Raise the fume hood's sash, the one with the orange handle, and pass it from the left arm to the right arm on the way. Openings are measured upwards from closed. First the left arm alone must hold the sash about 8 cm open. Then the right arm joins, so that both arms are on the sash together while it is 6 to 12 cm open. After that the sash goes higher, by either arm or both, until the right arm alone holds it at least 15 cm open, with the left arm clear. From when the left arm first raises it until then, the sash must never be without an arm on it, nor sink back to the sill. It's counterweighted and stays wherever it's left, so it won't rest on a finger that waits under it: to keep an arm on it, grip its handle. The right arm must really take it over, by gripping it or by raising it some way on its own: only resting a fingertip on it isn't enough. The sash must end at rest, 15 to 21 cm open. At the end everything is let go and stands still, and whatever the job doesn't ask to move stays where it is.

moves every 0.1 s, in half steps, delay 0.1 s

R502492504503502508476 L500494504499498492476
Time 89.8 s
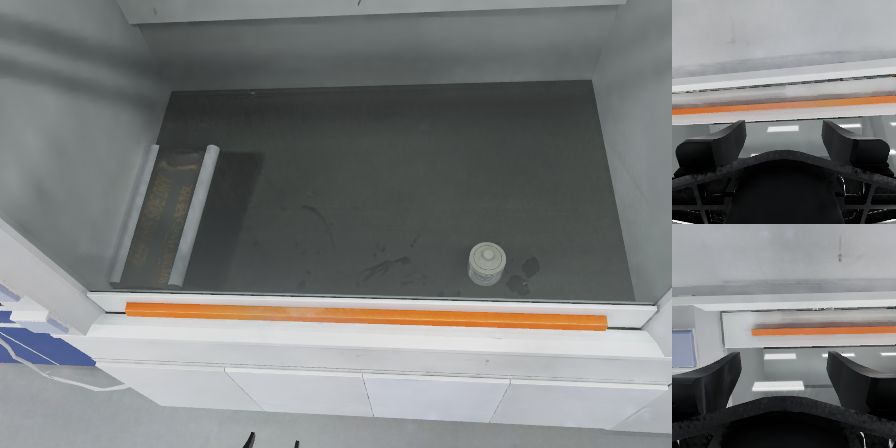C559 R577806296508518598400498508086 L433807308517519597402492519086

R503484506503504514476 L499488508498496484476
R506462517507508533488 L498472518496492464489
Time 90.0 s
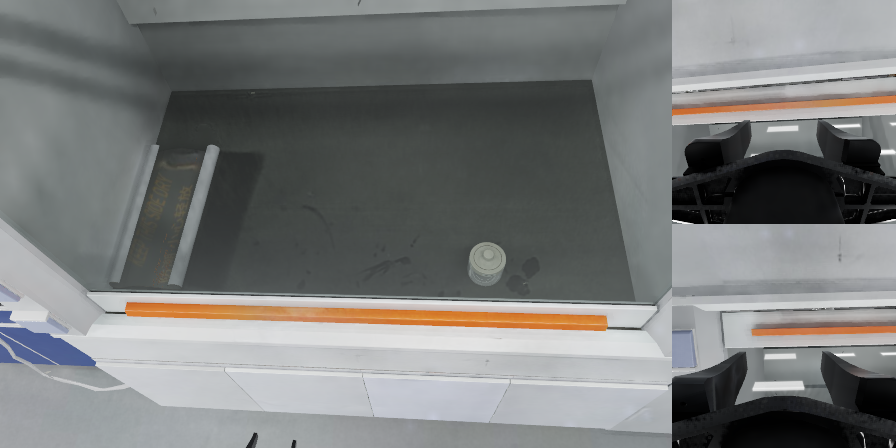C559 R577806296507518598400497508069 L433807308517519597402493518069

R509442527513510547500 L499458528494488446500
R512412543521514564500 L499440544494482426500
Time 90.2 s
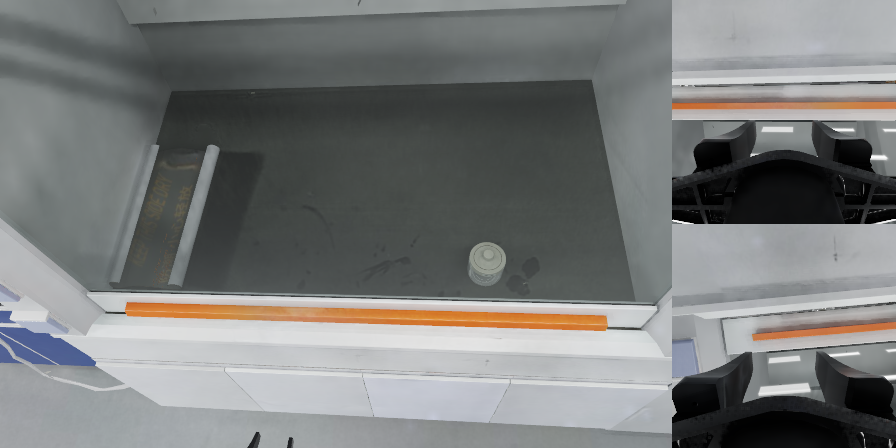C559 R577806297507521598401488510063 L433806310516519597401502516063

R516384555530516575500 L498434557495480414500
R516372573535516585500 L495434573494478404500
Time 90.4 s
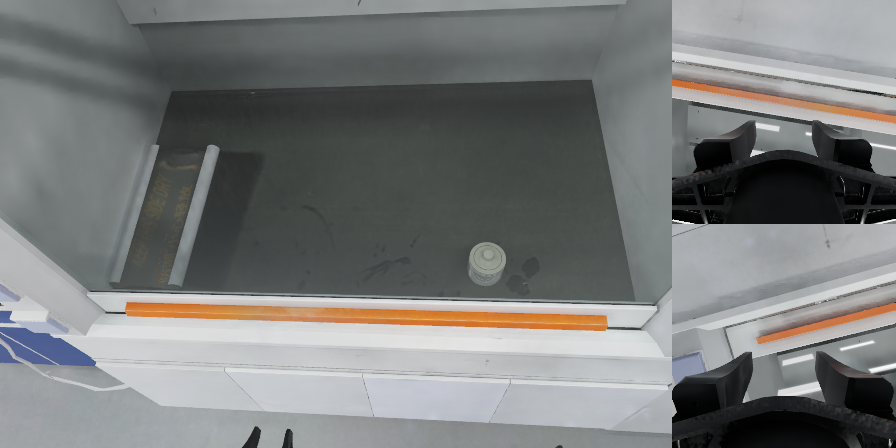C559 R578803300508520598406469514063 L433802313515519597403522511063

R515372583538514591500 L495436583495476398500
R511384591535512589500 L494444593497476394500
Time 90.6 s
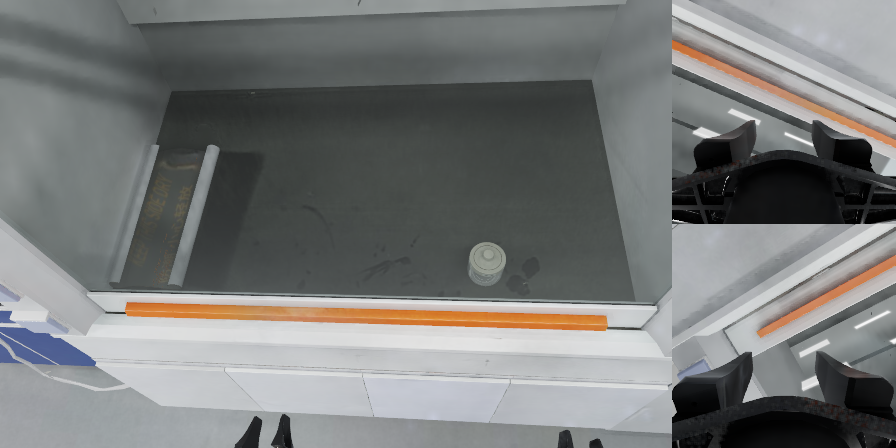C559 R579796306509516598418446517063 L432797319513518598412547503063

R509408567529506563500 L495462567500484426500
R506412574531500563500 L497468569501488428500
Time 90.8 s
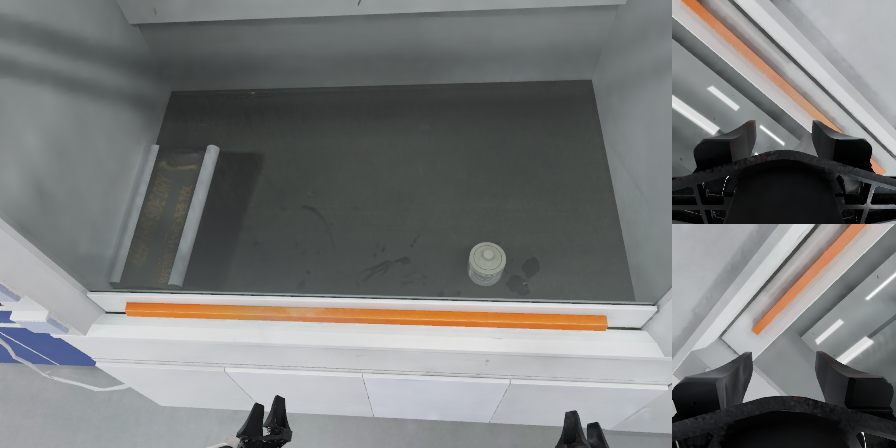C559 R580790312511513599436425517063 L432794325510516598429571496063

R501420586531496565500 L500478576500490426500
R496420601536494577500 L501482590501488411500
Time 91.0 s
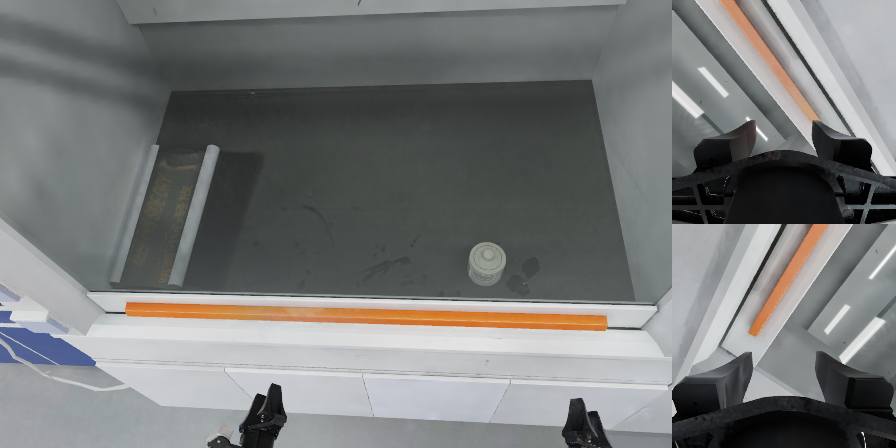C559 R581788318512511599451414516063 L431793331509516598444583491063

R496430595535494571500 L501492586504488417500
R499438585535494563500 L498498579506488425500
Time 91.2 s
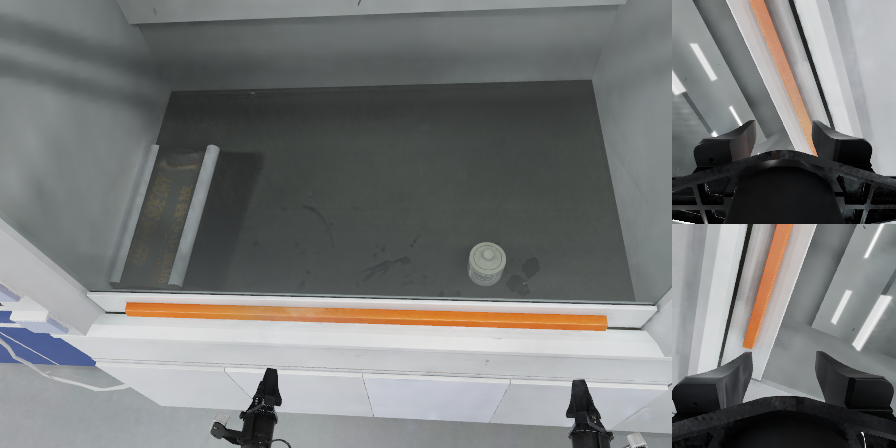C559 R581787326510510599473405512063 L431793338508516598466593487063

R497450565529494545500 L498504557508492445500
R495452547527496529500 L498502540508494461500
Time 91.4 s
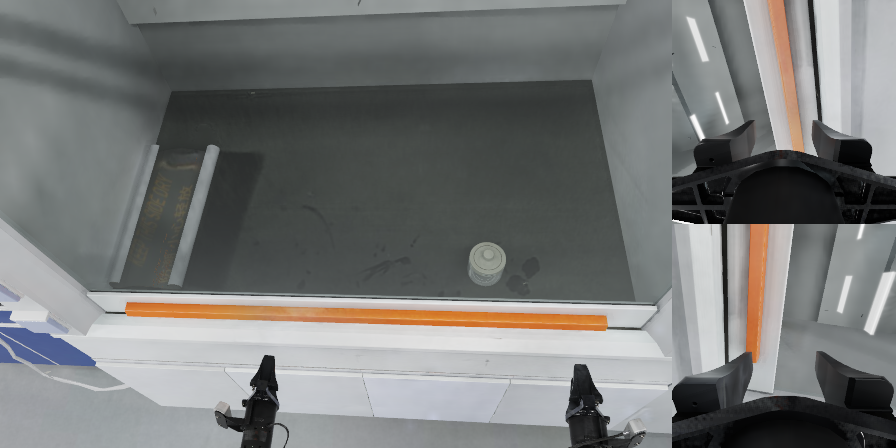C559 R581788333509508599492401509063 L431796344507517598486598484063

R497452526523496512500 L498496522510498479500
R495452515520498502500 L499494510509500491500
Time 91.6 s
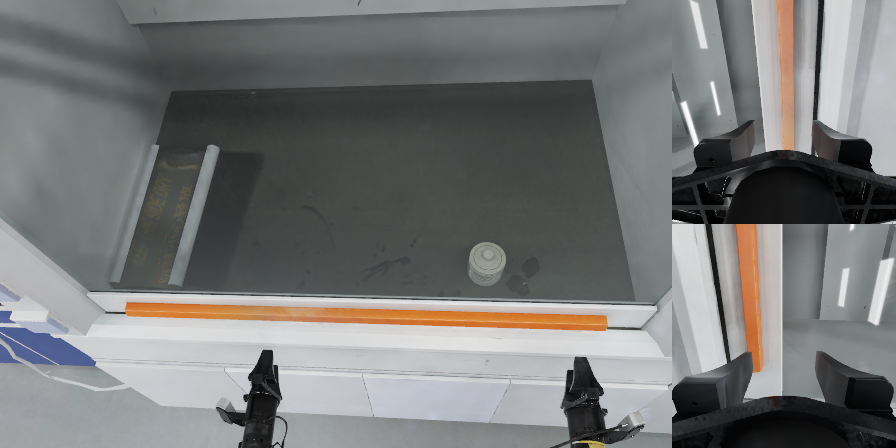C559 R581789336509507599501400507063 L430799347506516599497599484063

R495450509520498498500 L500490504510500497500
R495452507517498494500 L502492500508500499500
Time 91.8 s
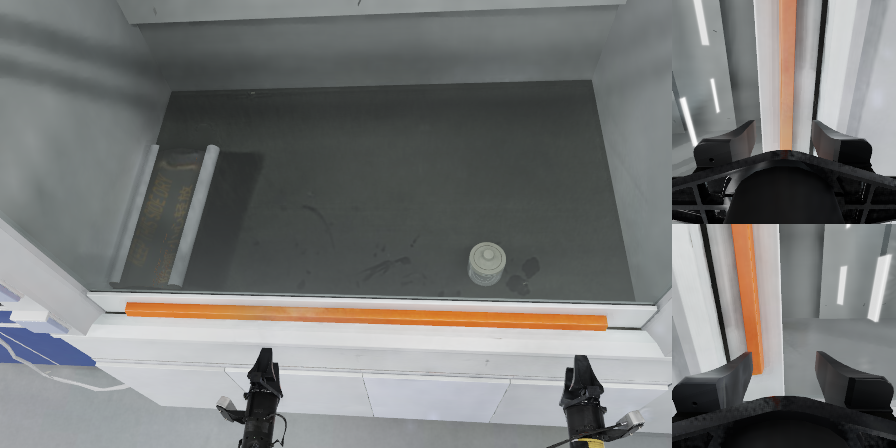C559 R581789337509505599503400505063 L430799349507515599499599485063

R496452504516498494500 L502492498506500499500
R496452504516498494500 L502488498506500499500
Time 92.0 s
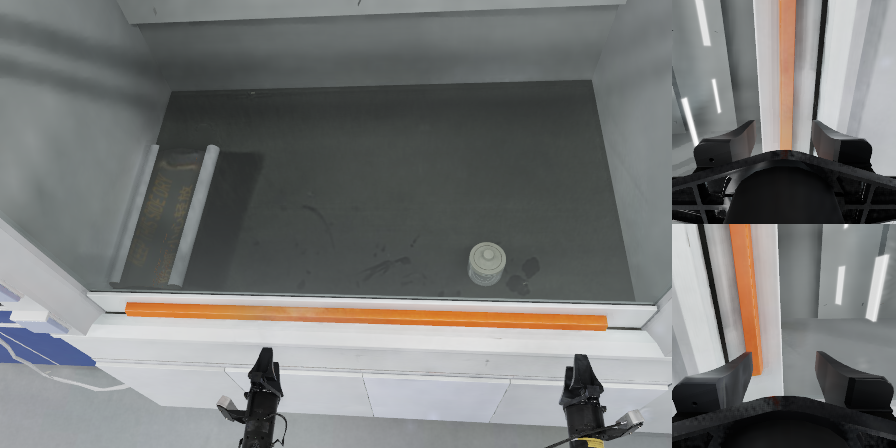C559 R581789337509505599503400504063 L430799349507514599499599486063

R496452502516498494500 L502486498506500499500
R496452502516498494500 L502486498506500499500
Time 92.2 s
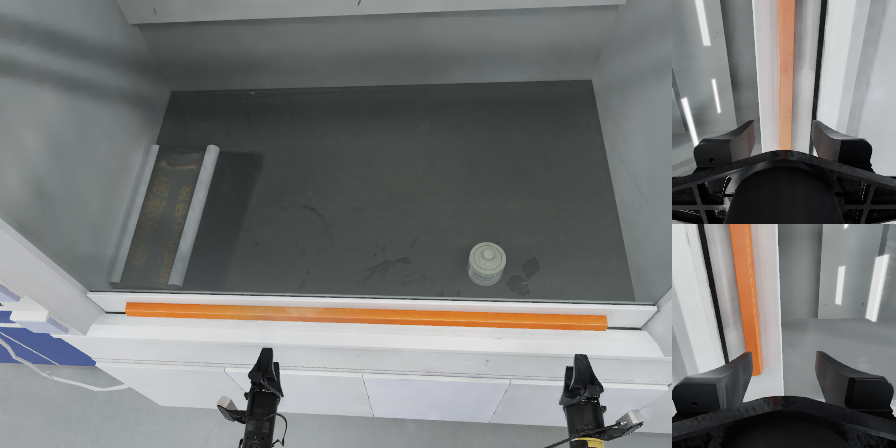C559 R581789337509505599503400504063 L430800349507514599499599486063

R496452502516498494500 L502486498506500499500
R494452503516498494500 L502486498506500499500
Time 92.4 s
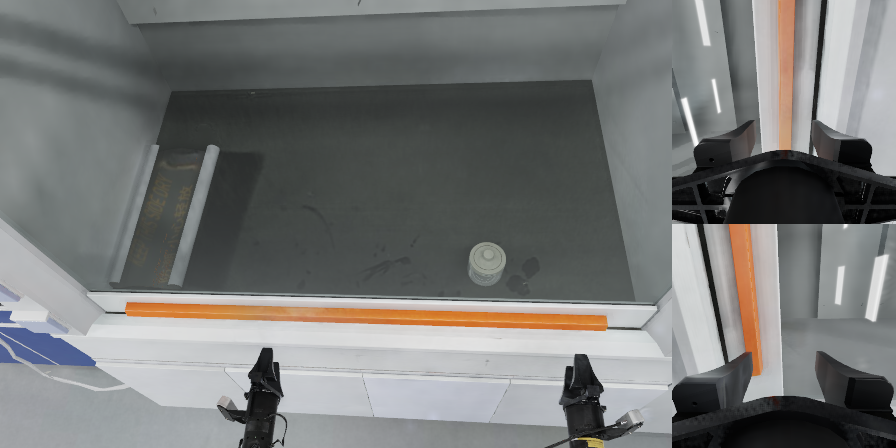C559 R581789337509504599503400504063 L430800349507514599499599486063

R494454503514498495500 L502488498
R494454503514498495500 L500492498
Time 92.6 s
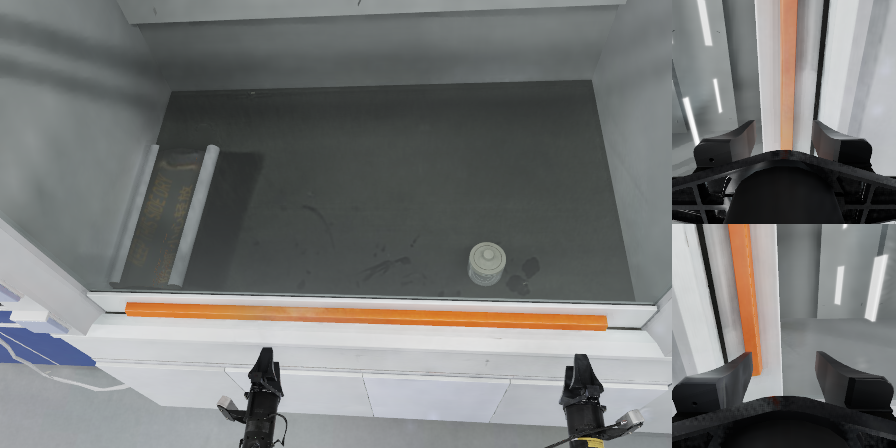C559 R581789337509504599503400504063 L430799349507513599500599487063

R496454502514498495500 L500492498
R496454502514498495500 L500494498
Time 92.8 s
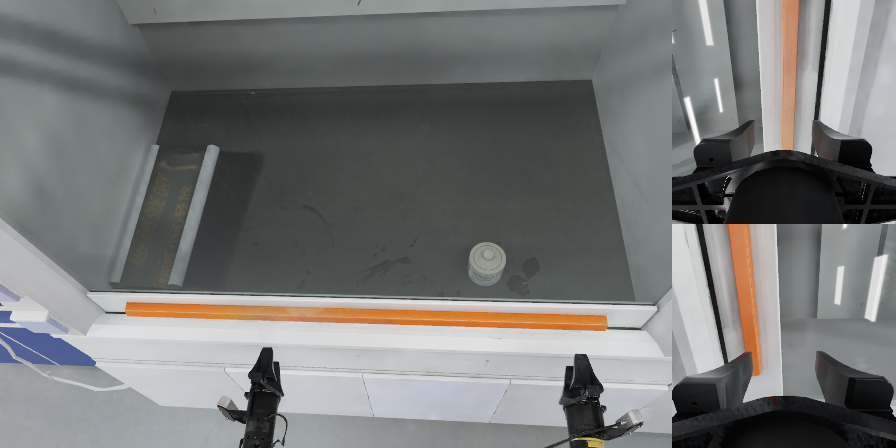C559 R581789337509504599503400504063 L430799349507513599500599487063

R496454502514498495500 L500494498
R496454502514498495500 L500494498
R496454502514498495500 L500494498
R494454503514498495500 L500494498
R494454503514498495500 L500494498
R496456502514498495500 L500494498
R498456502514498495500 L500494498
R496456502514498495500 L500494498
R496456502514498495500 L500494498
R500500500500500500500 L500500500500500500500
hold
R500494500
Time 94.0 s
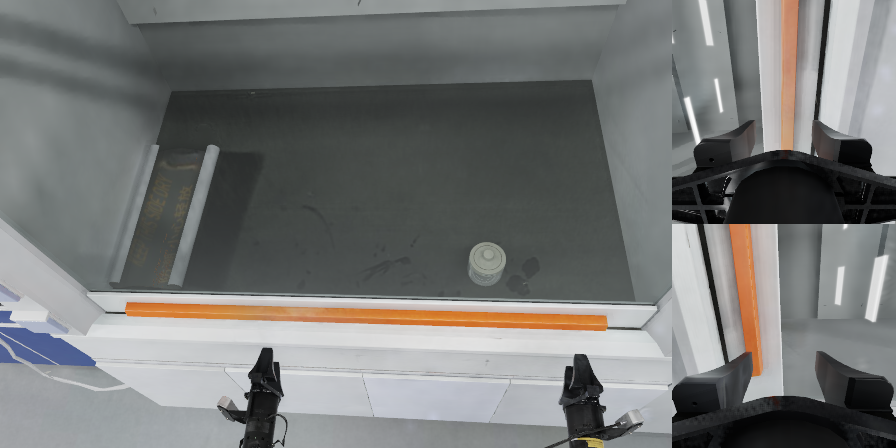C559 R581790337509505599503400505063 L430799349507513599500599487063

R500484502
R498478502506500497500
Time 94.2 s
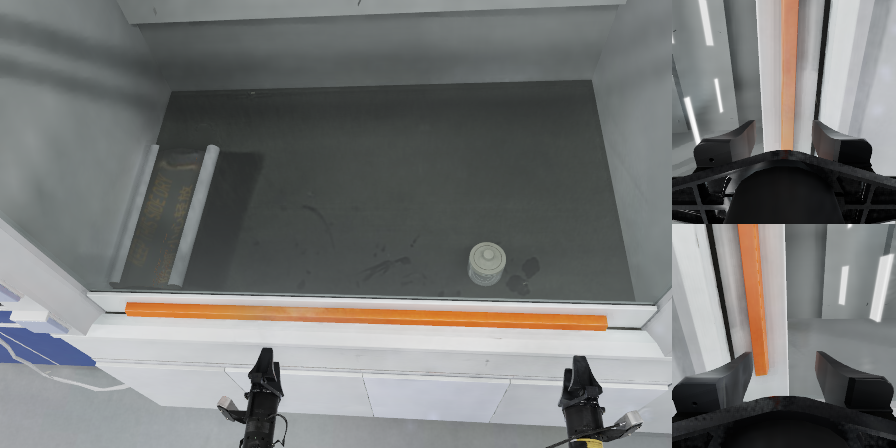C559 R581791337509507599504400506063 L430799349507513599500599487063

R498478502506500497500
R500476502508500497500
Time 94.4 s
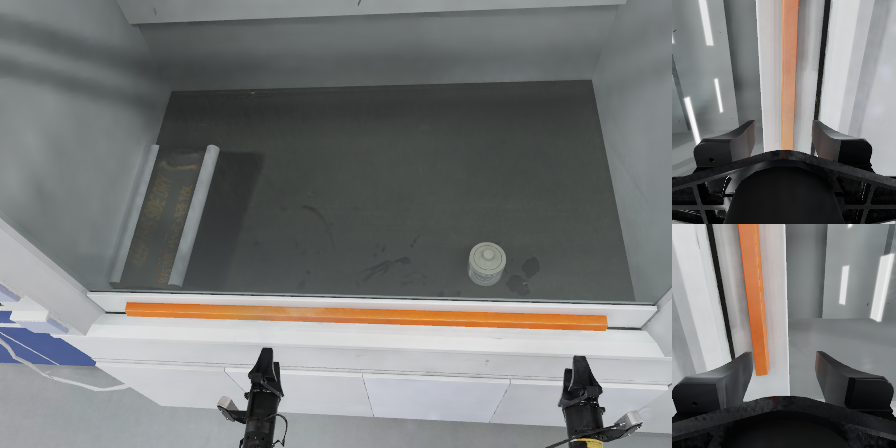C559 R581791337509507599504400506063 L430799349507513599500599487063

R500476502508500497500
R498476502508500497500
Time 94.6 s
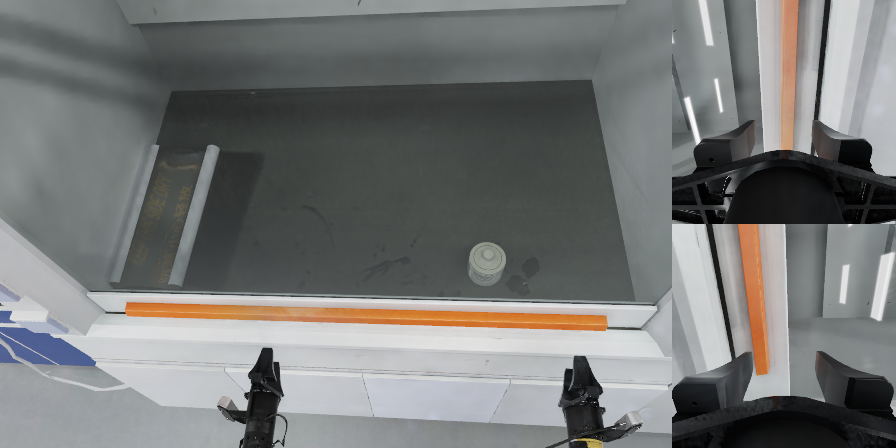C559 R581792337509507599504400507063 L430799349507513599500599487063

R498476502508498497500
R498474502508498497500
R498474502508498497500
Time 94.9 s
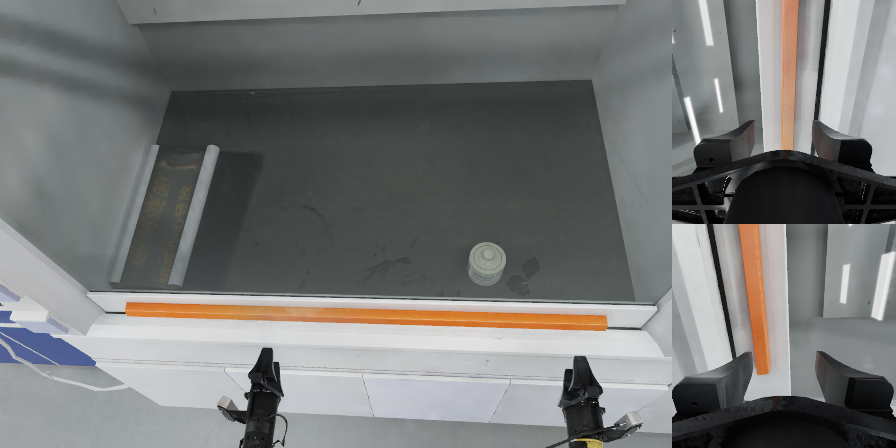C559 R581792337509507599505400507063 L430799349507513599500599487063

R498474502508498495500
R498474502508500495500
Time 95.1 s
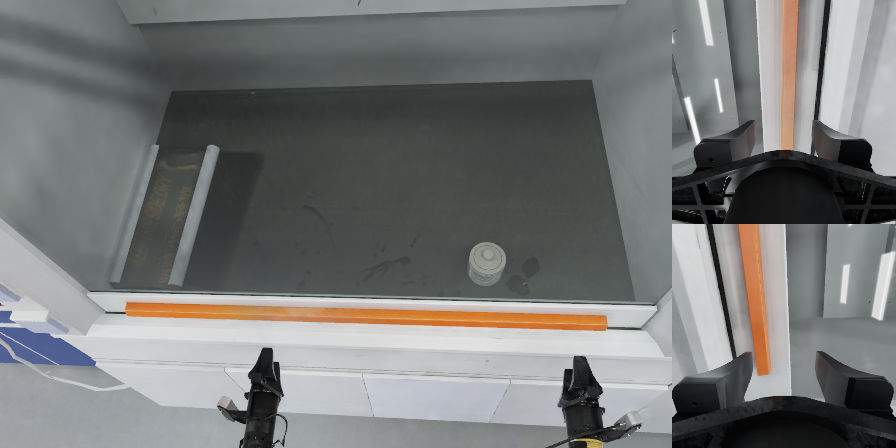C559 R581792337509507599505400507063 L430799349507513599500599487063

R498474502508500495500 L501504510
R498474502508500495500 L502506522
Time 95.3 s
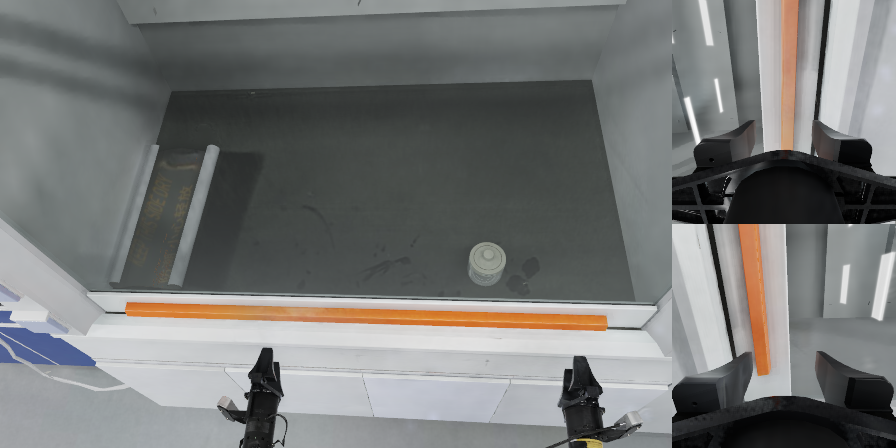C559 R581792337509507599505400507063 L430799349507513599500599487063

R498474502508498495500 L505512546
R498474502508498495500 L507512568
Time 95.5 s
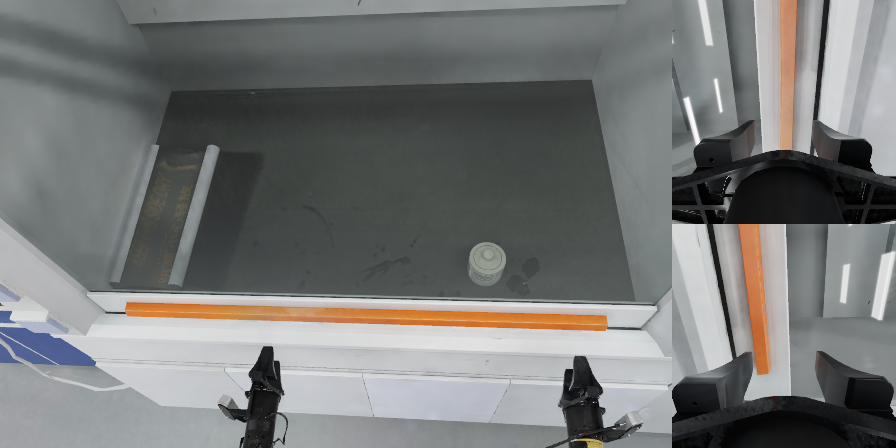C559 R581792337510507599504400507063 L430800350507513599500599487063

R498474502508498497500 L509510584
R498474502508498495500 L509506590
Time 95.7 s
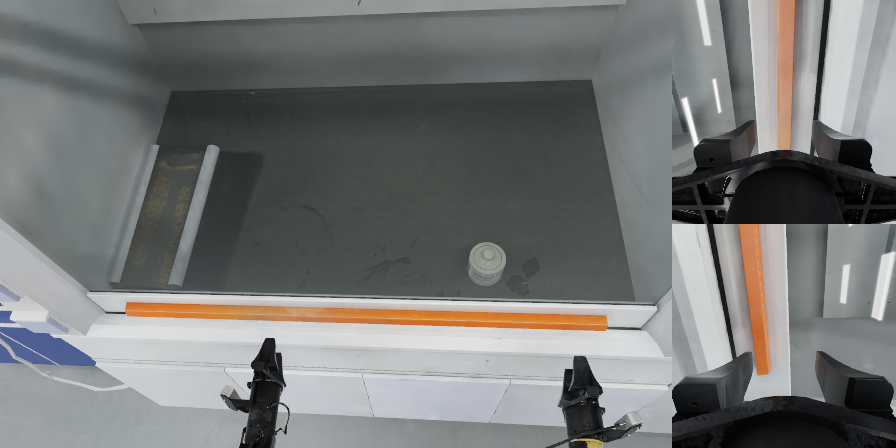C559 R581792337509507599504400507063 L431801356507514599500599486063

R498474502508500495500 L506502582
R498474502508500495500 L506498574
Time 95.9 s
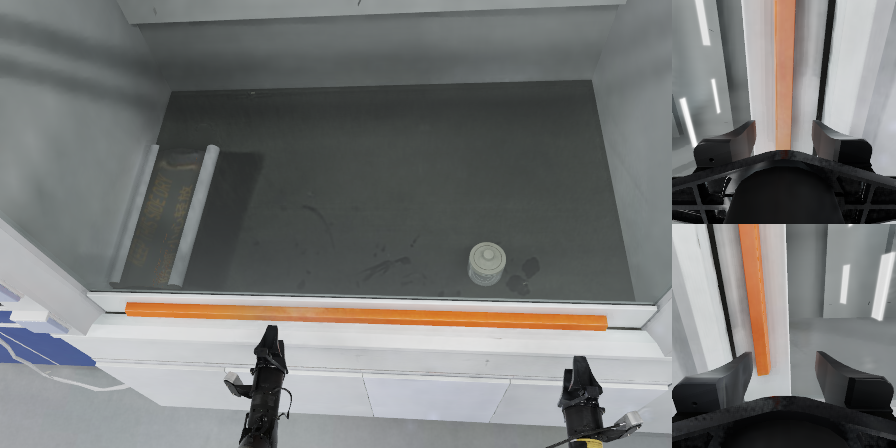C559 R581792337509507599505400507063 L432803364507514599500599486063

R498474502508498495500 L504494556
R498474502508498497500 L503492544
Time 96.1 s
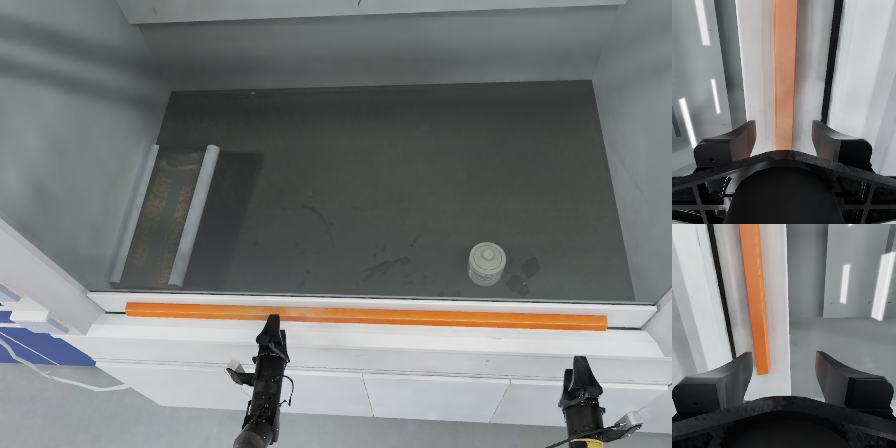C559 R581792337510507599504400507063 L432803371507513599500599487063

R498474502508498497500 L501494528502500502460
R498474502508498495500 L500494520502500502460
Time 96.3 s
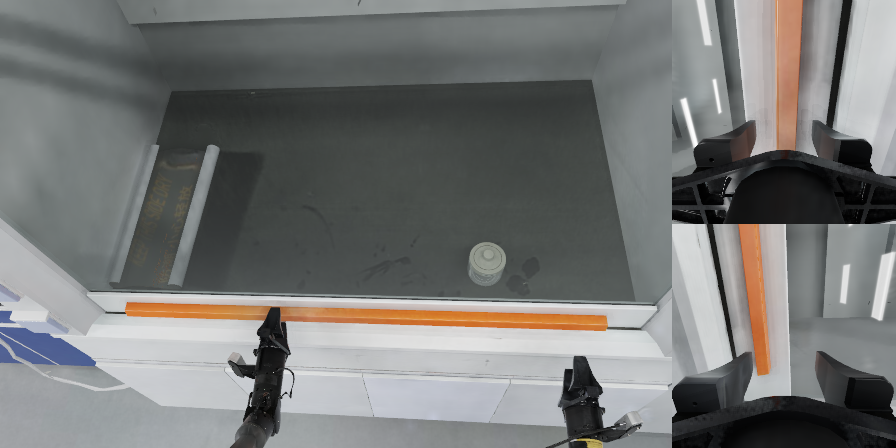C559 R581792337509507599505400507063 L432803373507513599500599487056

R498474502508500495500 L501494510502500502460
R498474502508500495500 L501490506502500502472
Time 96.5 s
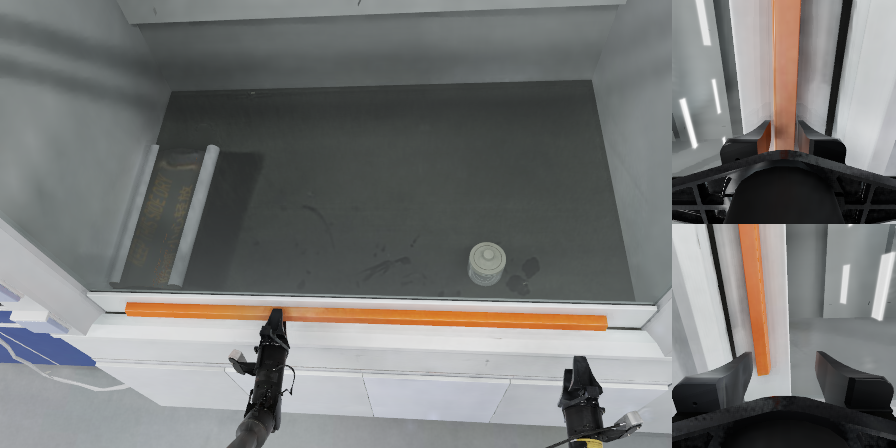C559 R581792337509507599505400507063 L433804374507513599500599487026

R498474502508498495500 L500488504502500500478
R498474502508498495500 L500488504502500500478
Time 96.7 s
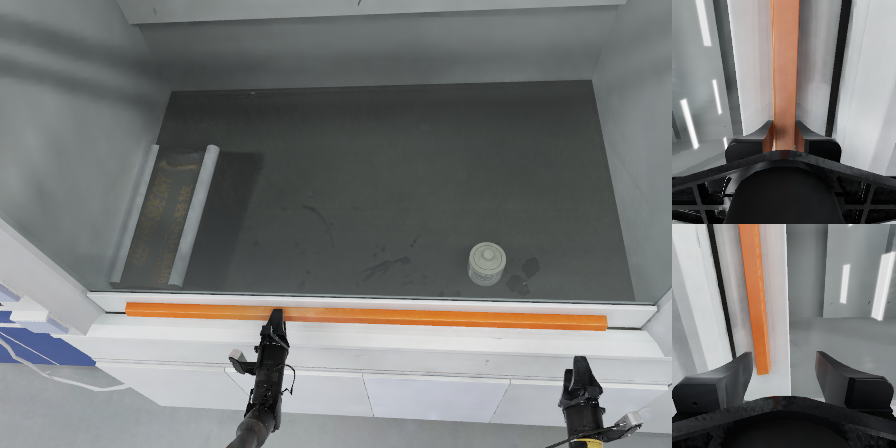C559 R581792337510507599504400507063 L433804374507513599499599487023

R498474502508498497500 L500478504502500500478
R498474502508498495500 L500468504
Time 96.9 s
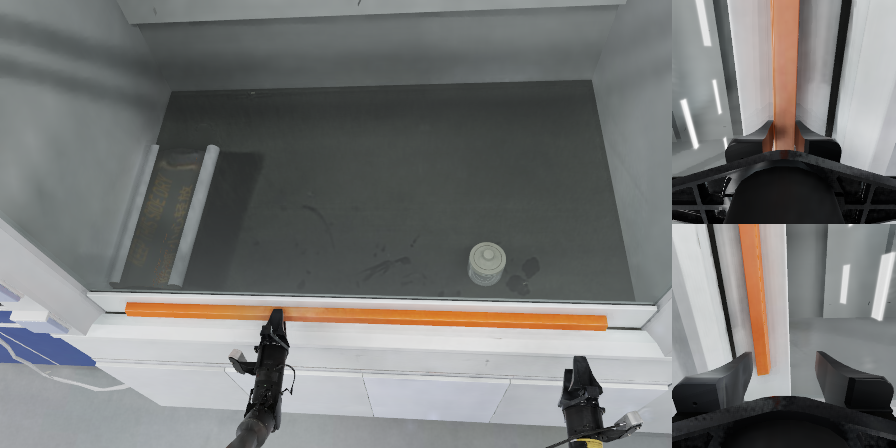C559 R581792337509507599504400507063 L433804374507513599499599487023

R498474502508500495500 L500446504
R498474502508500495500 L500426504
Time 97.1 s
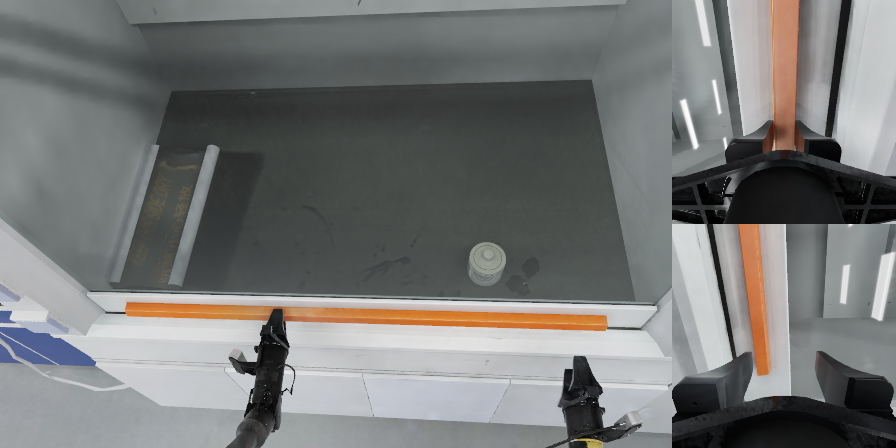C559 R581792337509507599504400507063 L433804374507514599499599486023

R498474502508500495500 L500400504
R498474502508500497500 L498376504510500497490
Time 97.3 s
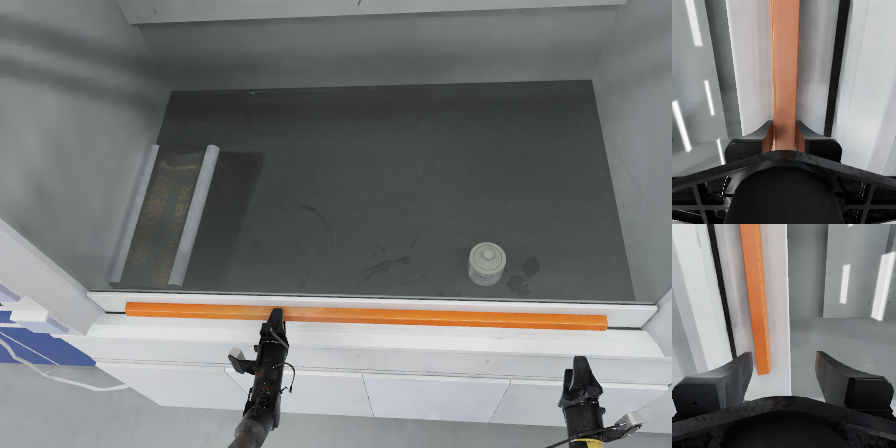C559 R581792337510507599504400507063 L433804374507519598499598481024

R498474502508498497500 L498358504516500498490
R498474502508498495500 L498344504522500498490
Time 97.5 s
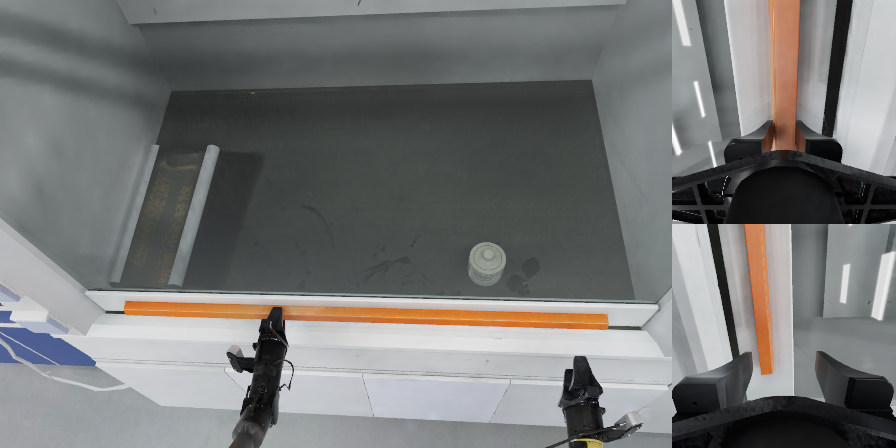C559 R581792337510507599504400507063 L433802374507524597498597476024

R496474502508498497500 L498348504526500497490
R498474502508498495500 L498354504528500497490
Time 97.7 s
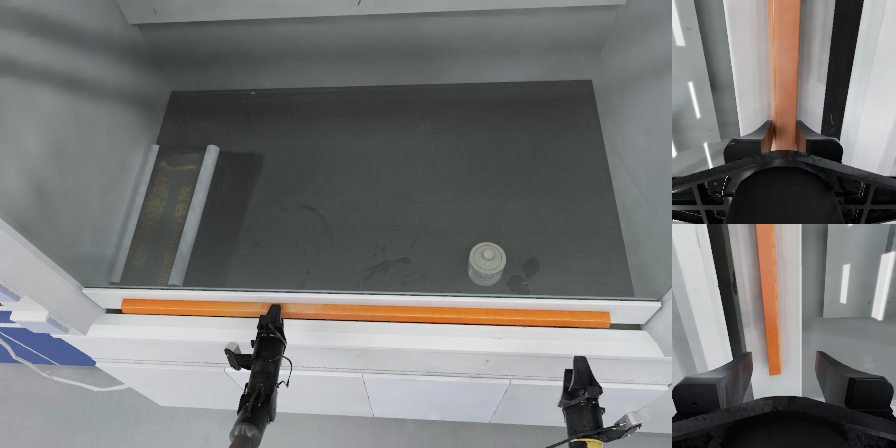C559 R581792337509507599505400507063 L433797374507526596498597474025

R498474502508498495500 L498374504528500497490
R498474502508498495500 L498394504528500497490
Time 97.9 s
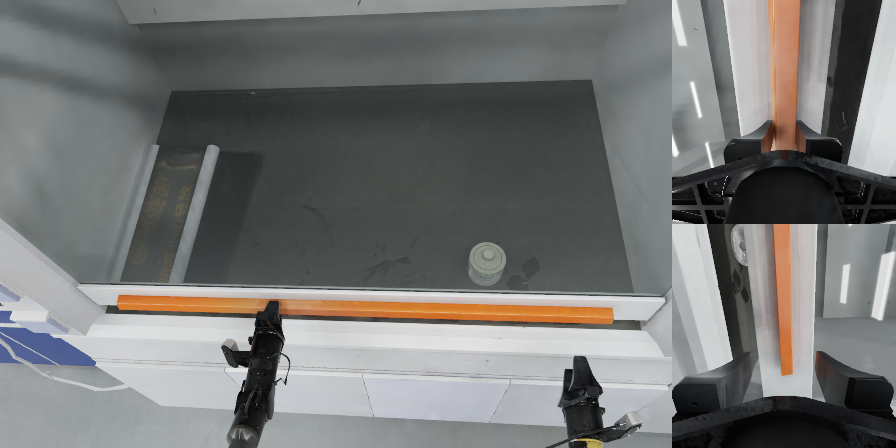C559 R581792337509507599504400507063 L433792374507525597498597475025

R498474502508500495500 L499414506524500498490
R498474502508500497500 L499434506520500498490
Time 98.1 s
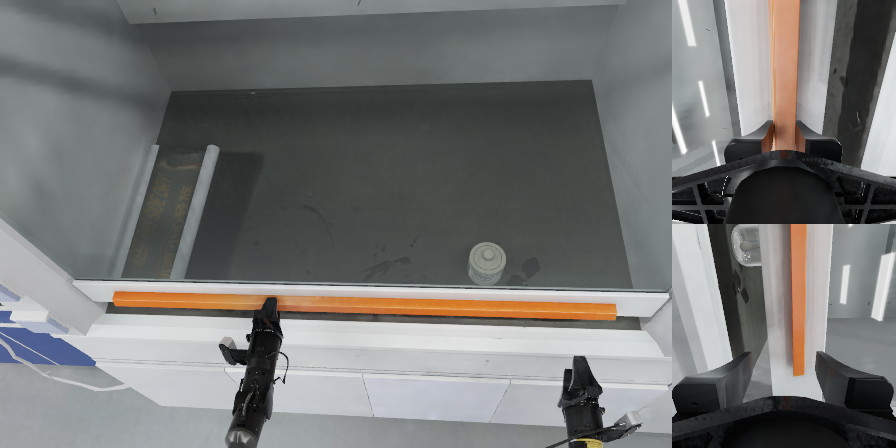C559 R581792337509507599504400507063 L433787374507521598499598479024

R498474502508498495500 L499458506516500498490
R500474502508498495500 L499478506512500497490
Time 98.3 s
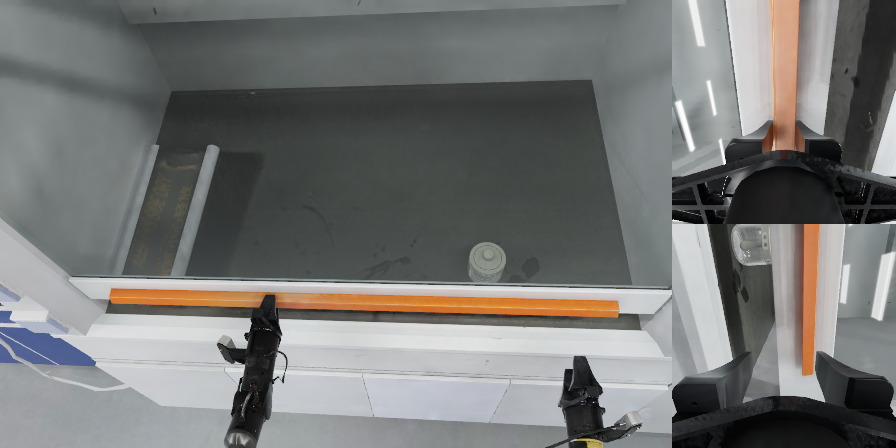C559 R581792337509507599504400507063 L433783374507517598499599483023

R498474502508498497500 L499496506508500497490
R498474502508500497500 L499510506
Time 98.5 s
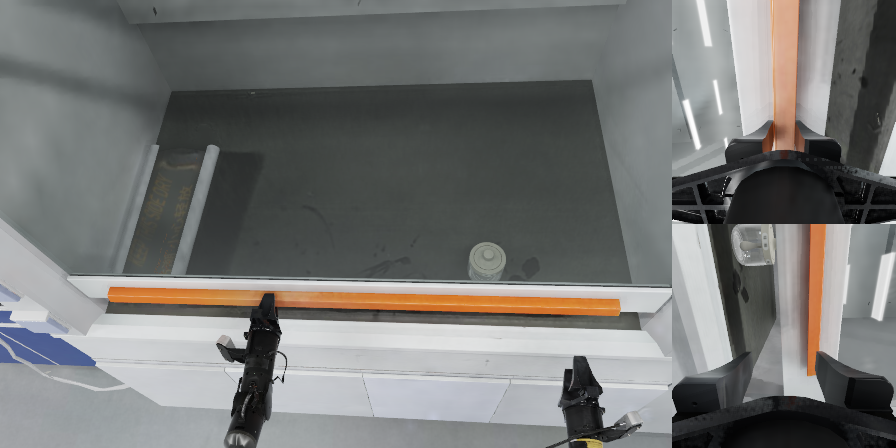C559 R581792337509507599504400507063 L433782374507514599499599486023

R498474502508500495500 L499510506
R498474502508500495500 L499510506
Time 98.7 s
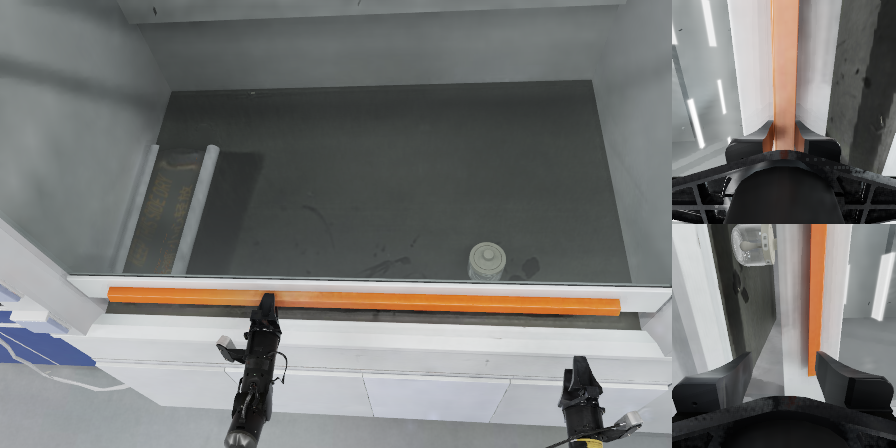C559 R581792337509507599504400507063 L433782374507511599499599489023

R498474502508498495500 L499510506
R498474502508498497500 L499510506
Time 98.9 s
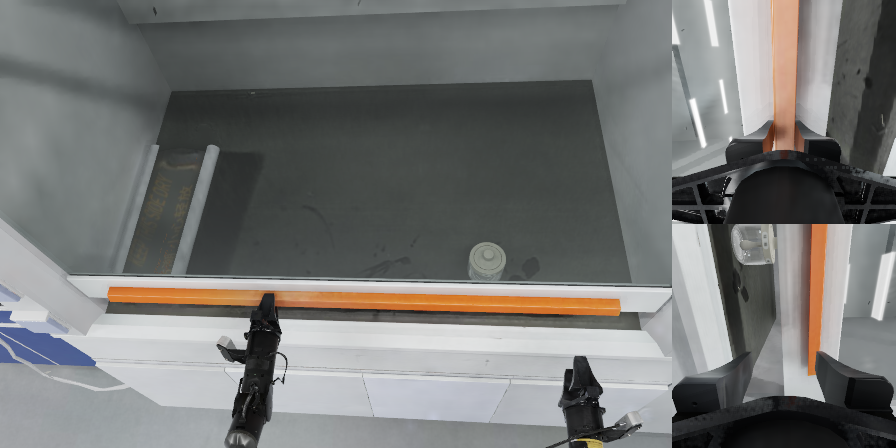C559 R581792337510507599504400507063 L433782374507511599499599489022

R498474502508498497500 L499510506
R498474502508498495500 L499510506
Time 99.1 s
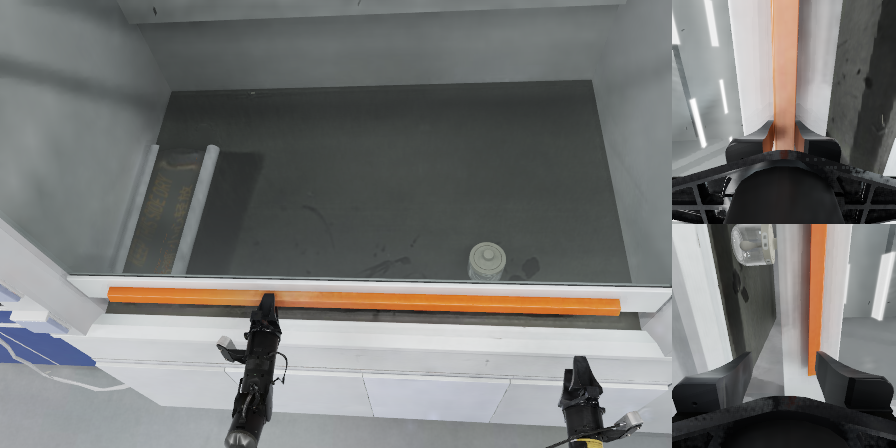C559 R581792337509507599505400507063 L433782374507511599499599489022

R498474502508498495500 L499510506
R498474502508500495500 L499510506
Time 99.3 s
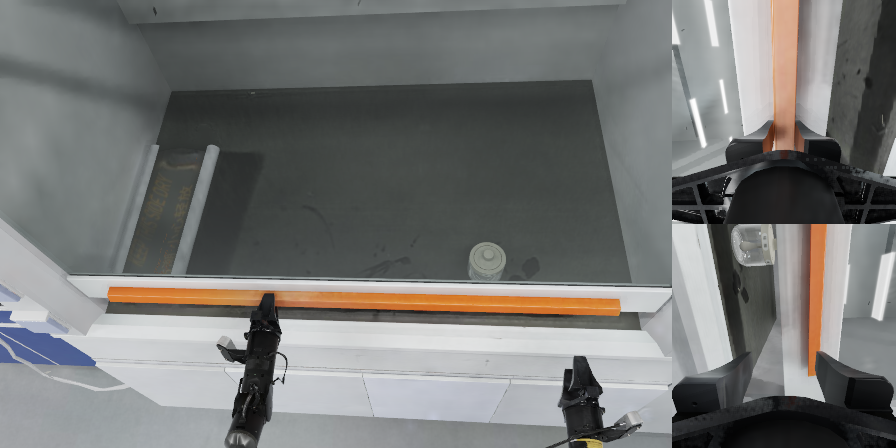C559 R581792337509507599505400507063 L433782374507511599499599489022

R498474502508500495500 L499510506
R498474502508500495500 L499510506
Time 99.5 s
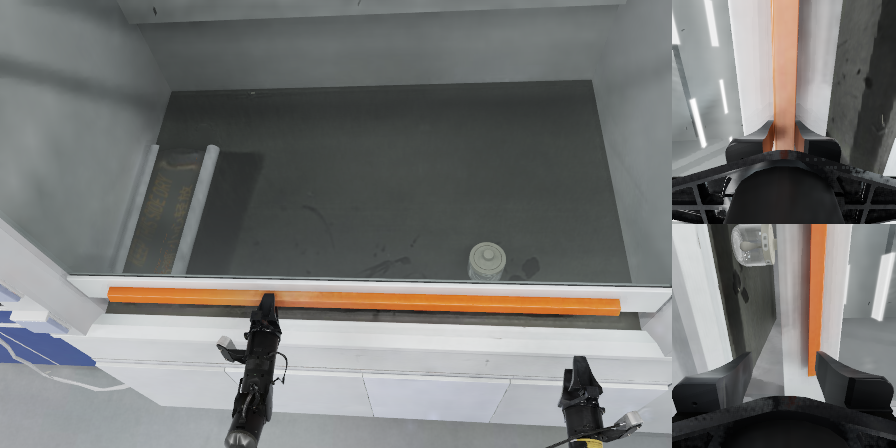C559 R581792337509507599504400507063 L433782374507511599499599489022

R498474502508500497500 L499510506
R498474502508498497500 L499510506
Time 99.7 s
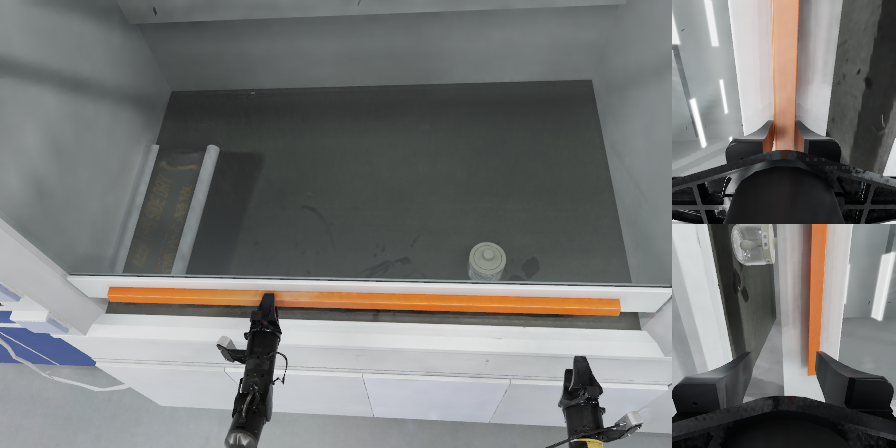C559 R581792337510507599504400507063 L433782374507511599499599489022

R498474502508498495500 L499510506
R497462514510498495500 L499510506
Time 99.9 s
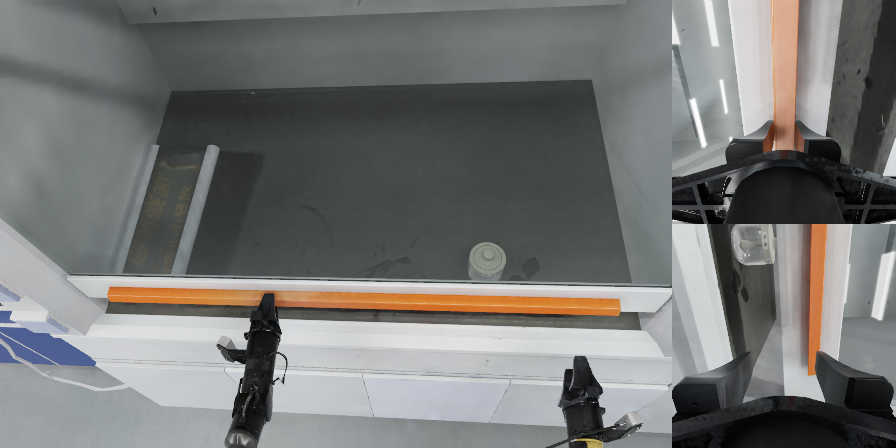C559 R581792337510507599504400507063 L433782374507511599499599489022

R498448524512498495500 L499510506
R499432550514498495500 L499510506
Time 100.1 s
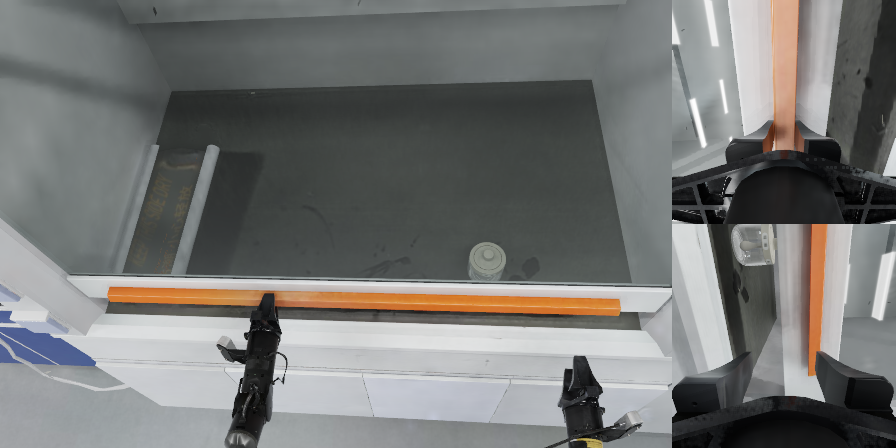C559 R581791337509507599505400507063 L433782374507511599499599489022

R499422572515498492500 L499510506
R499424589515498492500 L499510506
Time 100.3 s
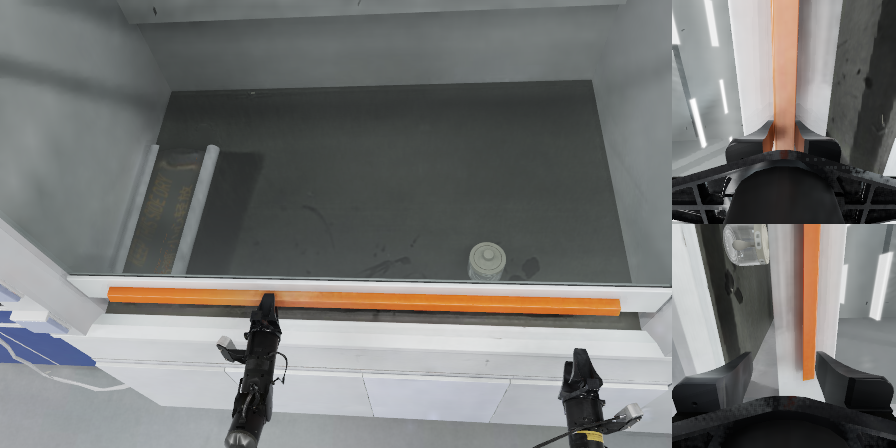C559 R582789341509506599504400505063 L433782374507511599499599489022

R500428593513498493500 L499510506
R501440586514498495500 L499510506
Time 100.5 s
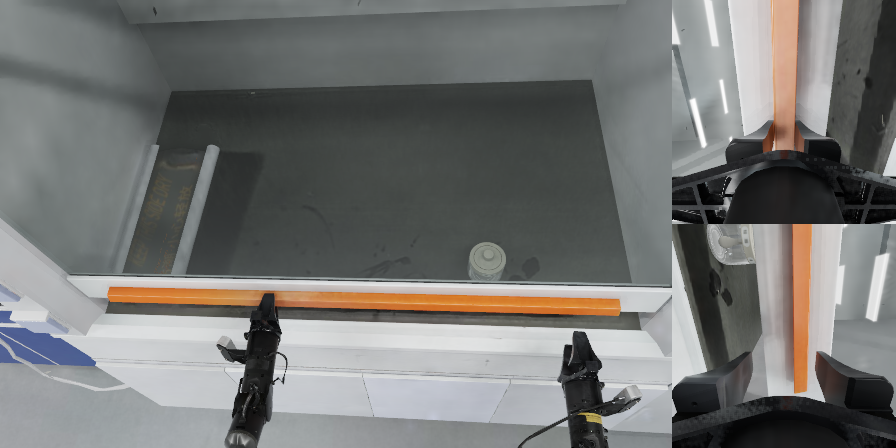C559 R582786349509504599503400504063 L433782374507511599499599489022

R502446576512498495500 L499510506
R502452558512498495500 L499510506
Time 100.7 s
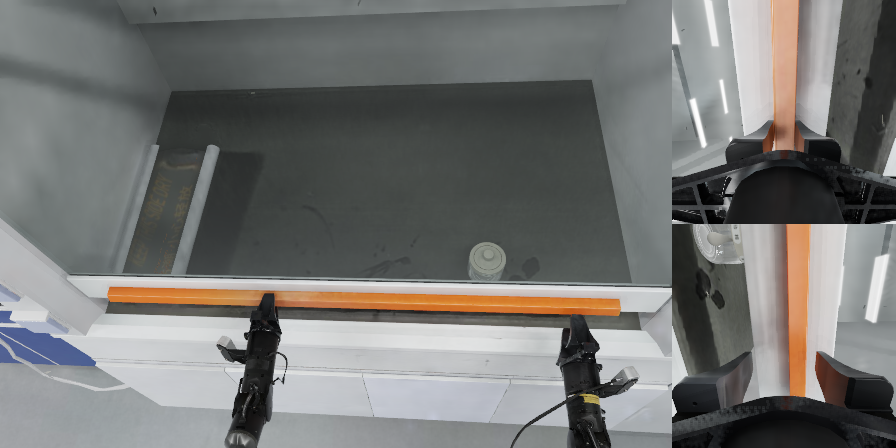C559 R582785357509504600503400504063 L433782374507511599499599489022

R500450542512498495500 L499510506
R497448526514498495460 L499510506
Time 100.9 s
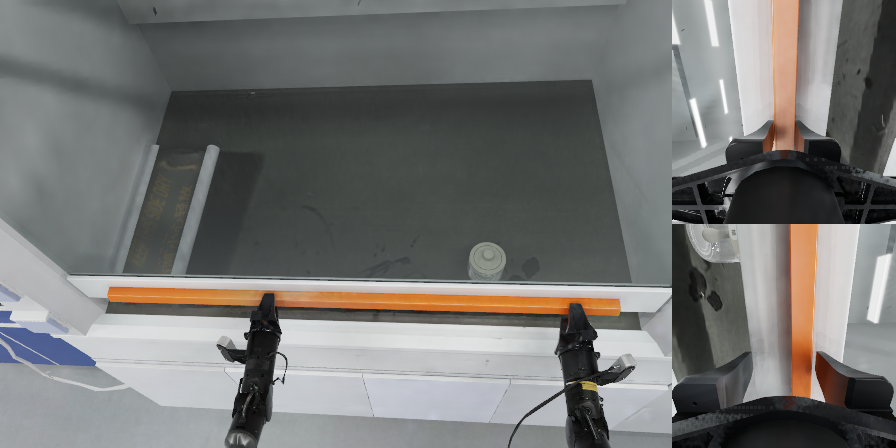C559 R583786362509505599503400505063 L433782374507511599499599489022

R496446517514498495460 L499510506
R495454509512498495460 L499510506
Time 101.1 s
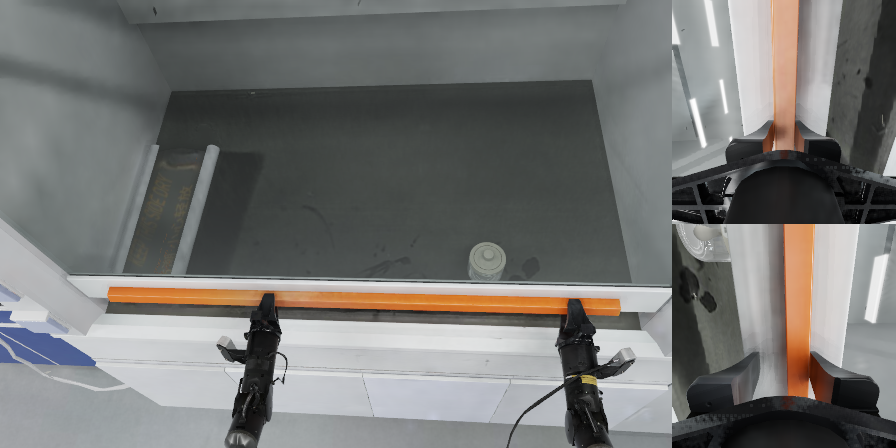C559 R583783364509502600503400502039 L433782374507511599499599489022

R494470505506498495471 L499510506
R494488503502498498481 L499510506
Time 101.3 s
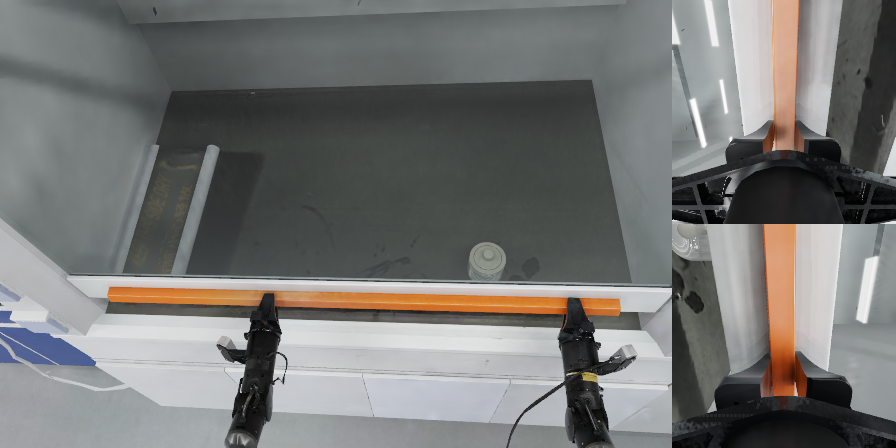C559 R583781365509499600501400499020 L433782374507511599499599489022

R496496500502498502482 L499510506
R496502500502498502482 L499510506
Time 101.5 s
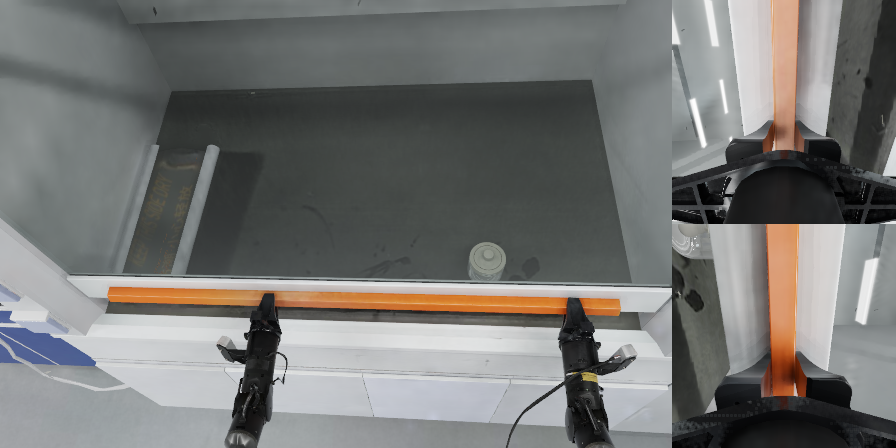C559 R583781365509499600500400499019 L433782374507511599499599489022

R496508500 L499510506
R496508500 L499510506
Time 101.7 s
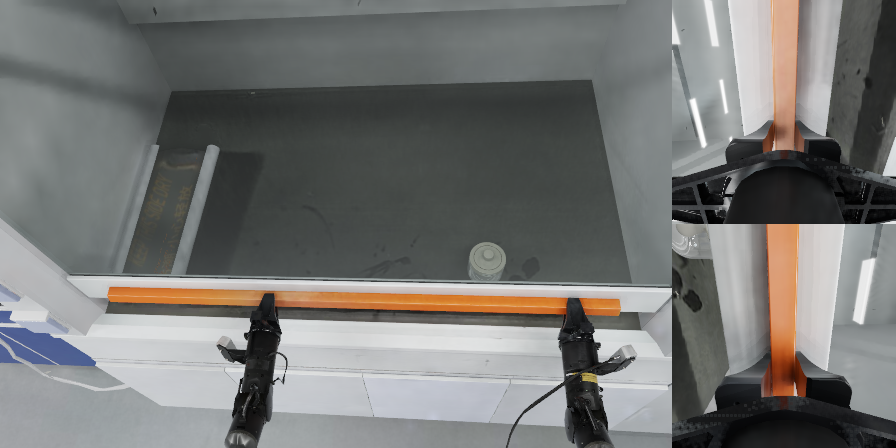C559 R583781365509497600500400497019 L433782374507511599499599489022

R496506500 L499508506
R496504500 L499508506
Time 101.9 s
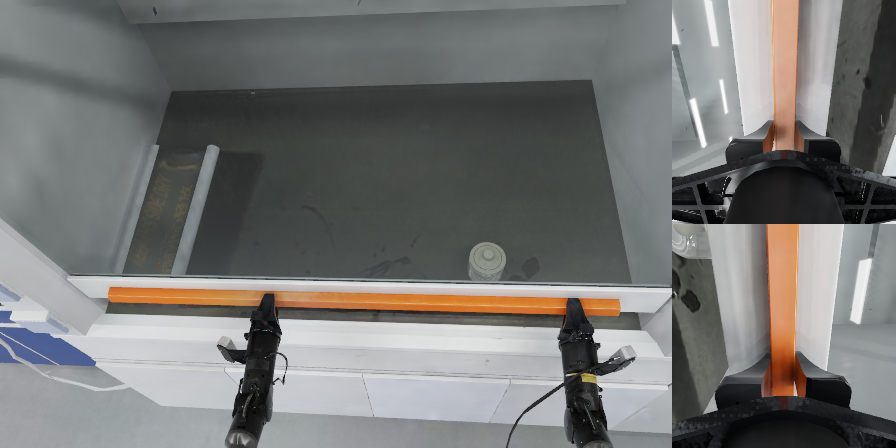C559 R583781365509496600500400496019 L433782374507511599499599489022

R496504500 L499506506
R494504501 L499506506
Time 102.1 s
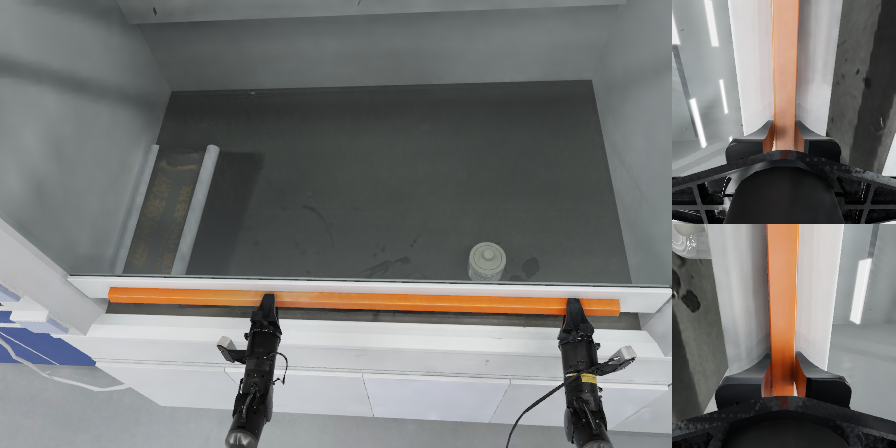C559 R583781365509496600500400496019 L433782374507511599499599489022

R494504501 L499506506
R496504500 L499506506
R498504500 L499506506
R496504500 L499506506
R496504500 L499506506
R496504500 L499506506
R496504500 L499506506
R496504500 L499506506
R498504500 L500498502496500500521
R502504500 L500488498496500500521
L499490494496500500538
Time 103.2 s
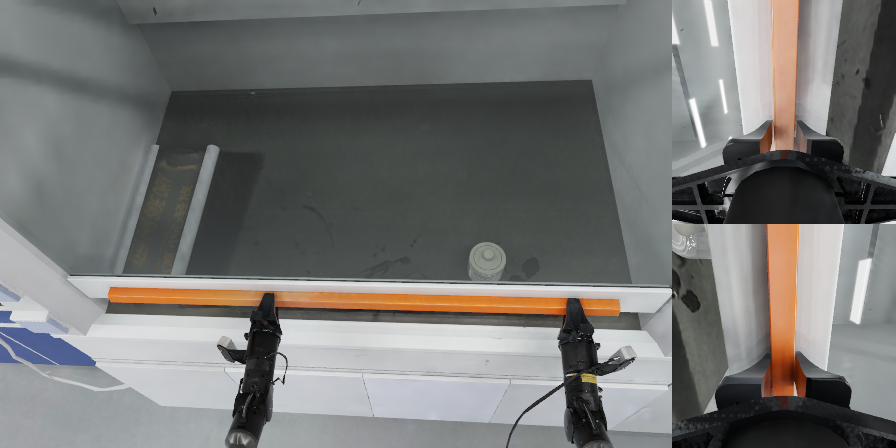C559 R583781365509496600500400496019 L433782374507512599499599489033

L499488490498500500524
L498482478502500500524
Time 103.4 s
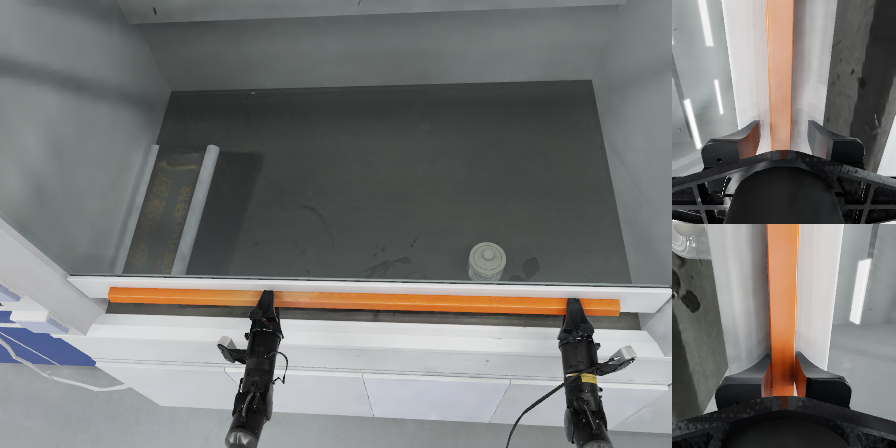C559 R583781365509496600500400496019 L433783374507514599499599486058

L497482466502500500514
L496486446502500500509
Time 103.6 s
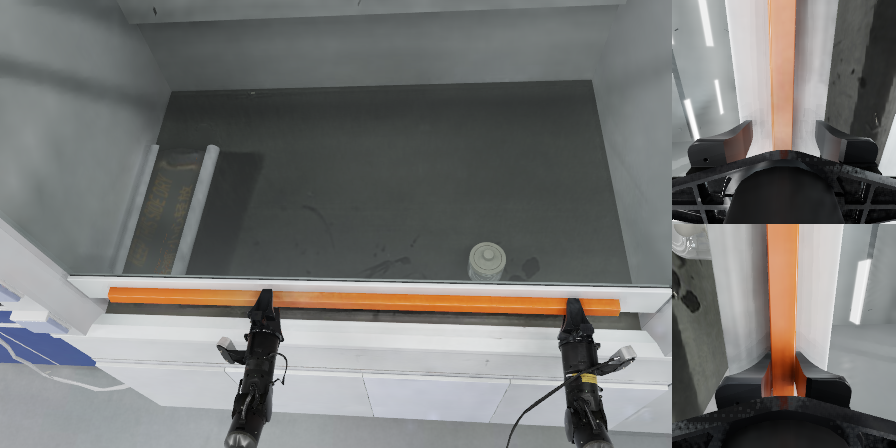C559 R583781365508495600500400496019 L433783373507513599499599487073

L495490434
R500496500 L494494426
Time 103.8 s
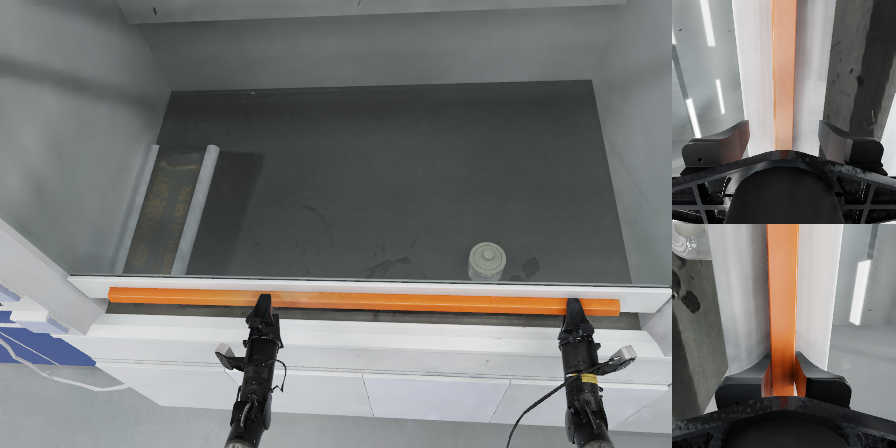C559 R583781365508496600500400496019 L432782369507513599500599487079

R500490500 L494498426
R500472500 L495502436
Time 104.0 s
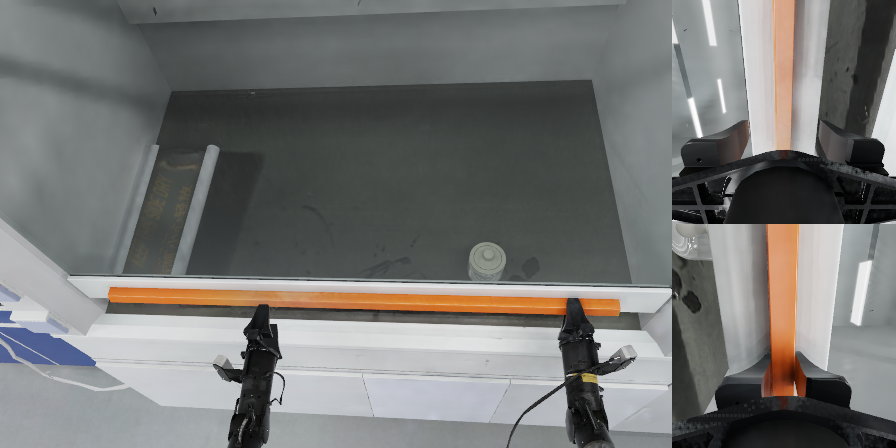C559 R583781365508497600500400497019 L432781363507512599500599488079

R500456500 L497508448
R500434500 L498516466
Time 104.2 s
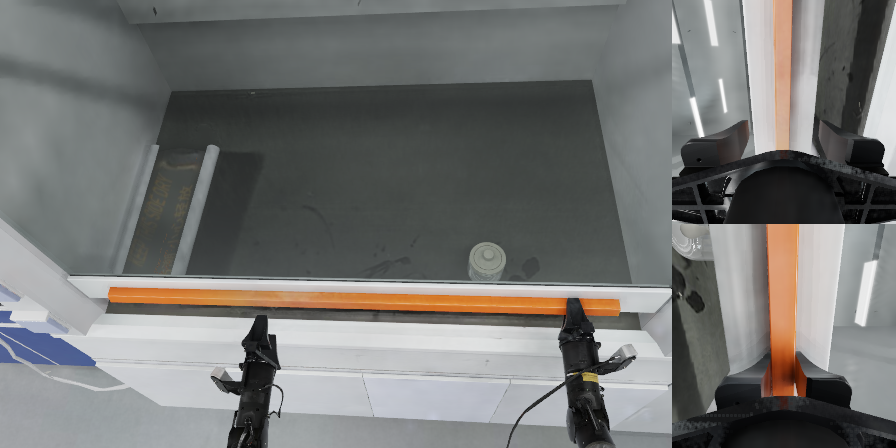C559 R583782365508500600500400500019 L431781358507511599500599489079

R500412500 L500522480
R500394498510502501490 L499524490
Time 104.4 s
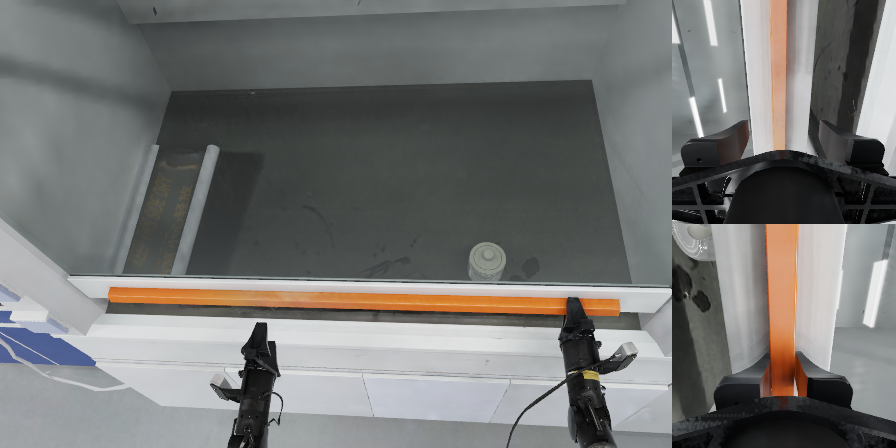C559 R583782365508505600500400505021 L431783355507512599500599488079

R500372498516500500490 L499520494
R500358498522500500490 L500516498
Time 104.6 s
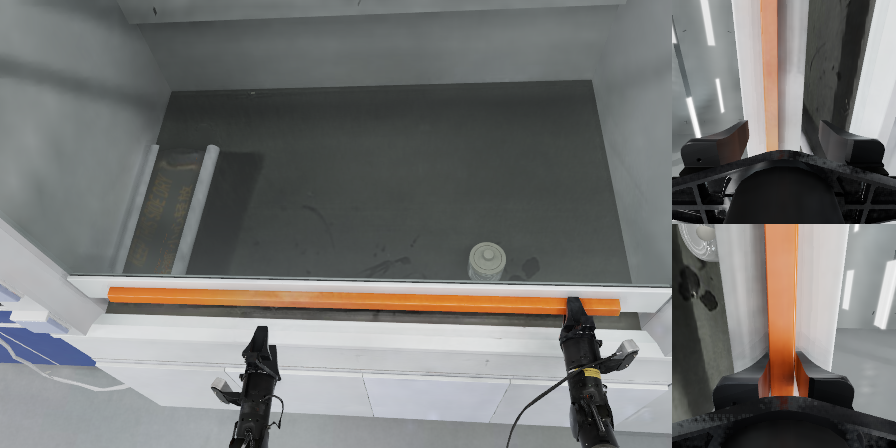C559 R583781365508511599501401511022 L431785354507513599500599487079

R500346500528500499490 L500516500
R498348500534500498490 L500512502
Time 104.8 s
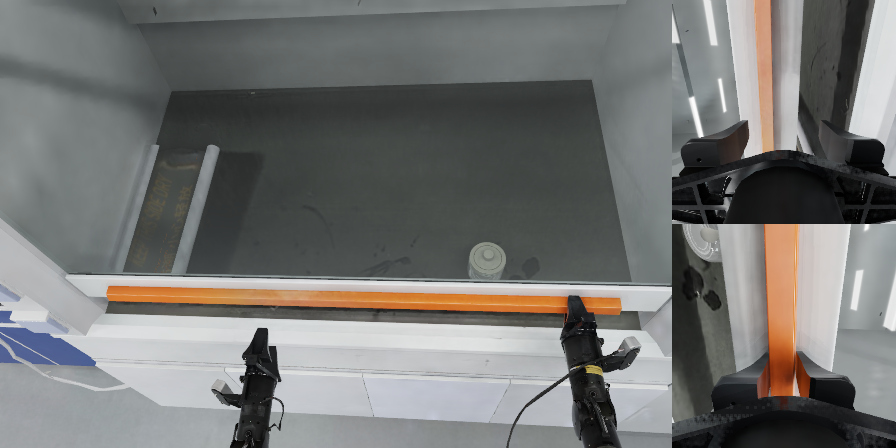C559 R583780364507515599501401515023 L431785354507511599500599489079

R498350500536500498490 L500510502
R498364500536500498490 L500508504
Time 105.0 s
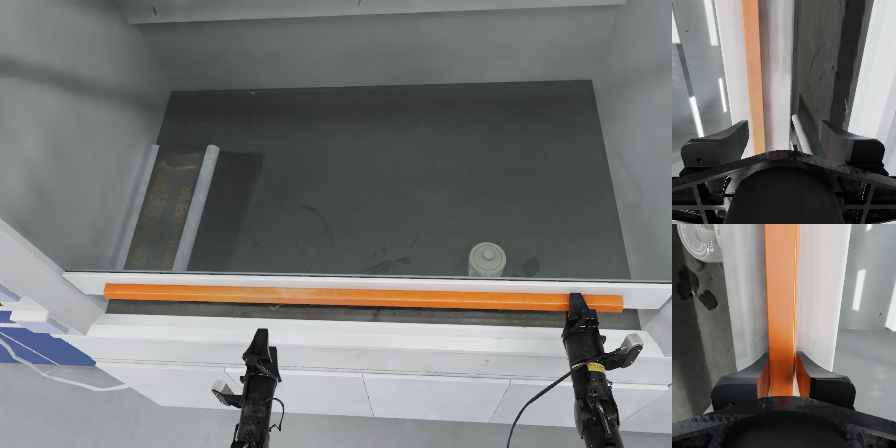C559 R583776364508516598501401516023 L431786354507511599500599489079

R498378502536500498490 L502508502
R498394502536500498490 L500508502
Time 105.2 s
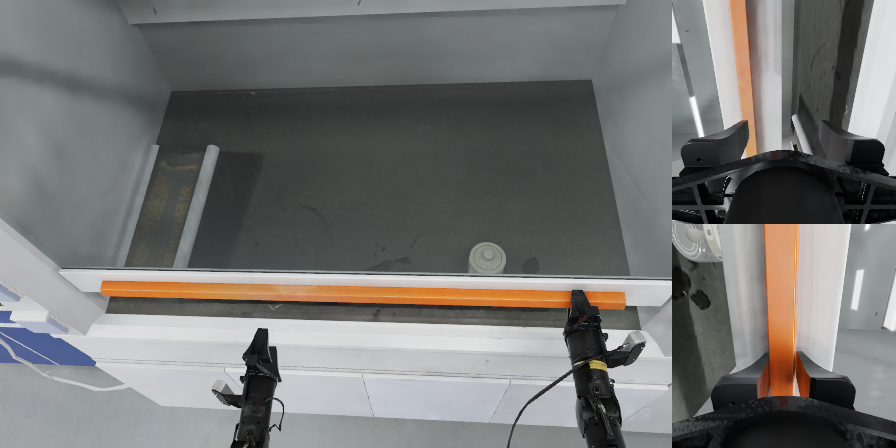C559 R583773364508515599501401514023 L431786354507511599500599489079

R498408502534500498490 L500508502
R498420502530500499490 L500508502
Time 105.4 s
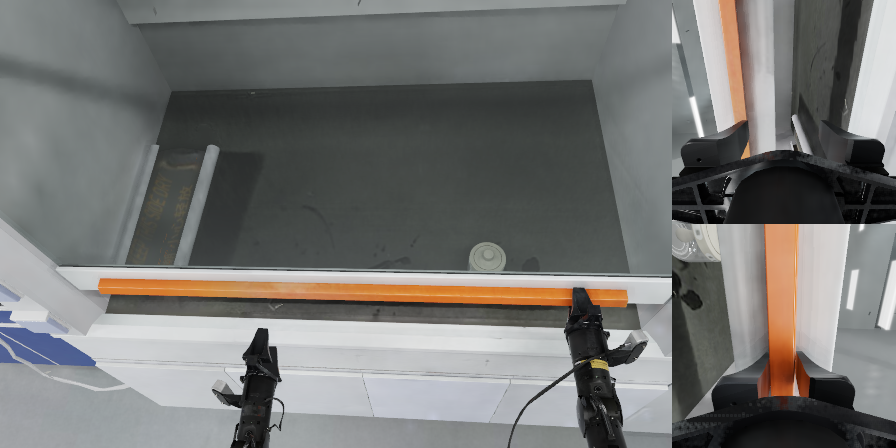C559 R583770364508512599501401512022 L431786354507511599500599489079

R498430502528500499490 L500508502
R498434502526500499490 L500508502
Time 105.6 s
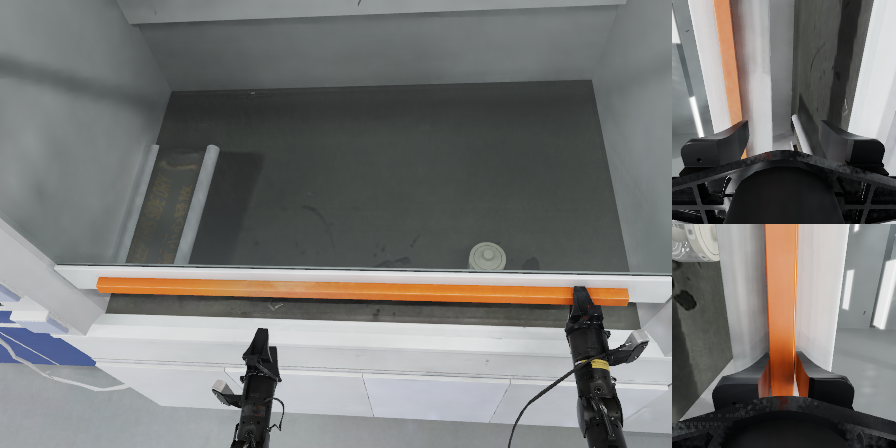C559 R583769364508510599501401510022 L431786354507511599500599489079

R498436502524500500490 L500508502
R498436502524500500490 L500508502
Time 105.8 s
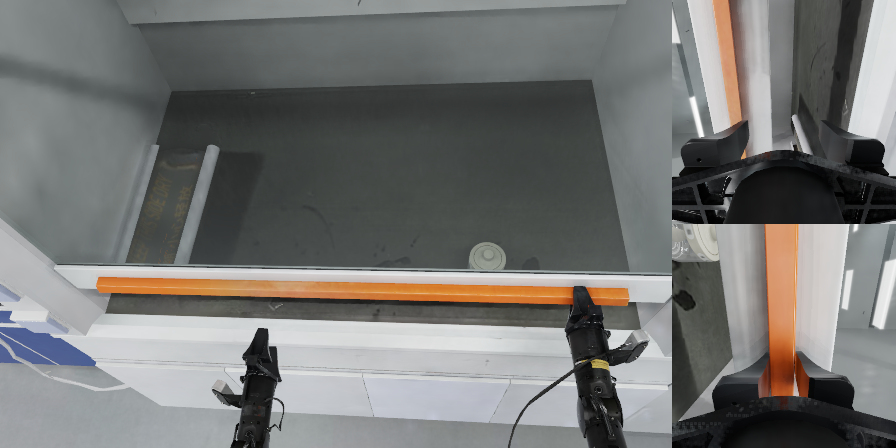C559 R583769364508510599501400510022 L431786354507511599500599489079

R498436502526500499490 L500506502
R498436502524500498490 L500504502
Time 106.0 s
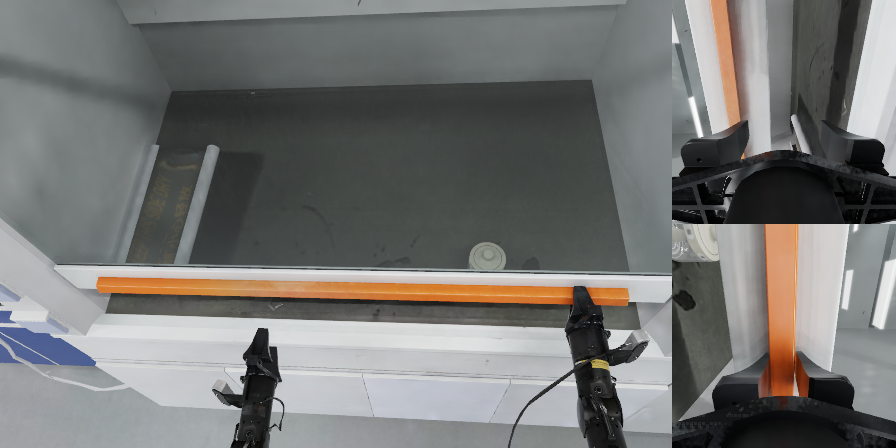C559 R583769364508510599501400510022 L431786354507512599500599488079

R498436502524500498490
R498436502524500500490
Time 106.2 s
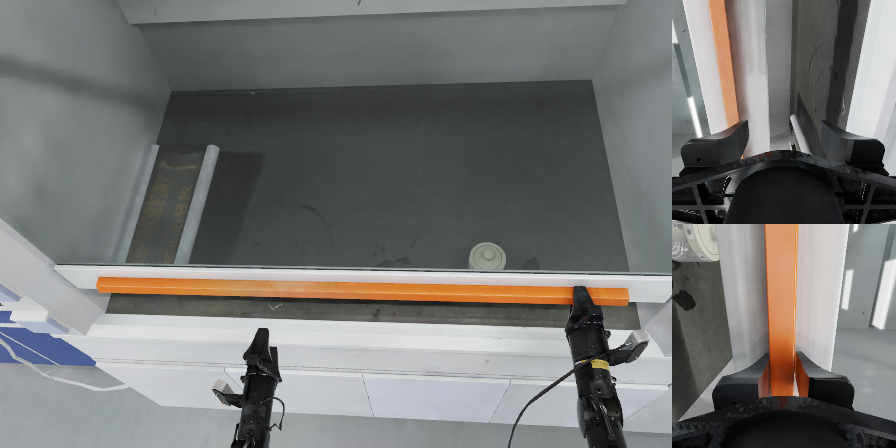C559 R583769364508510599501400510022 L431787354507512599500599488079

R498436502524500500490
R498436502524500500490
R498436502526500499490
R498436502524500500490
R498436502524500498490
R498436502524500498490
R500500500500500500490
hold
R500492500
R500492500
R500498500
R502502500
R502482500
R502460500
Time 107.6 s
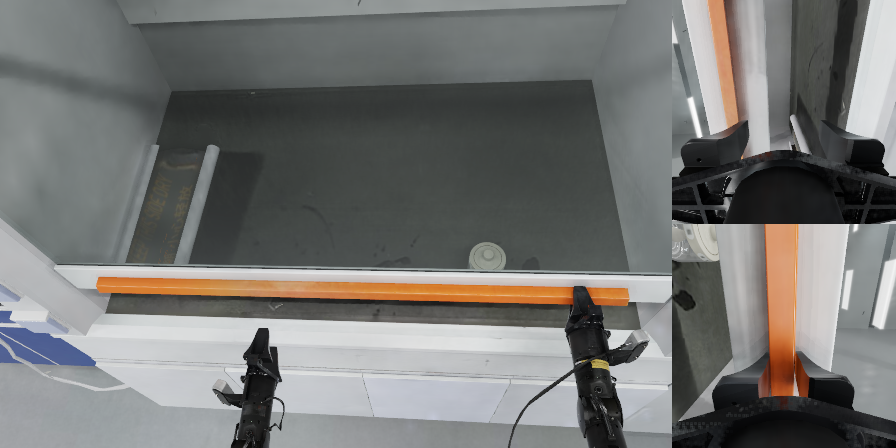C559 R583769364508510599501400510022 L431787354507512599500599488079

R502444500
R502428500
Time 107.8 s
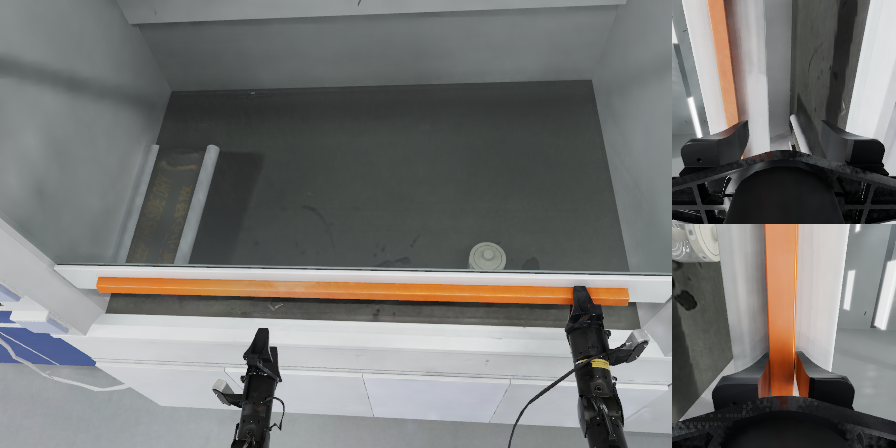C559 R583769364507512599501401512022 L431787354507512599500599488079

R502420502508500499490
R502414502514500499490
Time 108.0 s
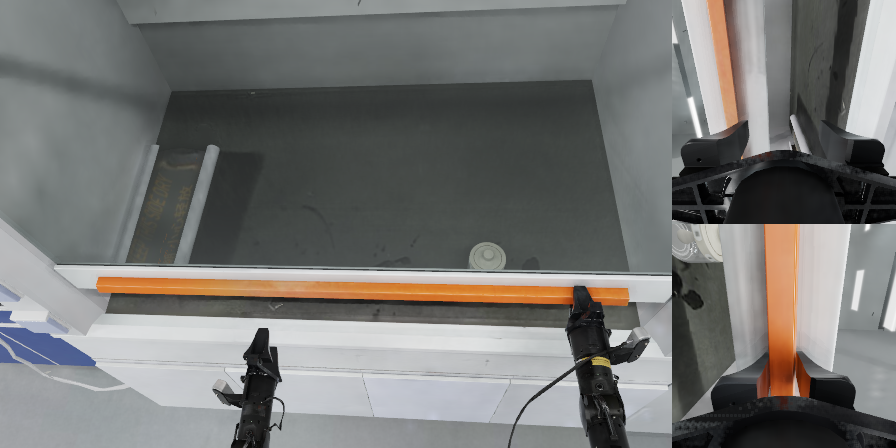C559 R583768364507517598501401517023 L431787354507512599500599488079

R500416502518500500490
R500420502520500498490
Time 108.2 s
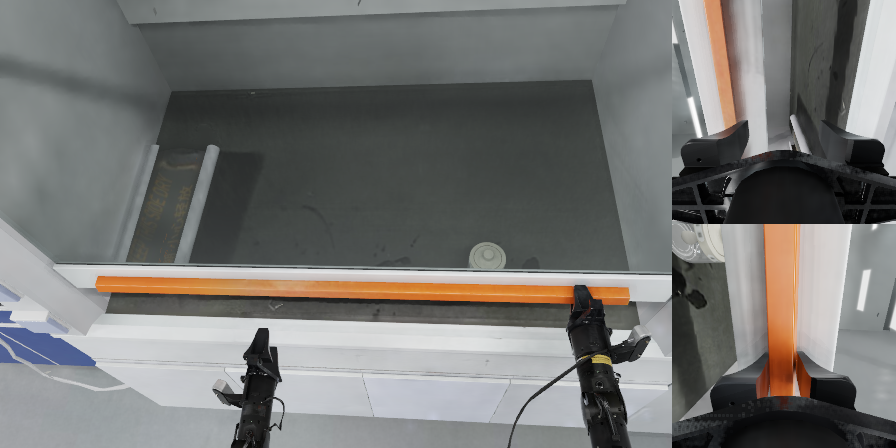C559 R583767364507519598501402519024 L431787354507512599500599488079

R502436502522500498490
R500452502522500498490
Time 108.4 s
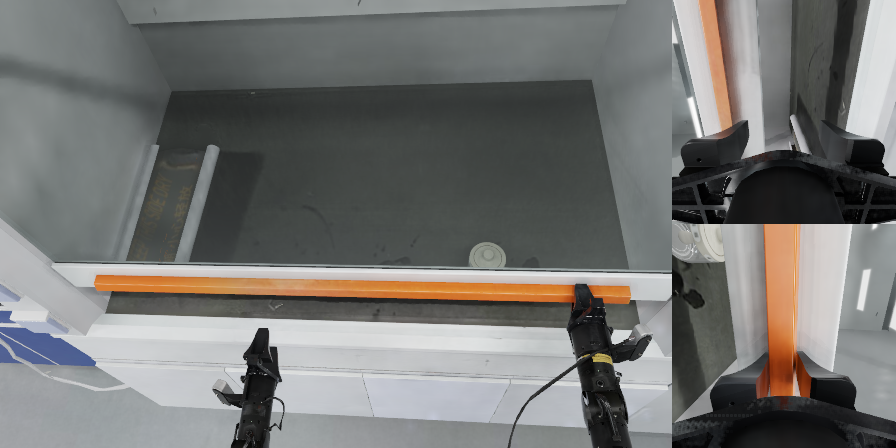C559 R583766364508519598501402519024 L431787354507512599500599488079

R500466502520500498490
R502476502520500498490
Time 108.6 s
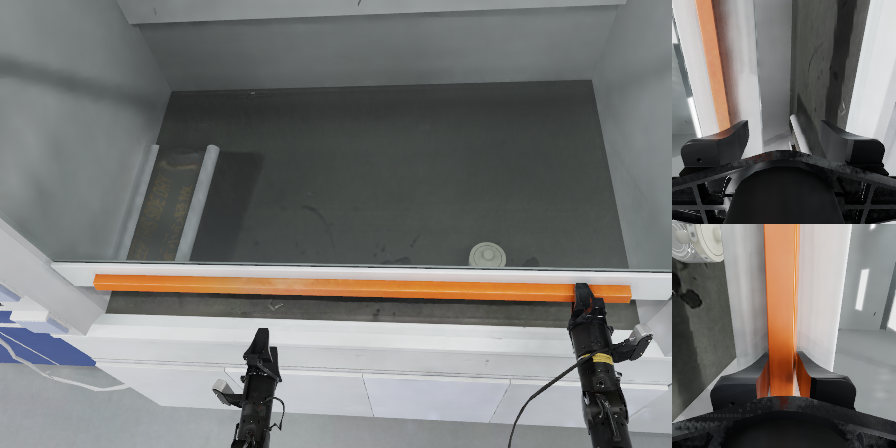C559 R583765364508518598501402518024 L431787354507512599500599488079

R500474502518500498490
R500474502516500500490
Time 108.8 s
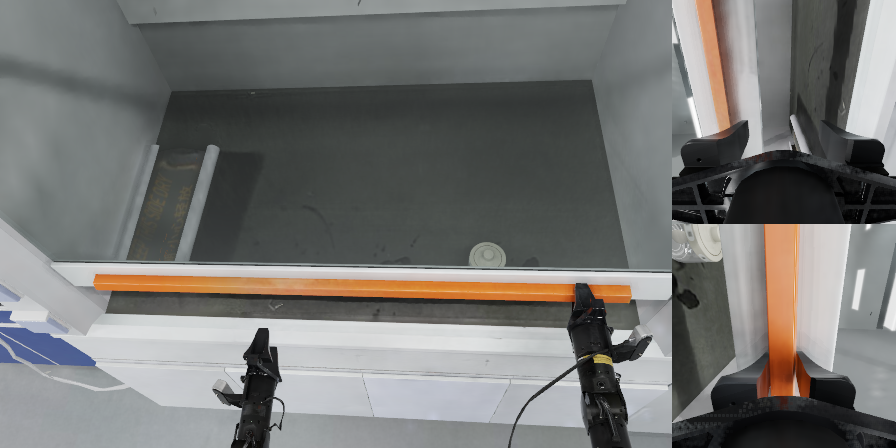C559 R583765364508516598501401516023 L431787354507512599500599488079

R500474502514500499490
R500474502512500499490
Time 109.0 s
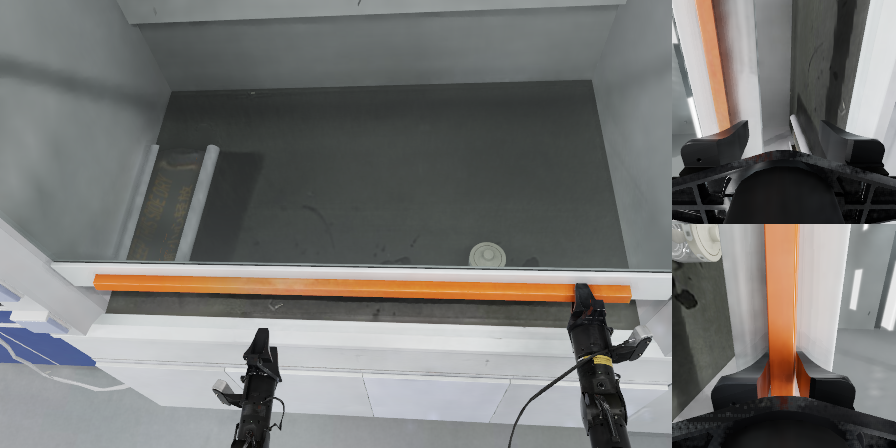C559 R583765364508515599501401515023 L431787354507512599500599488079

R500474502512500499490
R500474502512500499490
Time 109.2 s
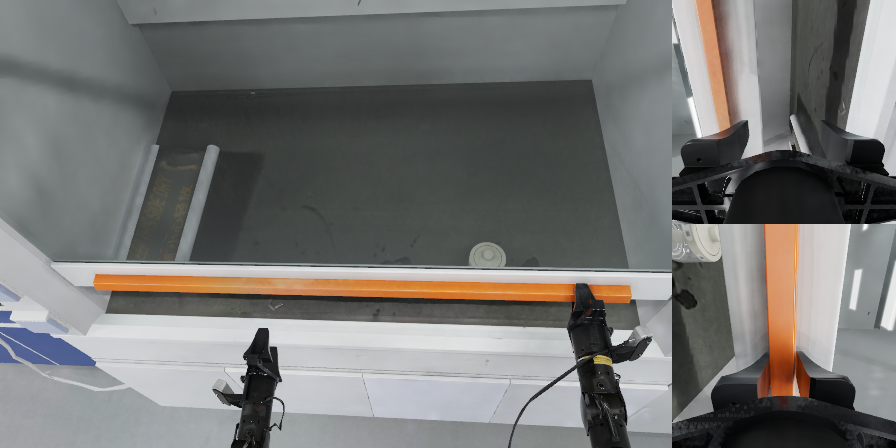C559 R583765364508515599501401515023 L431787354507512599500599488079

R500474502512500499490
R500474502512500499490
R500474502512500499490
R500474502512500499490
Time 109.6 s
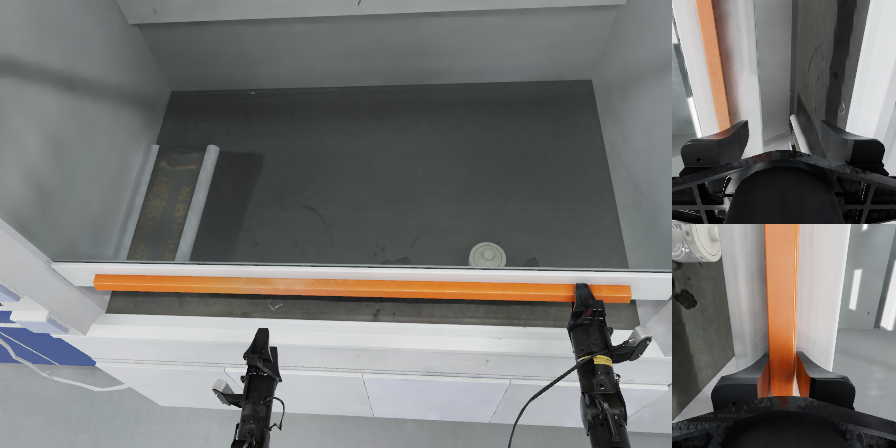C559 R583765364508514599501401514023 L431787354507512599500599488079

R500476502510500499490
R500478502510500499490
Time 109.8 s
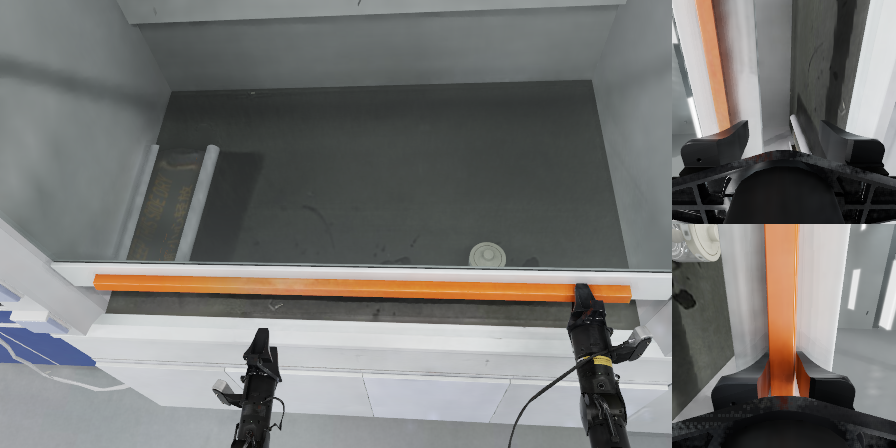C559 R583765364508514599501401514023 L431787354507512599500599488079

R500478502508500499490
R500478502508498499490
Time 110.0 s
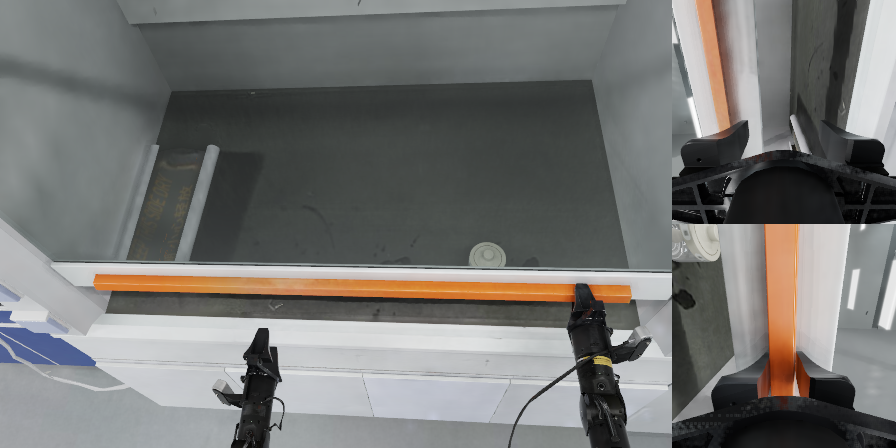C559 R583765364508513599501401513023 L431787354507512599500599488079

R500478502508498499490
R500478502508500501490
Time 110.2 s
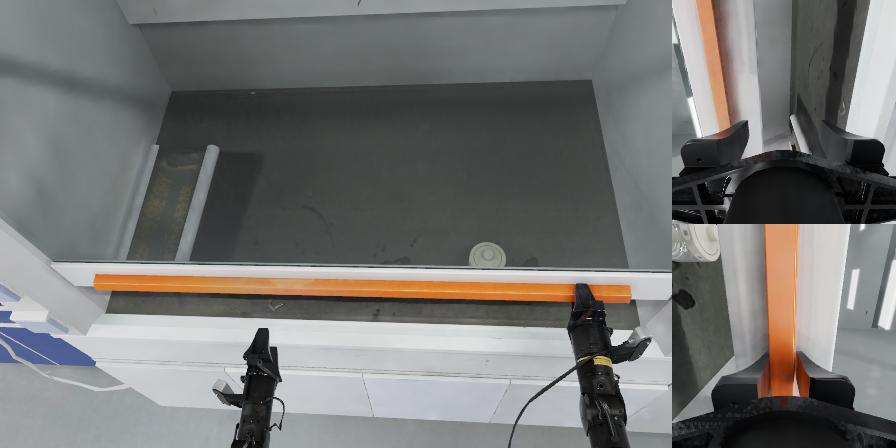C559 R583765364508513599501401513023 L431787354507512599500599488079

R500478502508500499490
R502478502508500499490
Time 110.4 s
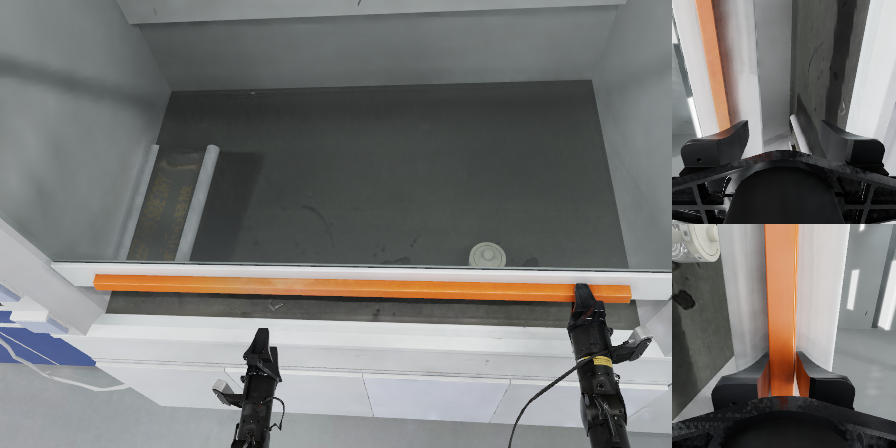C559 R583765364508513599501401513023 L431787354507512599500599488079

R500478502508500499490
R500478502508500499490
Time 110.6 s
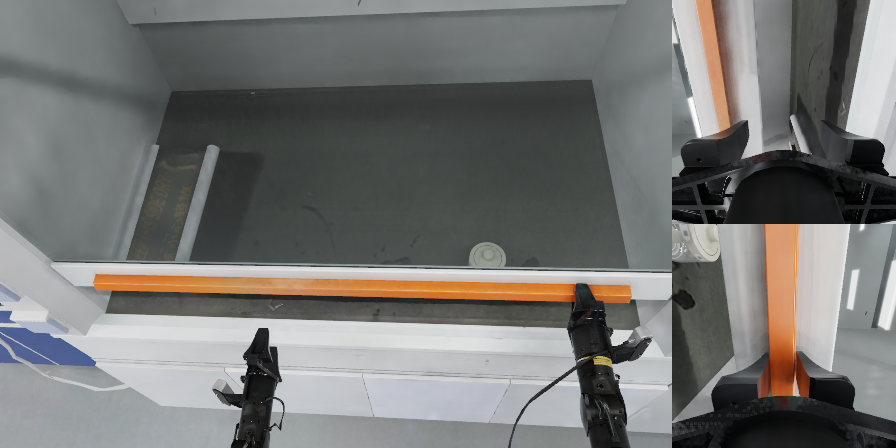C559 R583765364508513599501401513023 L431787354507512599500599488079

R500466502508500499490
R500454502508500499490
R500432504508500499490
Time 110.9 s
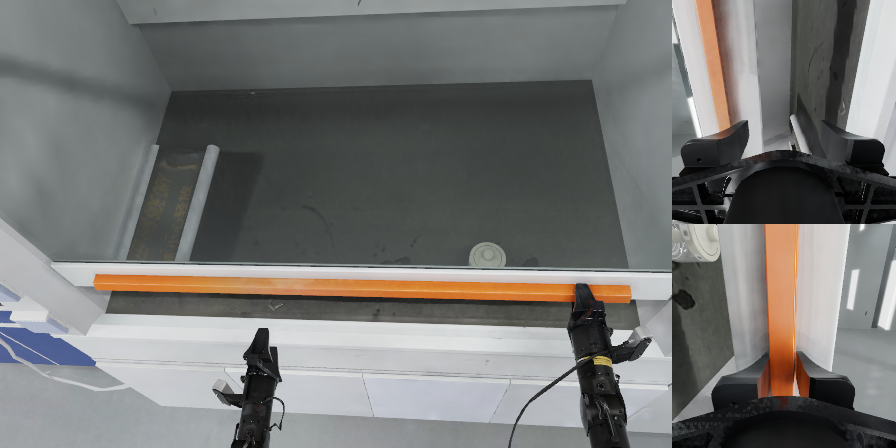C559 R583765364508513599501401513023 L431787354507512599500599488079

R502412504508500501490
R502402504510500499490
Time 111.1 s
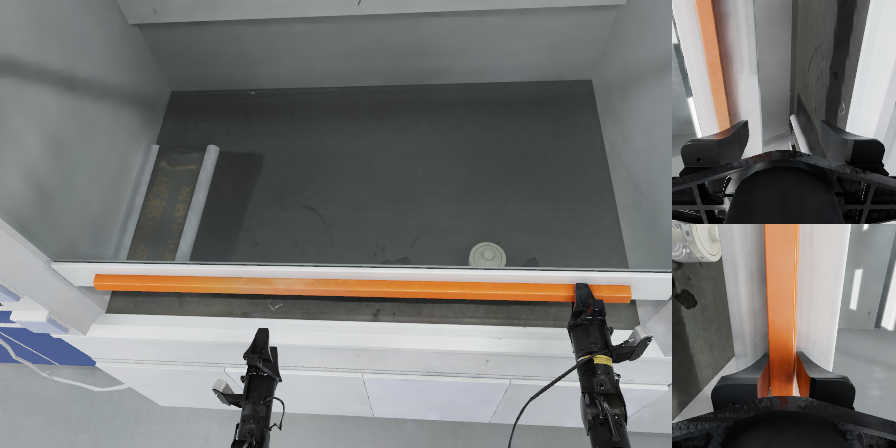C559 R583765364508516598501401516023 L431787354507512599500599488079

R502394504516500500490
R502400504520500500490
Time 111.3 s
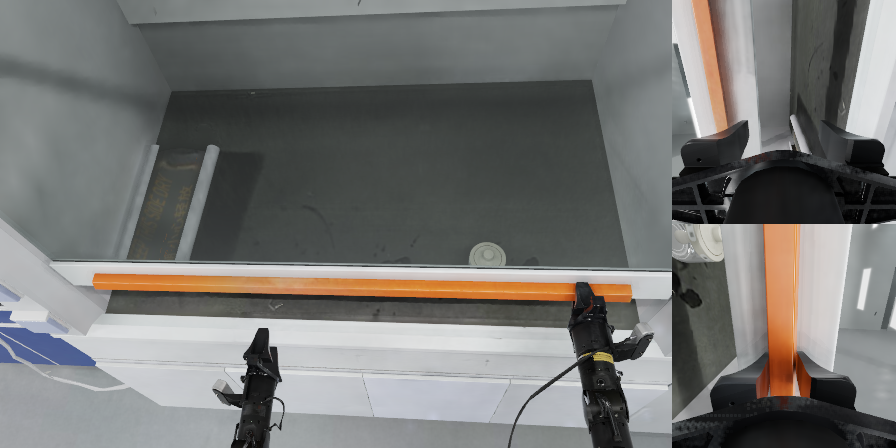C559 R583764364508519598501402519024 L431787354507512599500599488079

R502408504522498498490
R503418506522498498490
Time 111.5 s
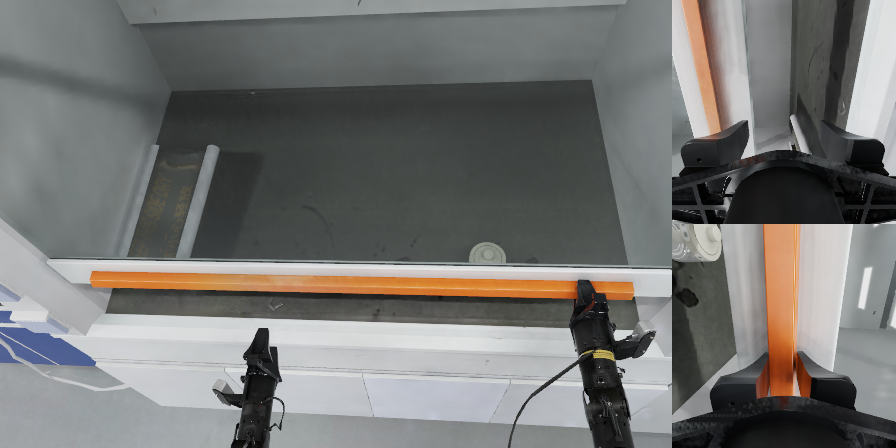C559 R583761364509519598501402519024 L431787354507512599500599488079

R503430506520498500490
R503458506518498498490
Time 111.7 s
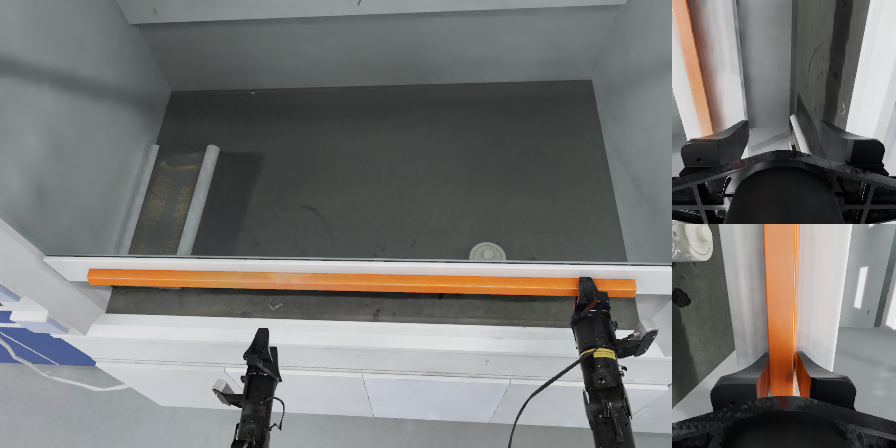C559 R583758364509517598501401517024 L431787354507512599500599488079

R502484504516498498490
R502504504514498499490
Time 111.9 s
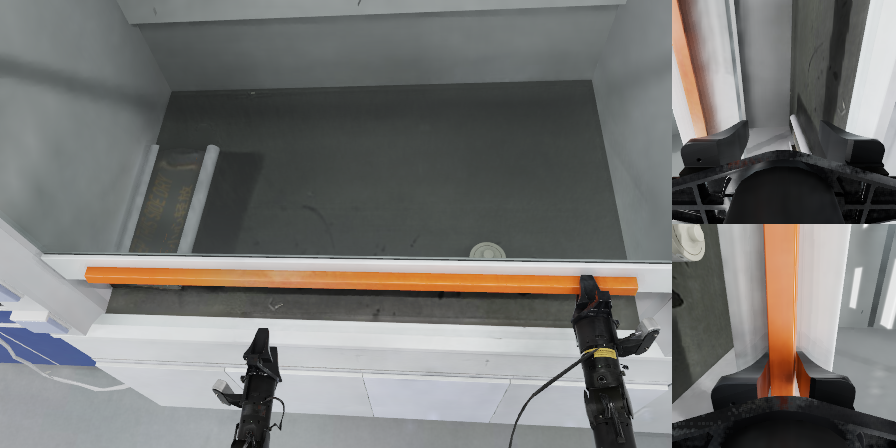C559 R583756364508514599501401514023 L431787354507512599500599488079

R502526504508500499490
R502526504
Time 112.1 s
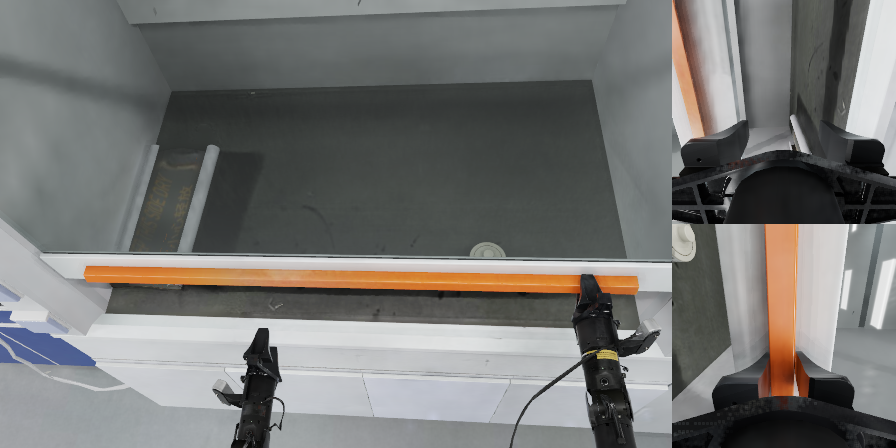C559 R583755364508509599501400509022 L431787354507512599500599488079

R502526504
R502526504494500501490
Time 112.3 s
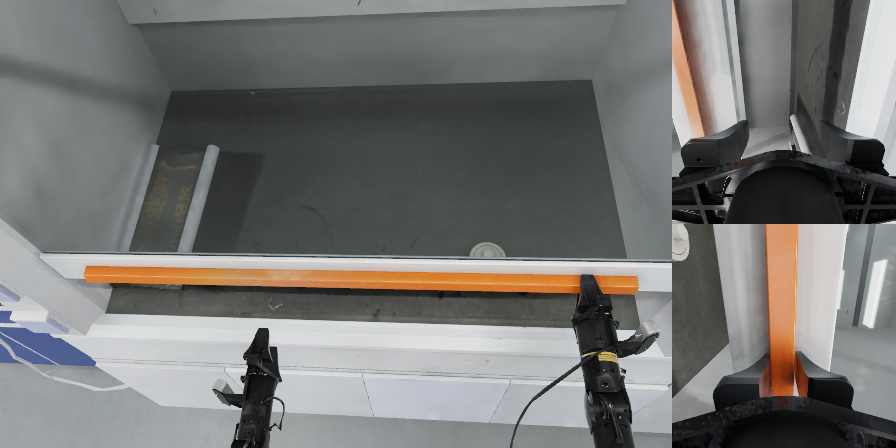C559 R583755364508506600500400506021 L431787354507512599500599488079

R502526504492500501490
R502526504492500501490
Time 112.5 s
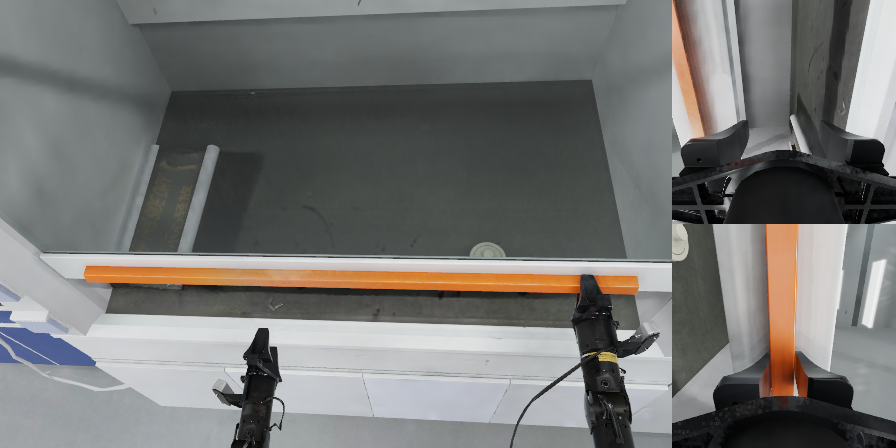C559 R583755364508505600500400505021 L431787354507512599500599488079

R502526504492500501490
R502528504492500501490
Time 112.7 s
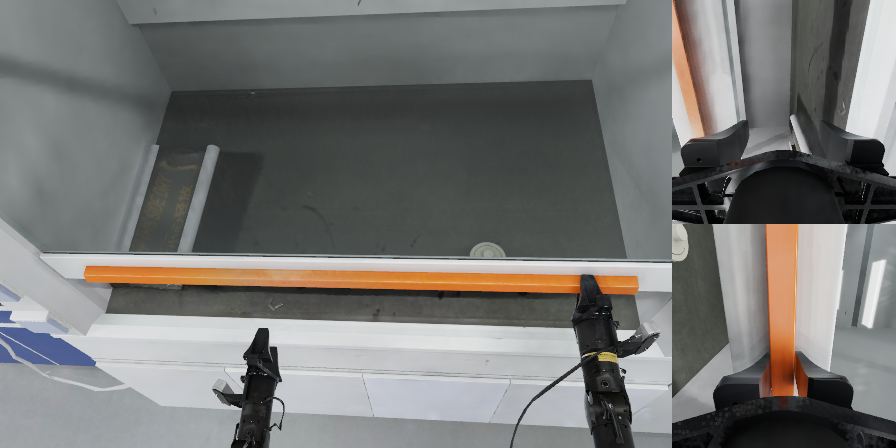C559 R583755364507505600500400505021 L431787354507512599500599488079

R502526504492500501490
R502526504492502501490
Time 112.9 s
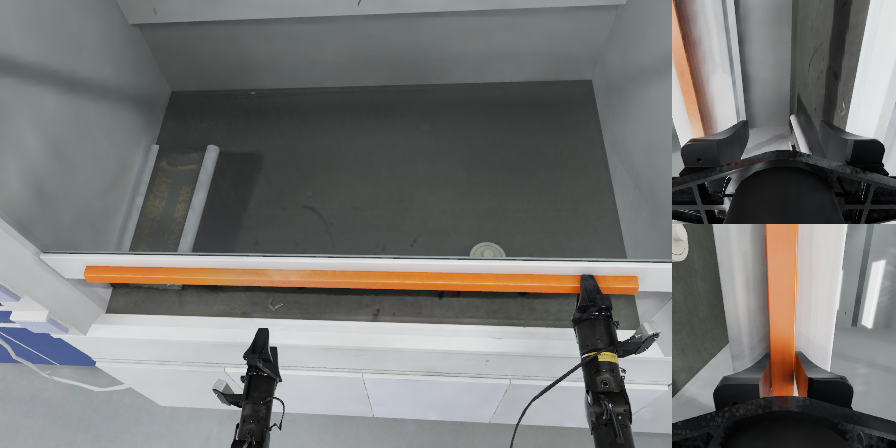C559 R583755364507505600500400505021 L431787354507512599500599488079

R502526504492502501490
R500526504492500499490
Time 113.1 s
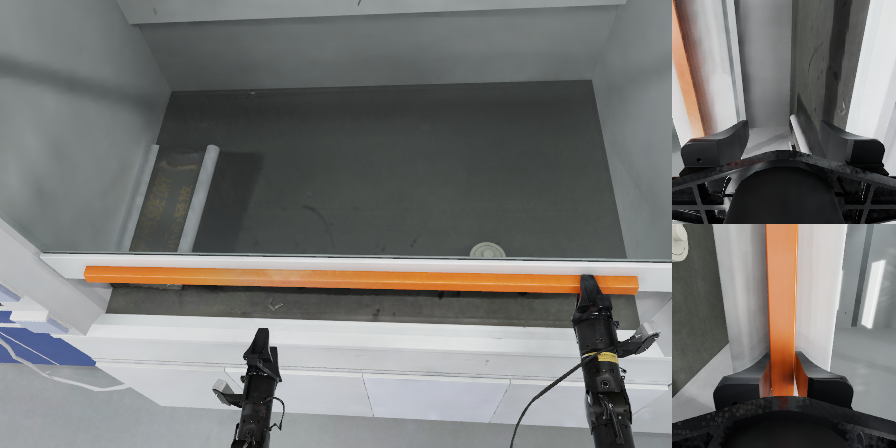C559 R583755364507505600500400505021 L431787354507512599500599488079

R500528504492500501490
R502526504492500503490
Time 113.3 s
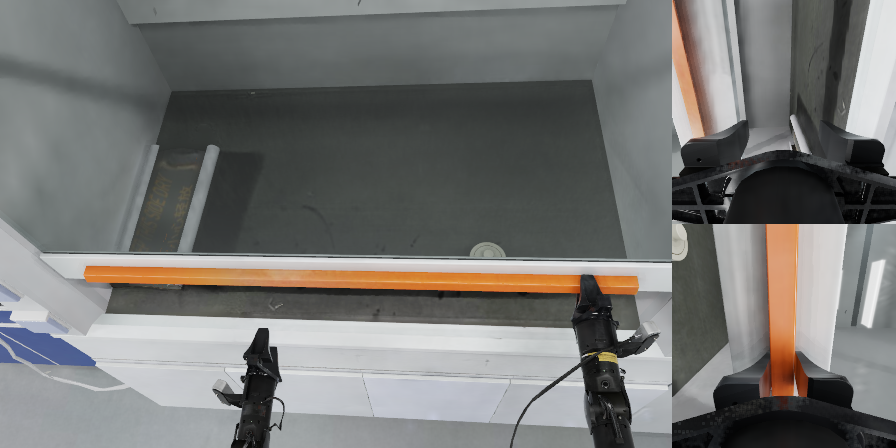C559 R583755364508505600500400505021 L431787354507512599500599488079

R502528504492500501490
R502522502492500501522
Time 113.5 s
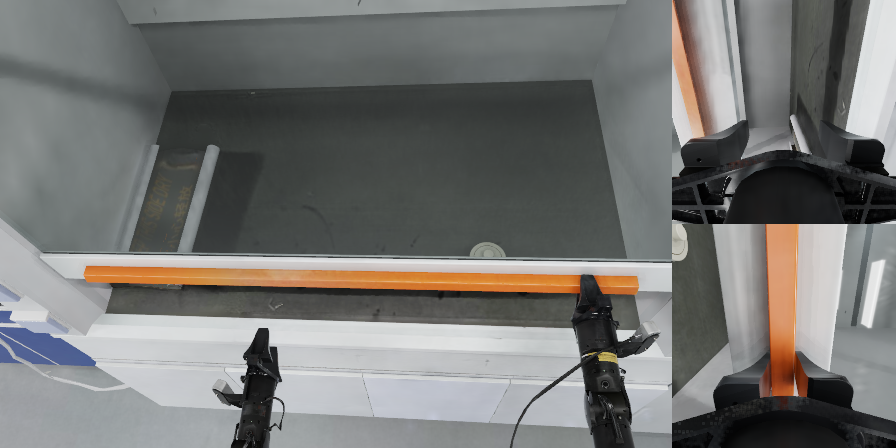C559 R583755364507505600500400505021 L431787354507512599500599488079

R502518500492500501522
R502518496492500501539
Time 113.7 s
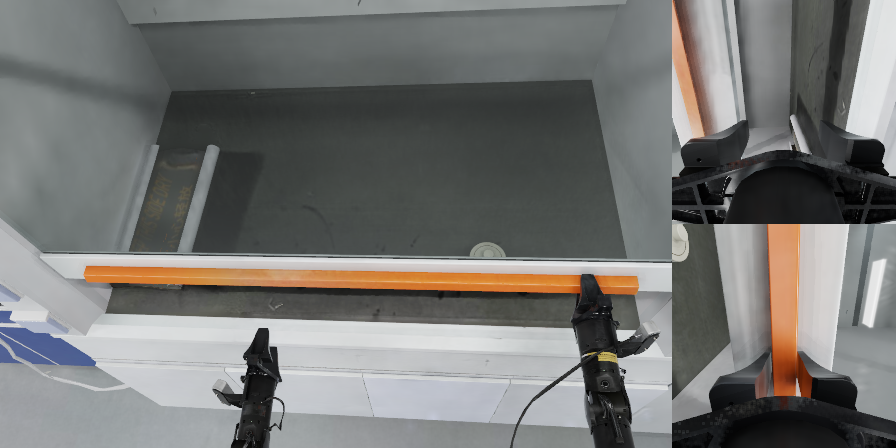C559 R583756364507507600502400506032 L431787354507512599500599488079

R501504492496500496525
R500494480500500496525
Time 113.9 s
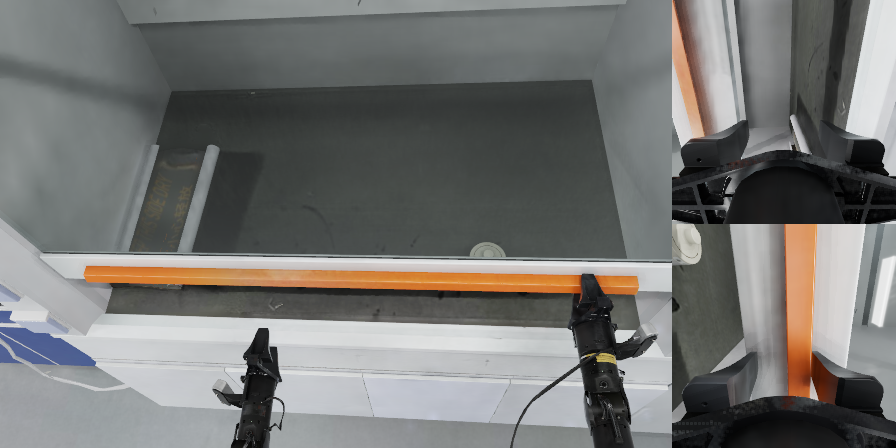C559 R583759364507510599503401510058 L431787354507512599500599488079

R499482470504500496514
R497478450506500495509
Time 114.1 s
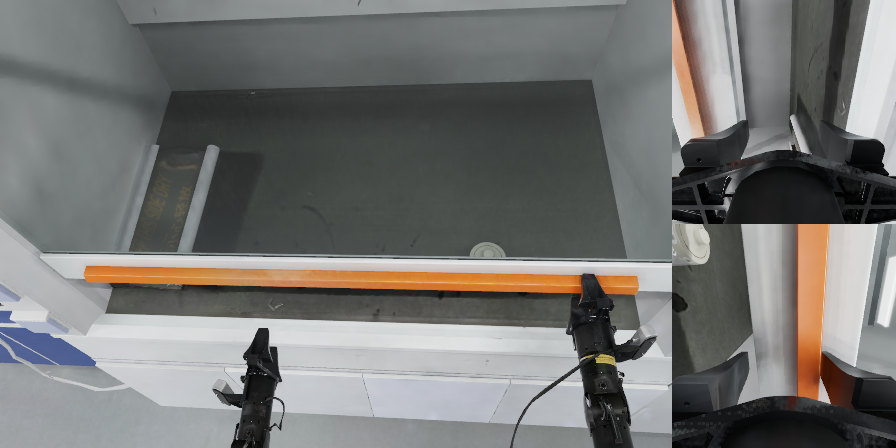C559 R583761363508513599504401512073 L431787354507512599500599488079

R493470430507500493500
R490470423507498491500
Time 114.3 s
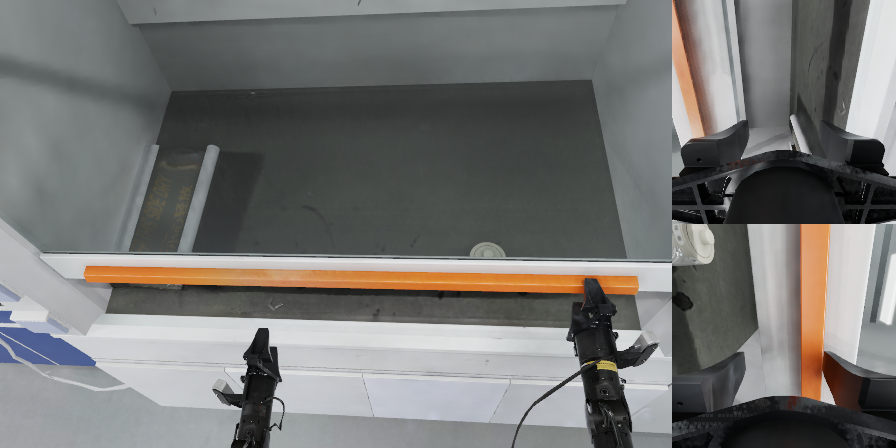C559 R583762360508513599505401513078 L431787354507512599500599488079

R490472421507498491500
R491480433507498491500
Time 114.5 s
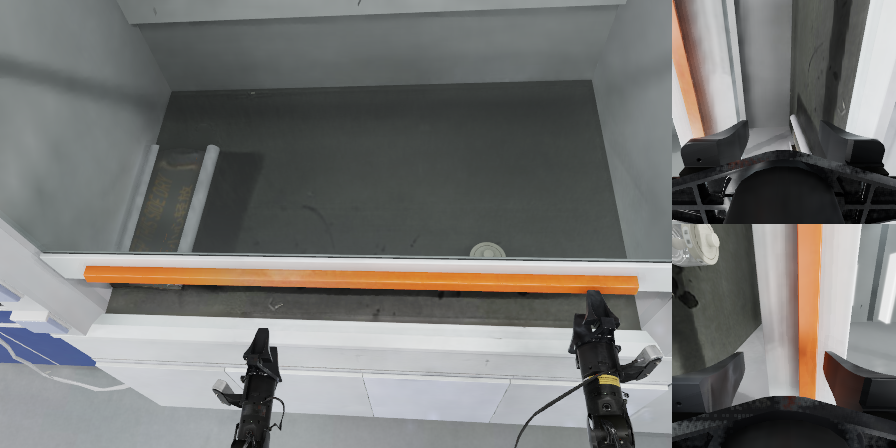C559 R583761354508513599505401512079 L431787354507512599500599488079

R492490446505498491500
R495498466505498491500
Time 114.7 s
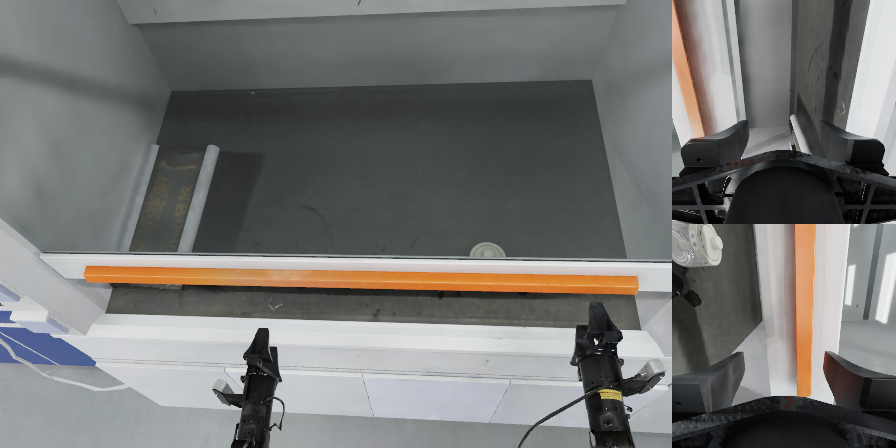C559 R582760348509512599505401511079 L431787354507512599500599488079

R496504478505498493500
R495500488505498493500
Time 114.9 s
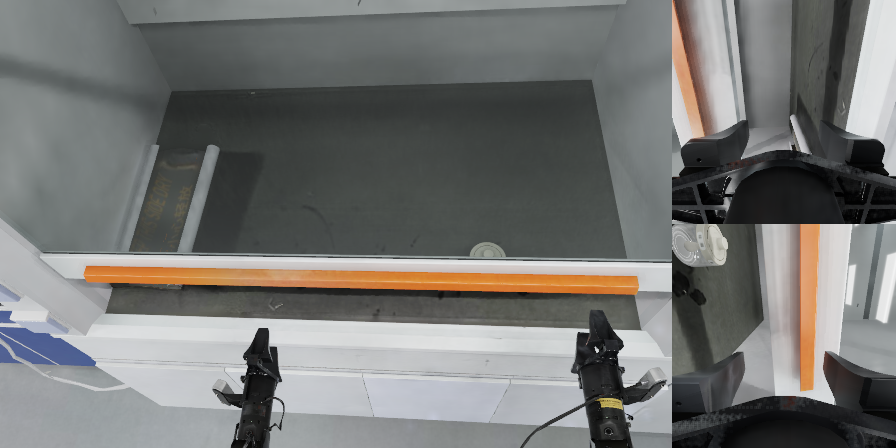C559 R583762346509513599505401512079 L431787354507512599500599488079

R493494493507498491500
R493484495509498493500
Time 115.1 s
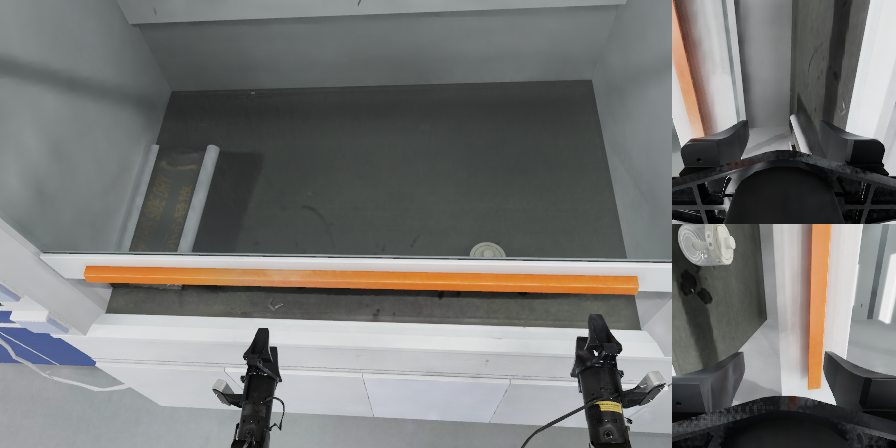C559 R583764345509514599504401513079 L431787354507512599500599488079

R493480495509498493500
R491476495507496493500
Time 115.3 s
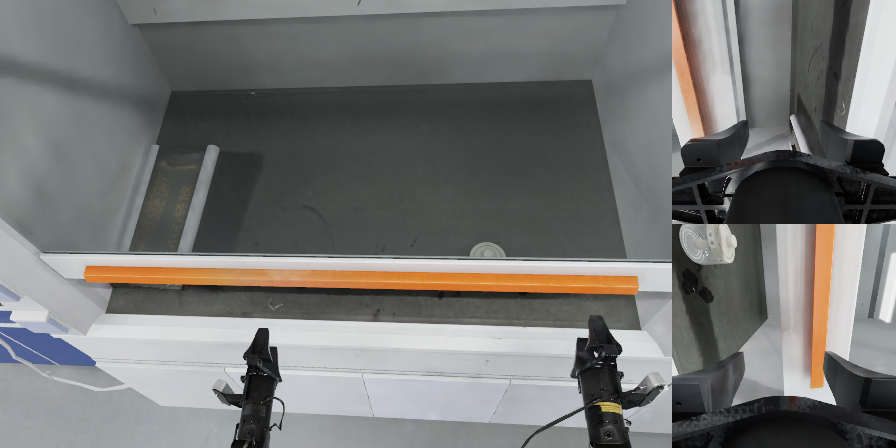C559 R583765345509513599505401513079 L431787354507512599500599488079

R492476497507496491500
R492476497507496493500
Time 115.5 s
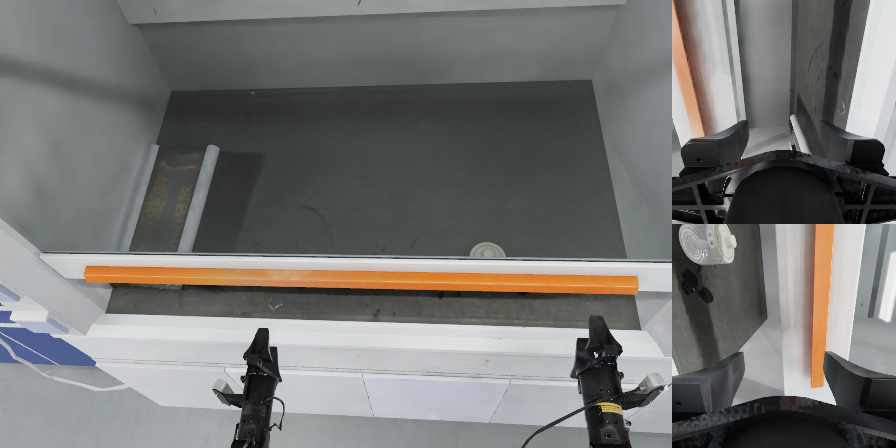C559 R583765345509513599505401513079 L431787354507512599500599488079

R492476497507496491500
R494476497507498493500
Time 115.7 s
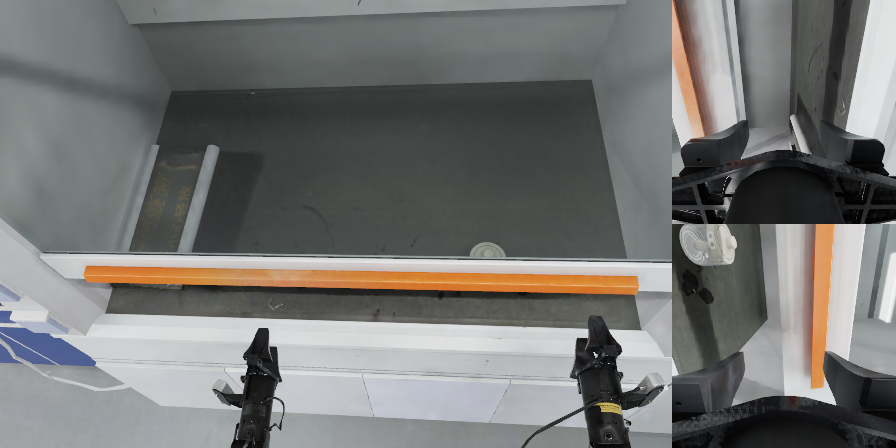C559 R583765345509513599505401513079 L431787354507512599500599488079

R494476497507498491500
R494476497507498491500
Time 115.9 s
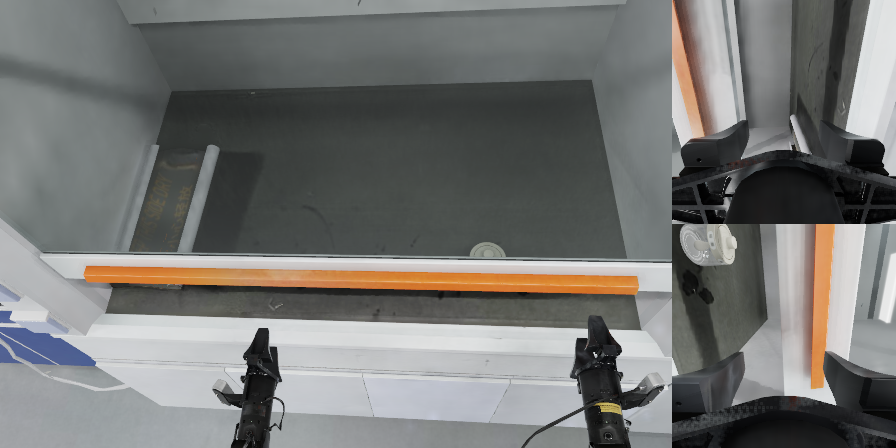C559 R583765345509513599505401513079 L431787354507512599500599488079

R492476497507496493500
R492476497507496493500
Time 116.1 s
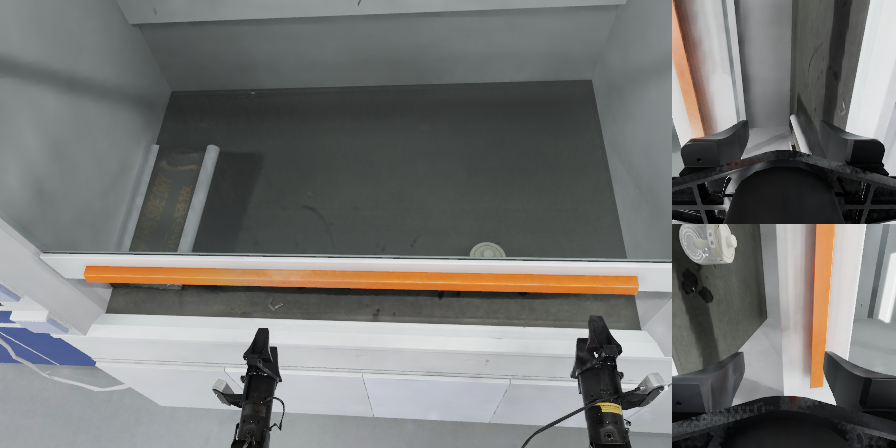C559 R583765345509513599505401513079 L431787354507512599500599488079

R492476497507496493500
R494476497507498491500
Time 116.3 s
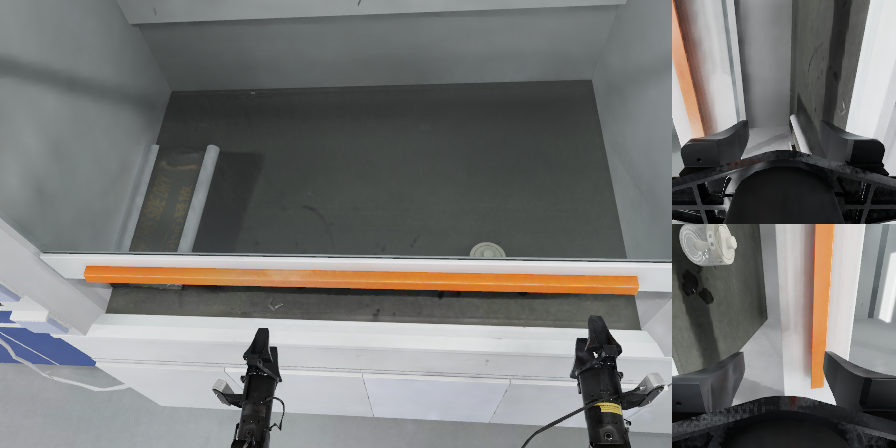C559 R583765345509513599505401513079 L431787354507512599500599488079

R494476497507498491500
R494476497507498491500
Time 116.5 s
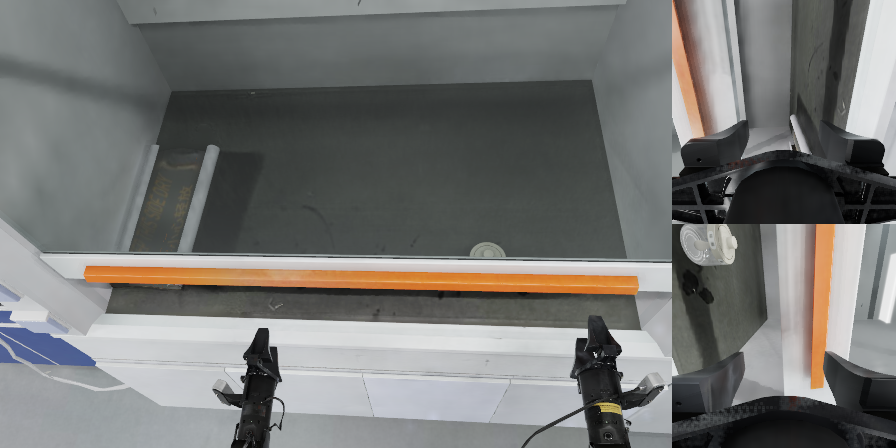C559 R583765345509513599504401513079 L431787354507512599500599488079

R494476497507496493500
R492476497507496493500
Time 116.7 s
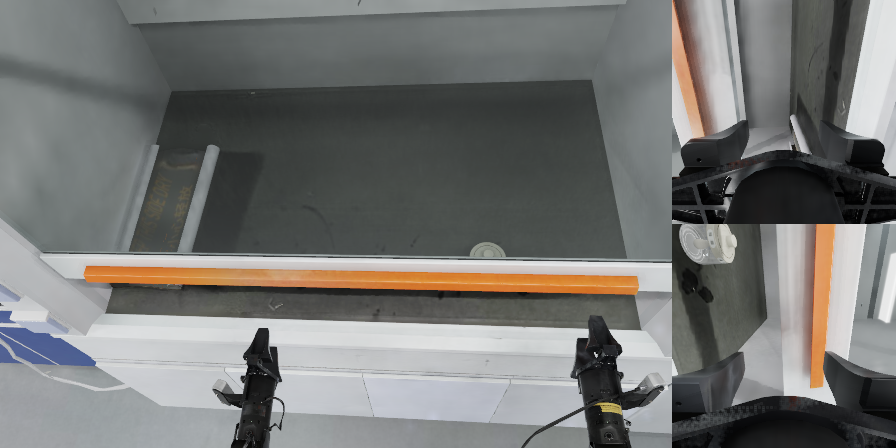C559 R583765345509513599505401513079 L431787354507512599500599488079

R492476497507496493500
R494476497507498491500
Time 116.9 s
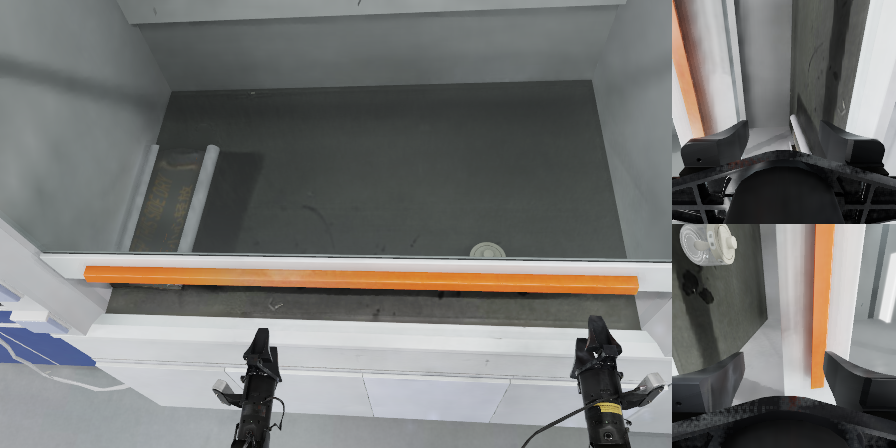C559 R583765345509513599505401513079 L431787354507512599500599488079

R494476497507498493500
R494476497507498493500
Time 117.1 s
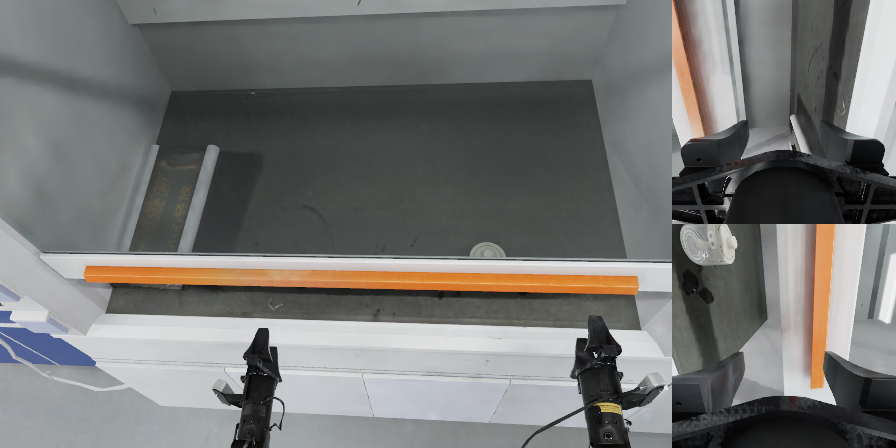C559 R583765345509513599504401513079 L431787354507512599500599488079

R492476497507496493500
R492476497507496493500
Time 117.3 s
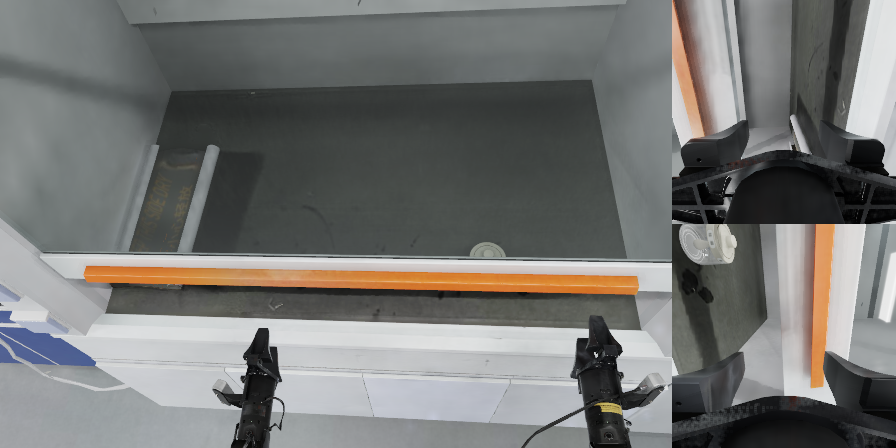C559 R583765345509513599505401513079 L431787354507512599500599488079

R492476497507496493500
R494476497507498491500
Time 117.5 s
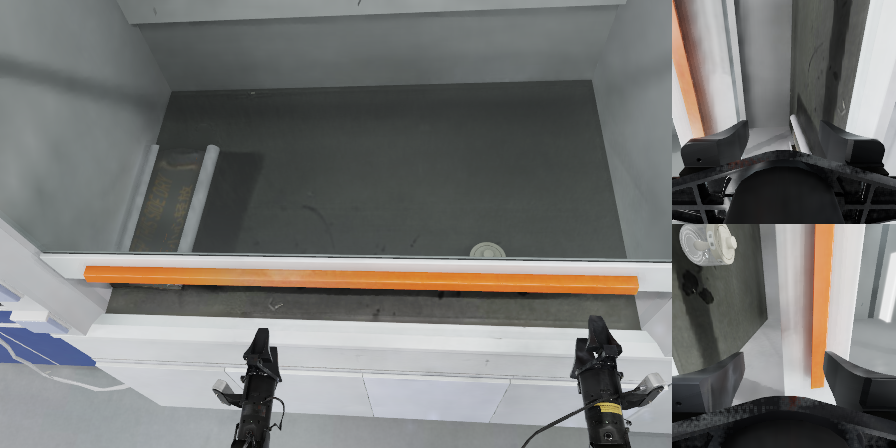C559 R583765345509513599505401513079 L431787354507512599500599488079

R494476497507498491500
R494476497507498491500
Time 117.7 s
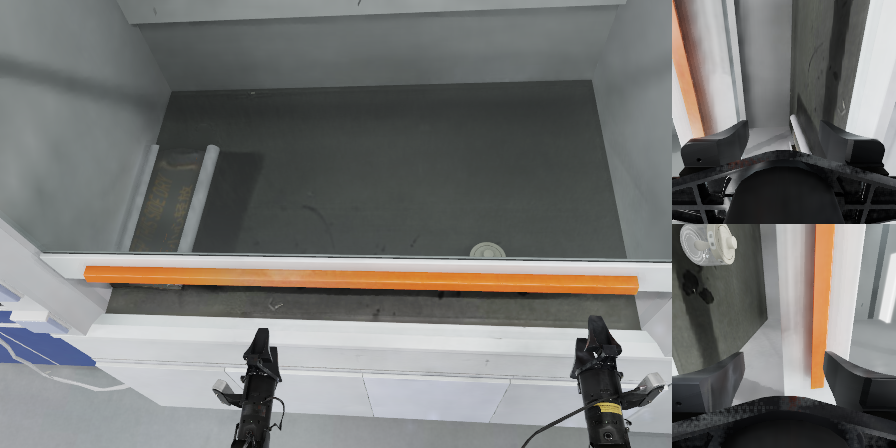C559 R583765345509513599505401513079 L431787354507512599500599488079

R492476497507496493500
R492476497507496493500
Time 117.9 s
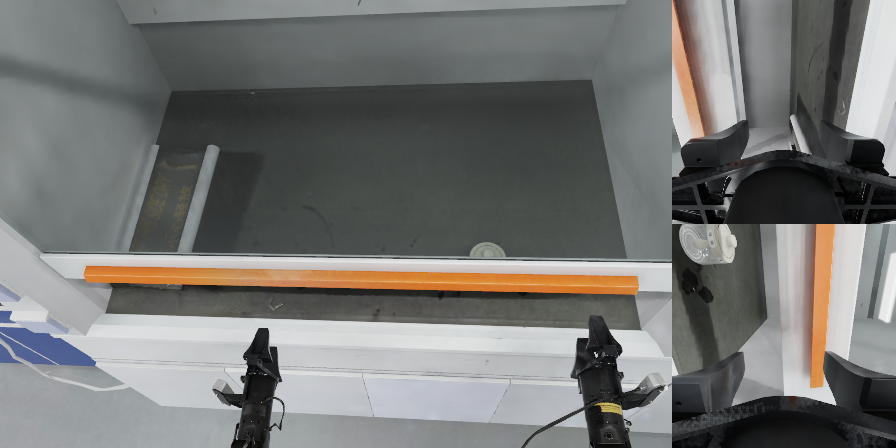C559 R583765345509513599505401513079 L431787354507512599500599488079

R492476497507496493500
R494476497507498491500
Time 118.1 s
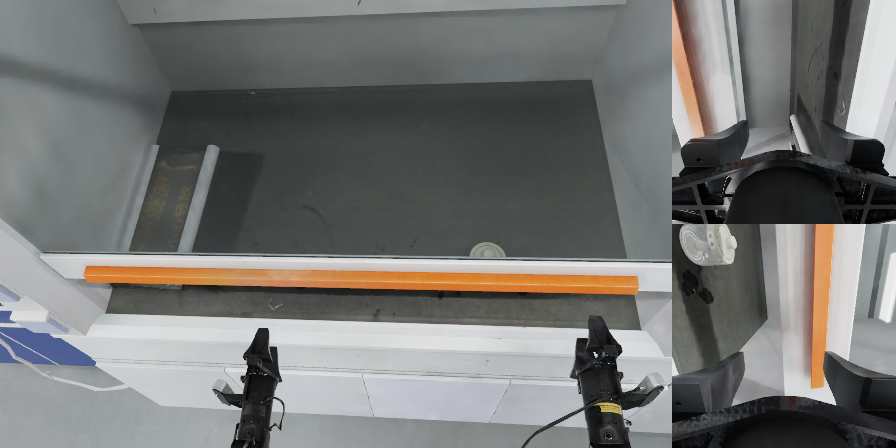C559 R583765345509513599505401513079 L431787354507512599500599488079

R494476497507498491500
R494476497507498491500
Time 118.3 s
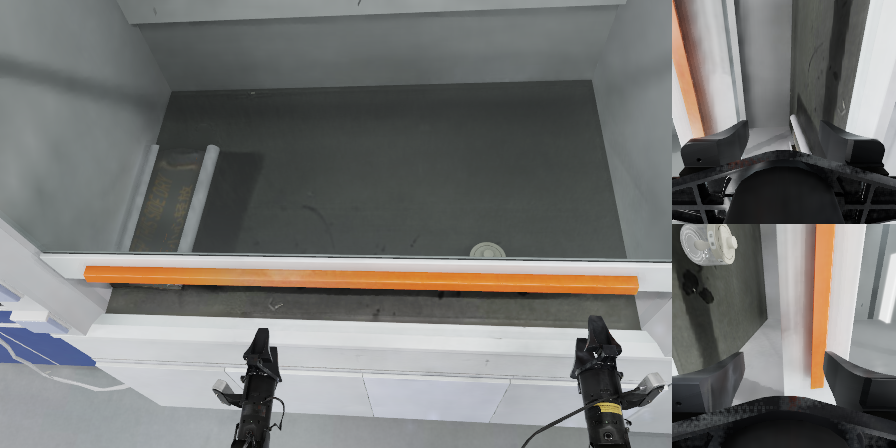C559 R583765345509513599504401513079 L431787354507512599500599488079

R492476497507496493500
R492476497507496493500
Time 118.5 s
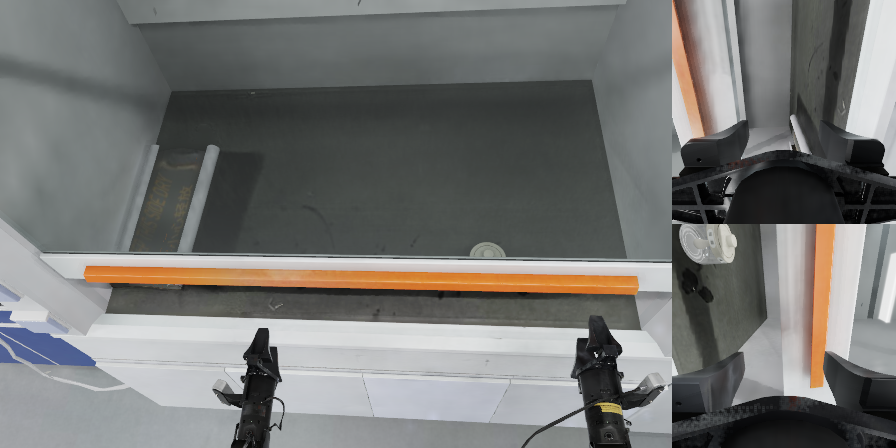C559 R583765345509513599505401513079 L431787354507512599500599488079

R492476497507496493500
R494476497507498493500
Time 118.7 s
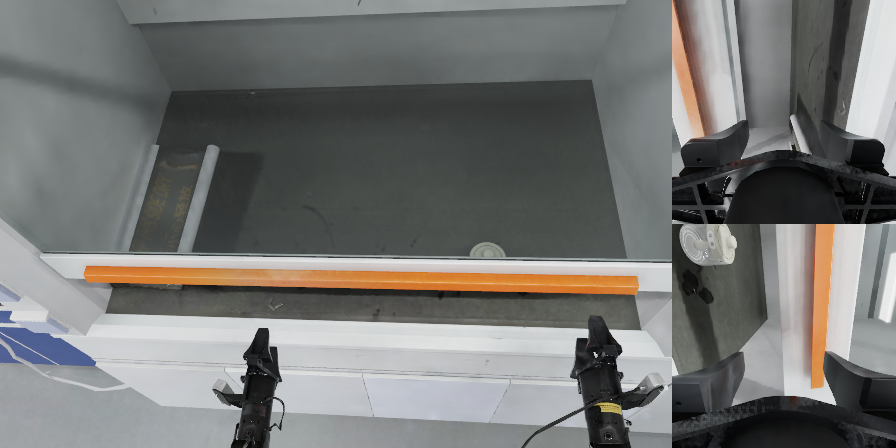C559 R583765345509513599505401513079 L431787354507512599500599488079

R494476497507498493500
R494476497507498491500
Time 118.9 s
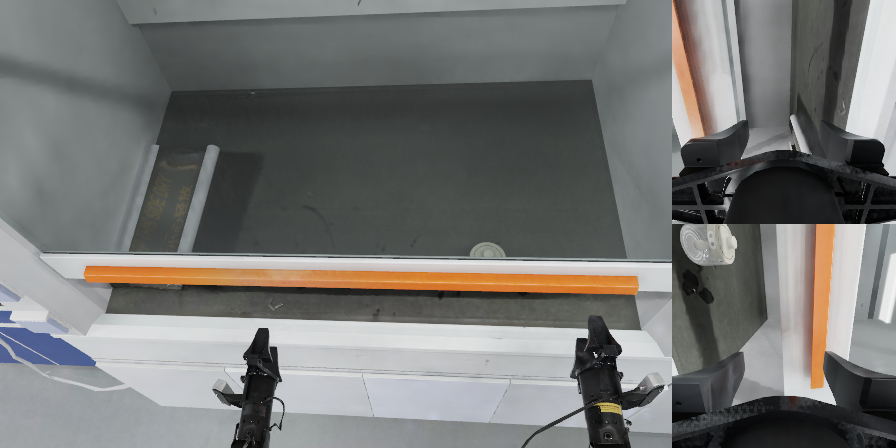C559 R583765345509513599505401513079 L431787354507512599500599488079

R492476497507496493500
R492476497507496493500
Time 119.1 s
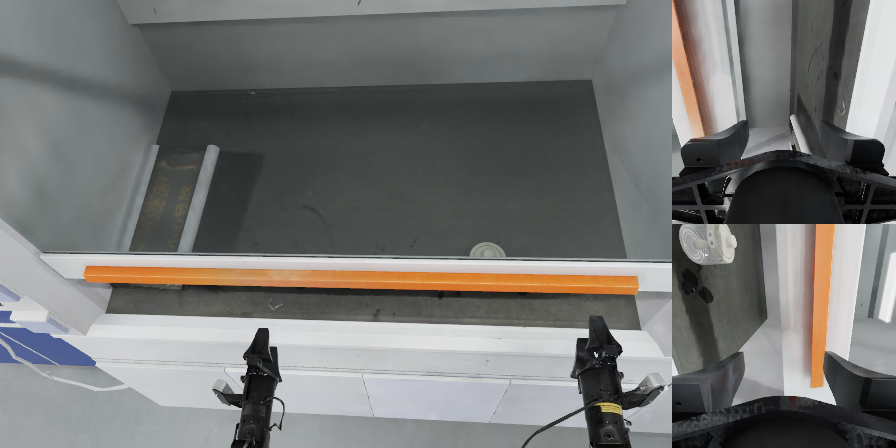C559 R583765345509513599505401513079 L431787354507512599500599488079

R492476497507496493500
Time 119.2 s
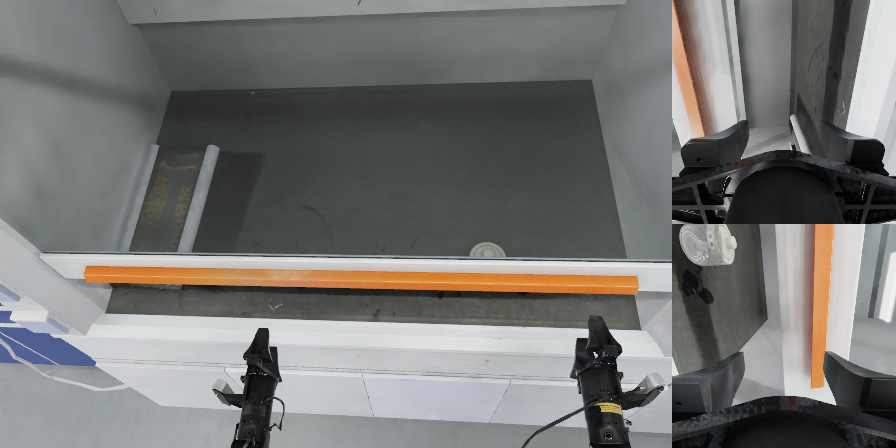C559 R583765345509513599505401513079 L431787354507512599500599488079

done
